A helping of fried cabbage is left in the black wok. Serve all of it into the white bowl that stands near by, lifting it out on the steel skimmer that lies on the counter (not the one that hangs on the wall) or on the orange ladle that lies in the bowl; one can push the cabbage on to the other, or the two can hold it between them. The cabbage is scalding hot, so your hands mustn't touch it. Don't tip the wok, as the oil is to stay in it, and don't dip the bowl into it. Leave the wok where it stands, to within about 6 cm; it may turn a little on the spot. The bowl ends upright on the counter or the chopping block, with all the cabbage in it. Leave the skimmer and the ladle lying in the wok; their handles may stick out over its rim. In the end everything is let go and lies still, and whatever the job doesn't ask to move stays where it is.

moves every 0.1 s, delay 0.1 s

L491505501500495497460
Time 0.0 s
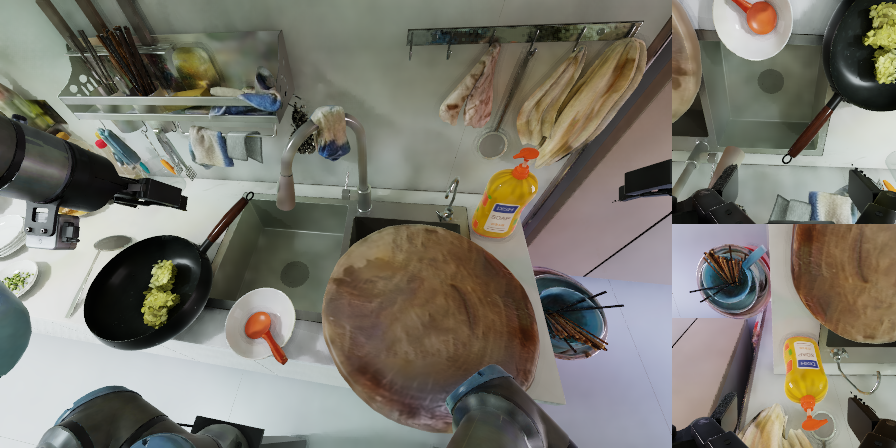C554 R603587318508588547401500517088 L418589329507589546401501513087

L483510501499490494460
L466521502498480489460
L457527503498474486471
L443535505497465482488
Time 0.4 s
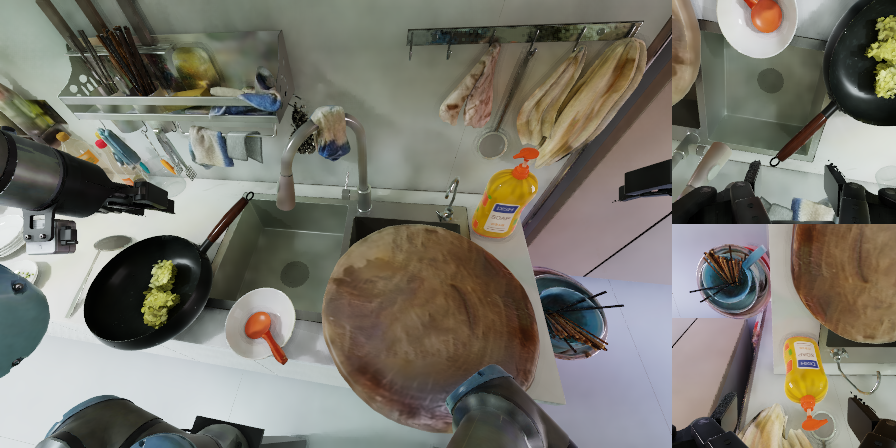C554 R603587318508588547401500517088 L411593330507589546400510497050

L438537505497462480495
L433541505496460478500
L433541504497460478500
L433541505496460478500
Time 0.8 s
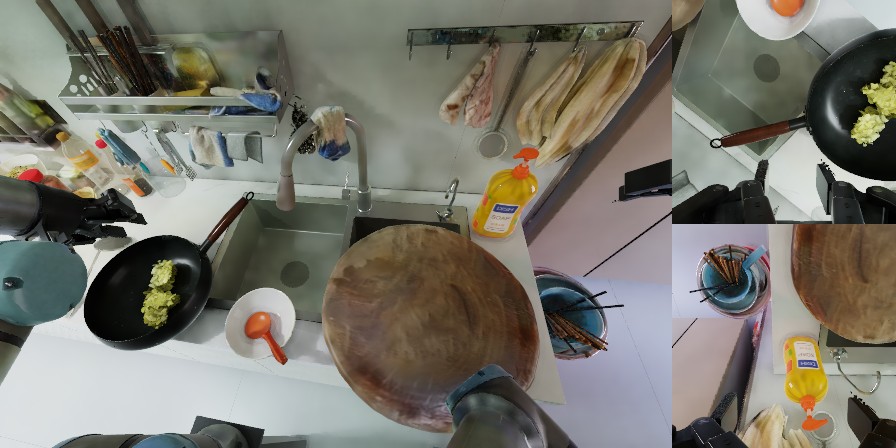C554 R603587318508588547401500517088 L388607331508588546418532453041

L433541505496460478500
L433541505496460478500
L433541505496459478500
L433541505496460478500
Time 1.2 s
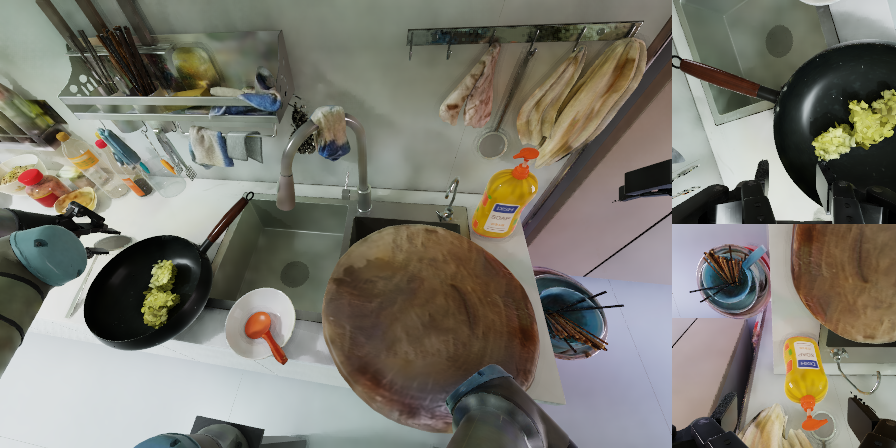C554 R603587318508588547401500517088 L364622333509588546462546420041

L432540505496460478500
L432540505496460478500
L432540505495460478500
L432540506495460478500
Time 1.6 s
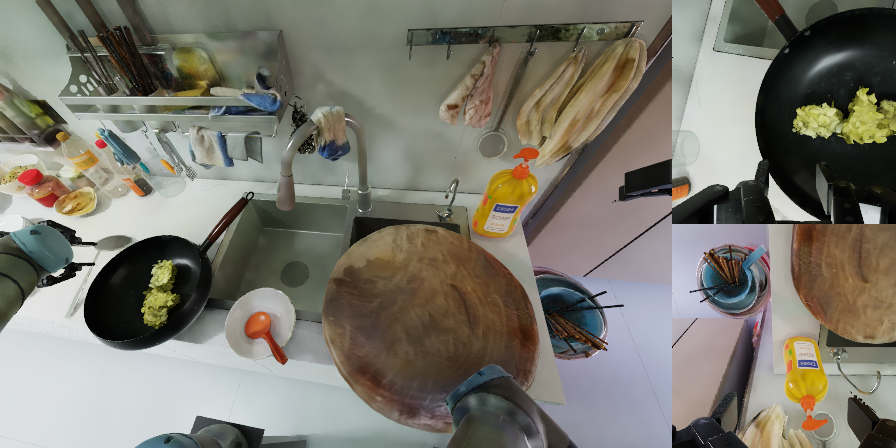C554 R603587318508588547401500517088 L340636334510588546519544412041

L432540506495460478500
L433540506496460478500
L433540505496460478500
L438537504496463480500
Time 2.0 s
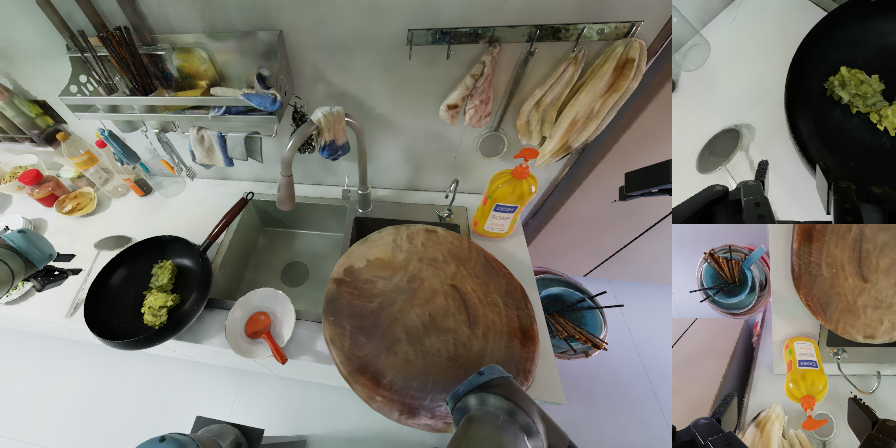C554 R603587318508588547401500517088 L316651336511588546569527433041

L443534504495467482500
L455527504496473485500
L461523503497477487500
L473516502498484491500
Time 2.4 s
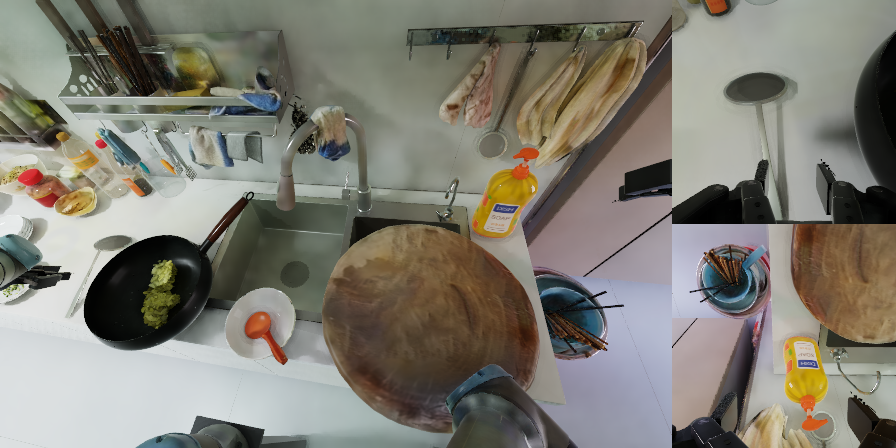C554 R603587318508588547401500517088 L296663337512588546594506465041

L479513502499488493500
L490506501499494497500
L495503500500497498500
hold
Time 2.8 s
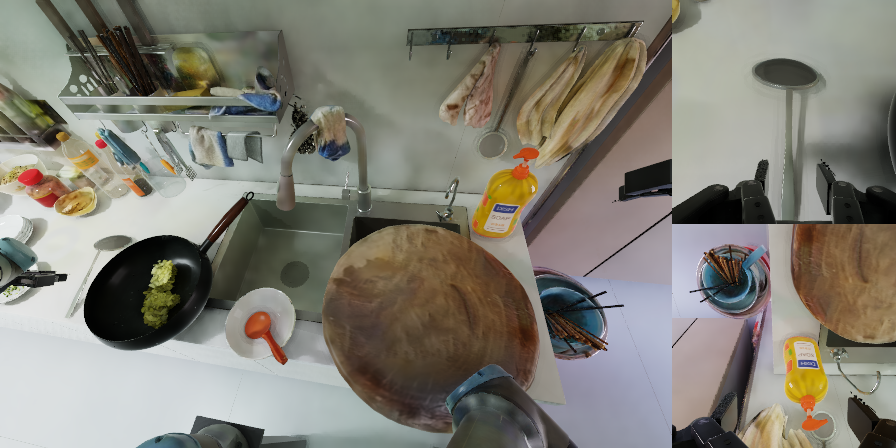C554 R603587318508588547401500517088 L290667338512588547598498478041

hold
hold
hold
R500500500500500500460 L501507505
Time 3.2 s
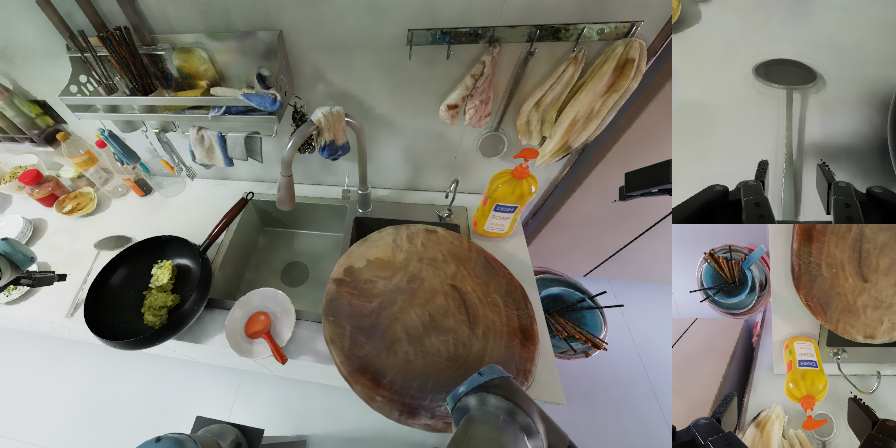C554 R603587318508588547401500517088 L290667338512588547598498478041

R500500500500500500460 L502514509
R500500500500500500460 L505525517500500501500
R500500500500500500471 L507531519
R500500500500500500486 L507533519
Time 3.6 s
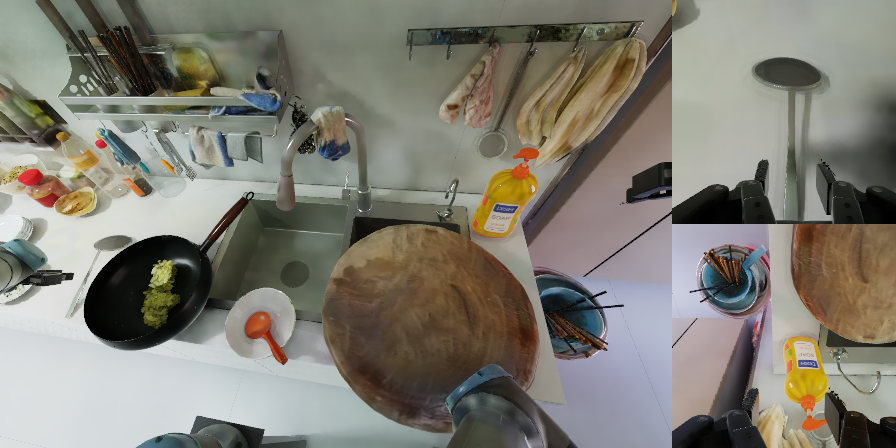C554 R603587318508588547401500517051 L290672341512588547598499478041

R500500500500500500495 L505529516
L504522512
L503517509
L502512506500499500460
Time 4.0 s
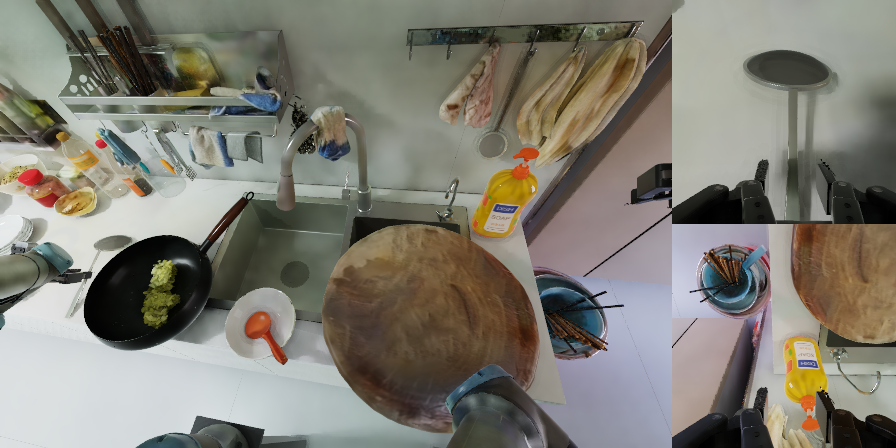C554 R603587318508588547401500517042 L292682347511588547598499478041

L502510505500499500460
L502505503500500500460
L502502501499500500476
R490501502500499502500 L501501500499500500490
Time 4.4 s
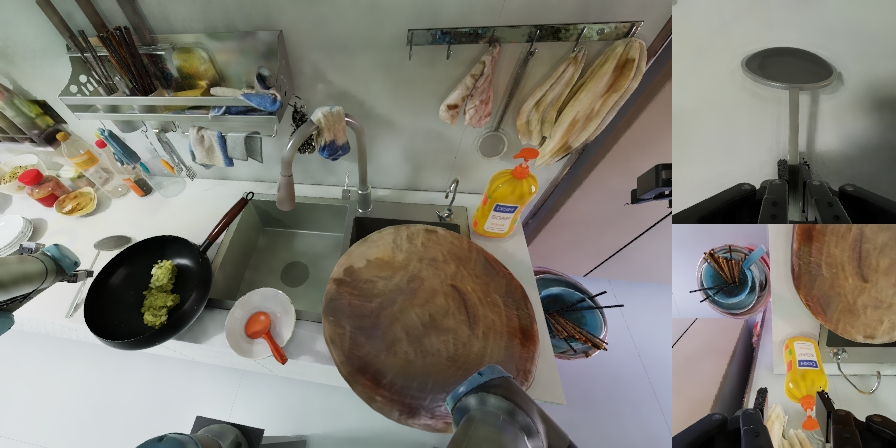C554 R603587318508588547401500517042 L292684348511588547598499479011

R480501503500498503500 L501501500500500500490
R460502506500496506500 L501501500500500500490
R449502508499494508500
R433504511499493511500 L500491499
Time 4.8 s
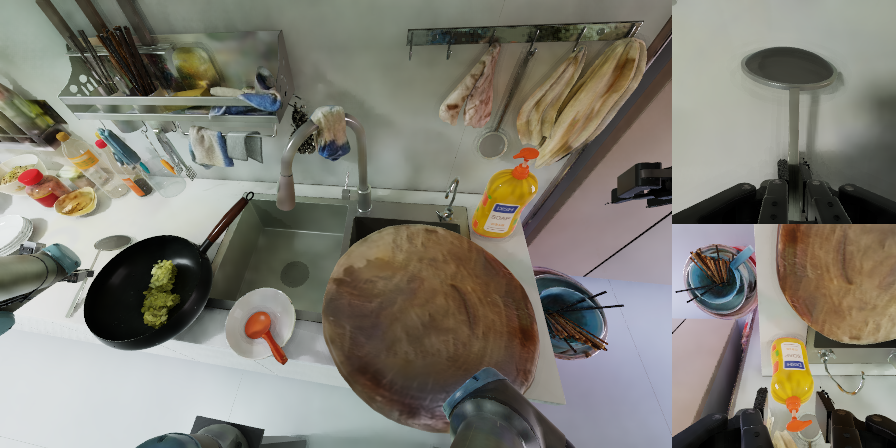C554 R594587319503588547401496514042 L292684348511588547598499479011

R427504512499492512500 L500482499
R422504512500492513500 L501464500
R422505512500491513500 L501452502
R422505513500491513500 L508448502500496498490
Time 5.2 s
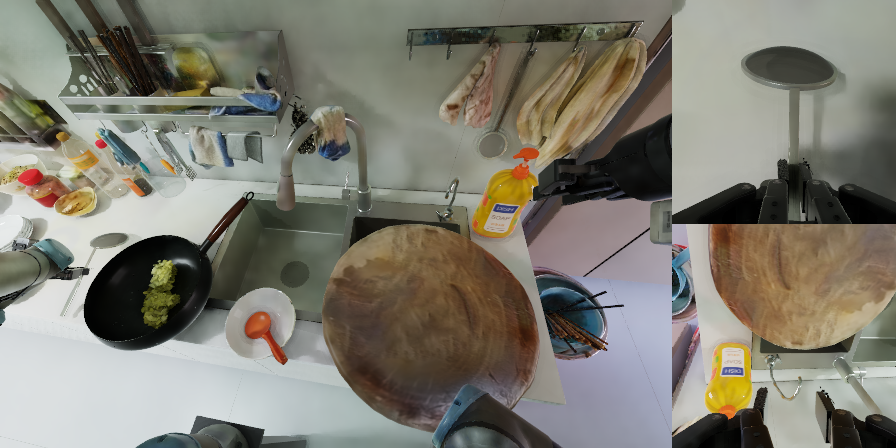C554 R568589323485587546402481504042 L293678348511588546598498479011

R422505513499491513500 L515451503499493496490
R422505513499492513500 L533456503498484491490
R422505512499492513500 L546458504497479488490
R421505512500492513500 L556462504496475486490
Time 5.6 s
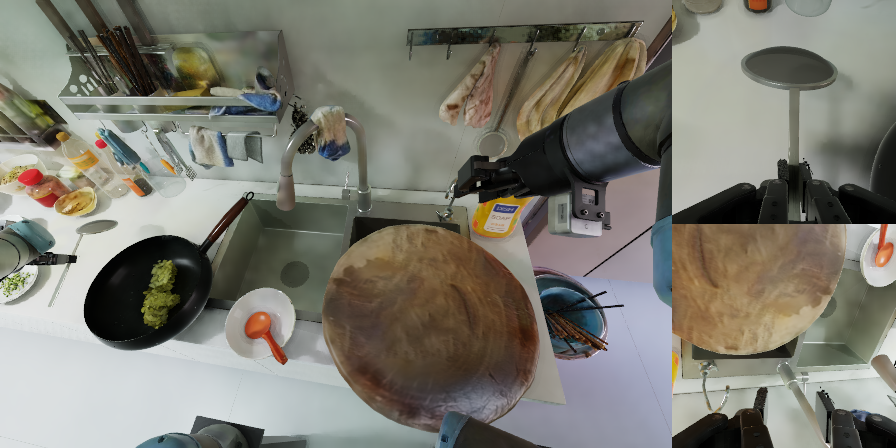C554 R540590328466584543406465494042 L300661349512588546599491491011

R422504512500491513500 L555464505495476486490
R422504512500491513500 L554468504495476487490
R422505512499491513500 L553469504495476487490
R421505512499492513500 L557468504495473486490
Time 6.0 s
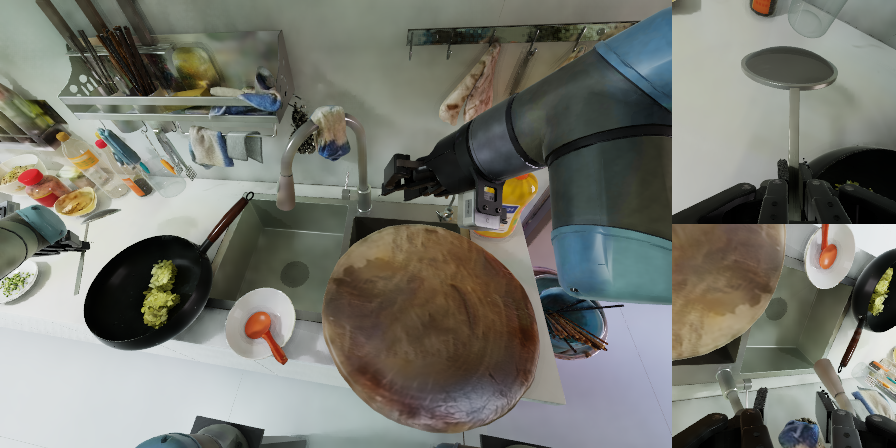C554 R512592332449577538414451484042 L320649350513589544594475523011

R421505512500492513500 L562465505495471484490
R422504512500492513500 L565465505494470484490
R422505511500492513500 L565465504494471484490
R422504512500492513500 L561468502494472485490
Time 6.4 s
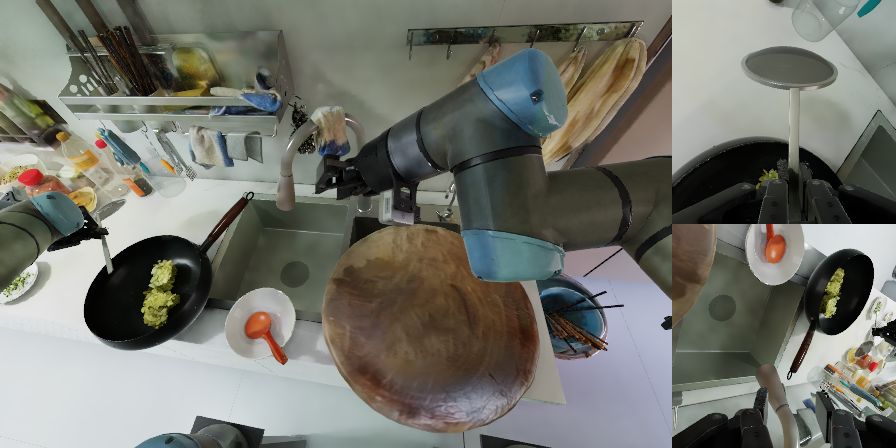C554 R484593336433567532426438476042 L342637352515589543573461556011

R422504512500492513500 L559470501495473486490
R423503512500492513500 L560471501494472486490
R423504511500492513500 L564470501493471485490
R429503510501492512500 L560472500493473486490
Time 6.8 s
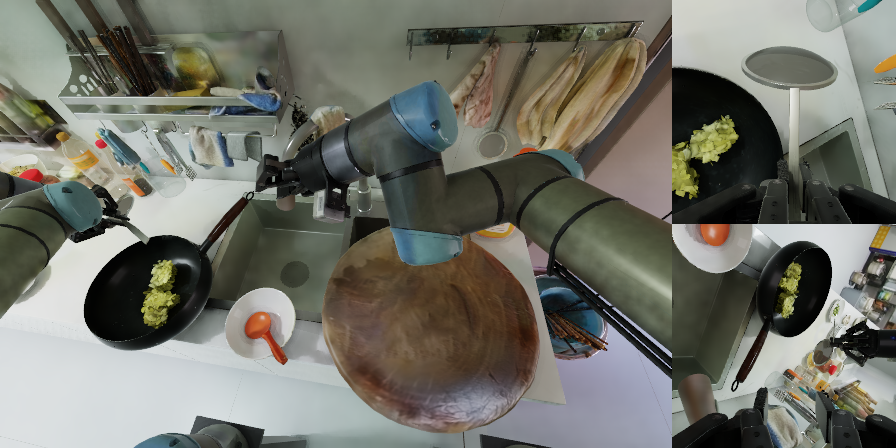C554 R456595341420555525439427469042 L363626353516590541541456579011

R435503510500493511500 L554475499494476487490
R447502508500494509500 L544480499496480490490
R455503507500496507500 L538482499496483492490
R469502505500497505500 L526488499497488495490
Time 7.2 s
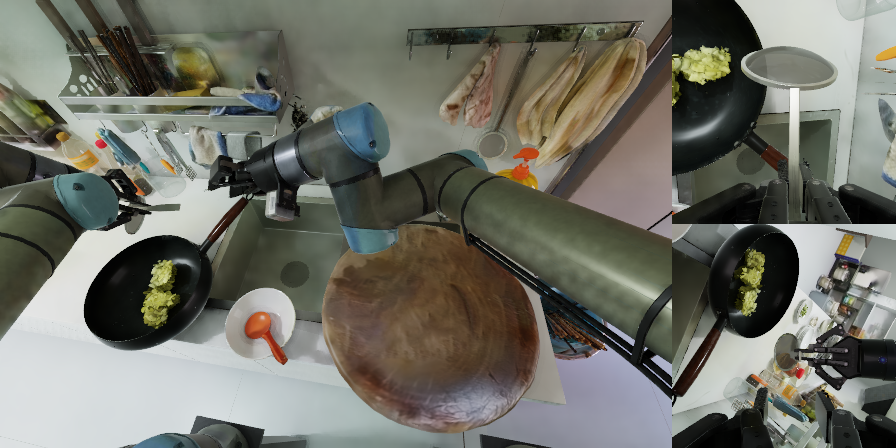C554 R433596344412544518452420464042 L382618353518590540509458590011

R477501504500498504500 L520490499498491496490
R488500502 L510494500500495498490
R494500500 L505497500
hold
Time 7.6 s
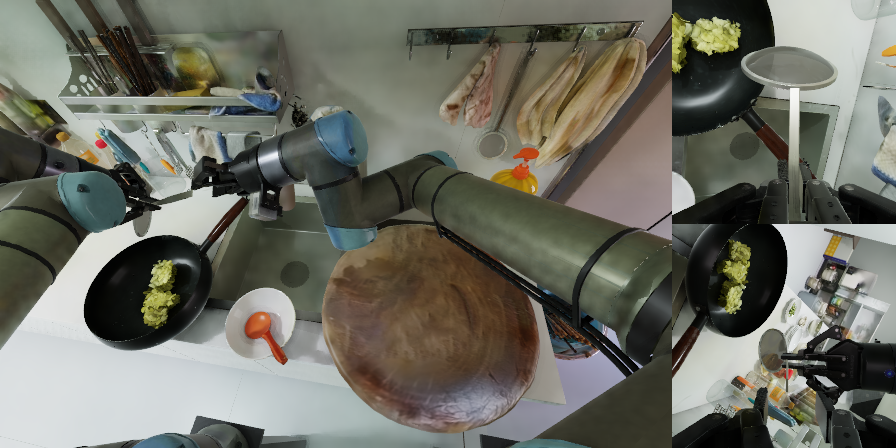C554 R426596345410540516457418463042 L388615353518590540498460592011

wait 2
R493504501
R486508503500500501500
R476514505
R471516506500500502500
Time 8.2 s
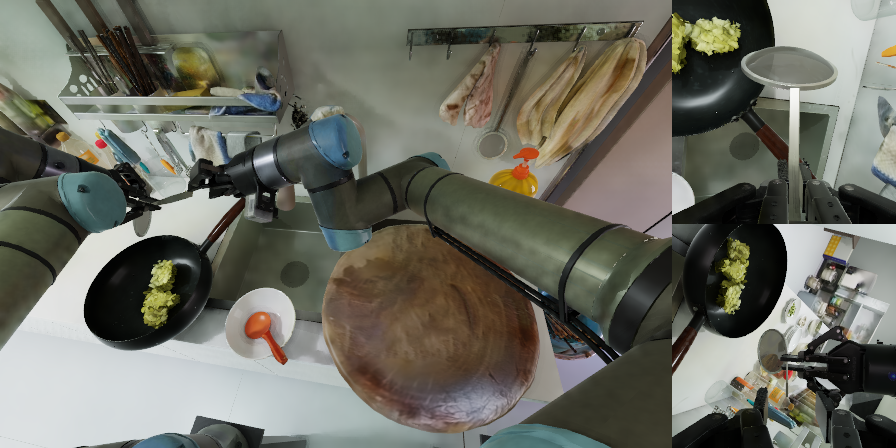C554 R423598346410540516457417463042 L388615353518590540498460592011

R470515506
R473513505
R479509504
R483507503
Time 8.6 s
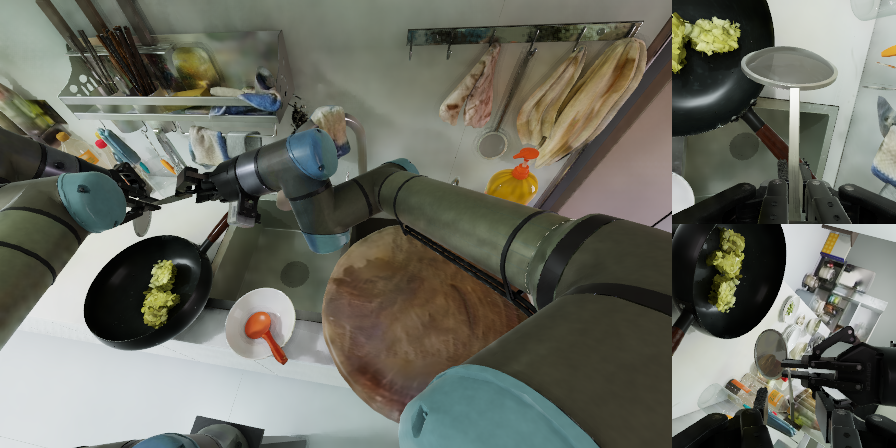C554 R413603347409538516458417463042 L388615353518590540498460592011

R489504502500500500460
R492504502500500500460
R496502501500500500460
R498501501500500500475
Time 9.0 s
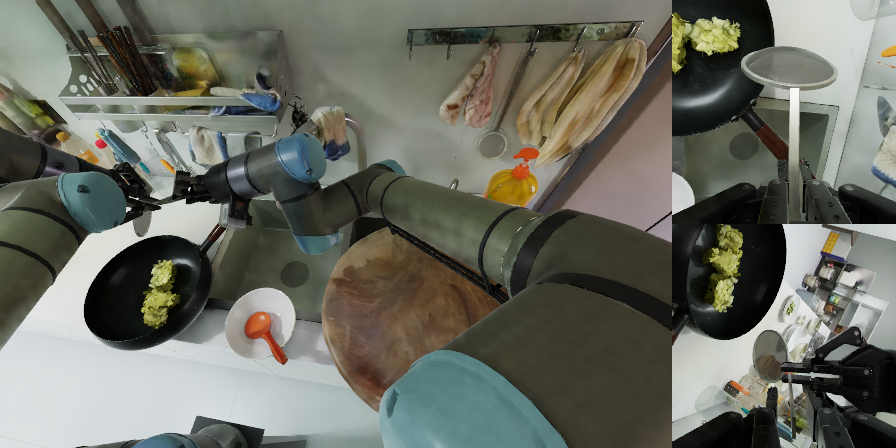C554 R409605348409538516458417463018 L388615353518590540498460592011

R499500500500500500490
R499500500500500500495
R500500500500500500495
R500500500500500500495
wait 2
L500499500500501499529
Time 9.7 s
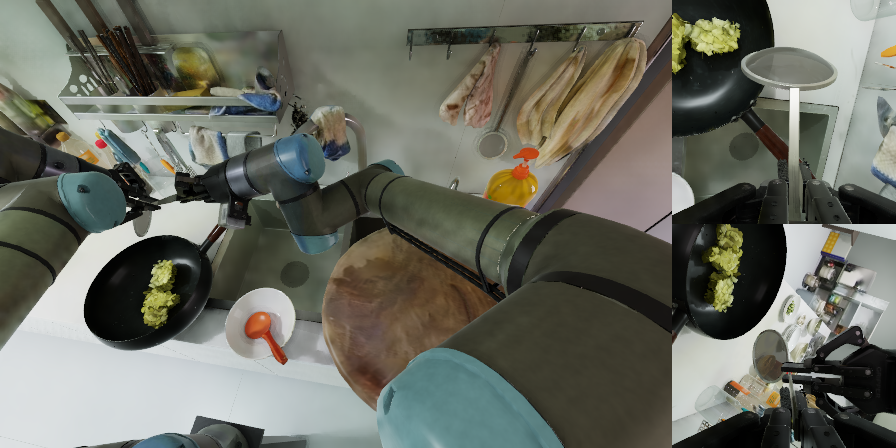C554 R409605348409538516458417463006 L388615353518590540498460591011

L500499499500501499529
L500499500500500500529
L499500500500499501518
L498491497
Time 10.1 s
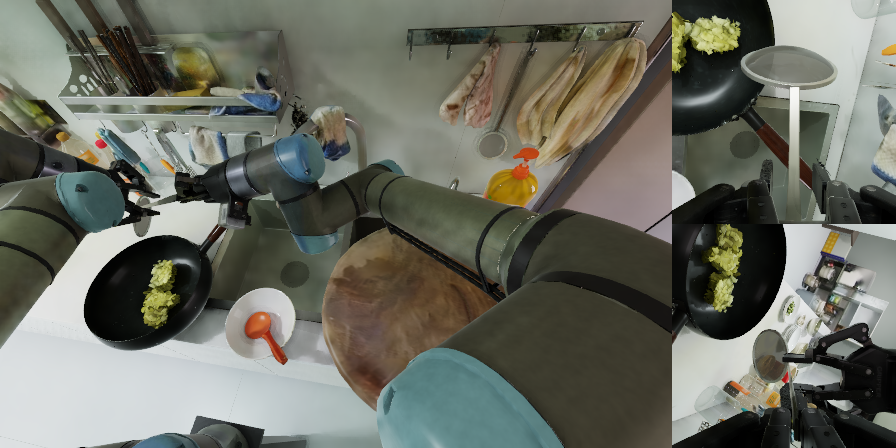C554 R409605348409538516458417463006 L388615352518590540498460592037

L497483492
L496475483501502503500
L496474476501503506500
L503499468502507515500
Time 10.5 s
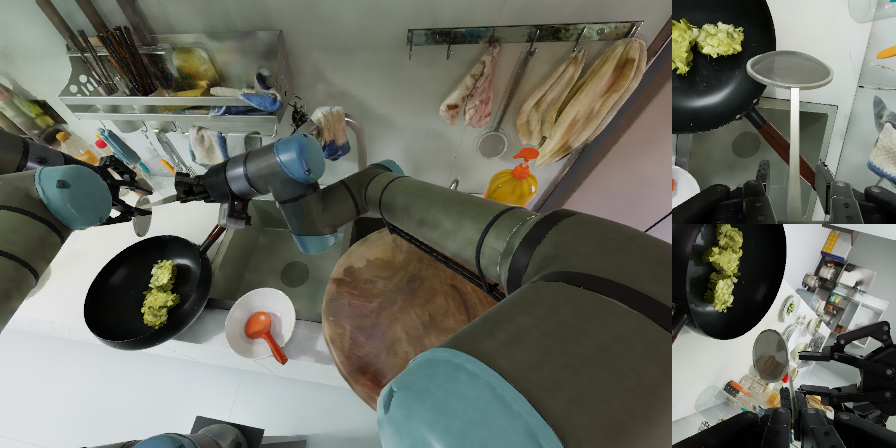C554 R409605348409538516458417463006 L388609349517590540500460591040

L511526466503510521500
R502500499506498497495 L518551462503513528500
R504499498512496495495 L519554461502513530500
R508497495524491490495 L522555459499514531500
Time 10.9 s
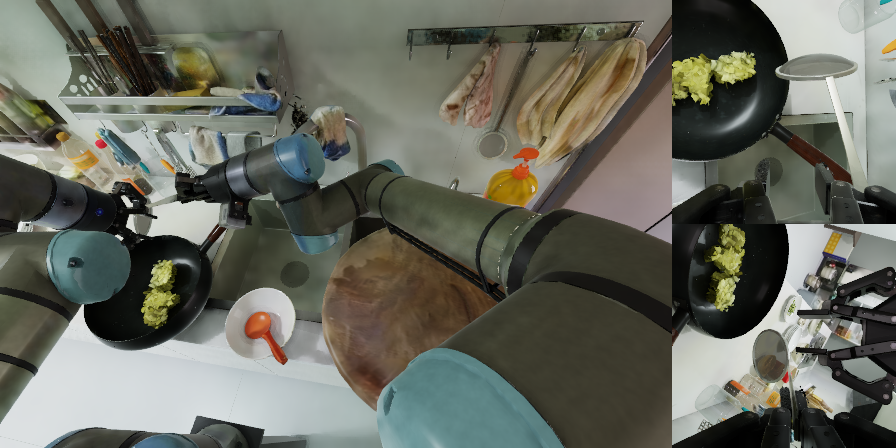C554 R409605348410540516457419460006 L391619336497591542522460589040

R510496493531488488495 L524554460497516531500
R514495491540483483495 L530546463495518528500
R515495491543481481495 L534539467494519525500
R517494490546477479495 L546530469492523522500
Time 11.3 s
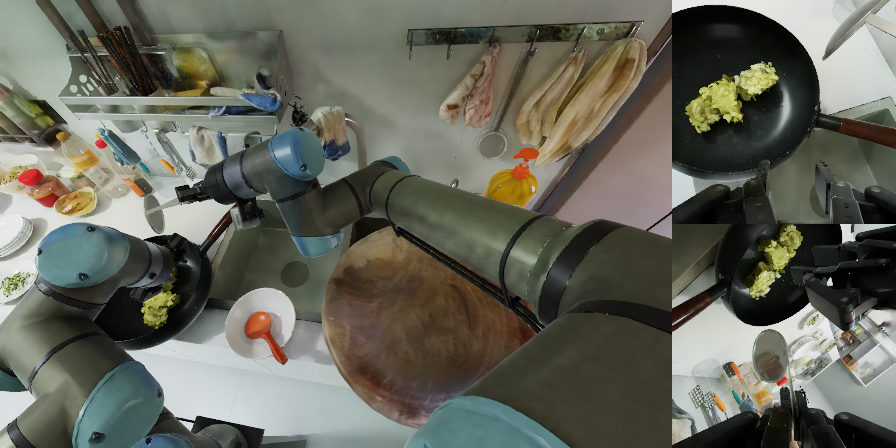C554 R413604346414547519456450426006 L401637322472587541552478583040

R516495490545476479495 L554528469489527522500
R517495490544474478495 L561522469487531522500
R516495490543474477495 L560519470487531522500
R517495490542472476495 L557516470487531523500
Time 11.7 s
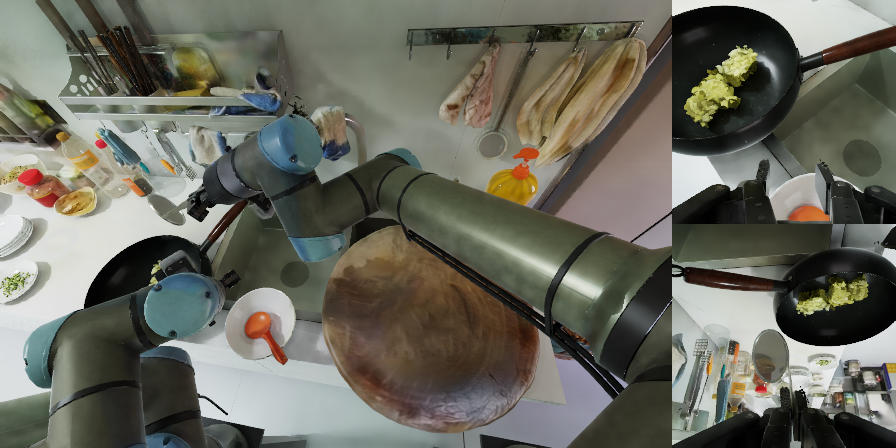C554 R419603343421557524478510403006 L420647311462583541579506561040

R517495489541471476495 L554515470487530525500
R517495490539469475495 L551514468486530530500
R516495490538469475495 L550514465486531534500
R514495491533470477495 L547513465485530536500
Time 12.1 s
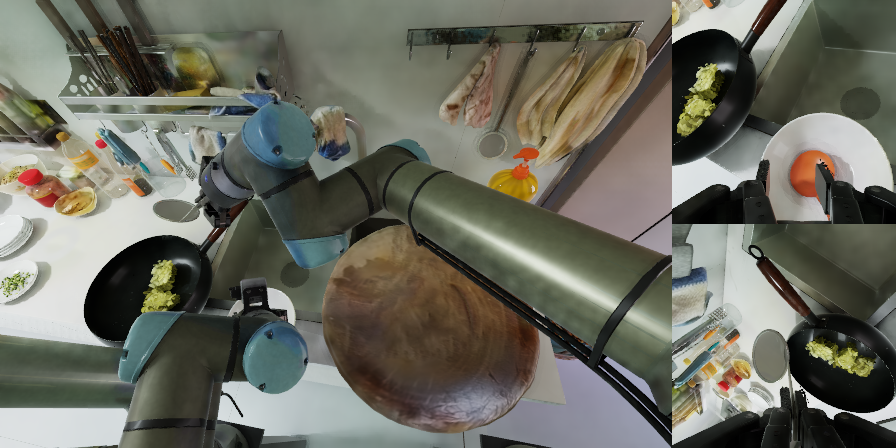C554 R425602340431567528522557421006 L439652300451576543587542524040

R513494492530472479495 L545512466484527535500
R511495493523477483495 L538512469484522532500
R509495494519481485495 L532514471485519528500
R507496496513487490495 L520518473488515522500
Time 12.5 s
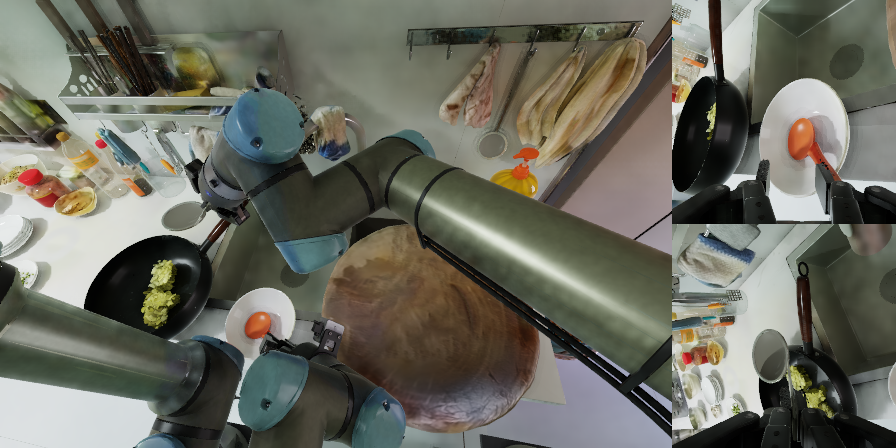C554 R429600337439573531559568457006 L455657288437561548563576486040

R505497497510489492495 L513522475491512518500
R503498498505495497495 L506520480494509512500
R501499498502498498495 L504516486496506509500
R500498499 L501508493498503504500
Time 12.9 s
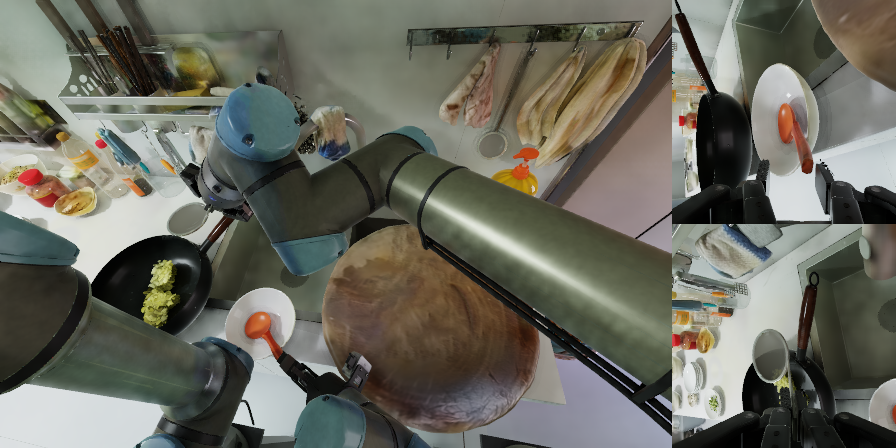C554 R431600336442574532569566472006 L459664280432553551543585470040

L501503497
hold
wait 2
L497507504500501502500
L493514509500501504500
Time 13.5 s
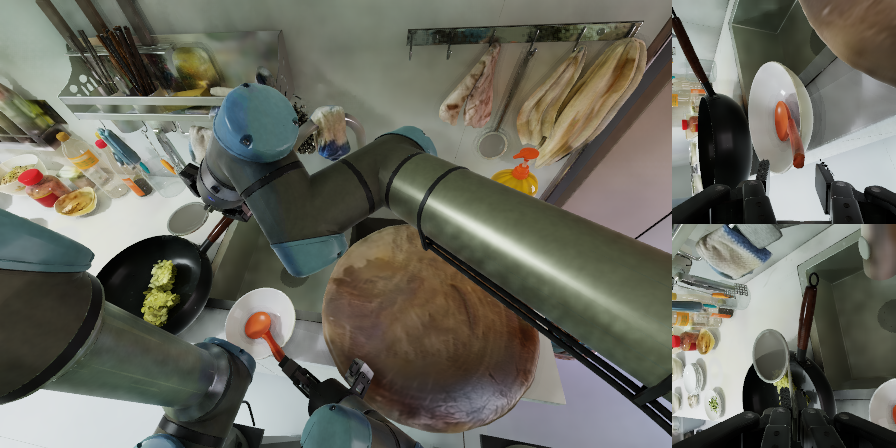C554 R431600336442575533569566472006 L460665278432552551540586468040

L486519515500501504500
L482518517
L482514515
L485511512
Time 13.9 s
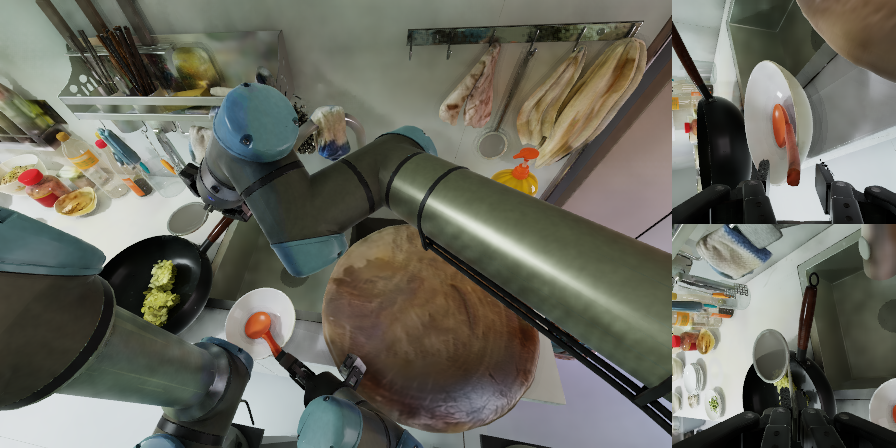C554 R431600336442574533569566472006 L455671283430549552537587467040

L489507507500500501460
L492506506500500501460
L496503503500500501461
L498501502500500500478
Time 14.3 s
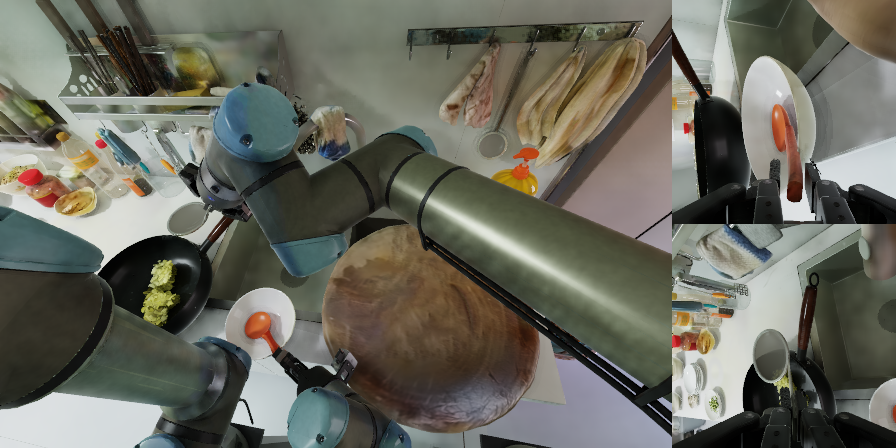C554 R431600336442574533569566472006 L451674286430549552537587467016

L499500500500500500491
L499500500500500500492
L499500500500500500492
hold
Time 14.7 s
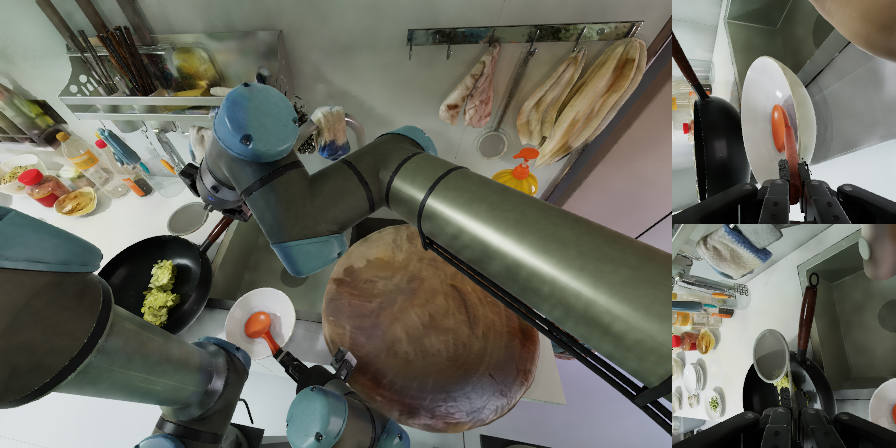C554 R431600336442574533569566472006 L451674286430549552537587467009

L500490500
L500480500
L500462501
L498453501498500500492
L492448506493503500492
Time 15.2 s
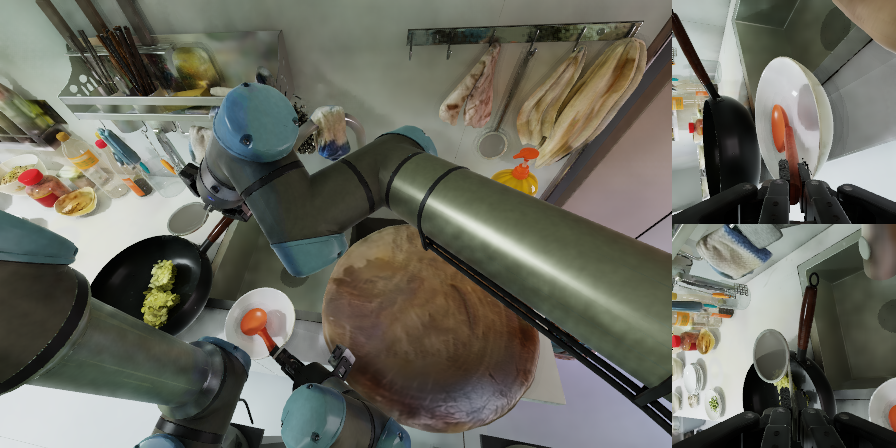C554 R431600336442574533569566472006 L451666286430549552536587467009

L485451510489506500492
L472450519480512500492
L463448524475516500492
L453448527470519500492
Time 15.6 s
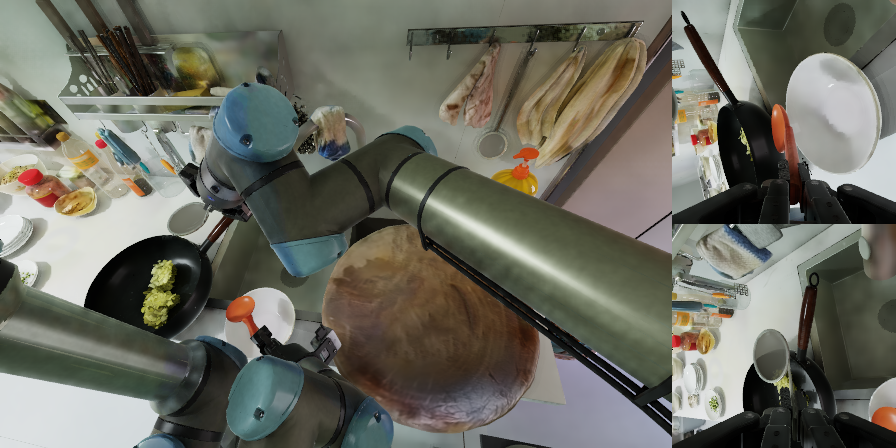C554 R431600336442574533569566472006 L444647290434557549532580450009

L451449526471520499492
L449454521473517499492
L448459517476515499492
L441464511477511500492
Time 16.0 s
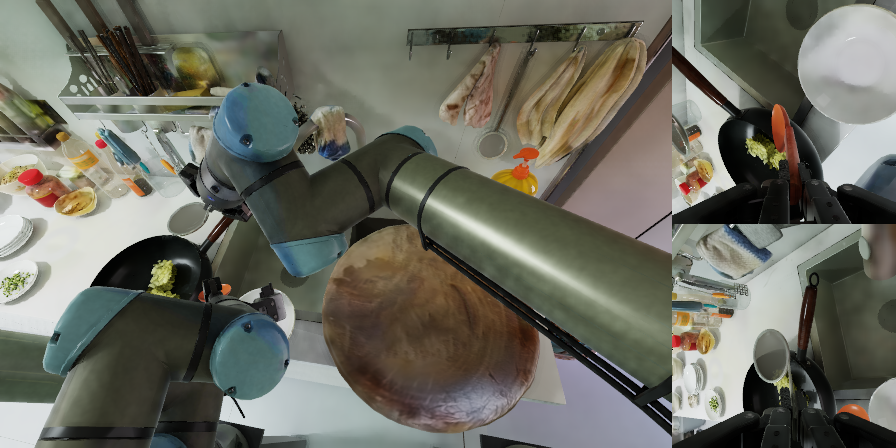C554 R431600336442574533569566472006 L426630299445574540517556419009

L435465508476510501492
L430470504477509501492
L429476503478510500492
R493502498501497497495 L432488503482515499492
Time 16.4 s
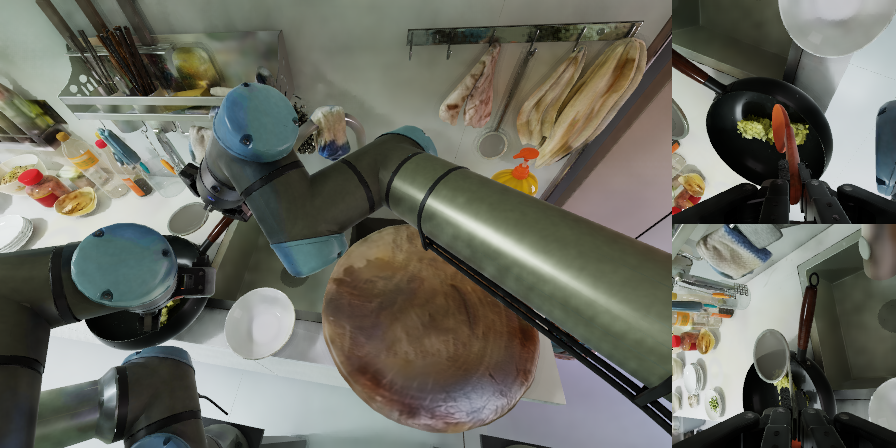C554 R431600336442574533569566472006 L403618301449583523505530405009

R485505496502495493495 L435496504485519498492
R471511492503490486495 L442509504490524497492
R462516490503488481495 L447514504492524496492
R472512492502491486495 L466513502496518497492
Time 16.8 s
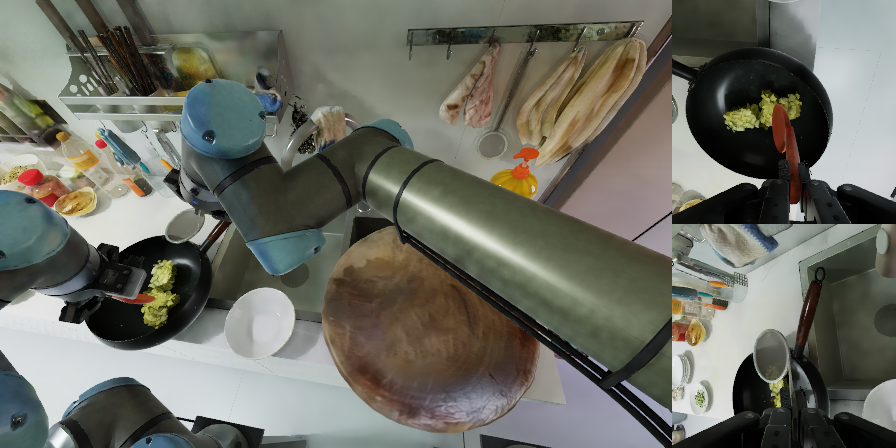C554 R424601334448580530578559480006 L381618303457588520482513402009

R467514491502489484495 L467515502497519498492
R460517489502486481495 L465519503498523498492
R449519486503481476495 L451525504499530497492
R457521488501482478495 L452524505500531497492
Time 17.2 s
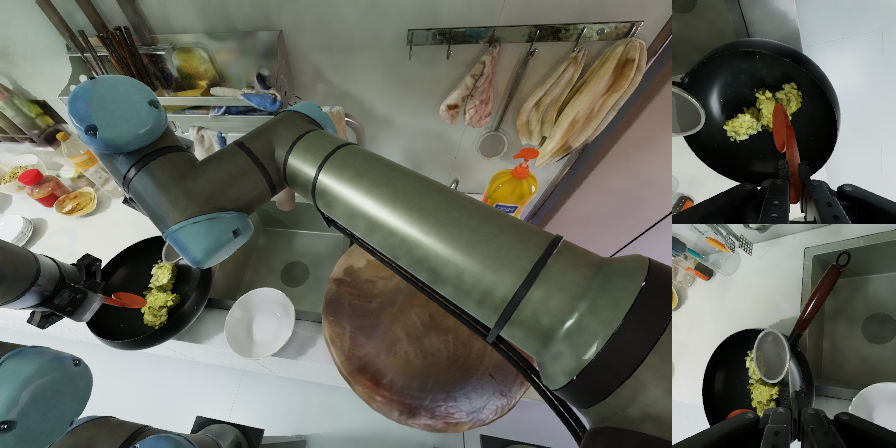C554 R410606330462589526591540496006 L367624304466590527456511411009

R466520492500483481495 L449522505501532498492
R469521494499483481495 L448521505502533499492
R476519496499485484495 L453517504503529499492
R480518497498487485495 L459513504504526499492
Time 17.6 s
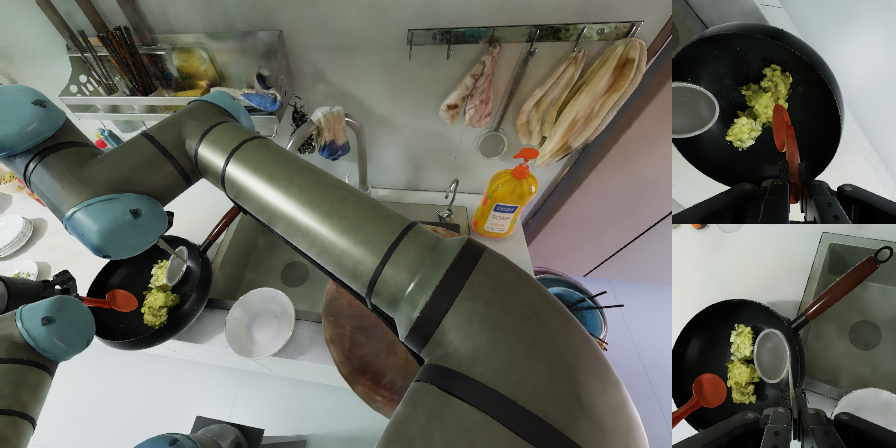C554 R398612327480596520597517516006 L350632306482590539425513435009

R487514498498491490495 L470508503503518499492
R490512499498493492495 L477507502503514500492
R495507500499496496495 L489503502502506500492
R497505501 L495501501
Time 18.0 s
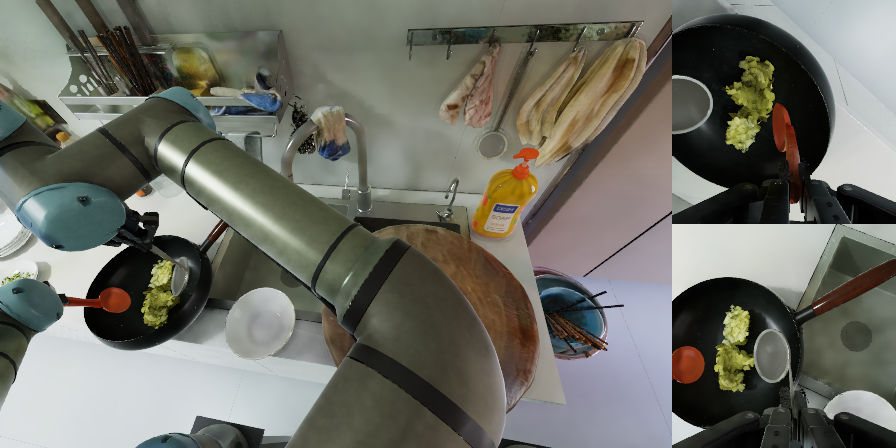C554 R393615326490598516596506527006 L339636306493589545413516454009

R500503500 L499498501
R500503500
R500503500
R500502501
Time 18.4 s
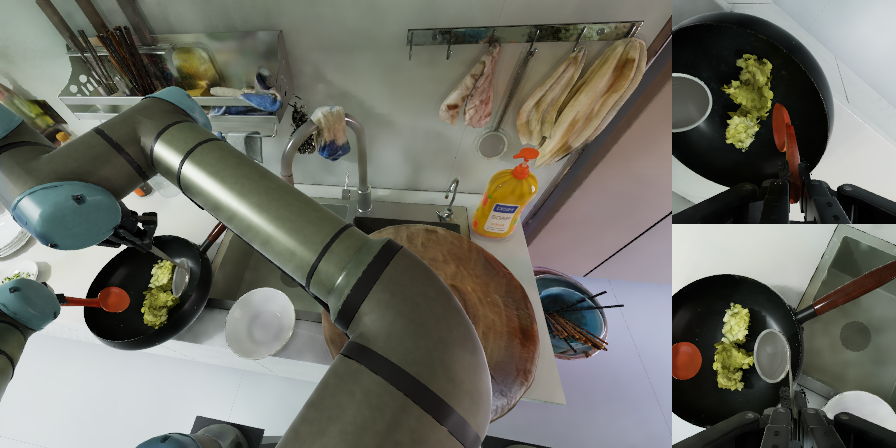C554 R393616326491598516596505528006 L339636307493589546412517455009

R500502501
hold
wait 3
R502507501 L500508500
R504514502501499501495 L501516501
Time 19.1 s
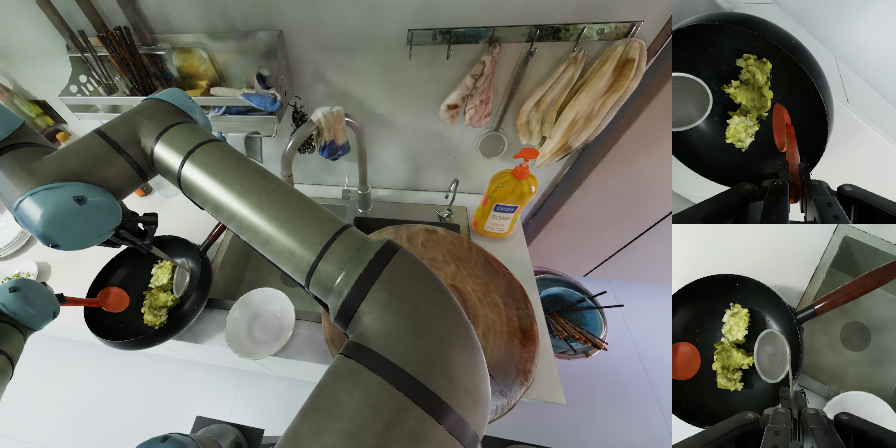C554 R393617326491598516596504528006 L338635307493589546412517455009

R505522502 L501527501
R504520502 L502532501
R502519501 L501530500
R501515500 L502525500
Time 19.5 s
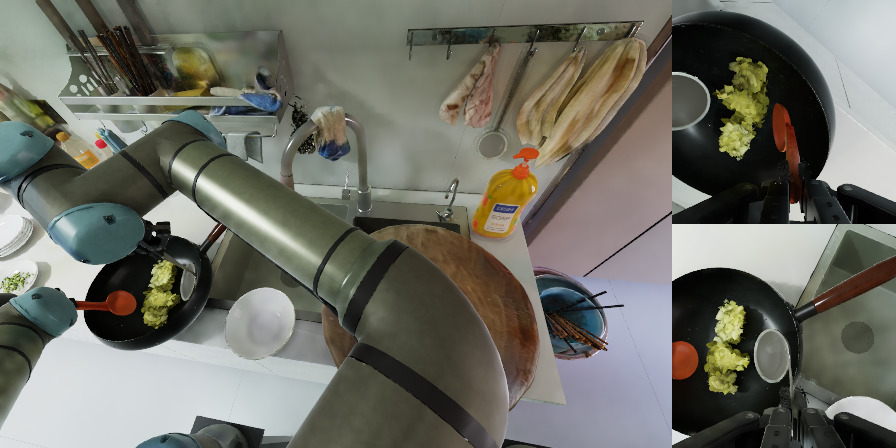C554 R394625327490598517595505529006 L339644307493588546412517455009

R500510500 L501517500
R500507500 L501514500
R500504500 L501509500
R500504499 L501508500
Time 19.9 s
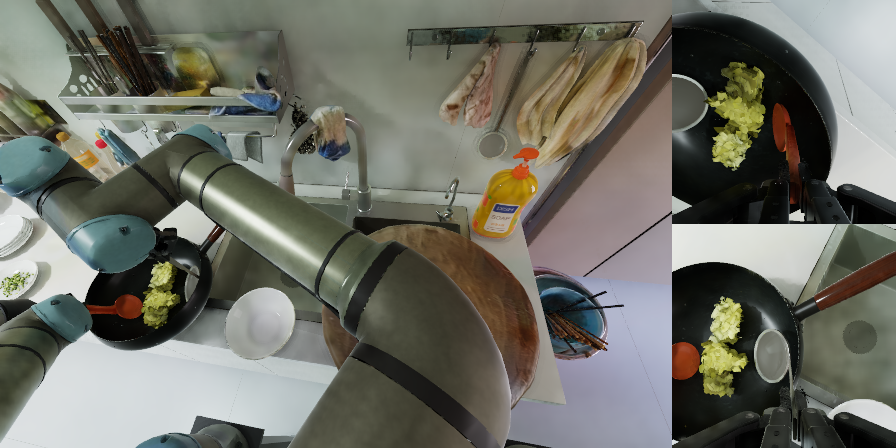C554 R394630327490598517595505529006 L339650307493589546412517455009

R503504501499499503495 L504506501
R505505502498499506495 L506505502
R507505503497500508495 L509503503
R507505502497500508495 L508502503
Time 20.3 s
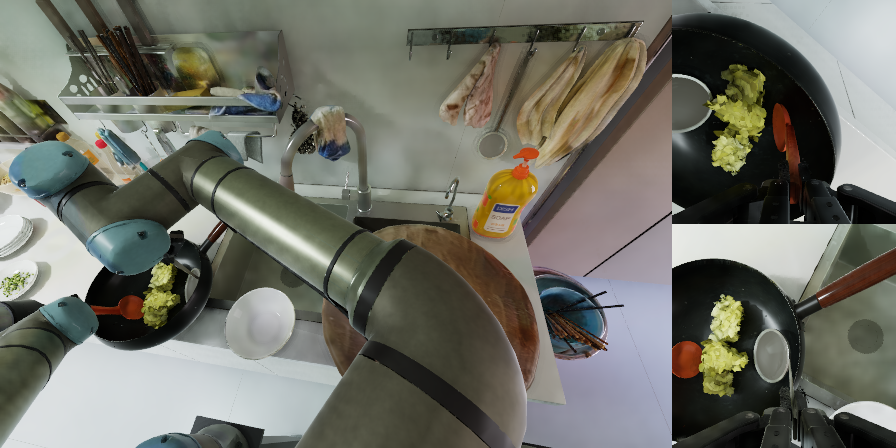C554 R395633327486598515595509530006 L340652308493589546412517455009

R505505501497500508495 L508501503
R504505501497500508495 L507501502
R502505501497500508495 L507500502
R502506501497500508495 L507500502
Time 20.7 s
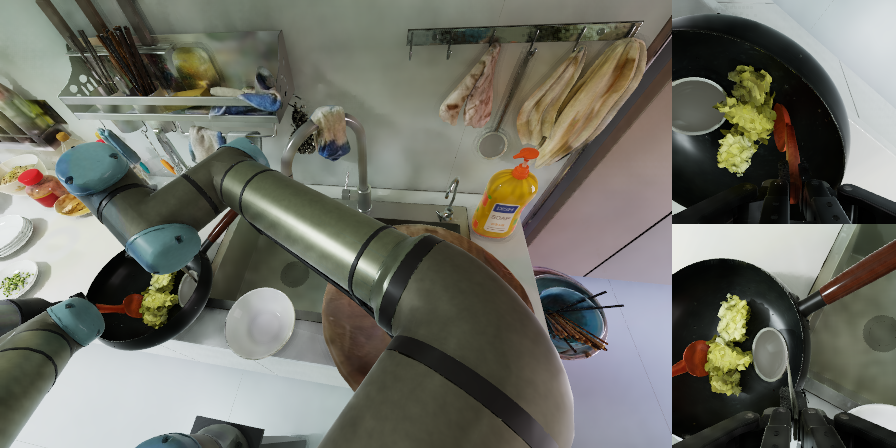C554 R397636328477597511594519529006 L342652309493589546412517455009

R502506500497500508495 L507500503
R502507500497500508495 L508500502
R502508500497500508495 L508501502
R501508500497500508495 L507500502
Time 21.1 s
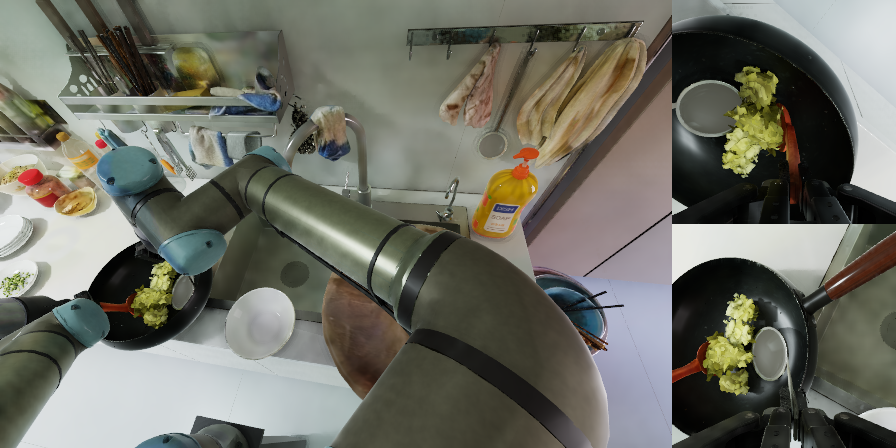C554 R397639328467594507591530528006 L344652309493589546412517455009

R501508500497500508495 L507501502499500501492
R501509500497500508495 L507500502
R501506500498500506495 L511498504499500503492
R501503500499500504495 L514495505499500504492
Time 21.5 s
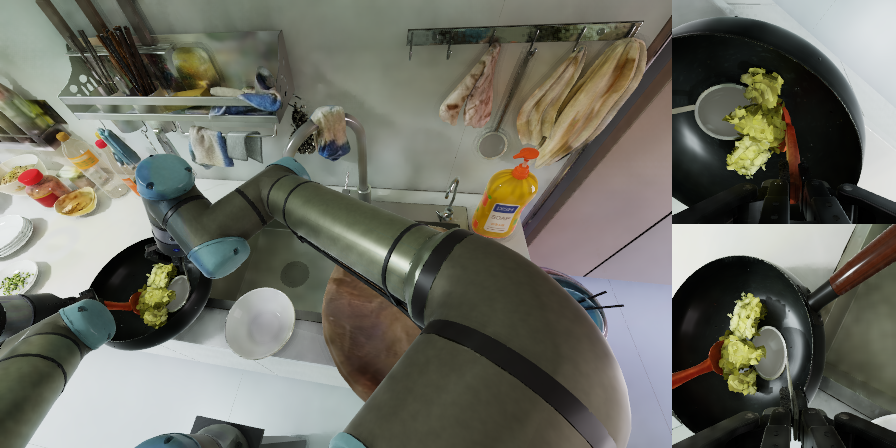C554 R397642328458591504588539527006 L347652310492589545412515455009

R501501500499500502495 L517493506498500506492
R500501500499500503495 L517494506497500506492
R500501500 L518495506497500506492
R500502500500500503495 L518495506498500506492
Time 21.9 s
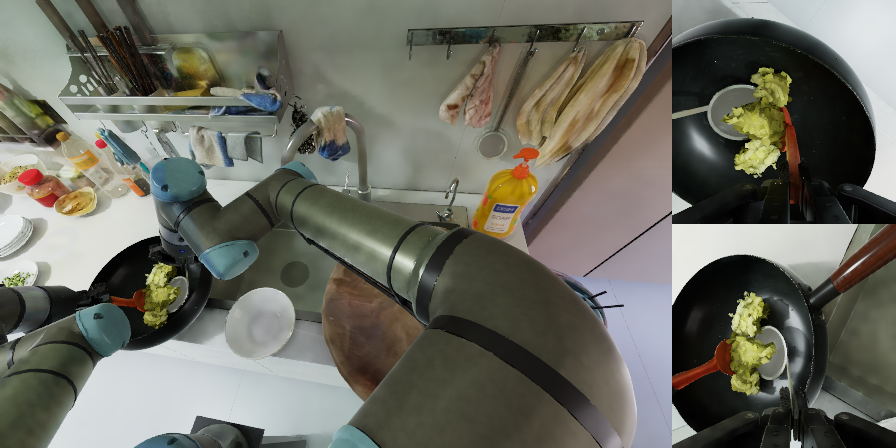C554 R398644328455589502586543526006 L352649313486589543411508454009

R502499500499501502495 L511493503499500504492
R503498501499501503495 L504493501
R506494502498500505495 L497488499
R507493503498500507495 L496484499
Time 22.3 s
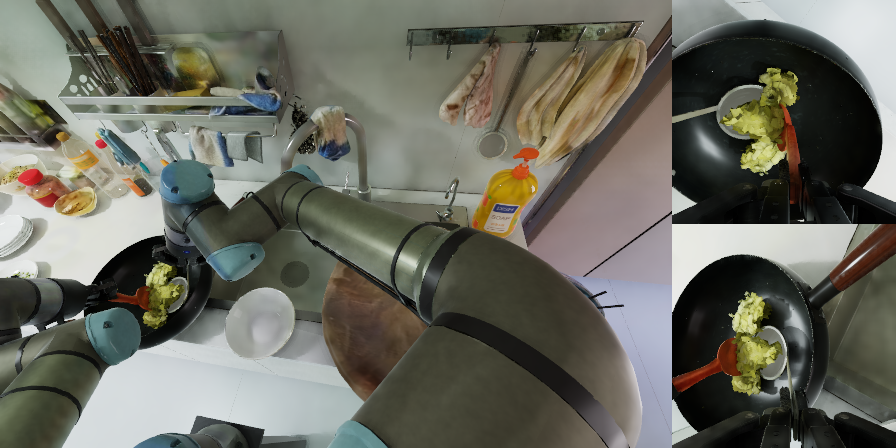C554 R398644328452588502585546525006 L355647314482589541411503454009

R510490504497500509495 L490477496
R510490504497500510495 L486476494
R512489505496500511495 L478472492
R512489504496500512495 L475472491
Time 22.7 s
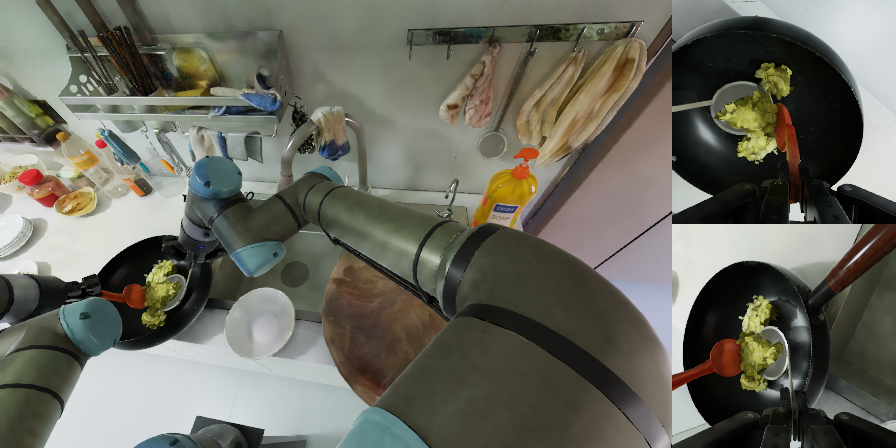C554 R402642330443582498580556523006 L352639312482589542411503454009

R516480503496500512495 L468481492501500496492
R519471500497500512495 L466493494502500493492
R520465499497500511495 L465501496503500491492
R519467499497500511495 L467500497503501492492
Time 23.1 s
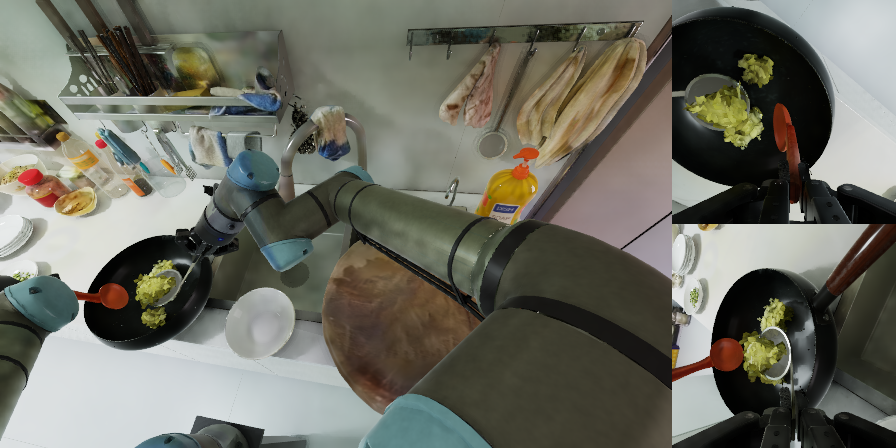C554 R407636330432573494571568520006 L340633309486589543412509454009

R514474500498500508495 L474500498503500494492
R511479500498500506495 L480501499502500495492
R505488499499500503495 L491501500
R503493499 L496500500
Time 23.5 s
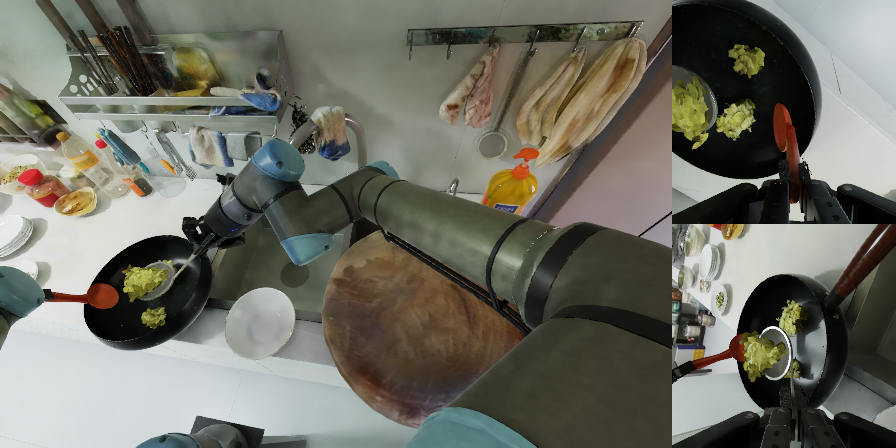C554 R412628330425566492564575518006 L331633309493589546412517455009

R500498499
R500497500
R500497500
R500498500
hold
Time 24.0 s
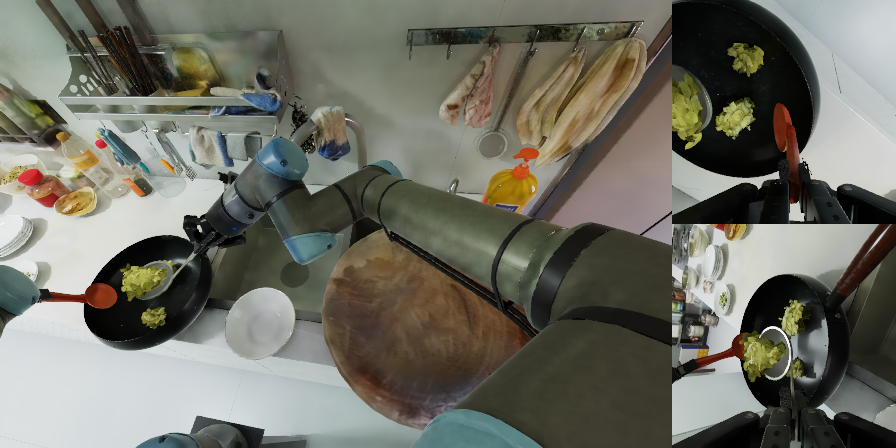C554 R413627330425565492564575518006 L331633309494589546413517455009

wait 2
R507497497
R515495495
R527493490
R533492488500499500495
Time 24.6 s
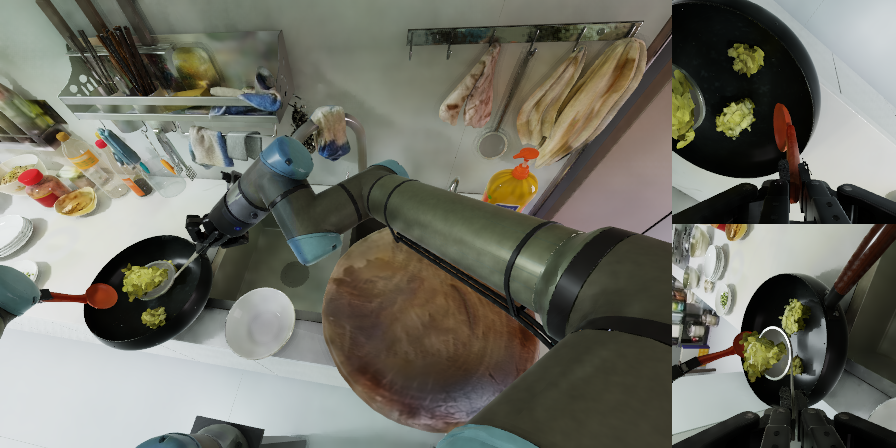C554 R416626329425565492563575518006 L331633309494589546413517455009

R542492483500498499495
R547493482
R550498479499498499495
R550503479
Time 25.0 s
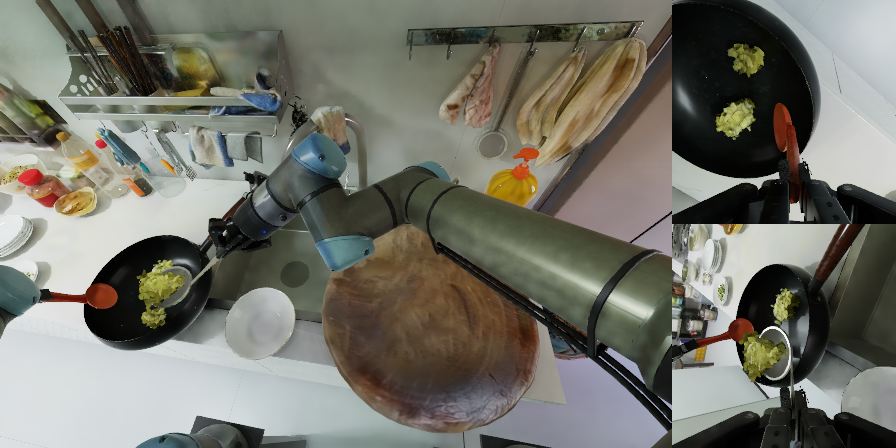C554 R431623323425566490564575519006 L331633309494589546413517455009

R553511475499497499495
R557516473
R556518472500497499495
R553517473500498499495
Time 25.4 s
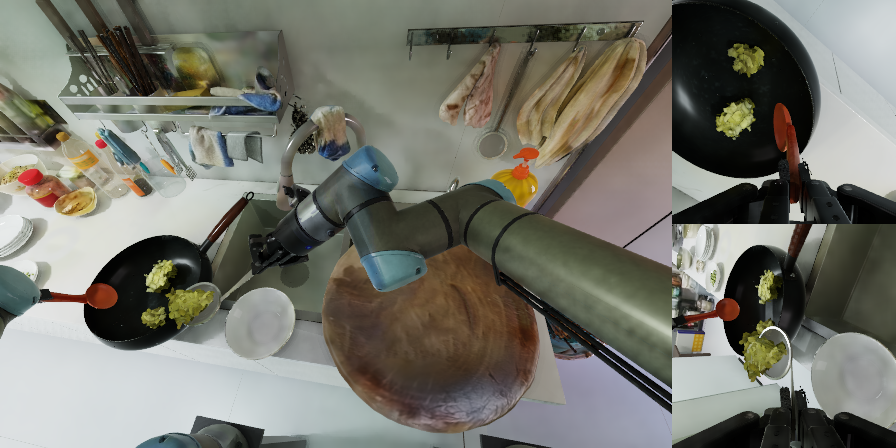C554 R450626314426567488564574520006 L331633309494589546413517455009

R547515476499497499495
R544513478
R543511480499498500495
R545510478500498500495
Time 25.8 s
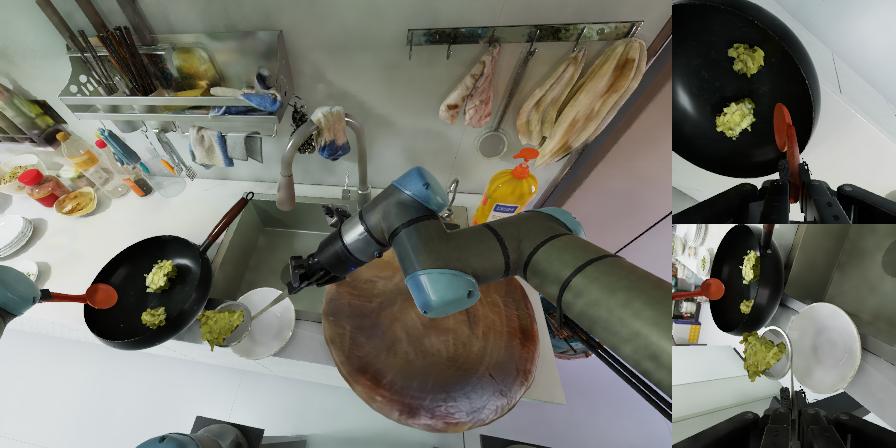C554 R468631306427567485564574521006 L331633309494589546413517455009

R536520483499498499495
R526530487
R510530500487503497495
R503523508477507495495
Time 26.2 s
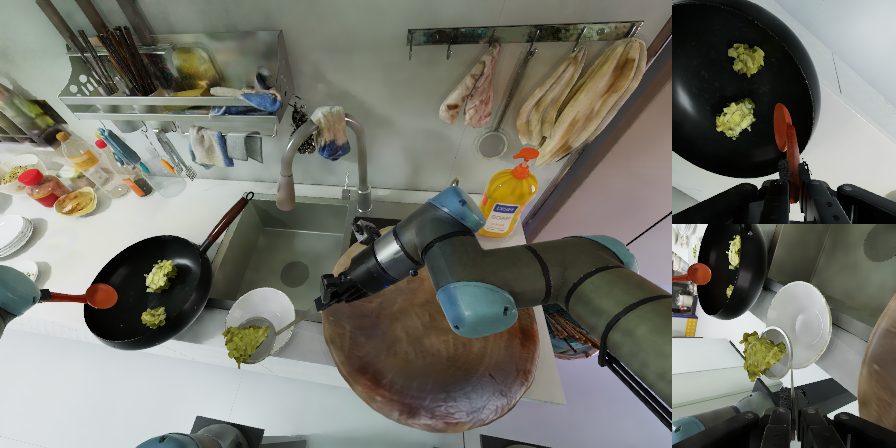C554 R479639300428567483564574521006 L331633309494589546413517455009

R496514515467511492495
R496511514467511490495
R494506513468511489495
R494505512470511488495
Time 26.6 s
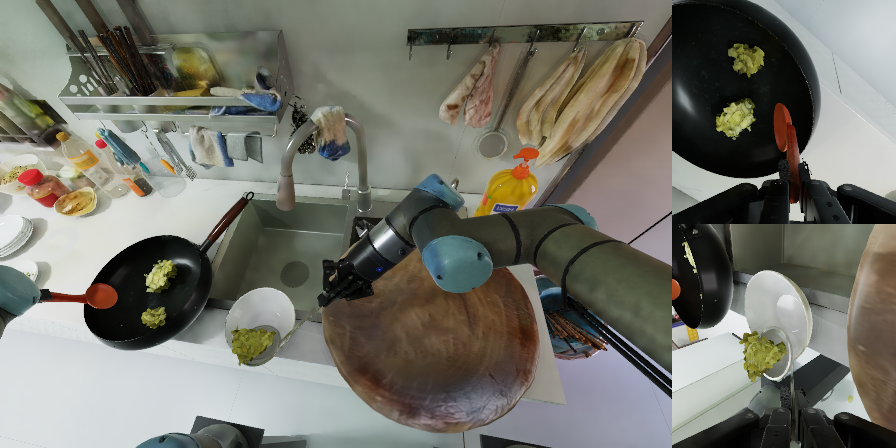C554 R479643305432565467572568486006 L331633309494589546413517455009

R493503510473512487495
R492502510475512485495
R491500510477511485495
R490500511478510485495
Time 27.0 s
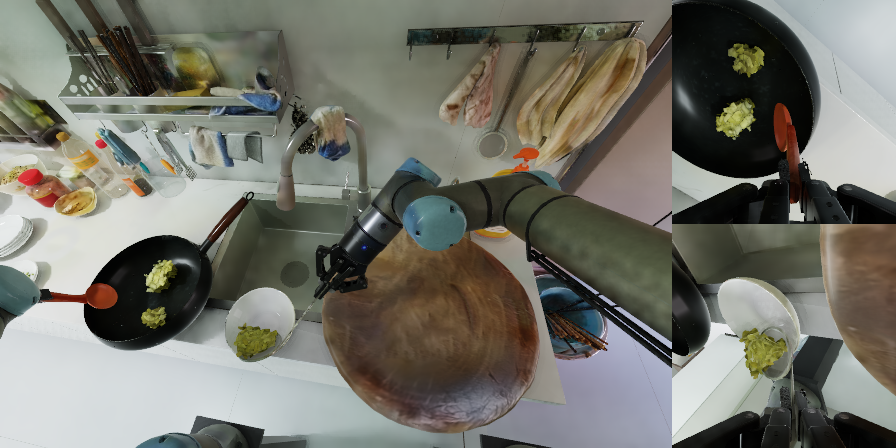C554 R476644309437563455577546455006 L331633309494589546413517455009

R490497510481508486495
R490495508484507487495
R492494505488505490495
R494495504491504492495
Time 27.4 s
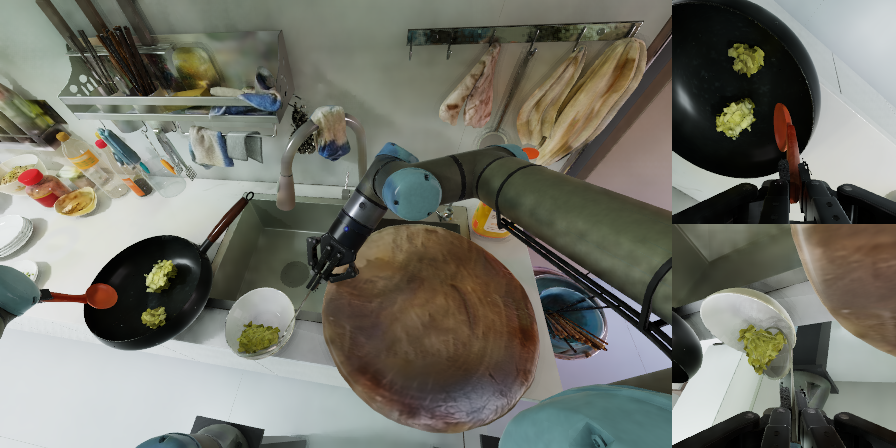C554 R473642313442562448577520439006 L331633309494589546413517455009

R497488500495501495495
R499481498498500498495
R498468494501499500495
R495459494502499501495
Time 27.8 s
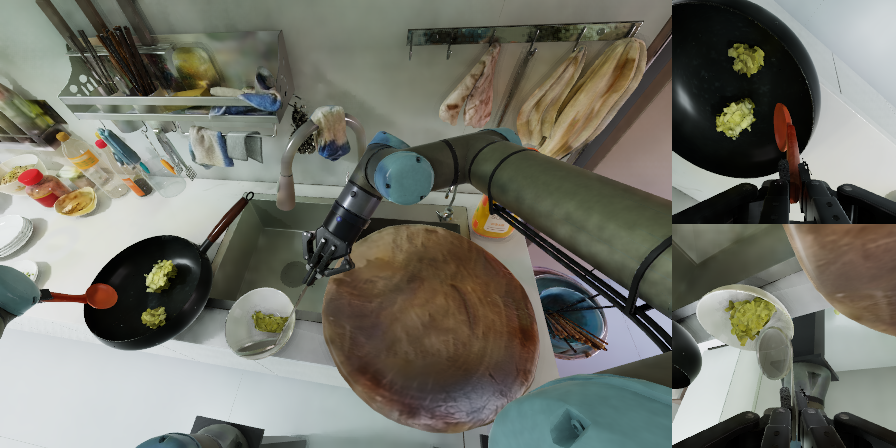C554 R472637313444562445576512437006 L331633309494589546413517455009

R481453495507496502495
R470453496511493503495
R458457498517490505495
R455461502518489505495
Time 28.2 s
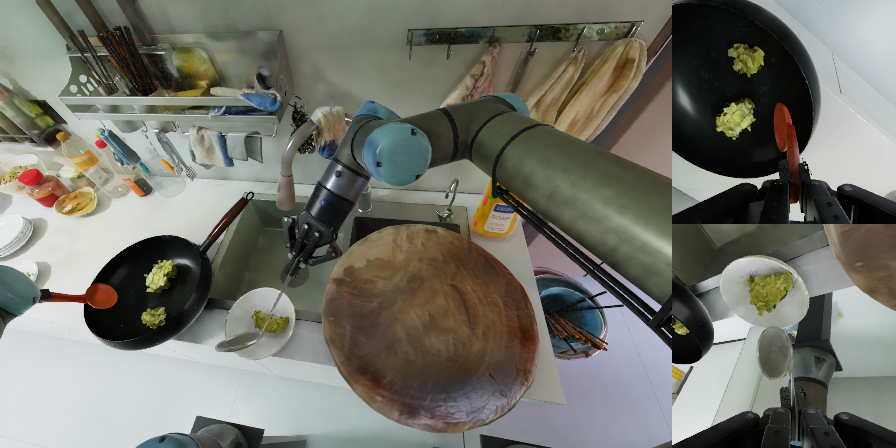C554 R465621312446566448579521443006 L331633309494589546413517455009

R449472508523485506495
R445479514526482505495
R437490521531476505495
R431494525533474505495
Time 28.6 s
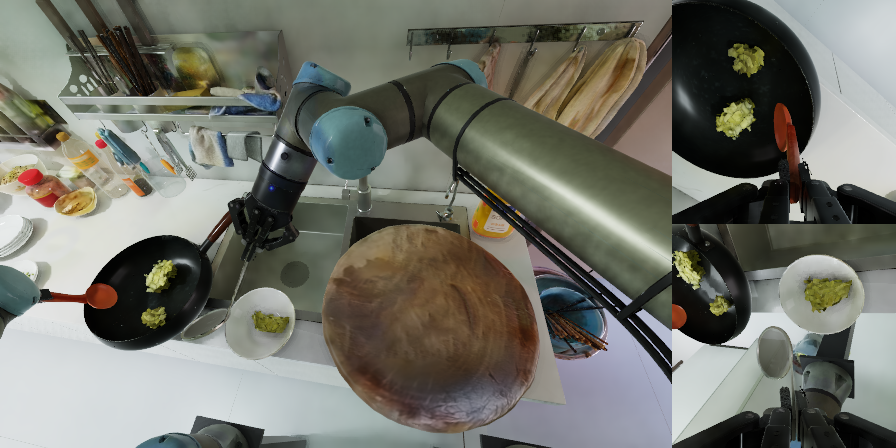C554 R446610315449576459586540468006 L331633309494589546413517455009

R427497527534470503495 L505499496497498498492
R428497527533470502495 L509499492494496496492
R433500526530471499495 L517497485490492493492
R439504523527473499495 L521497481488489491492
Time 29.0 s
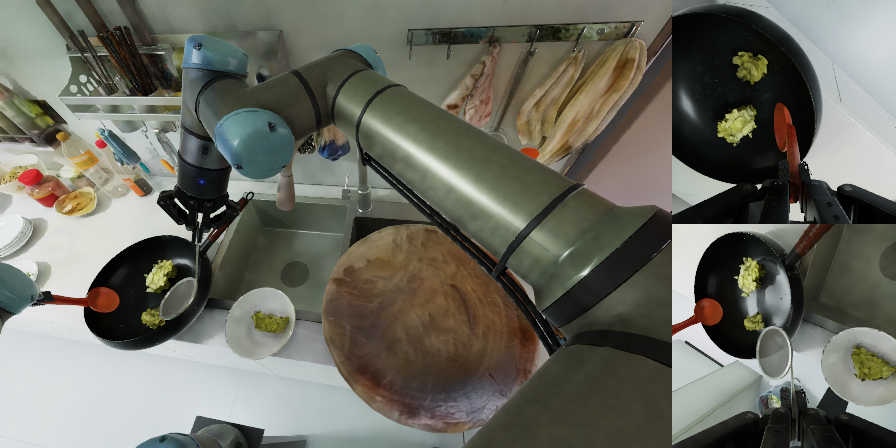C554 R421608324457588477586547519006 L333633307495591542415518451009

R451518518520479498495 L523496481487488491492
R459529514515484498495 L520497483488490493492
R473539508508491498495 L514498488491493495492
R479538505505494498495 L511498490494494497492
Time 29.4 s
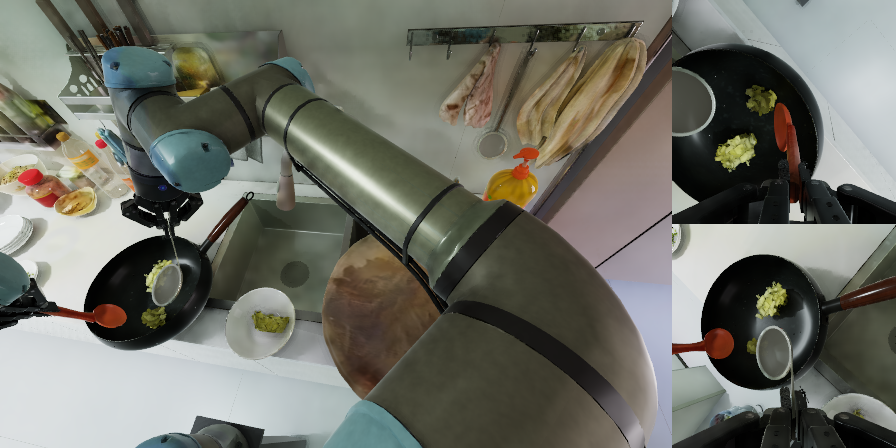C554 R404613331463592490578537550006 L341633300501596527424518438009

R488531503502496499495 L505499496497497498492
R490525502502497499495 L502499498
R495513501
R498509499
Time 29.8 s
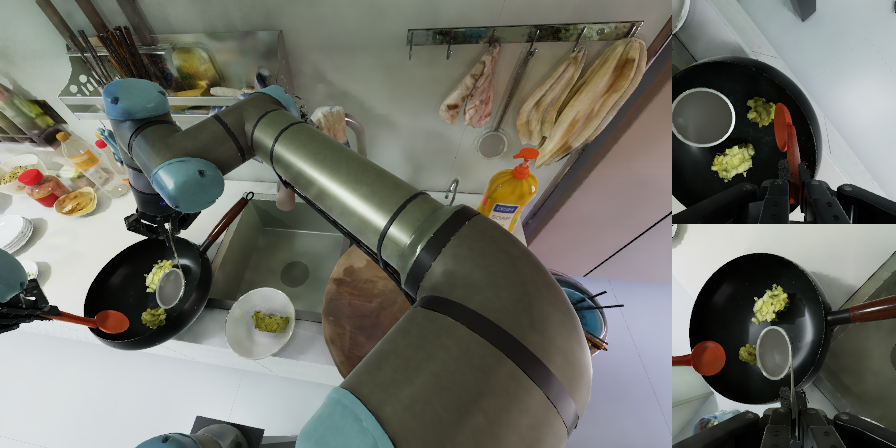C554 R399623332464593492576534555006 L343632298502597523426517435009

R500504500
R500504499
R499502500
R499502500
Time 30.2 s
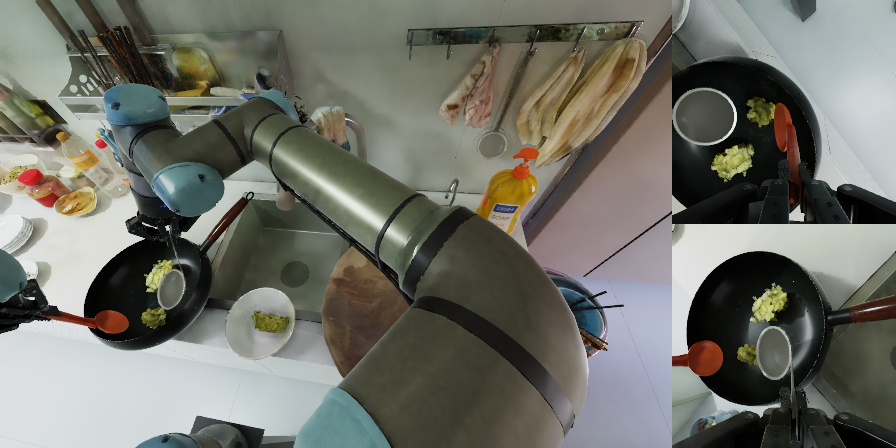C554 R399624332465593492576534556006 L343632298502597523426517435009

R499502500
R500502499
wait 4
R501507502 L500507500
R502514504500499501495 L500515500
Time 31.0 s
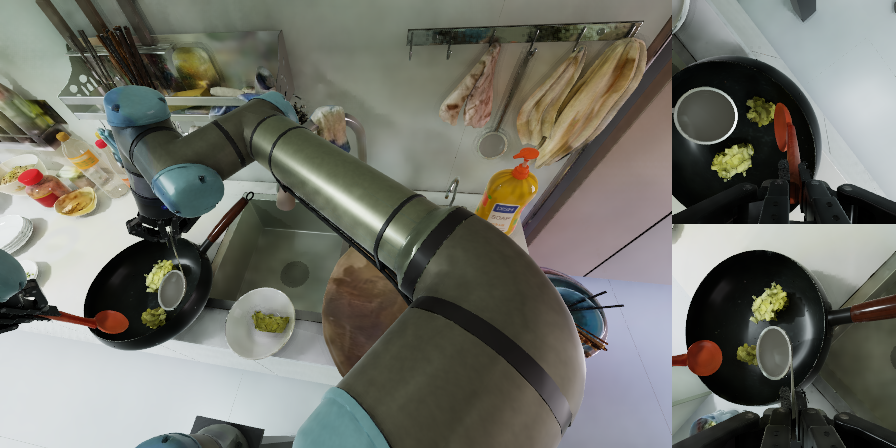C554 R399624332465593492576534556006 L343632298502597523426517435009

R502523504 L500526500501499500492
R502526504 L499531500
R501524502 L500529499
R501520502 L500524499
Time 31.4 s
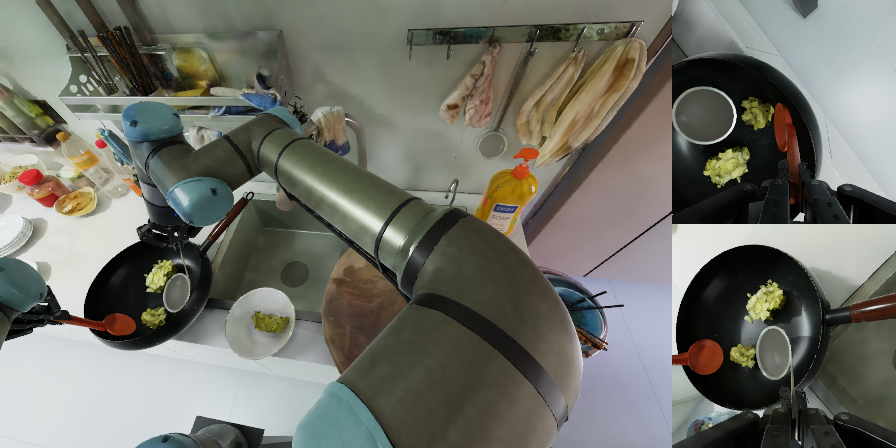C554 R399632333464593491575534557006 L343641298502597524427518434009

R501514501 L501517499
R501512501 L500513500
R501509501 L500509500
R501508501 L500508500
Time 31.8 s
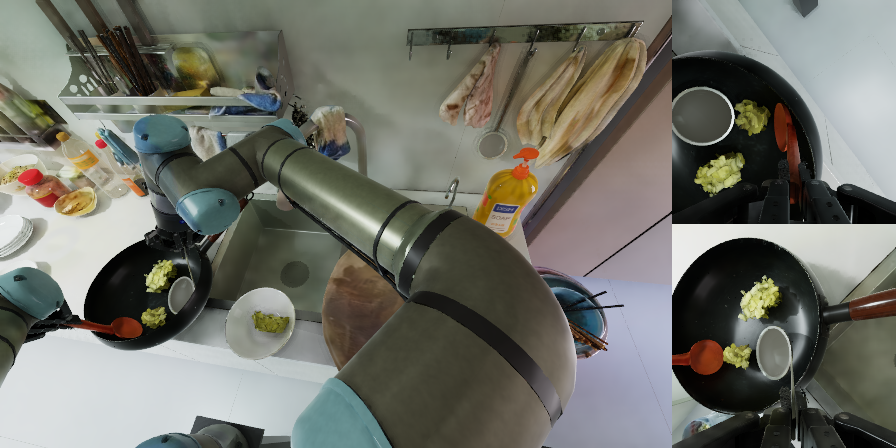C554 R399637333464593491575534557006 L343646298502597524427518434009

R502508502497500502495 L503507501
R502509502496500504495 L505506503
R503511503495500505495 L507506505
R503511502496500505495 L507505506
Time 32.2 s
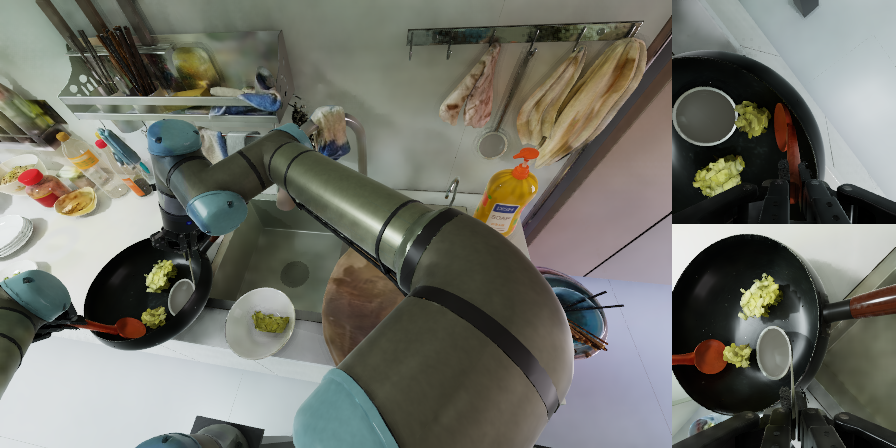C554 R400639333461592488574538555006 L344649299502597524427518434009

R498507499497500503495 L507503506
R493503494 L507501506499500501492
R488500490 L507500505
R488500489 L508501505
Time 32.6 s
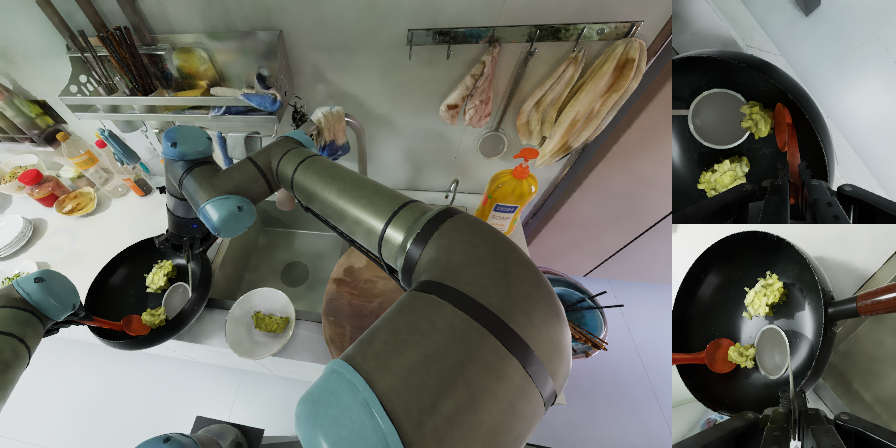C554 R398642332458590486572542554006 L346649301501597524427517434009

R492501494499500501495 L511499507498500502492
R496502498 L513496510496500504492
R500503500498500502495 L514494512495500505492
R501504501 L514493512496500505492
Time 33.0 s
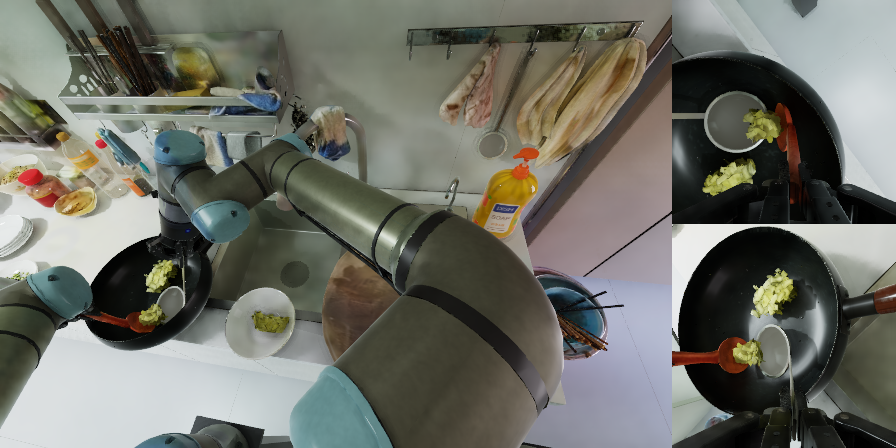C554 R396642330458589485572544554006 L350649304498598520426512434009

R501504501498501502495 L514493512496500505492
R501502501 L514493512496500506492
R502501502498501502495 L508493507497500504492
R503499502498500503495 L503492503
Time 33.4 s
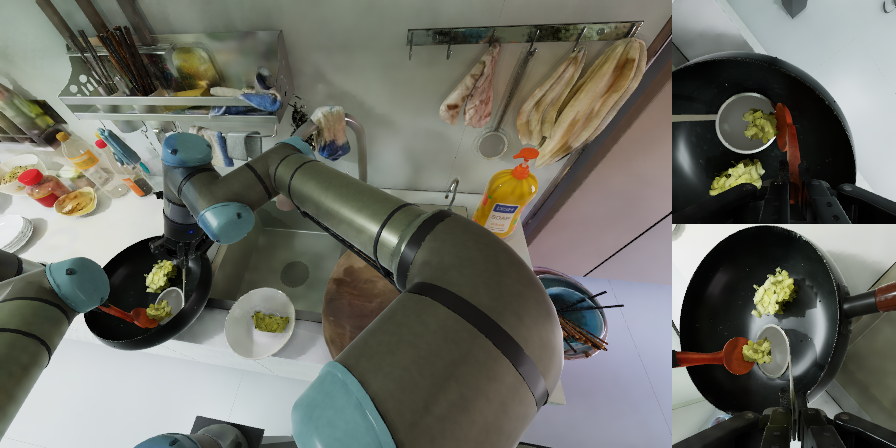C554 R396643330456588483571546553006 L354647308492599515426504433009

R505497504496500505495 L498487498
R507495506496500506495 L497483497
R509493508494500507495 L492477493
R510492509494500508495 L489475491
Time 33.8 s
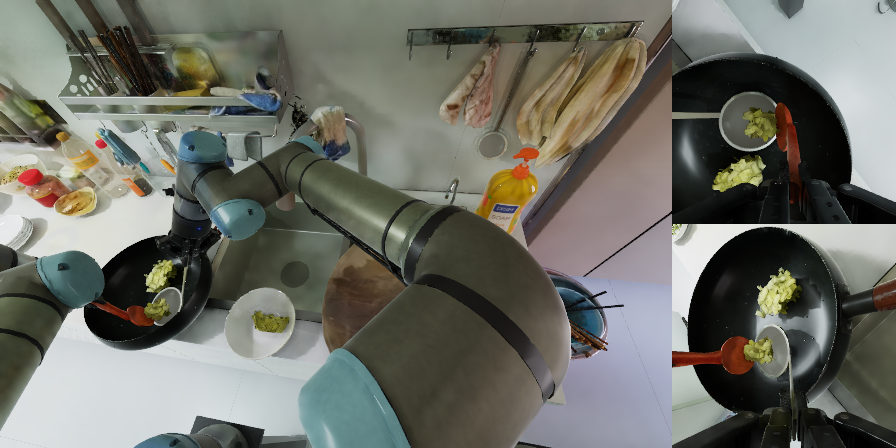C554 R397643331451585479569552551006 L354642308491599514426503433009

R511491509492500508495 L483472486
R511491510492500509495 L480471482
R517483505493507509495 L472481491503500497492
R523475499494513510495 L468492503505500494492
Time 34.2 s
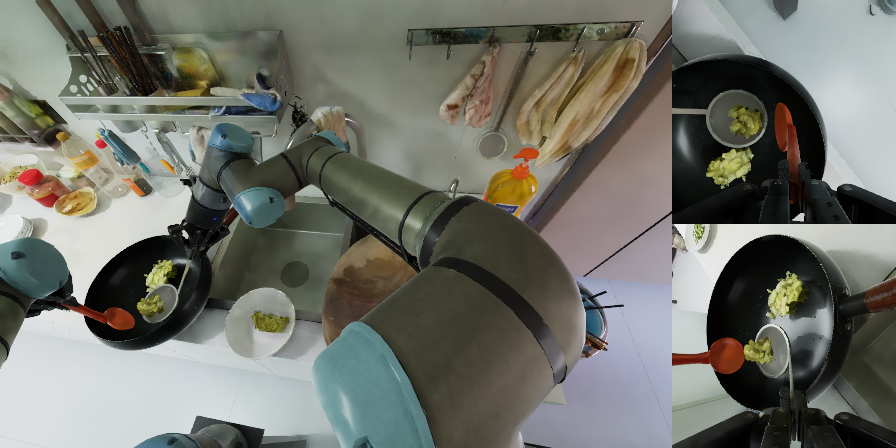C554 R401640335442577472563564545006 L348632303491599515426504433009

R527467495495518510495 L466501512506500493492
R526467496495517510495 L468501512506500494492
R521474497496513508495 L475500509505500495492
R516480497496510506495 L481500507504500496492
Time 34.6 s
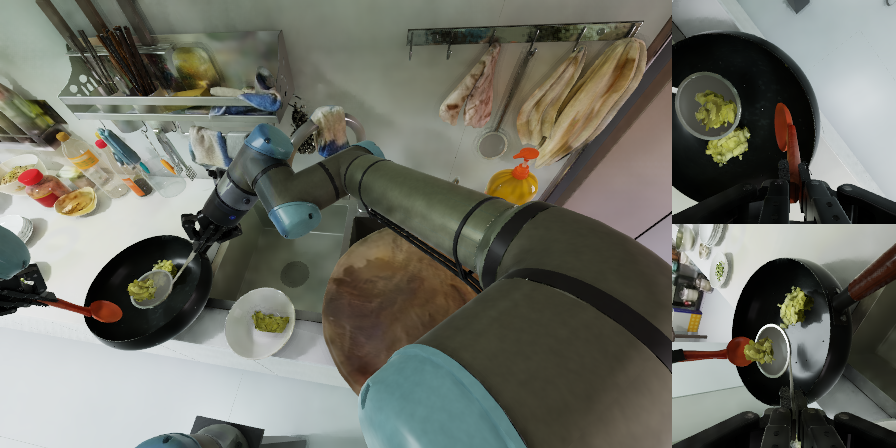C554 R410630333429567480562574528006 L336632306499598522426514434009

R508489499498505503495 L491500504
R504494500 L496501502
R500498501
R500498501
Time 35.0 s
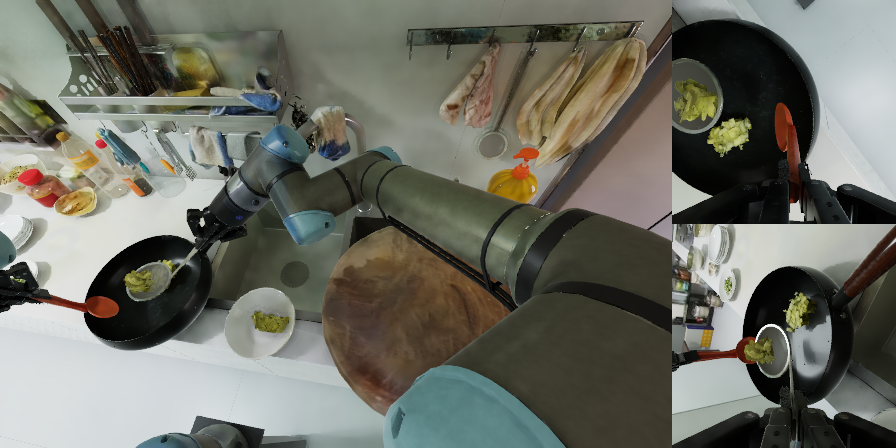C554 R413627333425564483561576522006 L333632307502597524427518434009

R500498501
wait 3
R504497493500503499495
R507496487500506499495
R512493475500510497495
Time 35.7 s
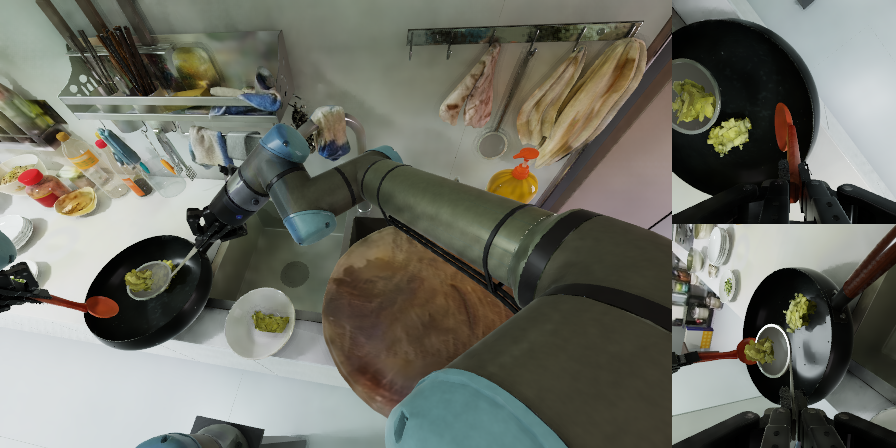C554 R413626332425565484561576521006 L333632307502597524427518434009

R514492469499513497495
R520489459499518496495
R523489454499521496495
R527490449499522496495
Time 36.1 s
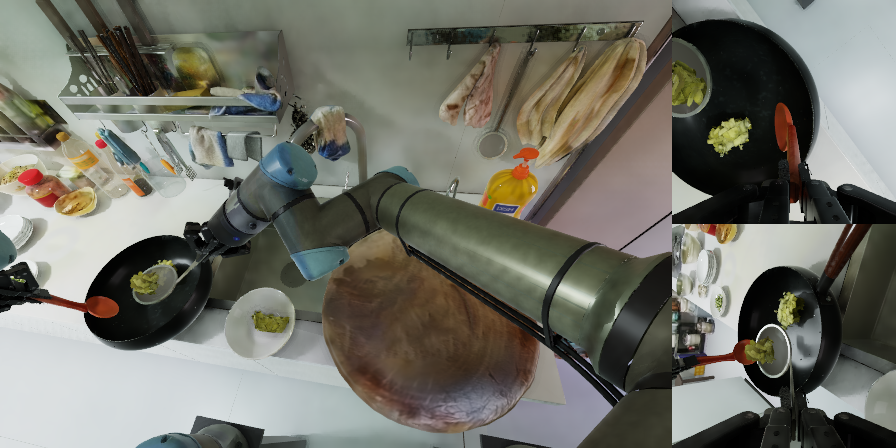C554 R419623320426568497567574508006 L333632307502597524427518434009

R527492449499522496495
R530498448500522498495
R532501448500523498495
R534507449500522499495
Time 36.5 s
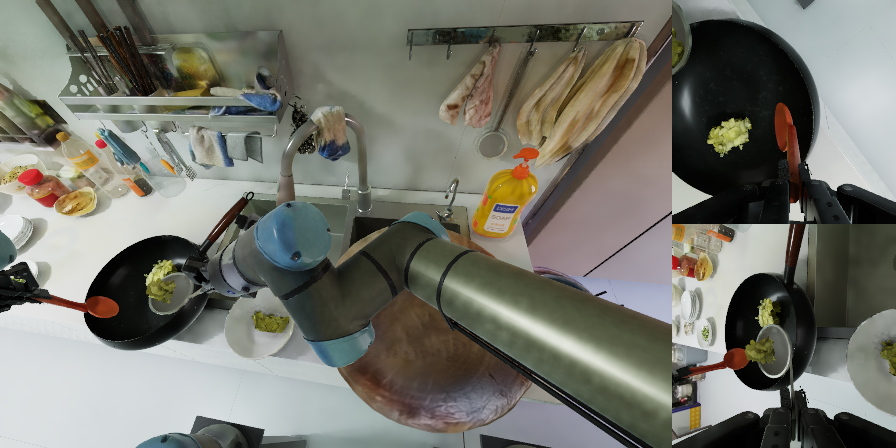C554 R430620302431571517570571488006 L333632307502597524427518434009

R533508451500521500495
R527513455501519501495
R522515458501519501495
R514522459501519501495
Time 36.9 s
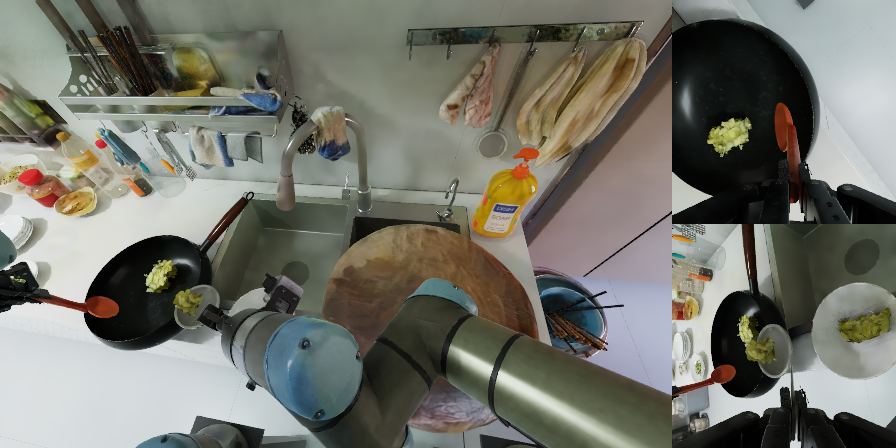C554 R441624285438571535564571471006 L333632307502597524427518434009

R510527458501520502495
R504535464501517502495
R502539472501514502495
R503534489494512508495
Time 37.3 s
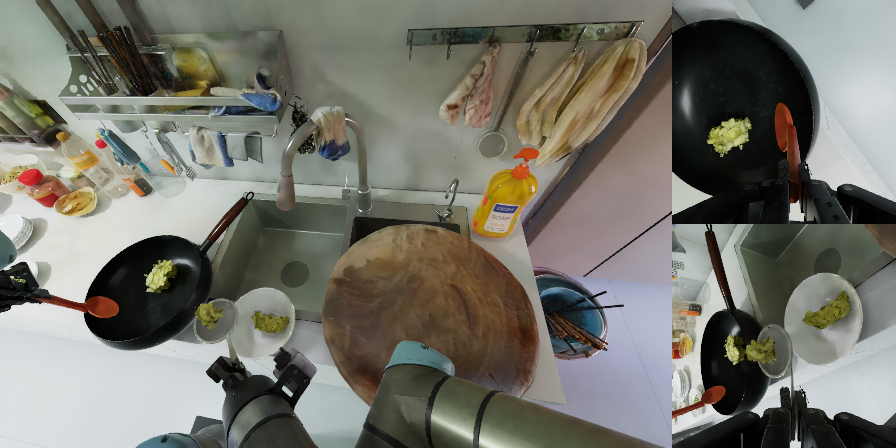C554 R444633272446569549554573458006 L333632307502597524427518434009

R505527499487512514495
R507514509479514520495
R507507510476515521495
R507498511474516520495
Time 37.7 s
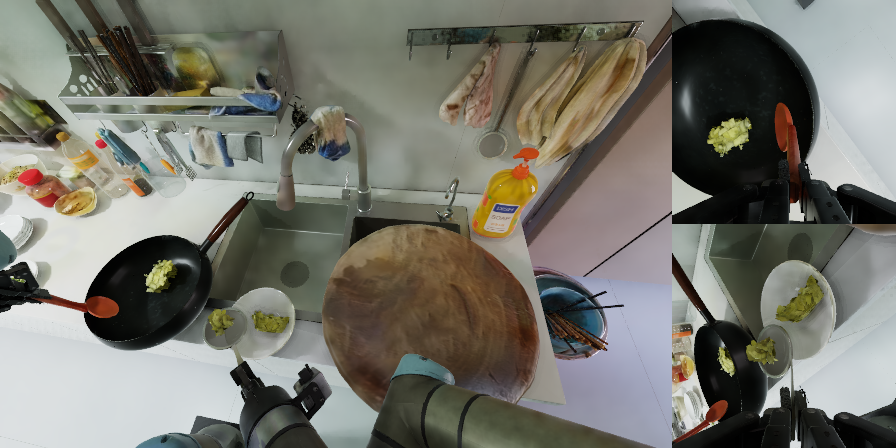C554 R446642272442567546533571438006 L333632307502597524427518434009

R505495511475516518495
R503490512475516514495
R501488514474517512495
R500484516474516510495
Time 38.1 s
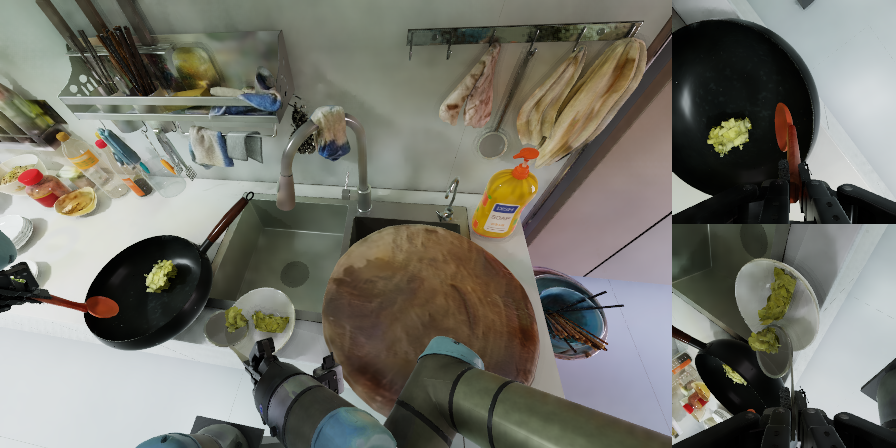C554 R448639276436567537504552414006 L333632307502597524427518434009

R500484517475515508495
R501484518477513506495
R501484519478511505495
R500486518481509504495
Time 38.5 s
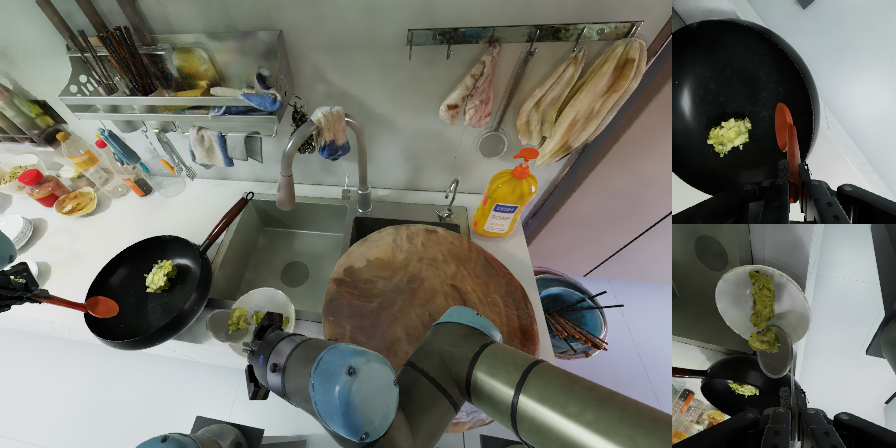C554 R448634282436571527484522404006 L333632307502597524427518434009

R499487516483508503495
R499491512487506501495
R500492510489505501495
R499487505495502500495
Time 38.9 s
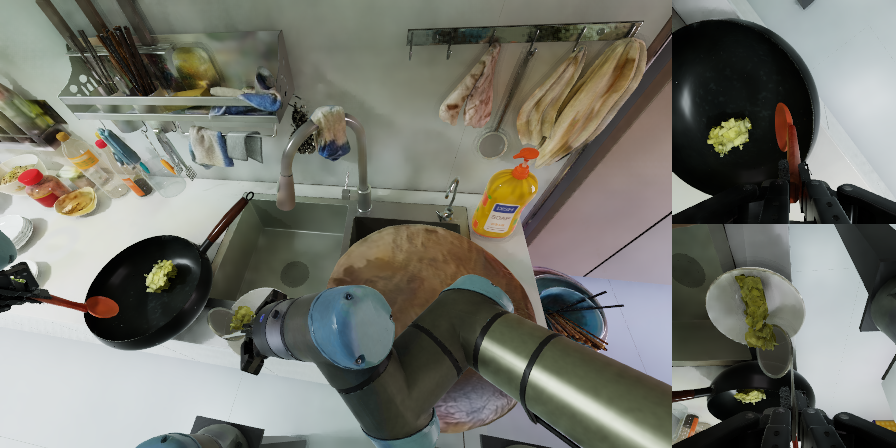C554 R448629288436574519474502403006 L333632307502597524427518434009

R498480501
R494467498501498499495
R492460499502497499495
R484461509507489496495 L500500507499506500492
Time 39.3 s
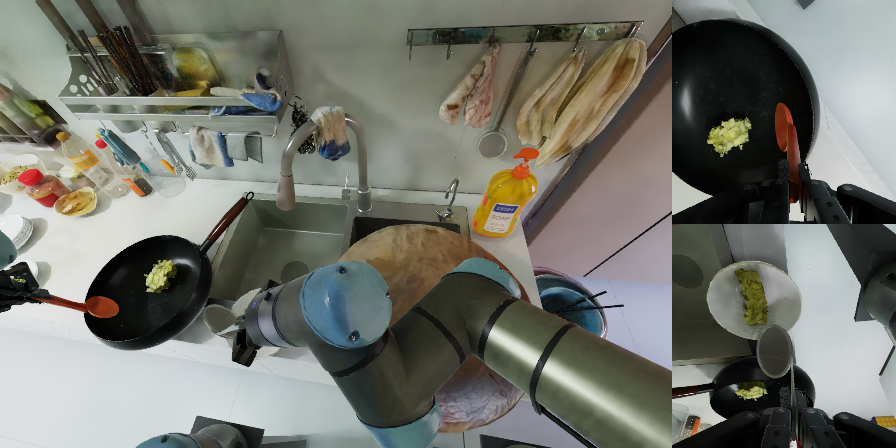C554 R447621288436575517474500404006 L333632307502597524427518434009

R478470517513482492495 L500500514498512501492
R468480521519471488495 L501500528497524501492
R463485518522465486495 L502500536497531502492
R456489519524458484495 L502501548497541501492
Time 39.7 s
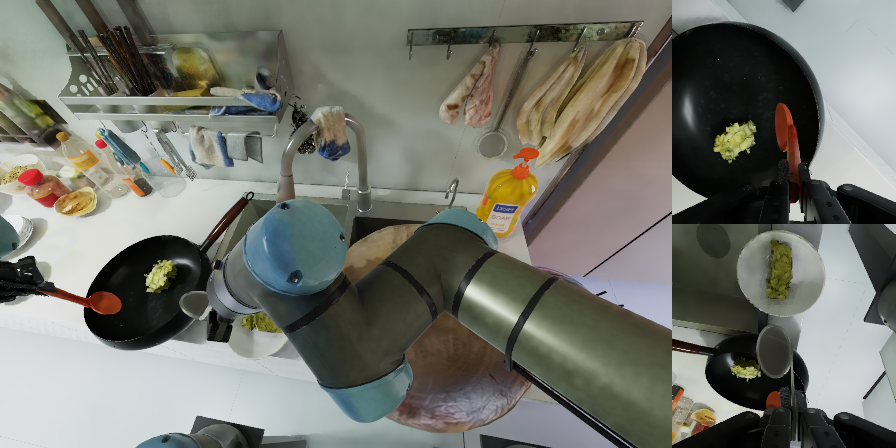C554 R438610294440578515499518402006 L333632313505598521416515449009

R453490520525455484495 L503501554497546501492
R450498524522456485495 L503501558498549499492
R450507525520458487495 L503501557499549498492
R449522530515466490495 L502502551501544497492
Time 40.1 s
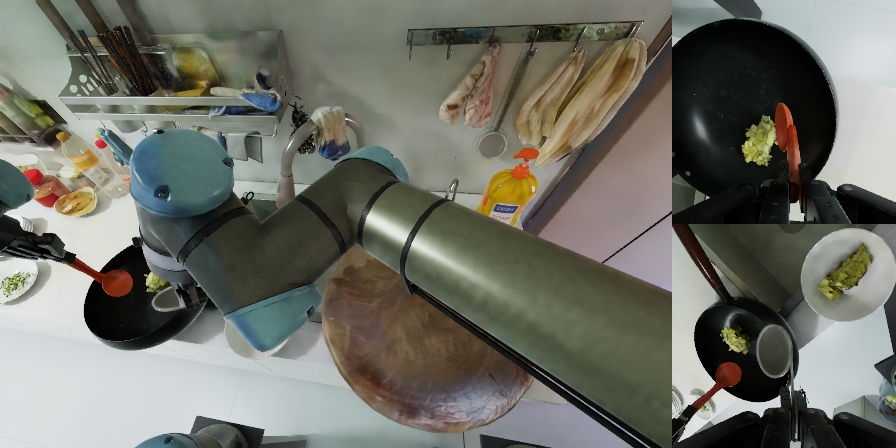C554 R421606302449585509553540425006 L334632332514598512401514502009

R449532532513470492495 L502502546501540497492
R454539531508479494495 L502501536501531497492
R459539528506483495495 L502500532501527497492
R468535522504489497495 L502501522502519498492
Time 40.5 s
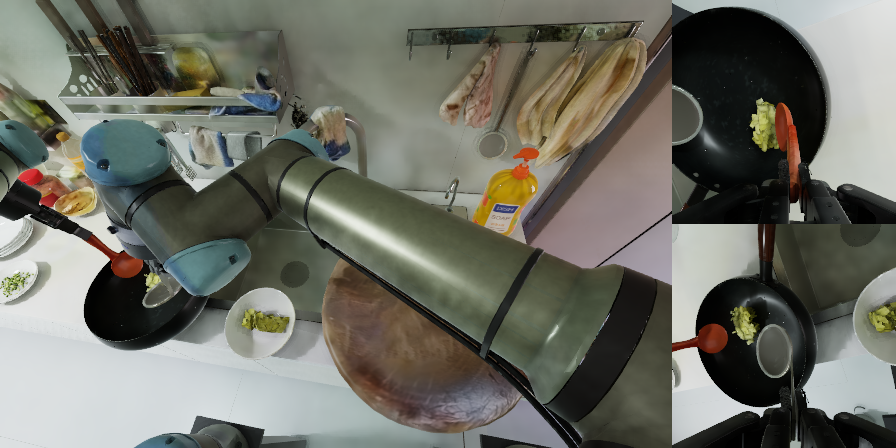C554 R404616313455589505578543455006 L334633348522597505413517547009

R473530519503491497495 L501501517502515498492
R481521513502494498495 L501500508501507499492
R485516510502495498495 L500499504
R493510504501497499495
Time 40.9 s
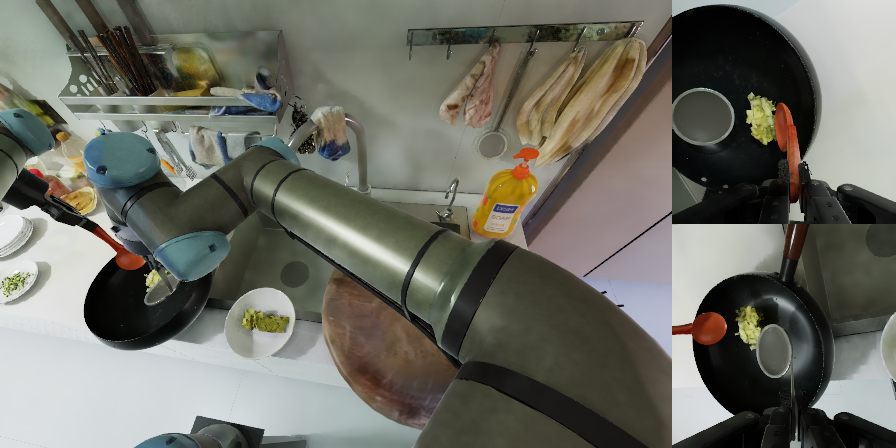C554 R395625320457590504584542465006 L335633353525597502423518561009

R496506501
R499503499
R499503499
R499503499
R499503499
R500502499
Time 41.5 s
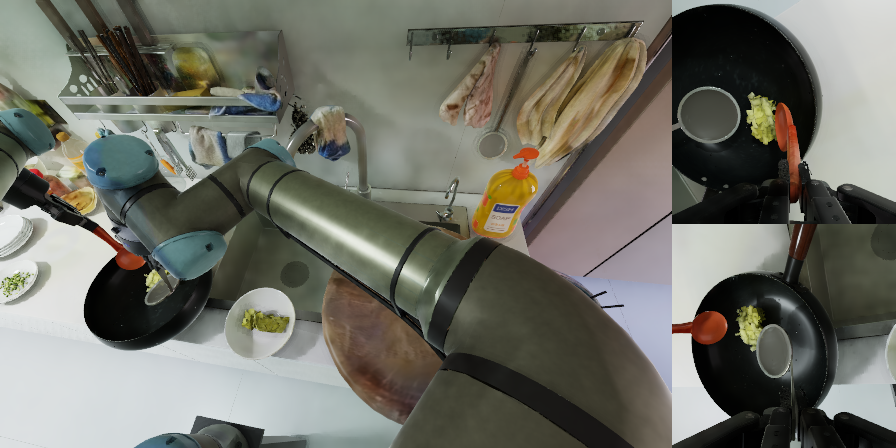C554 R394627320457590504585541467006 L335633354525597502423518561009

hold
hold
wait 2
R504504505500496501495 L496507498500495500492
R509509511500491501495 L493514495500490500492
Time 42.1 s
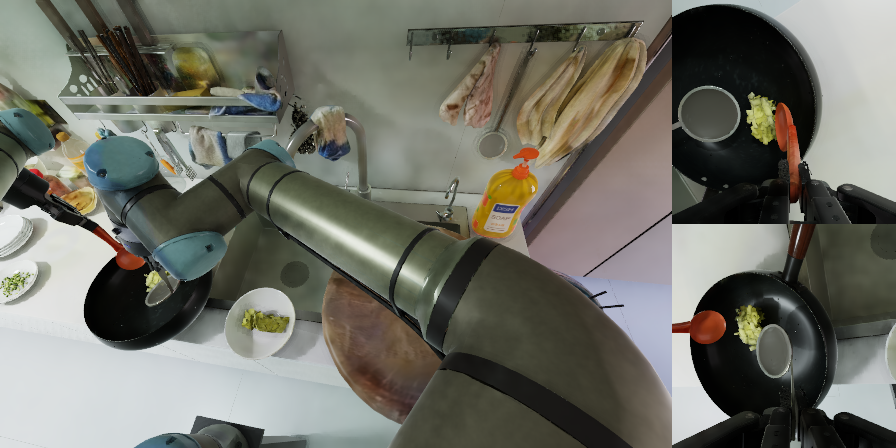C554 R394627320457590504585541467006 L335633354525597503422518560009

R514517517500488502495 L490525492499487500492
R515523518500487501495 L490529492499487500492
R510526512500492501495 L493529495500492500492
R505524507500496500495 L497527497500495499492
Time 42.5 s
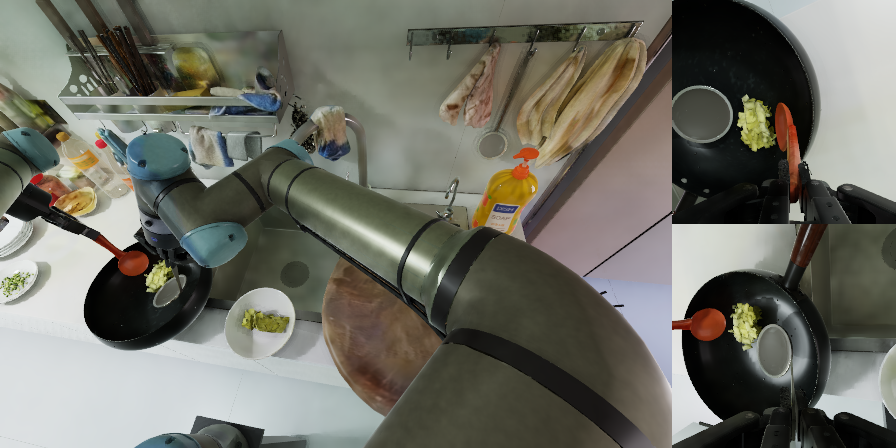C554 R398633325455589498588543479006 L331641351524597506415518549009

R501519501 L500519499
R501514501 L500515499
R501509501 L501510500
R500508501 L501510500
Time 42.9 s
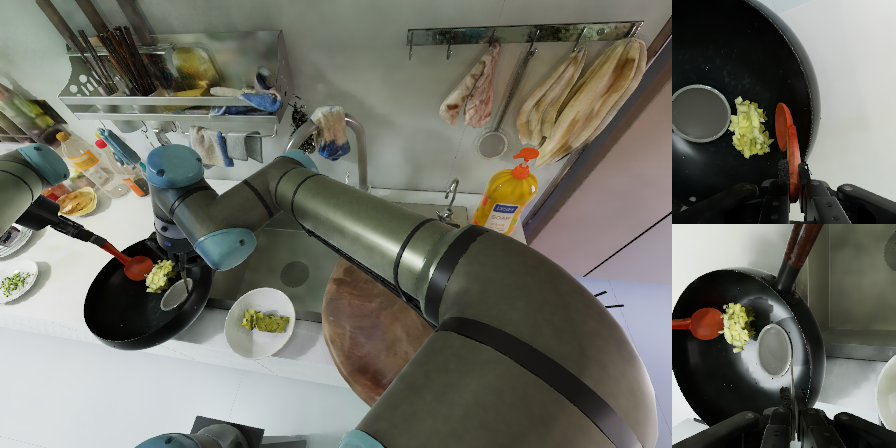C554 R398639326455589497588543481006 L331647351524597507413519546009

R498506502 L503507498
R496505503500500501495 L506506497
R495504504 L508505496
R494503504501500502495 L509503496
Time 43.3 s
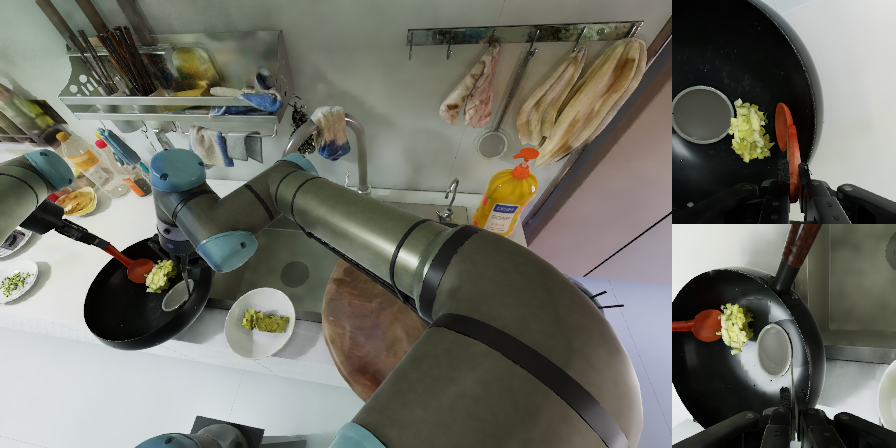C554 R397641326455589497588544481006 L332649350524597506413519546009

R491503506 L510503495
R487501508 L511501494500501501492
R485501509 L512500494501501502492
R485501509 L512500494
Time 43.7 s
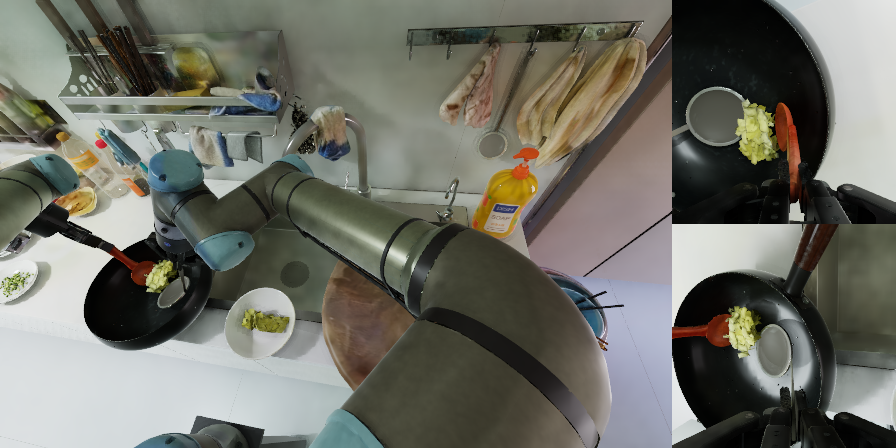C554 R394642328454589497587545482006 L335650348524597506414518547009

R491502505 L514498493502500503492
R496503502500500501495 L515496493502500504492
R501504500 L517493491503500506492
R501504500501500502495 L516493491503500506492
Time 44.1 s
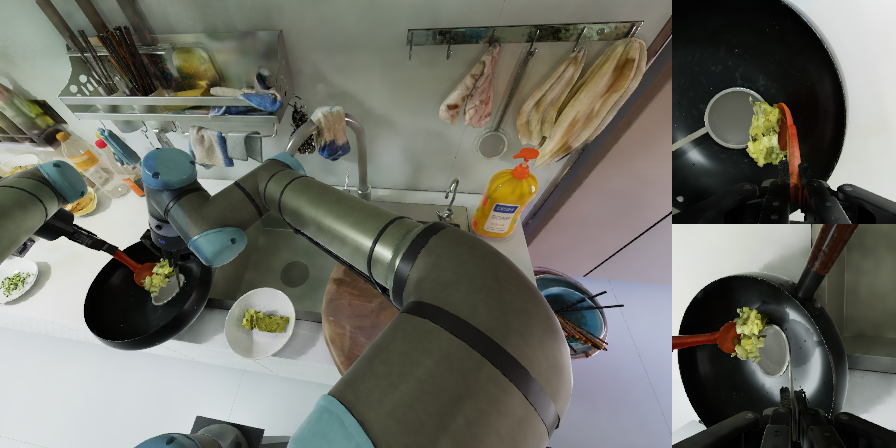C554 R391642330453588497587546482006 L340649346520598509413514547009

R501502501502500502495 L517493491503500506492
R501502501 L516494492503500505492
R502500501501500502495 L511493495502500503492
R504498500501500503495 L505493497
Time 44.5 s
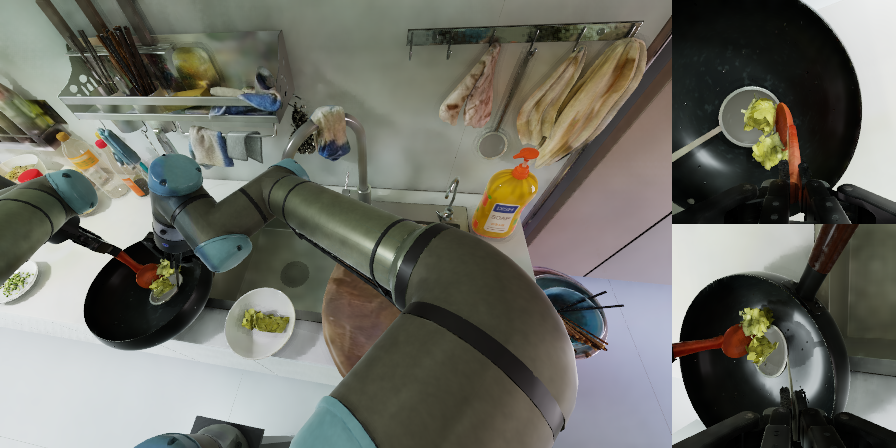C554 R391644330451587499586548483006 L345646343513598512412506548009

R507496498502500505495 L499488501
R508494496504500507495 L497483502
R511493495505501508495 L492477505
R512492494505501509495 L488475506
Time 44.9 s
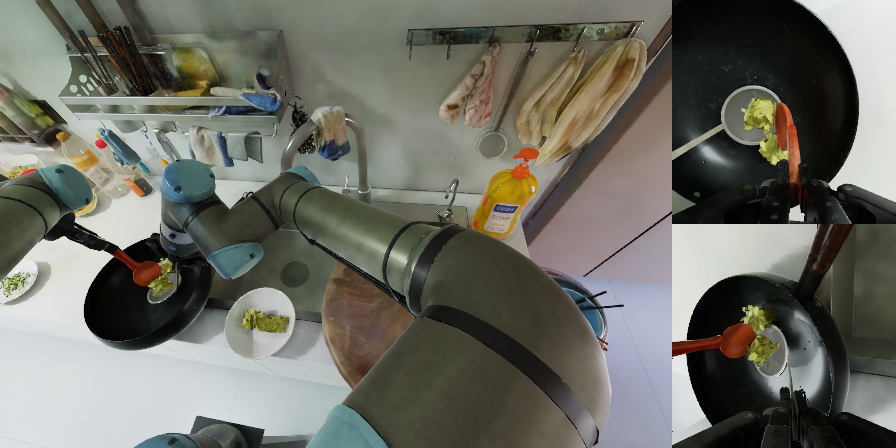C554 R393643329446584501583554484006 L345642343513598512412505548009

R513491494506501510495 L481473510
R514491493506500511495 L478473513
R519482491506500511495 L472483508497500496492
R524473490505500511495 L469494501495500491492
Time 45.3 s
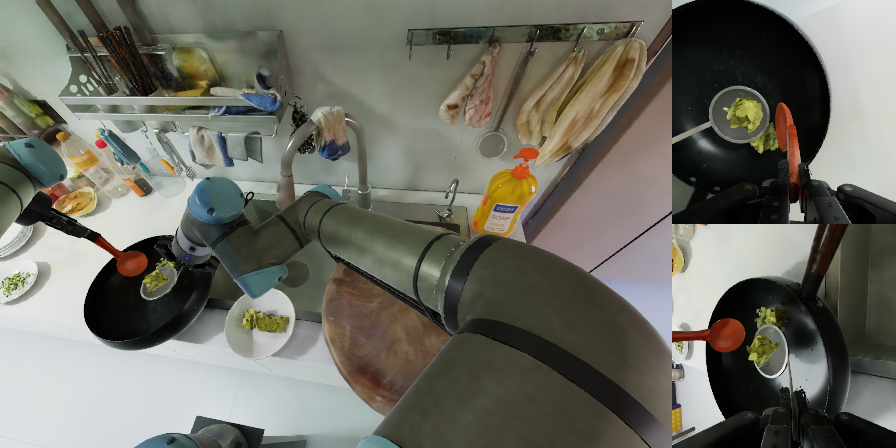C554 R398640326436576507575564488006 L339632346513598512412505548009

R527467489505500510495 L471502495494500490492
R527469490505500510495 L477502497495500491492
R521475492505500508495 L489501498497500496492
R516481494504500506495 L495502500
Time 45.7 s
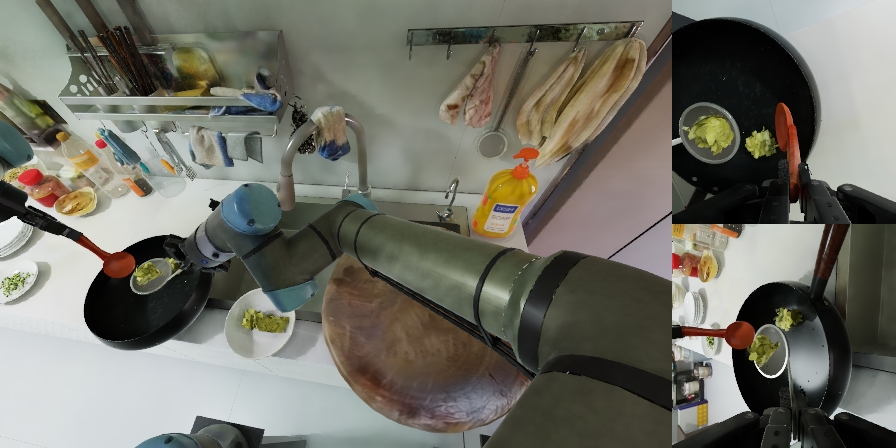C554 R407630322427567511567574492006 L329631346523597506413518547009

R507490497502500503495
R504495499
hold
hold
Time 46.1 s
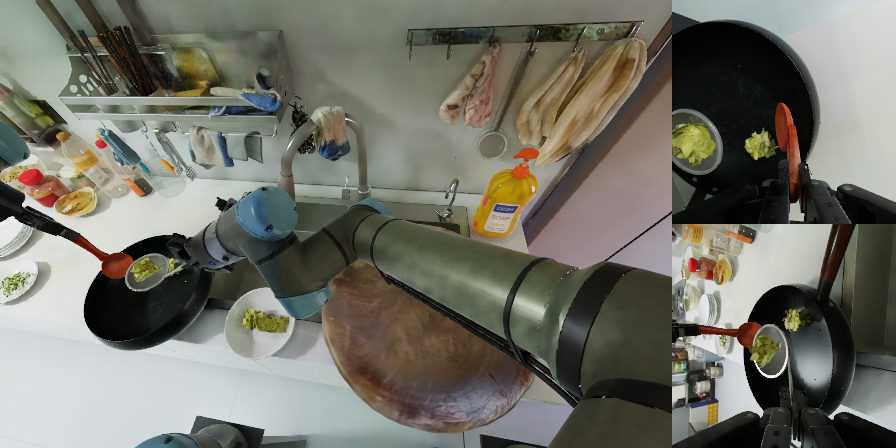C554 R410627321424564513564577494006 L328631345524597506414518547009

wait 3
R507498501
R514497501
R526495501
R533495501500499499495
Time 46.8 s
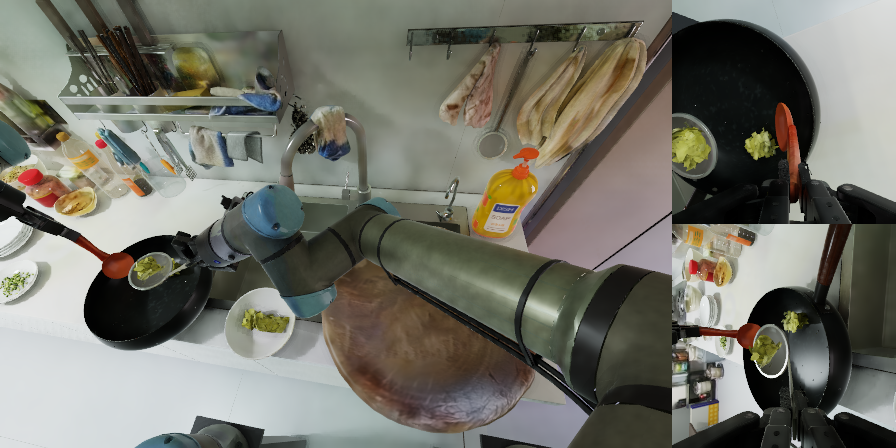C554 R413626321424564513564577494006 L329631346524597506414518547009

R544493502500498498495
R549492502
R551492502500498499495
R549493502
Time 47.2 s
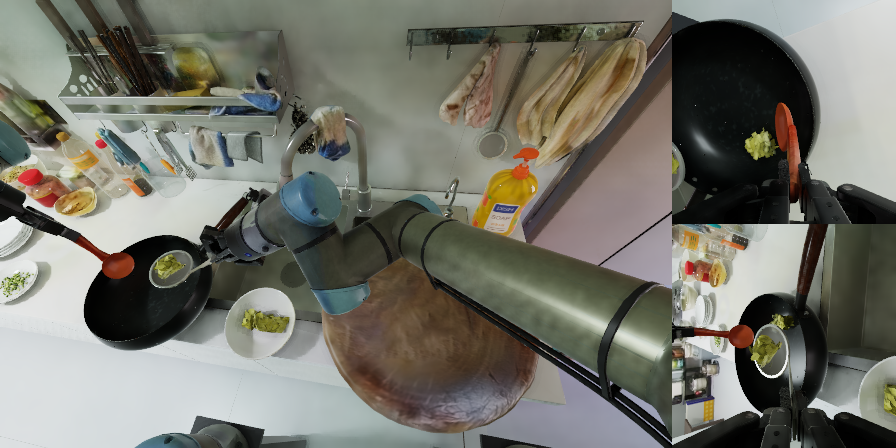C554 R428623322425565512565576495006 L329631346524597506414518547009

R545499503500498499495
R544503504500498498495
R541510505499498498495
R541511505499498498495
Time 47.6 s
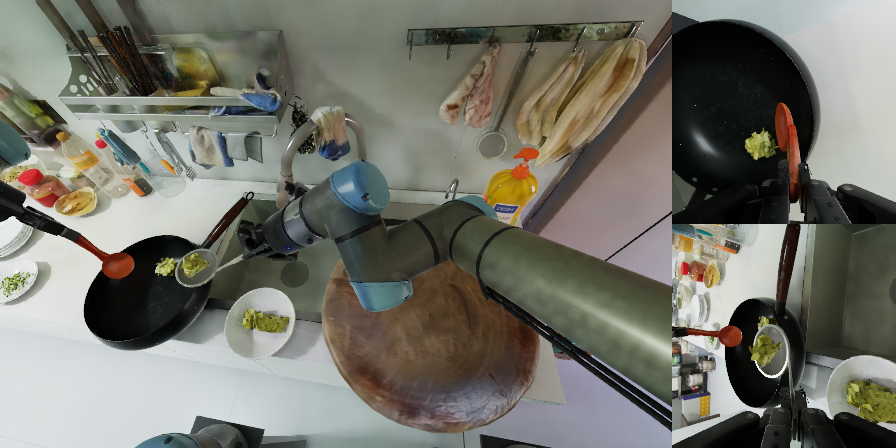C554 R445623323426566510566575496006 L329632346524597506414518547009

R543514505
R546514505500498499495
R551516505
R554516504500498499495
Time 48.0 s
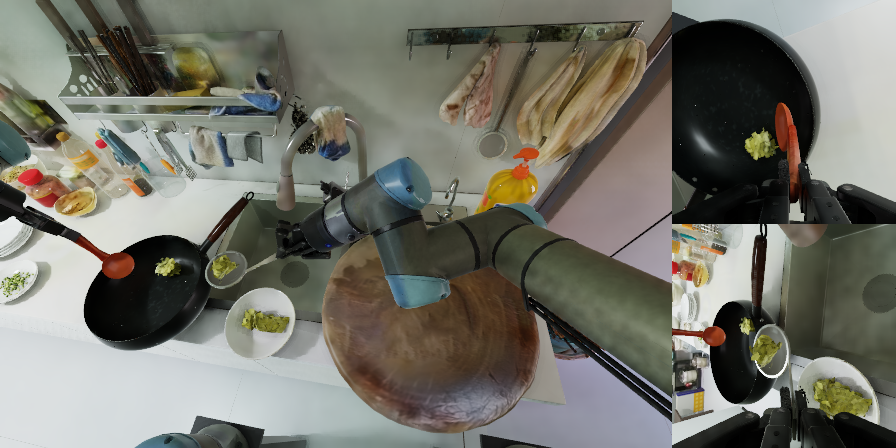C554 R461628325427567508567574497006 L329632346524597506414518547009

R552518503
R546519503500498499495
R527526499505497498495
R512530496510496498495
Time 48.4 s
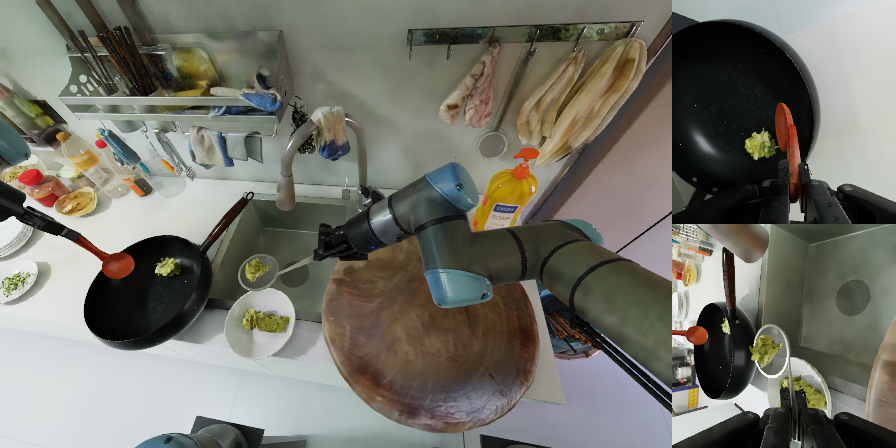C554 R478634327427568507568573499006 L329632346524597506414518547009

R499522488520493496495
R497509484527491494495
R495499481531489491495
R495498482530490491495
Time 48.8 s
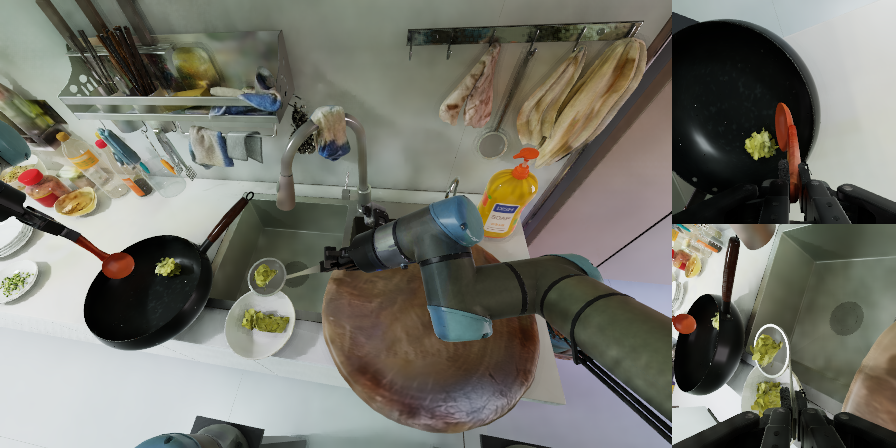C554 R479641323430569518571566523006 L329632346524597506414518547009

R494497484528489490495
R493495485527489489495
R492493485525488487495
R491493485524489486495
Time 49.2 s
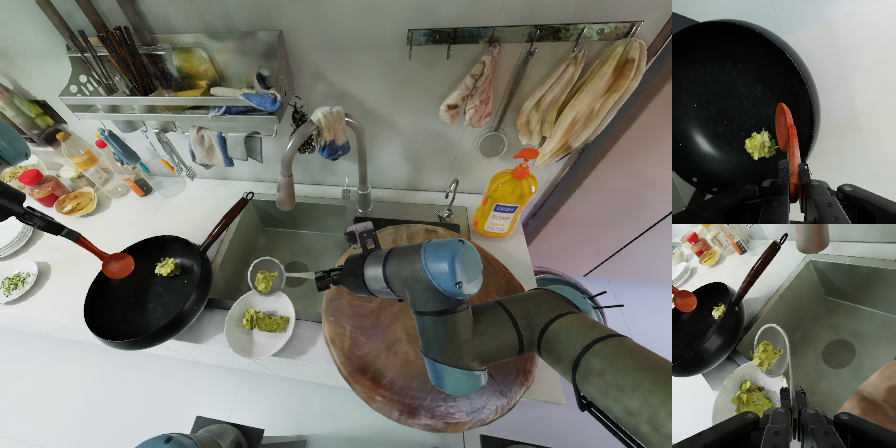C554 R477639317435568534573543553006 L329632346524597506414518547009

R490492485521490486495
R490492486520491486495
R491490488516492487495
R491489490514493489495
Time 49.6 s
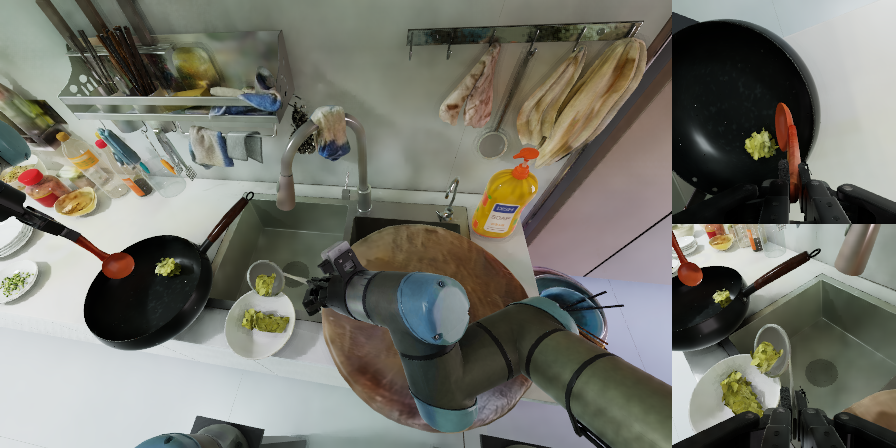C554 R474637312442569544570514570006 L329632346524597506414518547009

R493490493510495492495
R494492494508497493495
R497485499505498496495
R498478502502499498495
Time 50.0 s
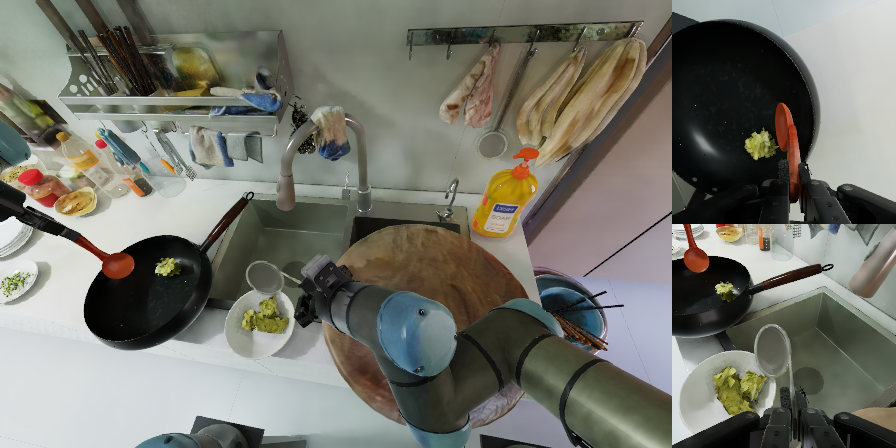C554 R472633309447568550567498574006 L329632346524597506414518547009

R496467507497501502495
R491461510494503503495
R474463515483510508495
R461471518475515512495
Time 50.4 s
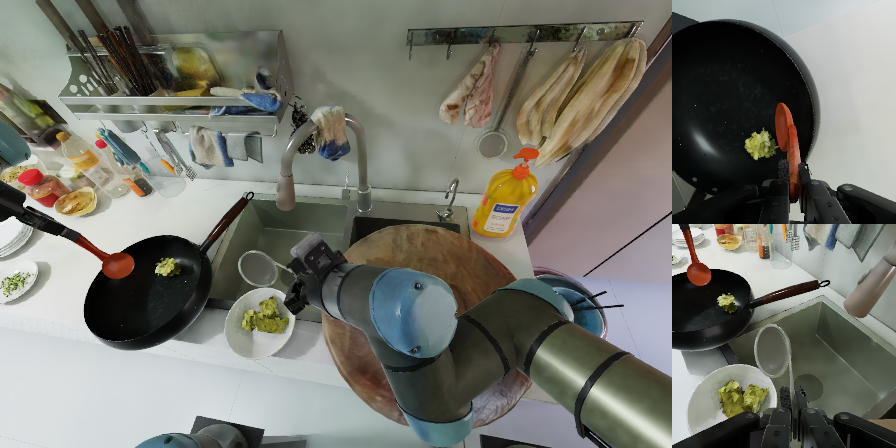C554 R470622312446569548569503573006 L329632346524597506414518547009

R450482517470517514495 L506499503502507500492
R450488514473515512495 L512498505503514501492
R443494512474515509495 L524497511506527503492
R436497511474515508495 L531495513508534504492
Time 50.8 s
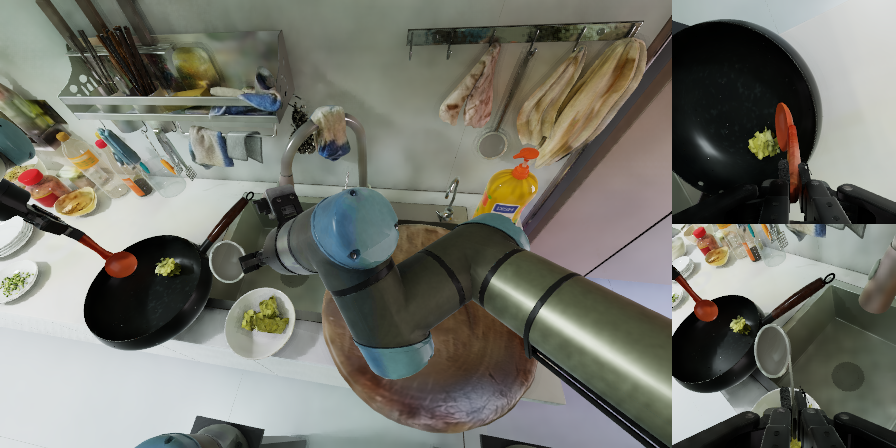C554 R453614317443575534578535552006 L331632347524597505419517556009

R430503510473516507495 L541494518511545505492
R431506509473516506495 L545493520511550506492
R435514507472518505495 L545493520511549506492
R440519506472518504495 L540493518509544505492
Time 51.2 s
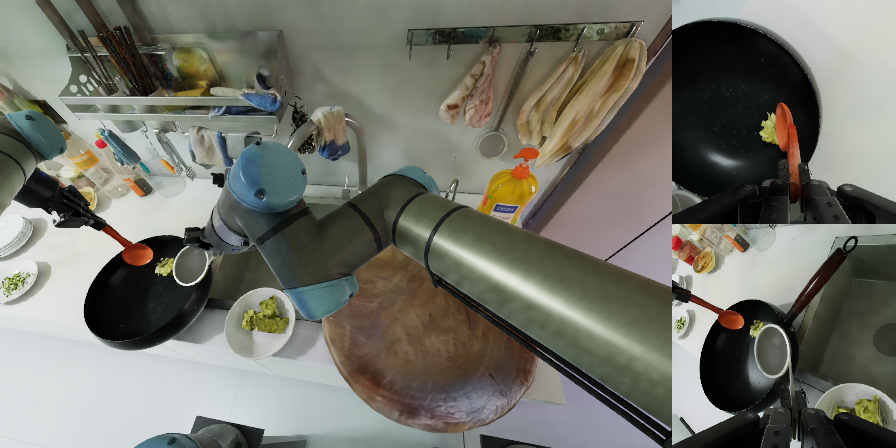C554 R429615321442579520581555520006 L346630353521598505460504592009

R445529504470519503495 L532494514507536504492
R447532503469519502495 L527495512506531503492
R456532502472517500495 L519496508504521502492
R463527502477515499495 L514497506503516502492
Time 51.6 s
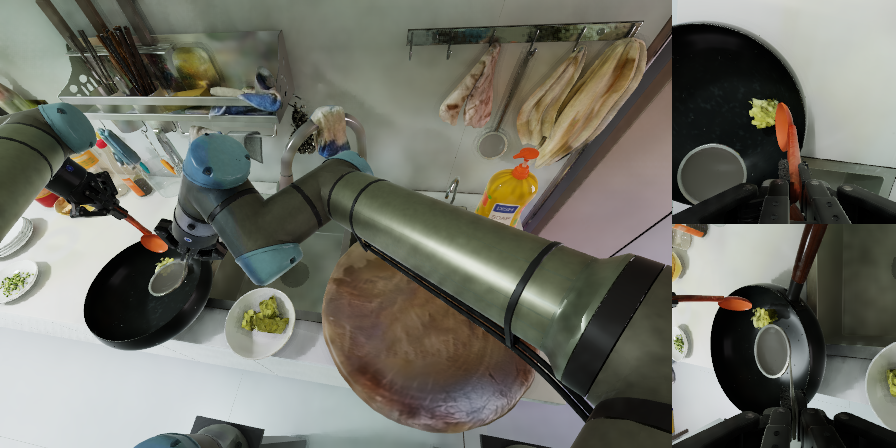C554 R409624323442581504579557479006 L357629359518598505504495600009

R475520501484510499495 L507497503501508501492
R480516500488508499495 L503498501501504501492
R490509500494504500495
R495505500497502500495
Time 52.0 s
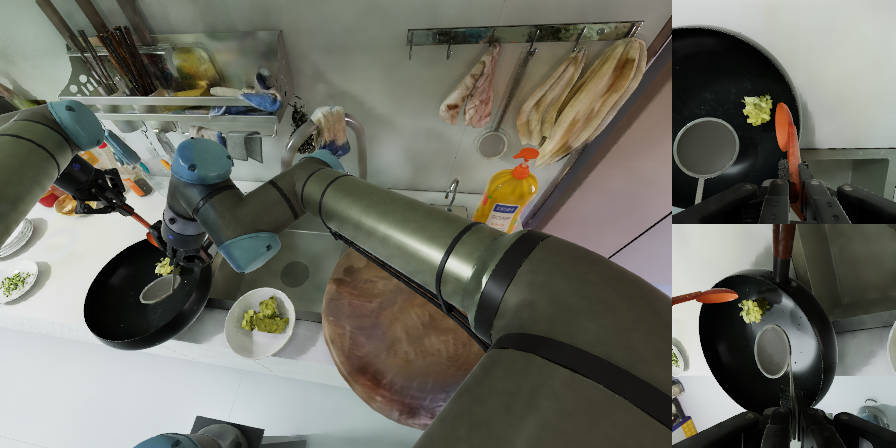C554 R400630323443582495576550458006 L360628360518598504515493599009

R499502499
hold
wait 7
R499507497 L498508500
R498514495 L497516500500500499492
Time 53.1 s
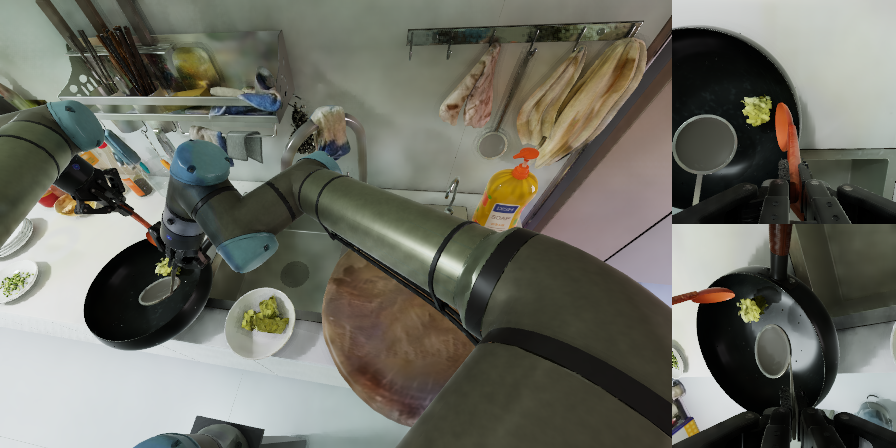C554 R399631323443582495575550457006 L360628360517598505515493599009

R497522494 L495527500499499498492
R498525495500500499495 L496533501
R499524497 L497531501
R500520498 L499526500
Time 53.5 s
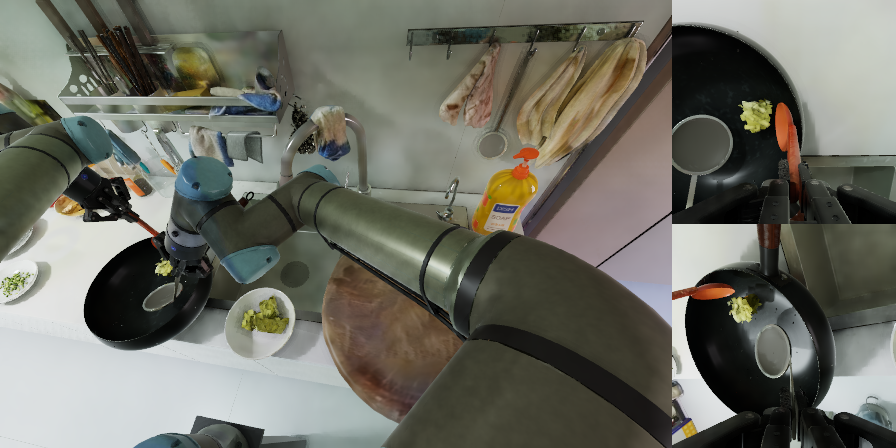C554 R398638321443582495575549457006 L358637360519598504514493599009

R500515500 L499518499
R500511500 L500515499
R500509500 L500511500
R500507500 L500510500
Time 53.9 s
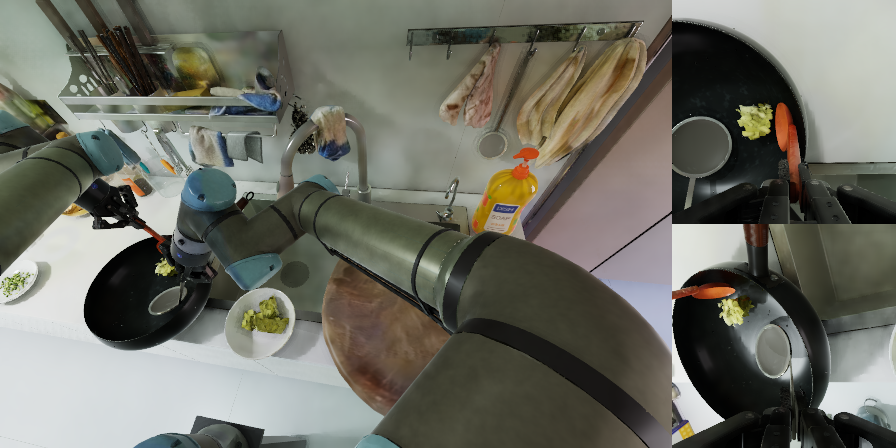C554 R398643321443582495576549457006 L358643360519598504513493599009

R500505499 L499508501497497499492
R500503499 L497507502494493499492
L496506503492490500492
L495506502493489501492
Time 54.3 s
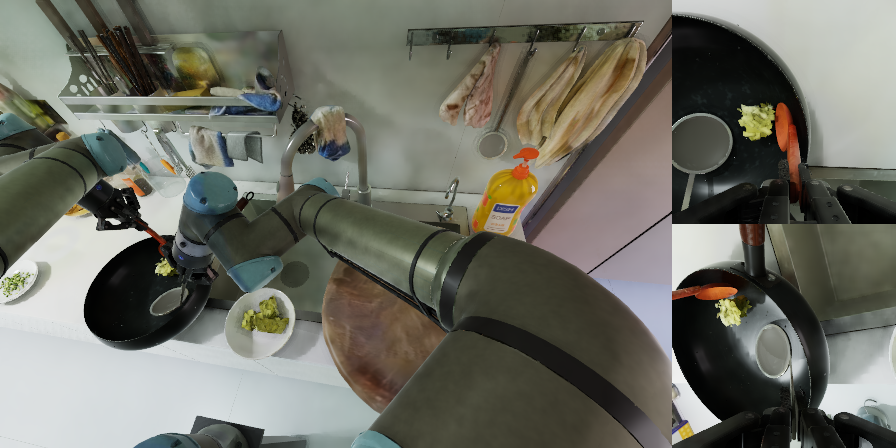C554 R398645321443582495576549457006 L358645360519598501508497600009

L496507502493490500492
R501502500 L496507503493490500492
L495507503493490500492
L494506502493489501492
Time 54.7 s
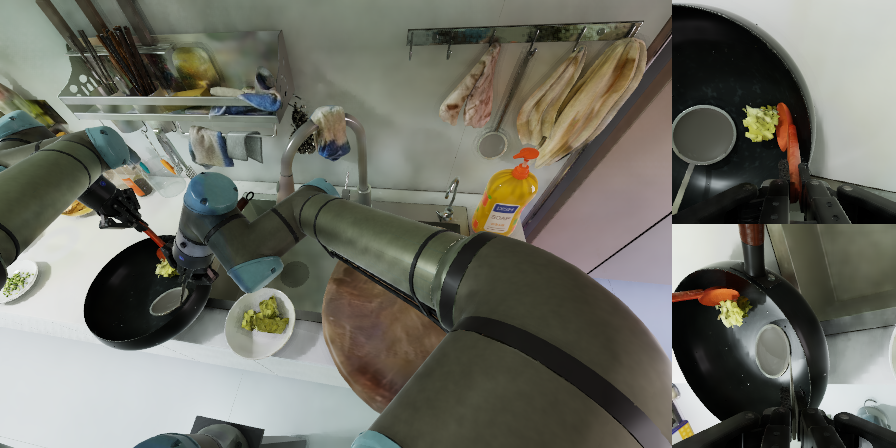C554 R398645321443582495576549457006 L356647361519598495495506600009

R500501502 L494505501494488499492
R499501503501500500495 L492504501494487499492
R499501505 L492505500495486498492
R498500506 L491505501495486499492
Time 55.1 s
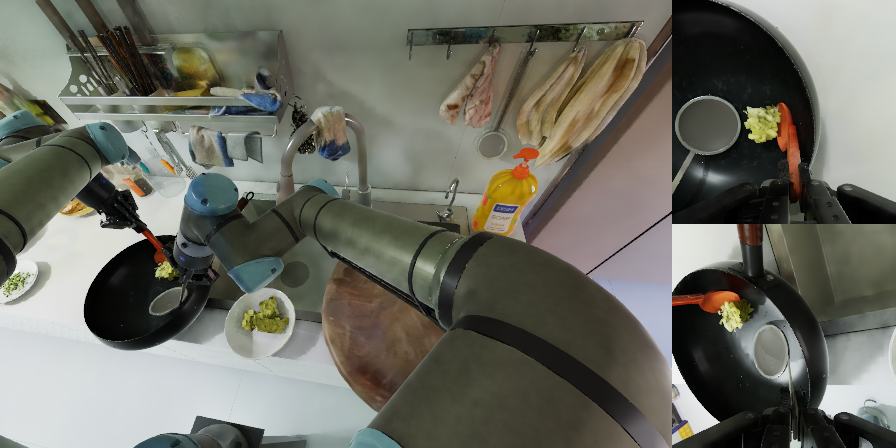C554 R398646321443582495576549457006 L354648362521597491481513597009

R498500505501500501495 L491505500495486499492
R498500505 L491504500495486499492
R498500508 L496503496497491499492
R496500511 L500502494500496500492
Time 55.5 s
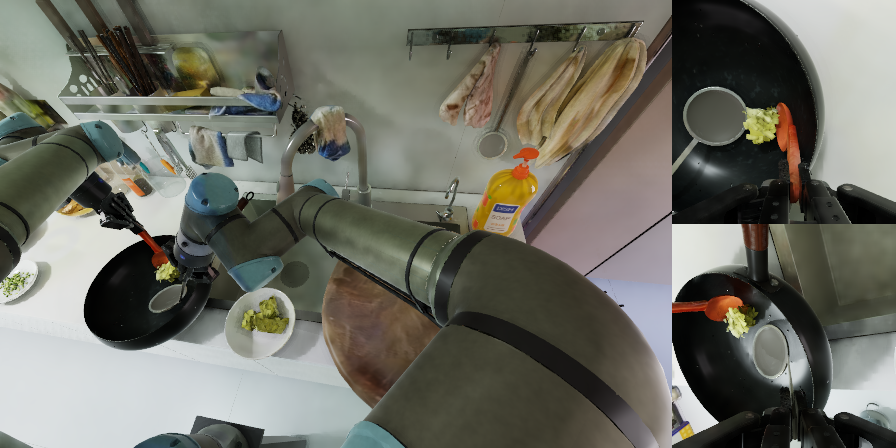C554 R398646323443582496575550457006 L351650362523597489465519592009

R496499513 L503501491
R496499513 L503500492
R498500508501500500495 L505498489503500501492
R499502505502500501495 L506496485505500502492
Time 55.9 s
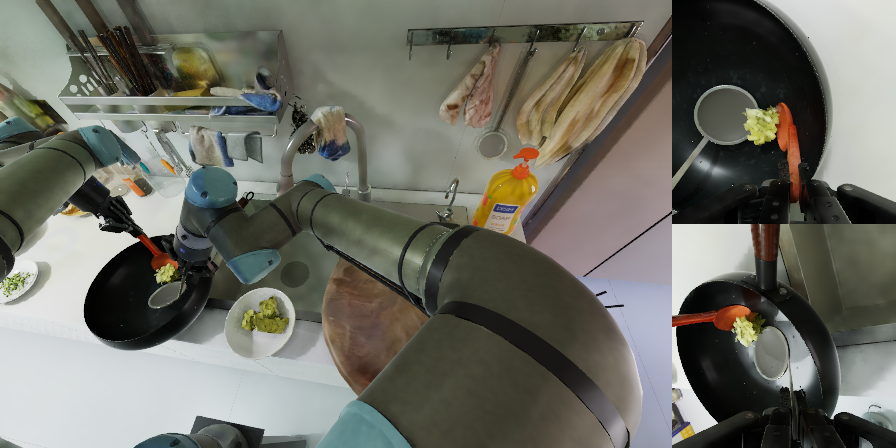C554 R396646327443582496575550457006 L351650359523597491463518591009

R500502501503500501495 L507494482506500502492
R500502500 L507494483506500502492
R500501500503500500495 L507494483506500502492
R500501500 L507494483506500502492
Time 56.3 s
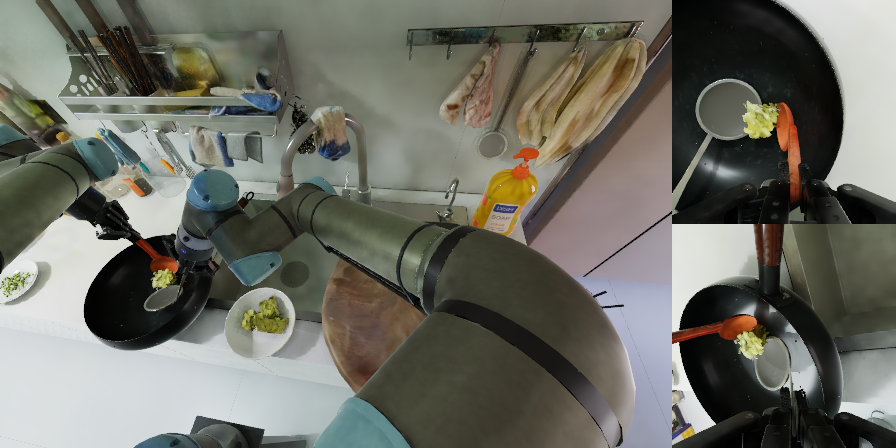C554 R396647327442581498575552459006 L354648353520598498462510592009

R500499498503500501495 L505493488503500501492
R501496497503500502495 L502493494
R503493492505500503495 L500488499
R504490490507500503495 L500483501
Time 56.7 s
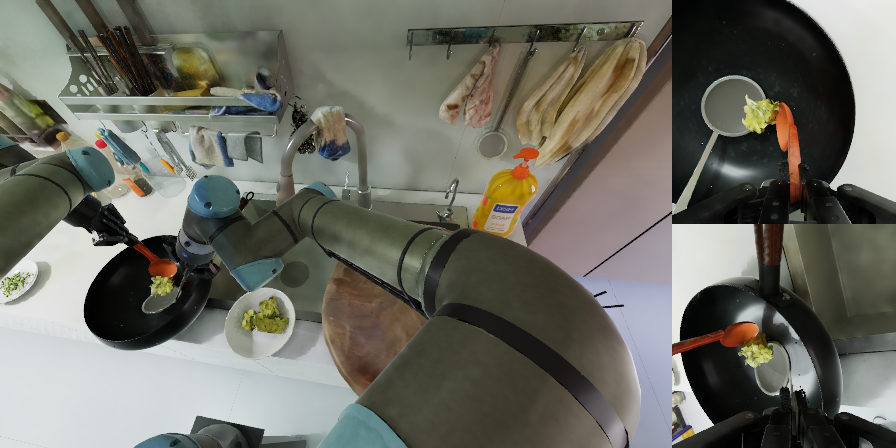C554 R396647327441581501574554460006 L355645349519598501462506592009

R505488485509500504495 L498477505
R505486484510500504495 L497475509
R506485482511500505495 L494472516
R507485482512500504495 L493473519
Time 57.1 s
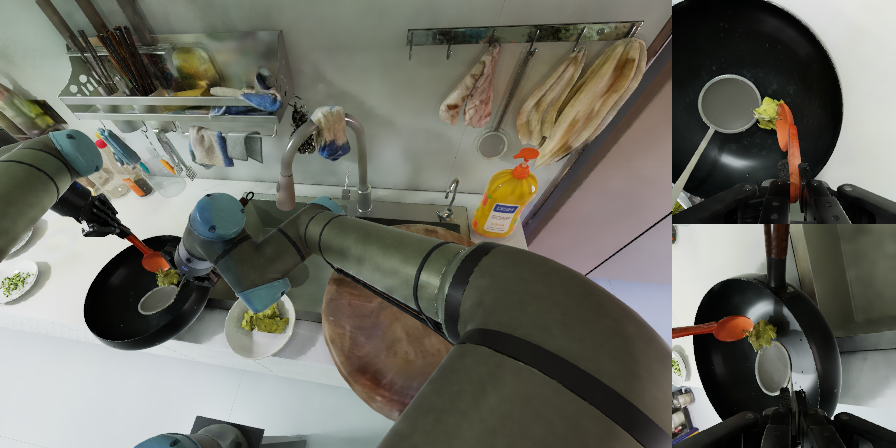C554 R398644322438578509572561467006 L354637351519598502462506592009

R513477482511500505495 L485483522495500498492
R518468483511500505495 L479494521490500496492
R521462484510500506495 L477502517489500496492
R521463486510500506495 L482502512491500497492
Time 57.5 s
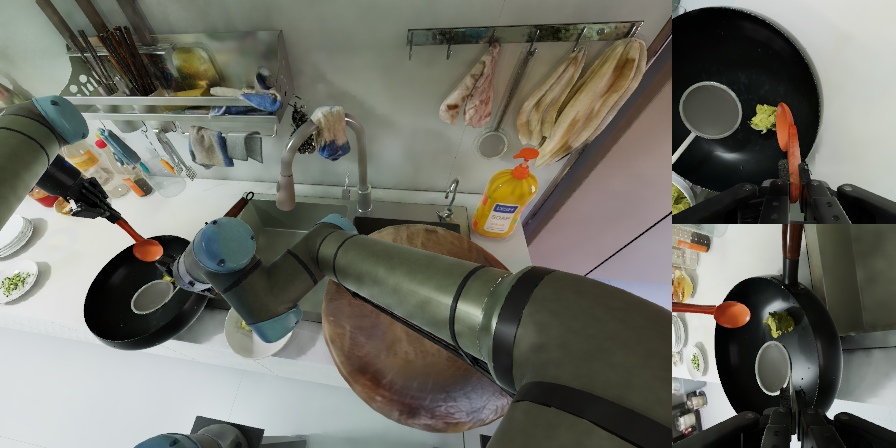C554 R403636315433572519568569475006 L349631359522597495462513592009

R516470488507500505495 L490502506495500498492
R513477491506500503495 L496502503
R506488496503500502495
R503493498
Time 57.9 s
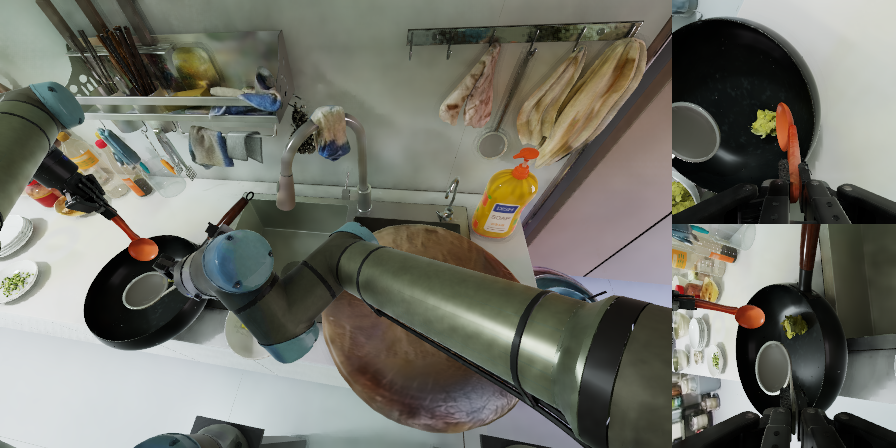C554 R409627311430567525564574481006 L345631361524596489463520591009

R500497500
R501498501
R501498501
R500498500
hold
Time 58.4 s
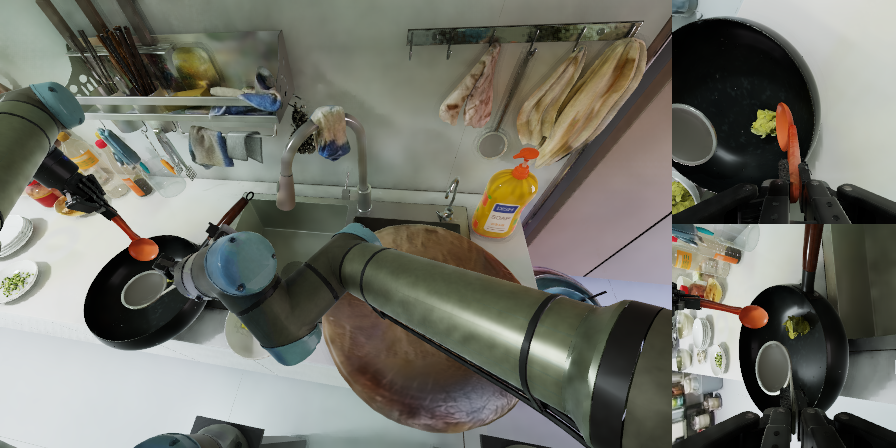C554 R409626311429566525563575482006 L345632361524596489463520591009

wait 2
R497498503499501496495 L497501497502496500492
R494497506498502492495 L495501494503491500492
R487494512496504486495 L491501489506481498492
R483495514495504482495 L489499486507475497492
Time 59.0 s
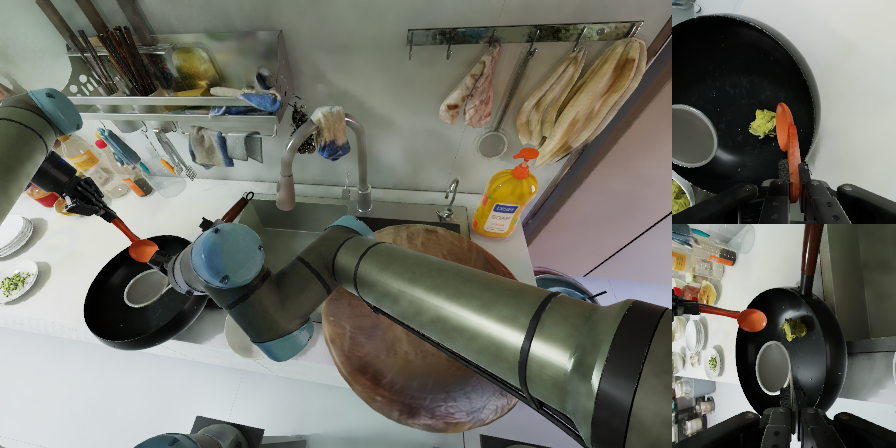C554 R408625313434570526568571480006 L344633360525597493457518588009

R478492519493506477495 L486501482509468494492
R477492521493506474495 L485500480509466493492
R478492521493507474495 L485501480509467491492
R480493518494506476495 L486500482508470491492
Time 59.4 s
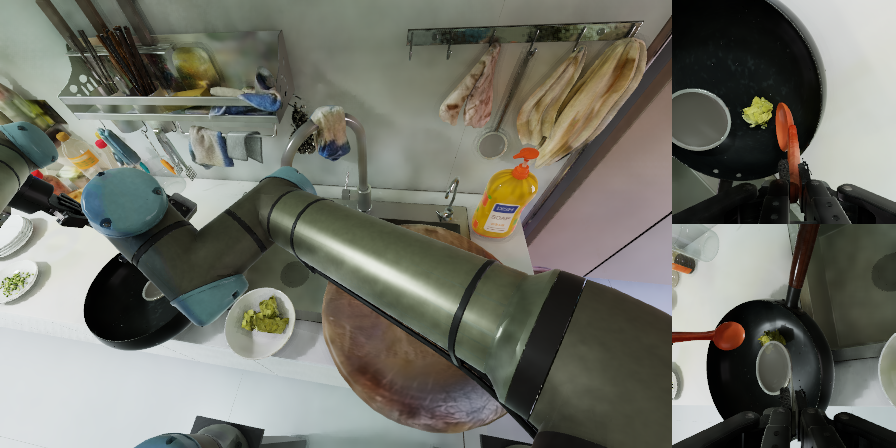C554 R400622319458588523583548470006 L340633353531594514427514567009

R483495514495505481495 L488500486506476491492
R485496512496504484495 L490499488505480492492
R490499509497503489495 L493499492503486494492
R493500507498503491495 L495499493502489495492
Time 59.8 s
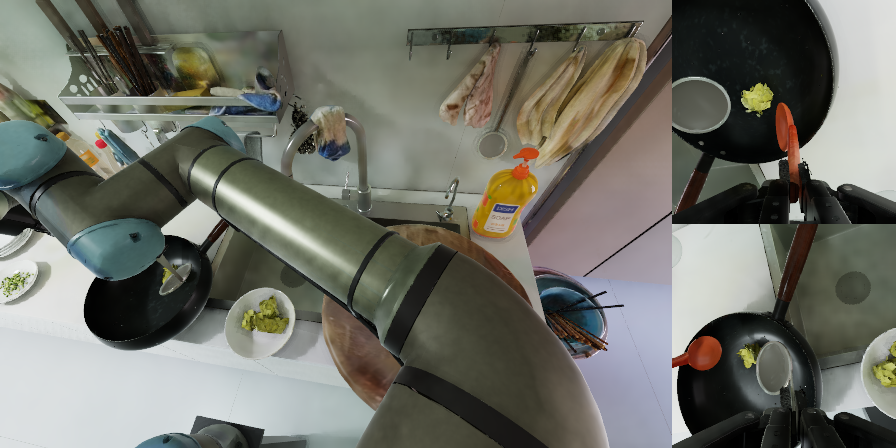C554 R395619325481596520589525462006 L336634348534589530412519545009

R497502503499502496495 L497499497501495498492
R498502501 L498498498
R499503499 L500498500
L500498500
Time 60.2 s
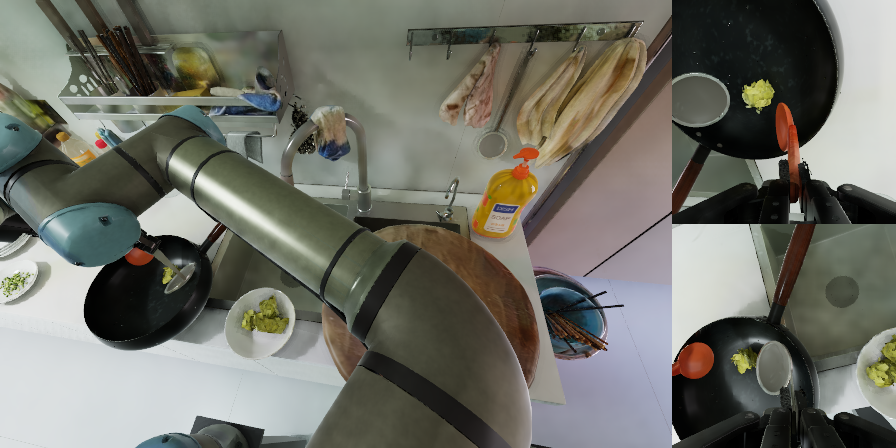C554 R393619326487597519590520460006 L335634347535588534410521539009

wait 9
R501507500500499499495 L503508499
R501514501501498499495 L507516497
R501522501 L510527495
R500524500 L510532495
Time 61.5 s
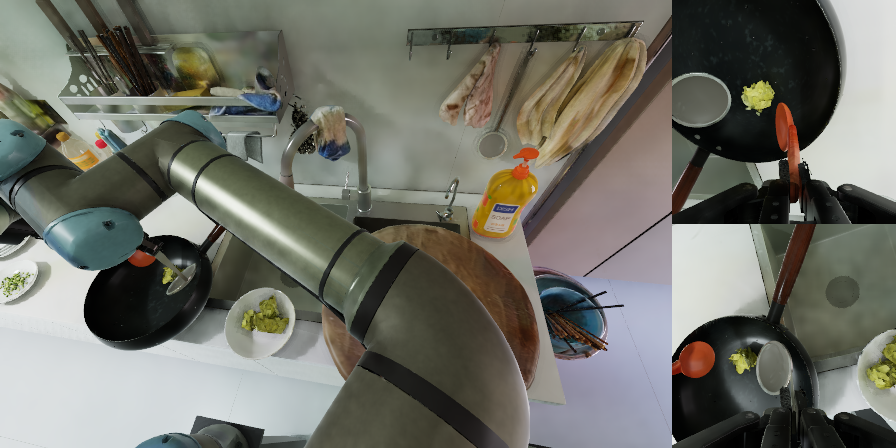C554 R393622326487597519590520461006 L336637347534588534410520539009

R501520500 L506531497499499499492
R501516500 L503528498
R501511500 L501520499
R500508500 L501516499
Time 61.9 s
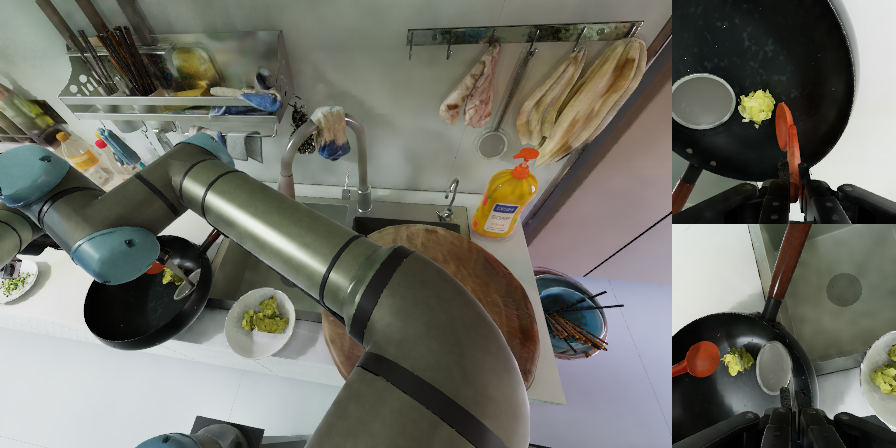C554 R393630326487597519590519462006 L338647346535588534410521538009

R500506500 L501511500
R501505500 L500510500
R503506499501500502495 L502507498
R505507498502500504495 L504506497
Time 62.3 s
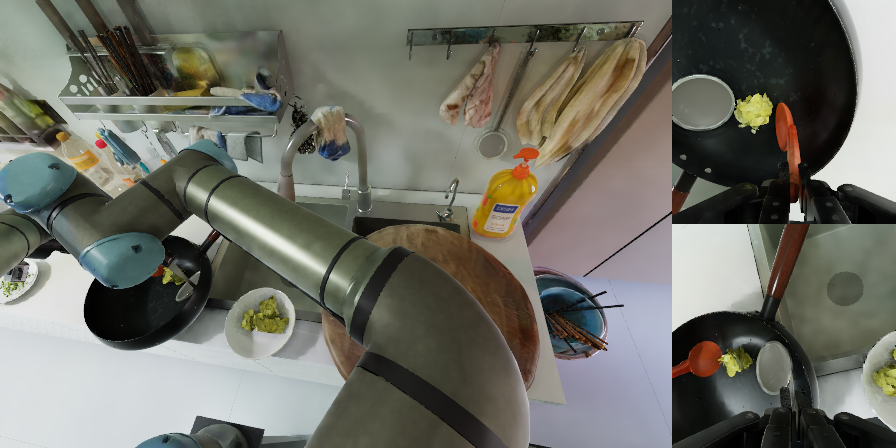C554 R393632326487597520590520462006 L338650346535588534410521538009

R506506497503500506495 L506504496
R507506498504500506495 L506503497
R507507498504500506495 L505502497
R507507498503500506495 L505503497
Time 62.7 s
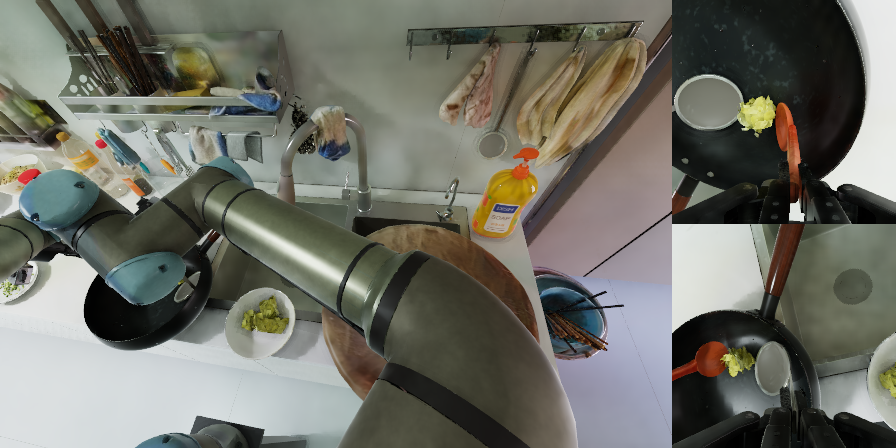C554 R395636325481595523589527463006 L340651345535588534410521538009

R504508500503500506495 L506501496
R501508501504500507495 L507501496501500501492
R499509502505500507495 L506500496
R499510502504500507495 L506501496
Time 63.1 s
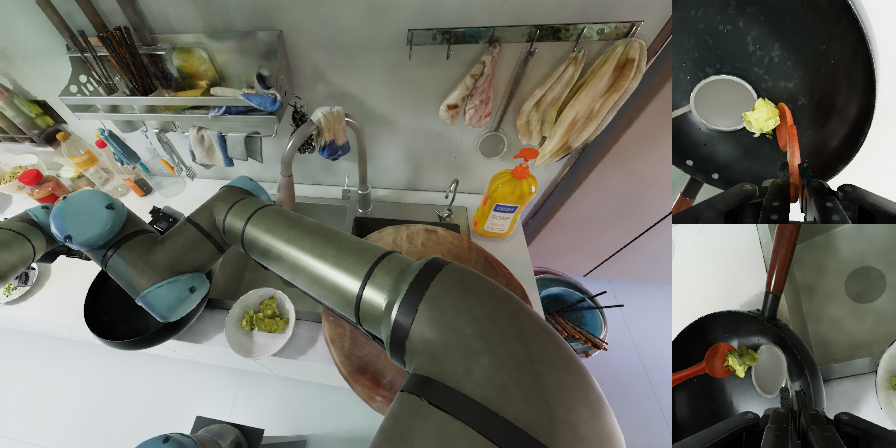C554 R396639324473592527586536464006 L341651344534588534410520538009

R499506502503500505495 L509498494501500503492
R500503501502500504495 L514496492502500505492
R502501500 L516494491503500506492
R502502500501500502495 L516494491503500505492
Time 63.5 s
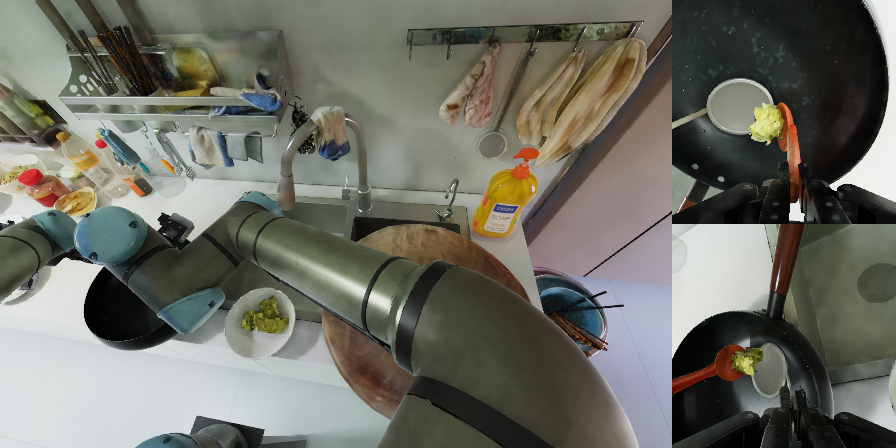C554 R395642325468590531584542466006 L345650342530588536409515539009

R502502501501500502495 L516494491503500505492
R501502501501500503495 L516495491503500505492
R502500500501500503495 L510494494502500504492
R504498499502500503495 L504493497
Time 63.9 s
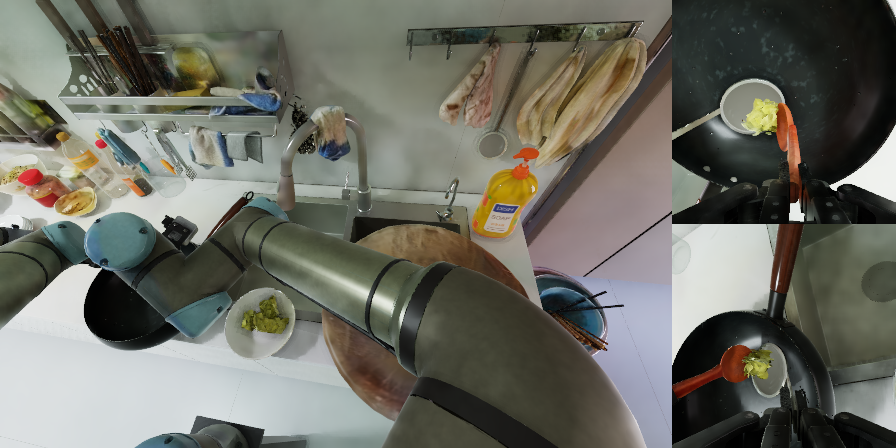C554 R395643325465588531583545466006 L350648339525589539408508539009

R506496498503500504495 L498489501
R508494497504500506495 L495485502
R510493496505500508495 L490479505
R511492495505500509495 L486475507
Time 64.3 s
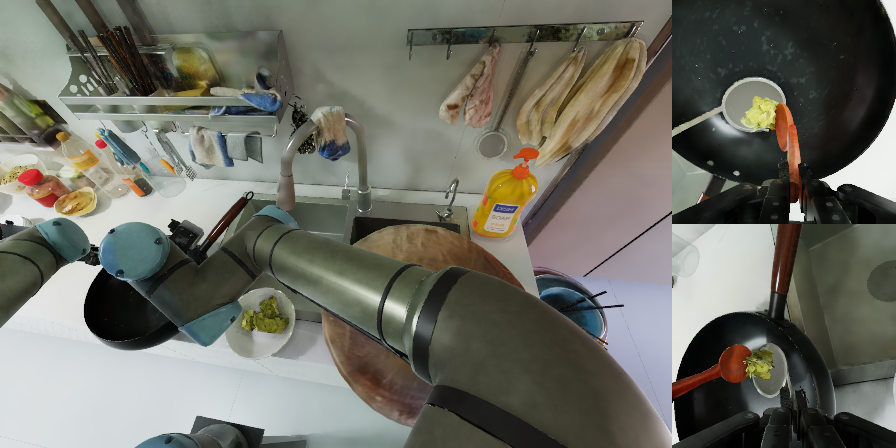C554 R397642324460585534580550468006 L350643339524589540408507540009

R512492495506500510495 L479472512
R513491494506500511495 L475473513
R513486488506500510495 L467483503498500496492
R511480482504500508495 L462494492496500493492
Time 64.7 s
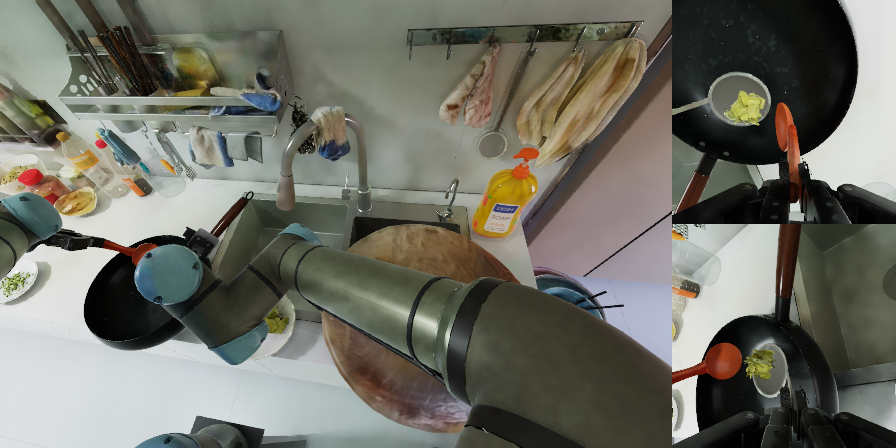C554 R401640321450577540573562472006 L343633343524589540408507540009

R510475475504500508495 L459502484495500491492
R511473473505500509495 L460502485496500492492
R510475475505500508495 L468502488497499494492
R509478479504500507495 L476502491497499495492
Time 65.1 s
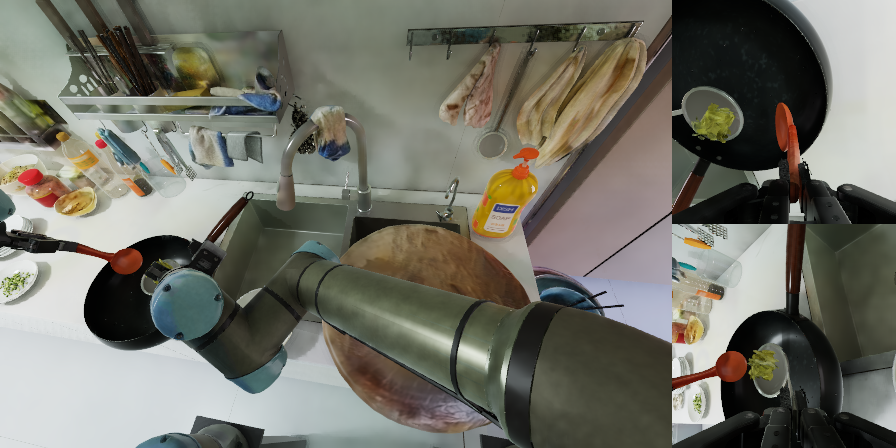C554 R405632313443569544566571475006 L329632338532588535410517539009

R506484484503500505495 L489502495498500498492
R506487488502500504495 L495502497
R503492494 L499502499
R502495497
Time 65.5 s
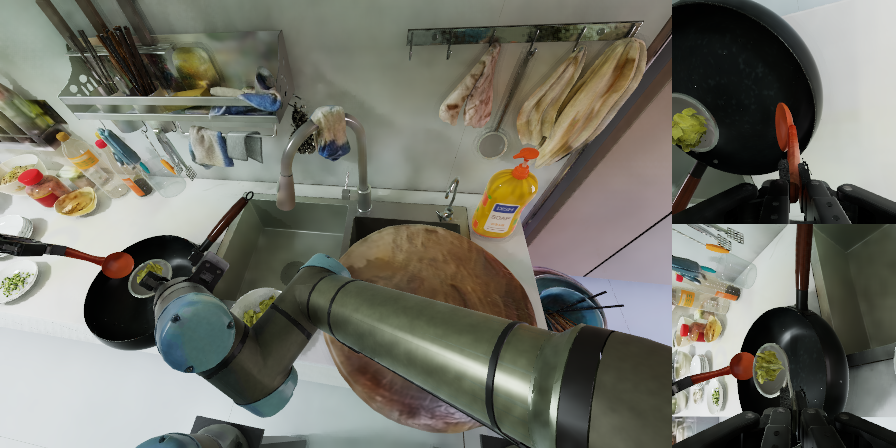C554 R407627308439564546562575478006 L324633337534588534410521538009

R500498499
hold
hold
hold
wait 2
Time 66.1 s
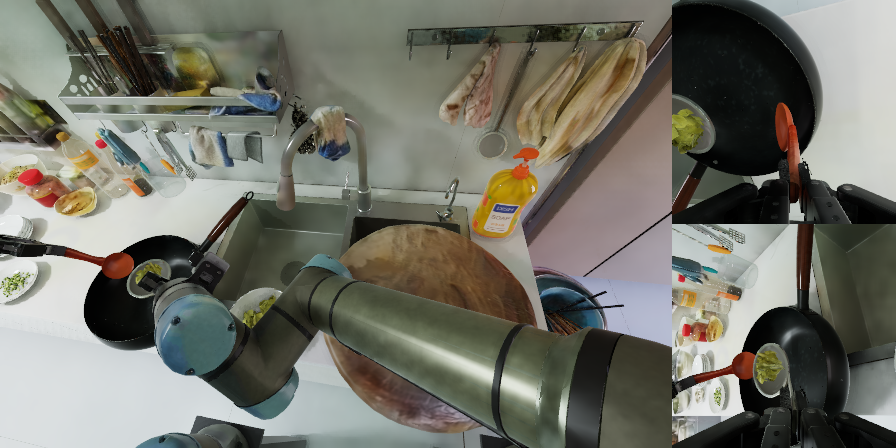C554 R407626307439564546562575478006 L324633337534588534410521538009

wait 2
R506499495
R512497490
R522494482
R526492478500500499495
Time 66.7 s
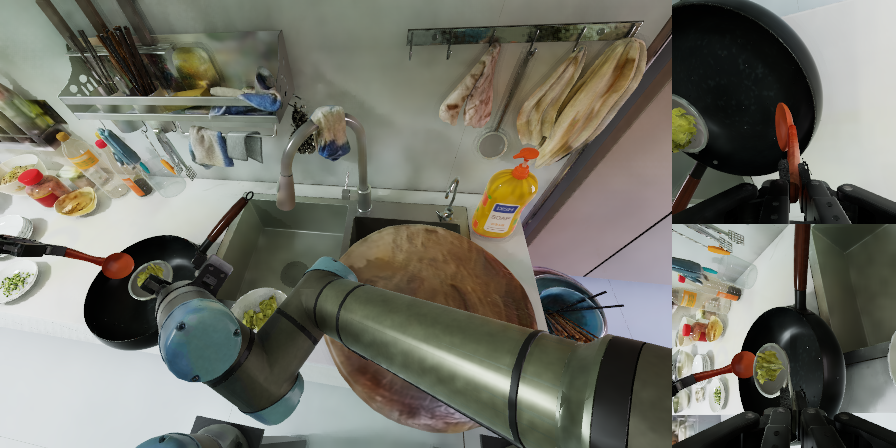C554 R410626305439564546562575478006 L324633337534588534410521538009

R534493472
R537494469499500498495
R541499465
R541502464
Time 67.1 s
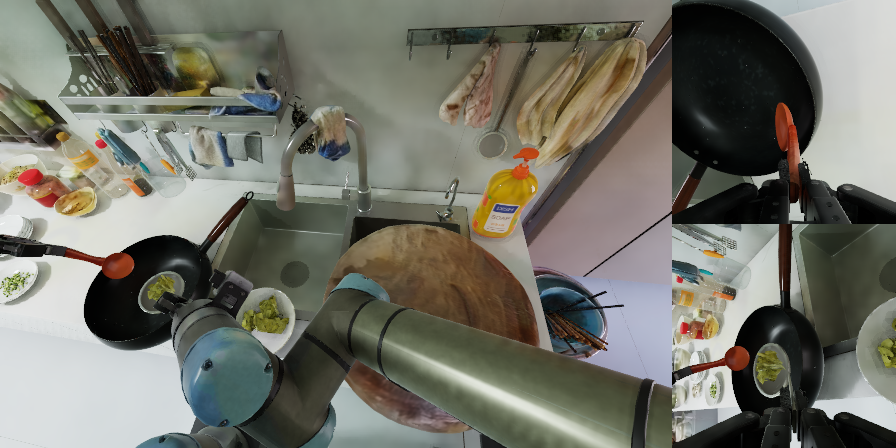C554 R422623295439565546563575478006 L324633337534588534410521538009

R545509460499501499495
R548510458
R547511458
R544511461500500499495
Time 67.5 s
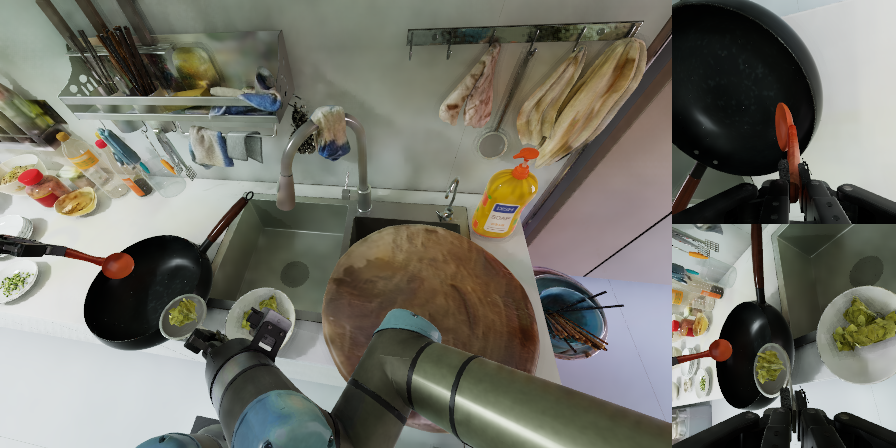C554 R439626281441566546563574476006 L324633337535588534410521538009

R537510467
R534510470499500498495
R532514473
R532517473
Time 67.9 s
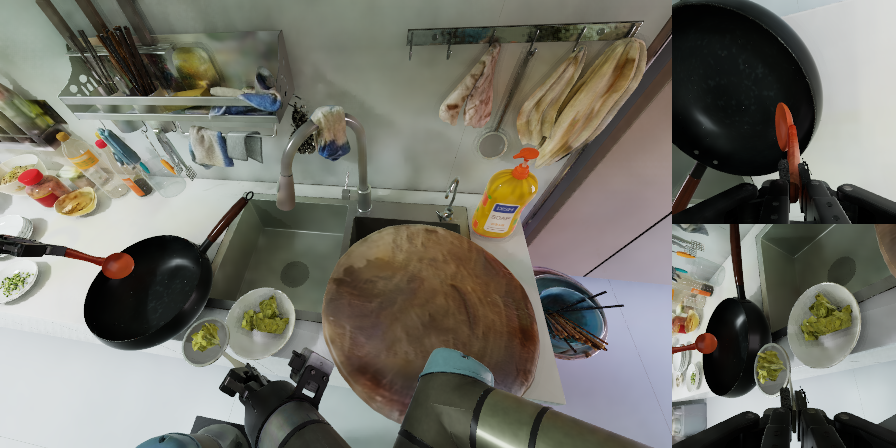C554 R453630269441567546564573476006 L324633337535588534410521538009

R523527484496502501495
R514532494493503503495
R508525508483506508495
R508511514475508512495
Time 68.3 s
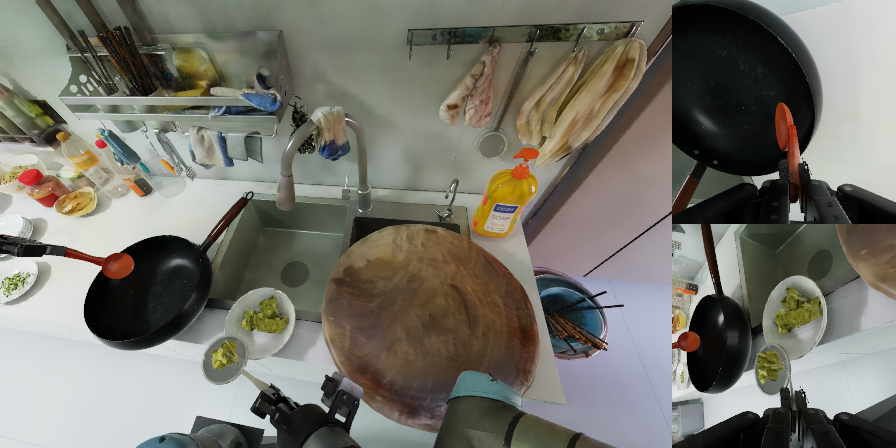C554 R460639264441569543562572470006 L324633337535588534410521538009

R508499519470511514495
R508499517470511512495
R507498516471512509495
R505495517471512508495
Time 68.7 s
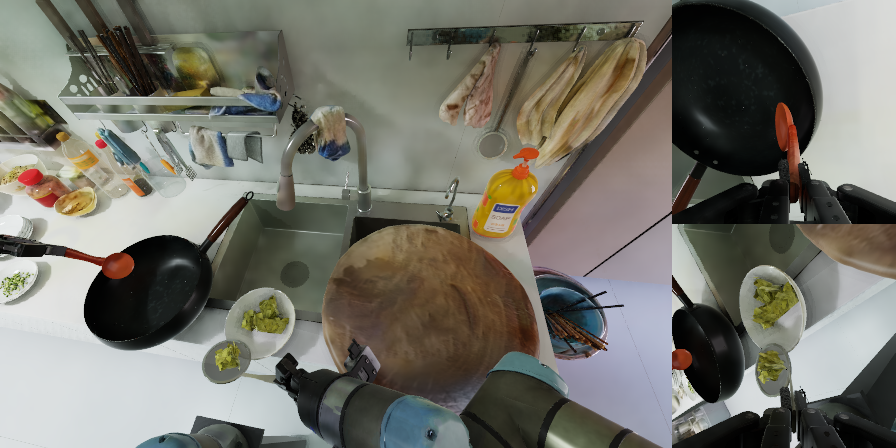C554 R463640270435571526546564438006 L324633337535588534410521538009

R502492517472512506495
R502492518472512505495
R501491517474511503495
R501490517476510502495
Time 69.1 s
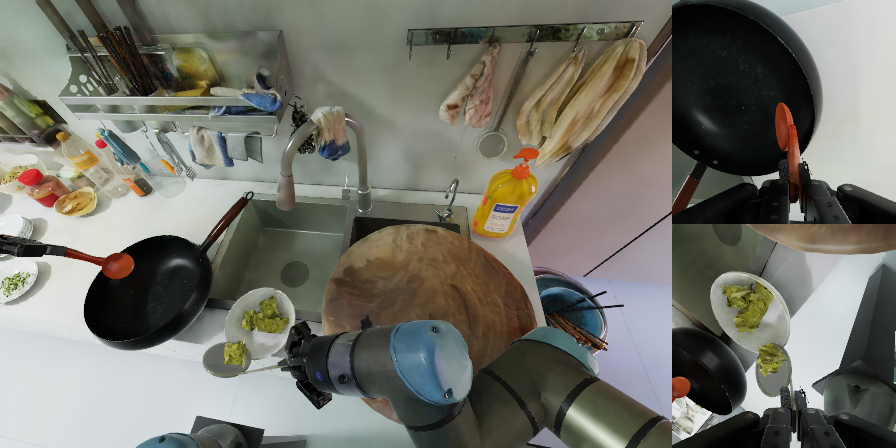C554 R464637275432573510531540414006 L324633337535588534410521538009

R500490515480507500495
R500490514482506500495
R499492511487504499495
R499493509489504499495
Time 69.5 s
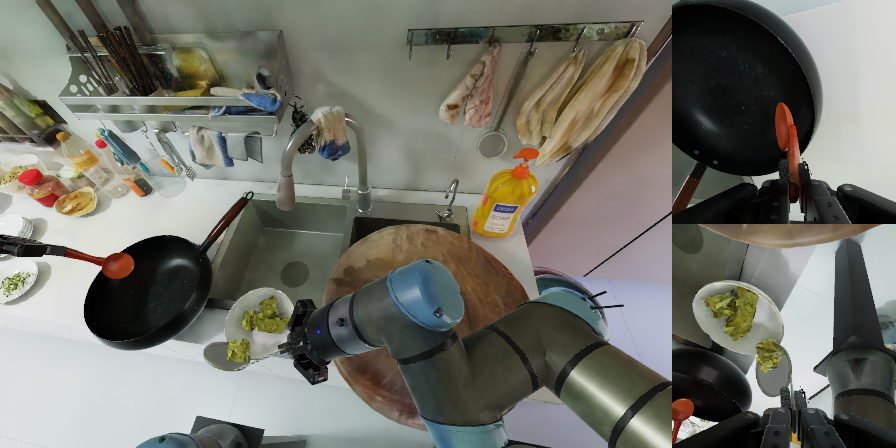C554 R464634281432573498522518404006 L324633337535588534410521538009

R499487503494502499495
R499479500497501500495
R493468500502499501495
R487462503503497501495
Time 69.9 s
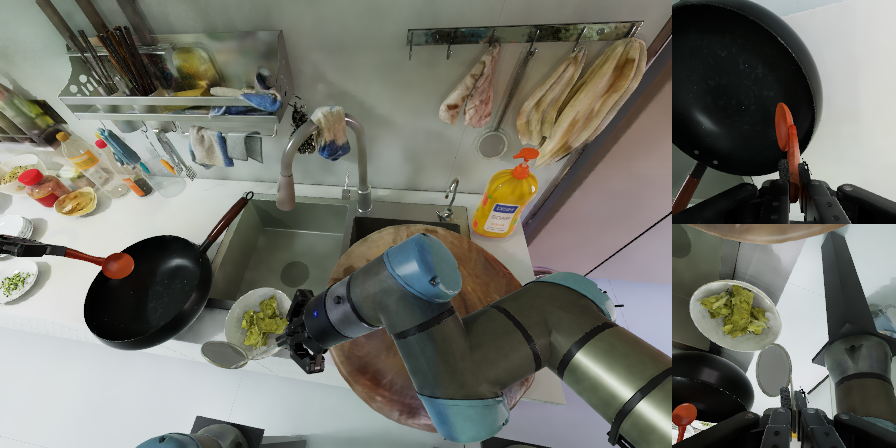C554 R464628282432574495520511403006 L324633337535588534410521538009

R471470518509492501495
R460481531513488501495
R450492541517485501495
R451493541517485501495
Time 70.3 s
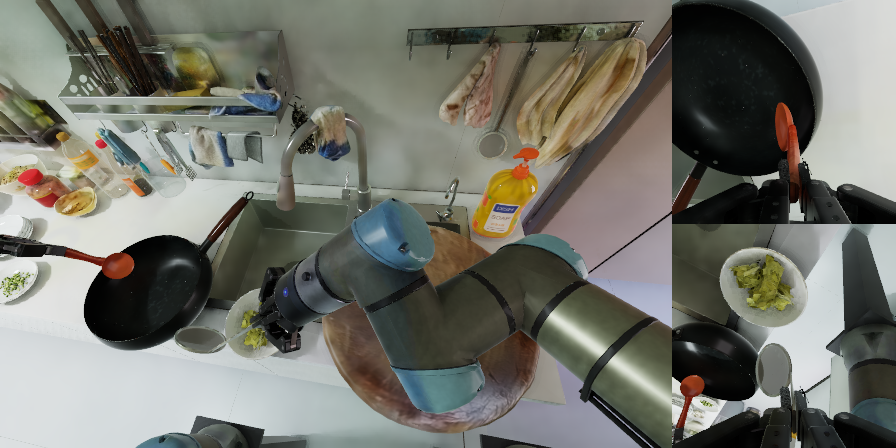C554 R453618289432573496529523407006 L324633337535588534410521538009

R452497537520483501495
R455499533521482501495
R453504531526478500495
R451507532529475500495
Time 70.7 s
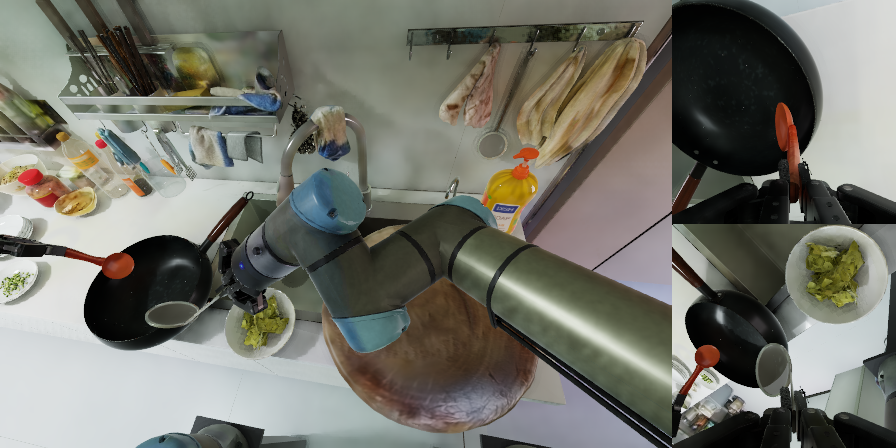C554 R436617302431572500547545424006 L324633337535588534410521538009

R453516531529475499495 L498506498496497496492
R458521529525478499495 L496511496493494493492
R459534532523481499495 L493520494486490489492
R458542535524480499495 L491524492483487487492
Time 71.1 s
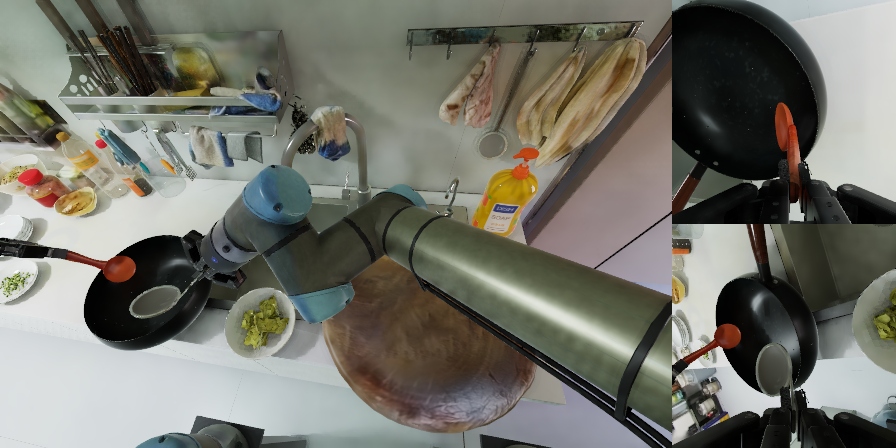C554 R420622313431572505565565460006 L323636336538587530410528533009

R460546535522482499495 L490525492481487487492
R463543532520483498495 L490522492483488489492
R470536526516487498495 L493516495487492492492
R474531522514488498495 L494513496490494494492
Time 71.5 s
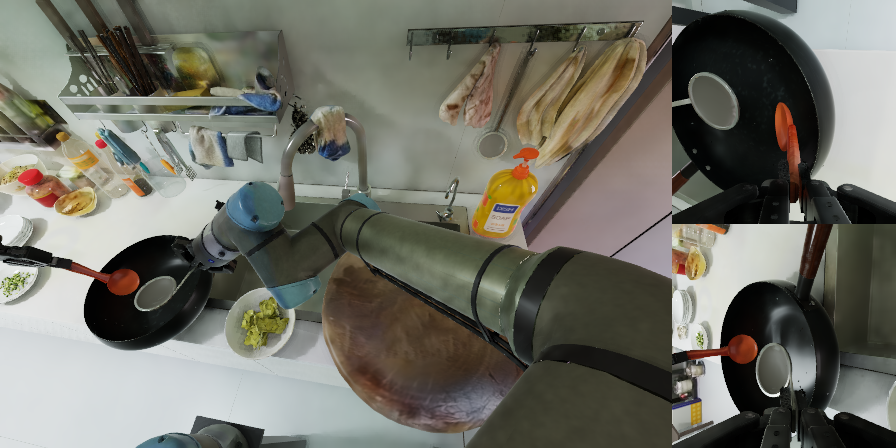C554 R406637325430571509571571494006 L320644333548586517412547511009

R482521515510492499495 L497506498495497497492
R486517511507493499495 L498502500
R493509505504497500495
R497505502
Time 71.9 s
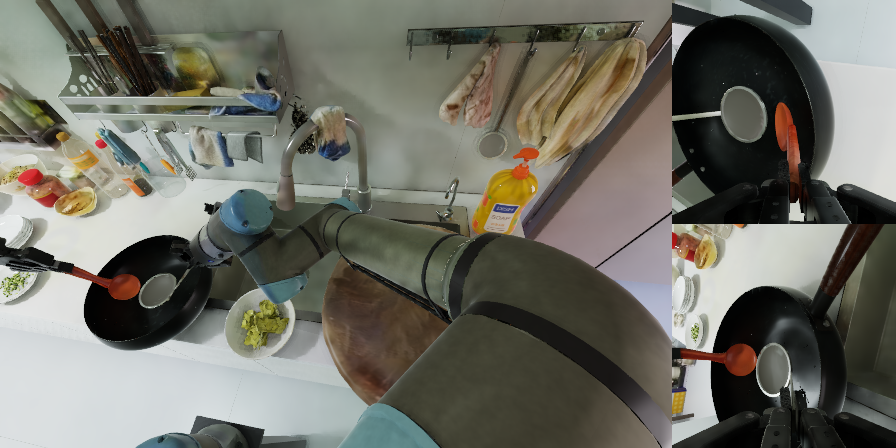C554 R400644330430571510571569510006 L319647332551585514414551505009

hold
R500502500
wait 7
R500506500 L502507499
R500511499 L503515499
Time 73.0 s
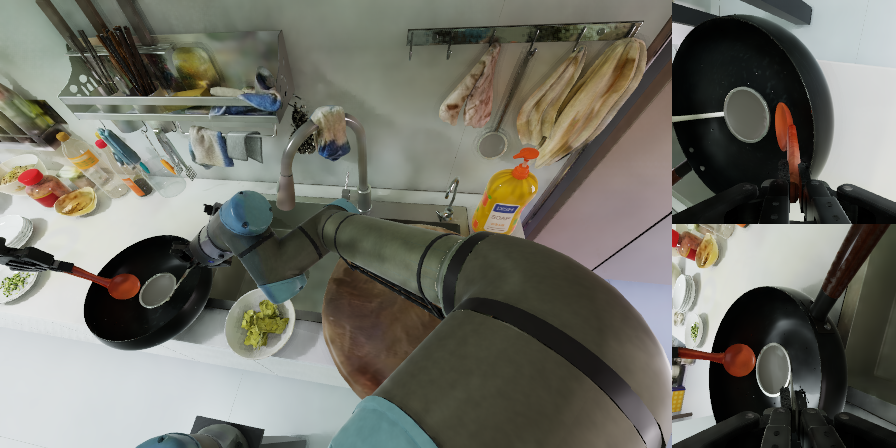C554 R400645331430570511571569511006 L319647332551585514414550505009

R500516499499500501495 L505521499
R500517499 L504521499499500501492
R500516499499500502495 L504518499
R501513500 L503514499
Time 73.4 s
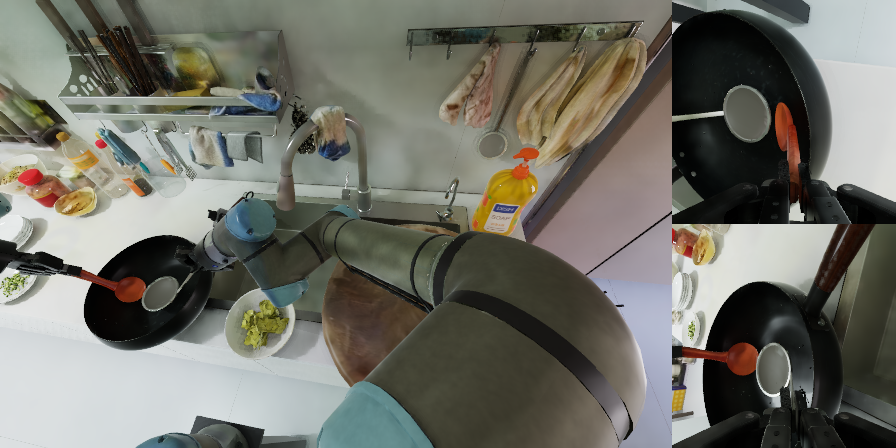C554 R399650330429570510570570510006 L320653332550586514413550505009

R501510500 L503510499
R501508501 L503509499
R501507501 L502506499
R501506500 L501504500
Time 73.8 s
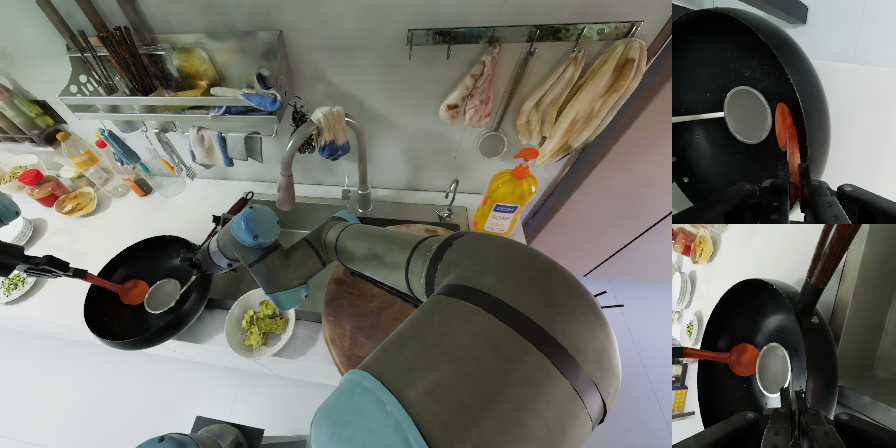C554 R399653330428569510570571510006 L321656332549586513413549504009

R501504500 L501502500
R501502500
hold
hold
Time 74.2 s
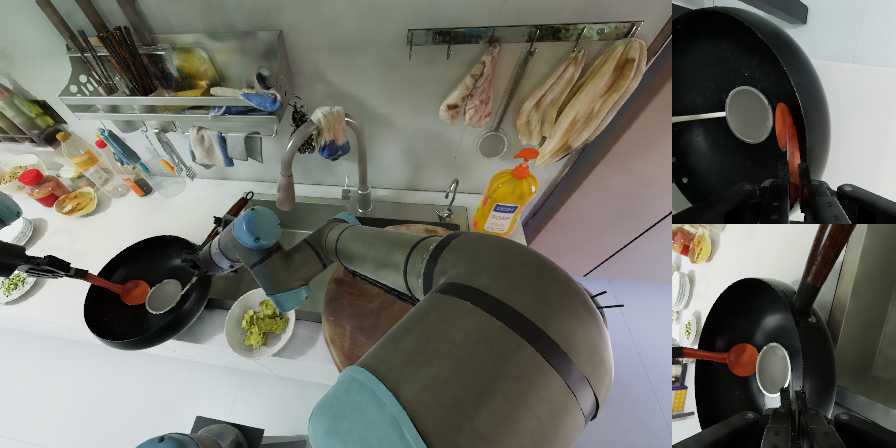C554 R399655330428569510570571510006 L321656332549586513413549504009

hold
R500501500500500501522 L500501499500500500519
R500500500500500501522 L500501499500500500519
R500500500500500501522 L500501499500500500519
R500500500500500500511 L500500500500500500508
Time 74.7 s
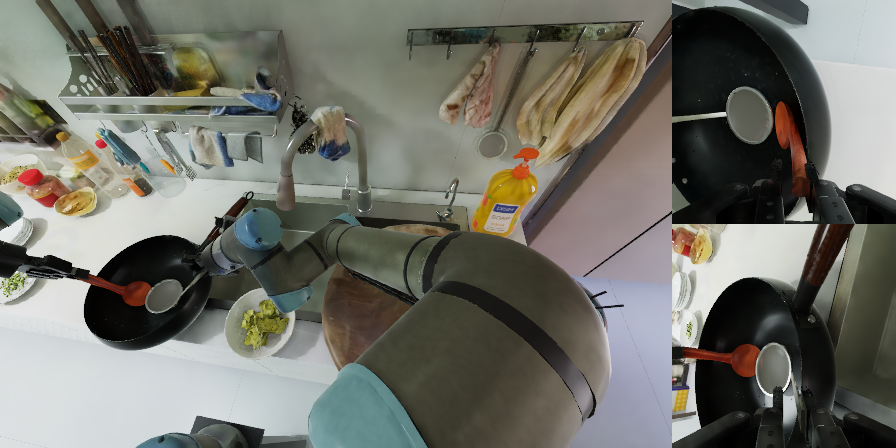C554 R400655330428568510569572510022 L321656332550586513413549504024

hold
hold
hold
hold
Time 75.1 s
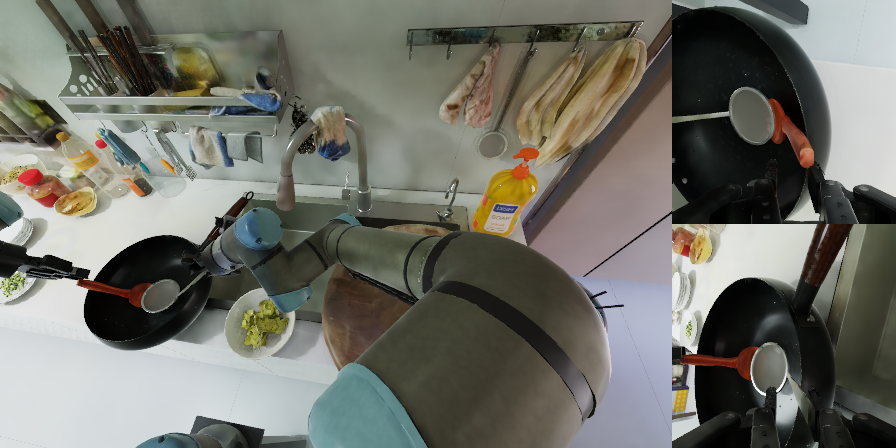C554 R400655330428568510569571510027 L321656332550586513413549504028

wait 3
R507493499 L495492499
R513487498 L490483497
R523475497 L483470496
R527469497 L481463495
R524462497 L484458496
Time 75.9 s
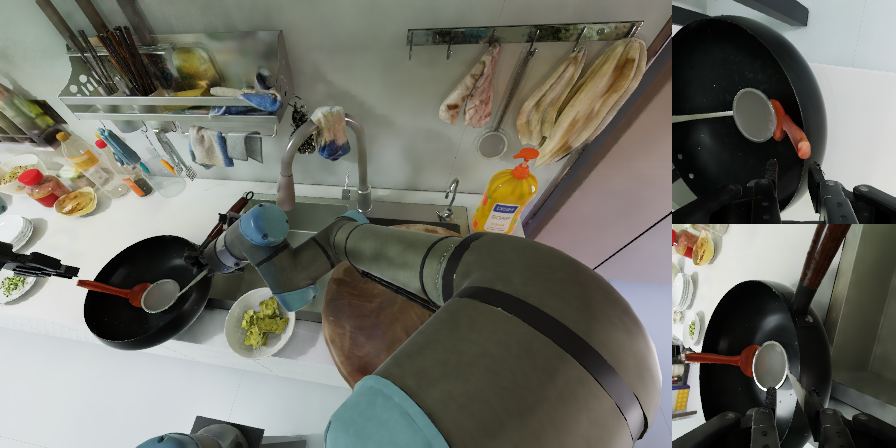C554 R405650329428568510569572510027 L318650331550586513413550504028

R516461498 L489459497
R507466499 L495466498
R504472500 L496471499
R501485500 L499484499
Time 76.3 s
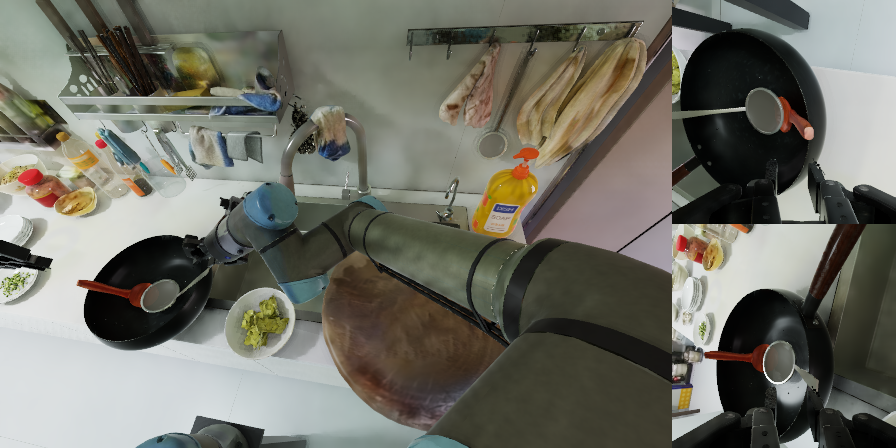C554 R410637329428568510569571510027 L314637330550586513413550504028

R501492500 L499492500
L500498500
hold
hold
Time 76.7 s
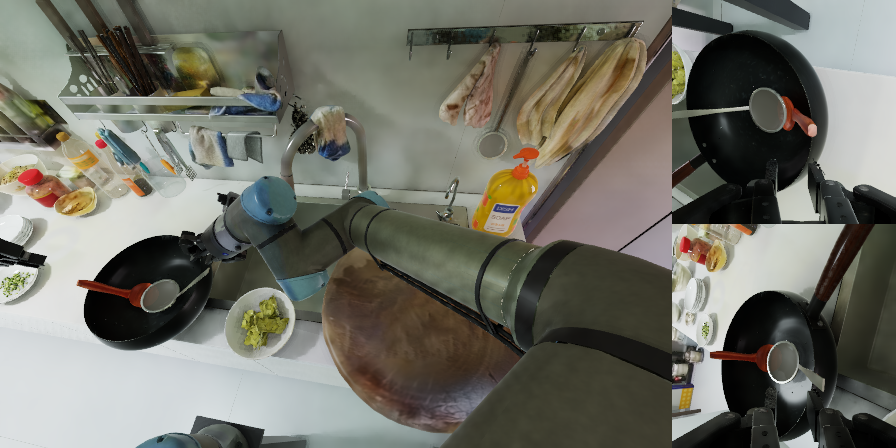C554 R410635329428568510569572510027 L314634330550586513413550504028

hold
hold
hold
hold
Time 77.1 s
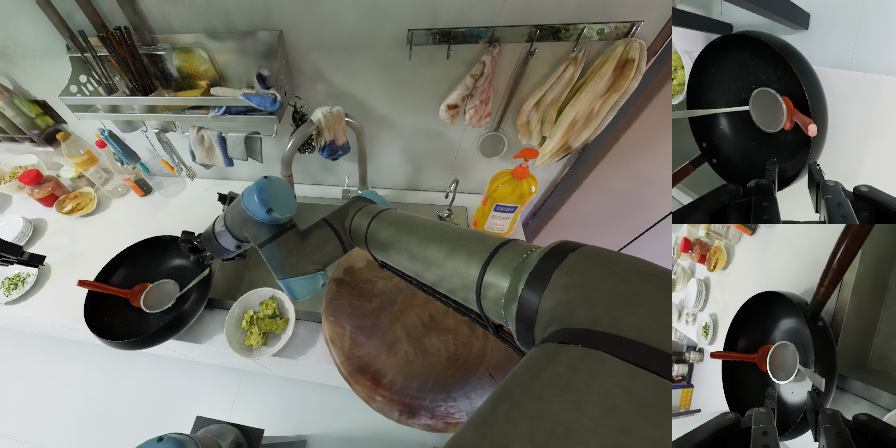C554 R410635329428568510569572510027 L314634330550586513413550504028

hold
hold
hold
hold
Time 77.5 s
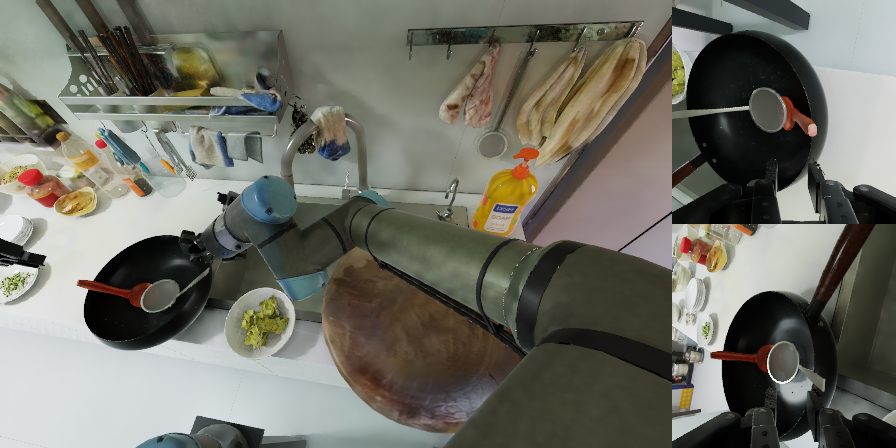C554 R410634329428568510569572510027 L314634330550586513413550504028

hold
hold
hold
hold
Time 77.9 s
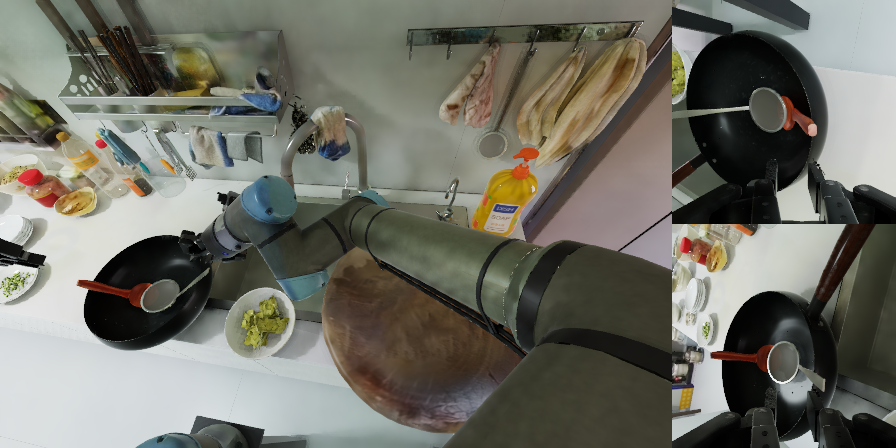C554 R410634329428568510569572510027 L314634330550586513413549504028

done
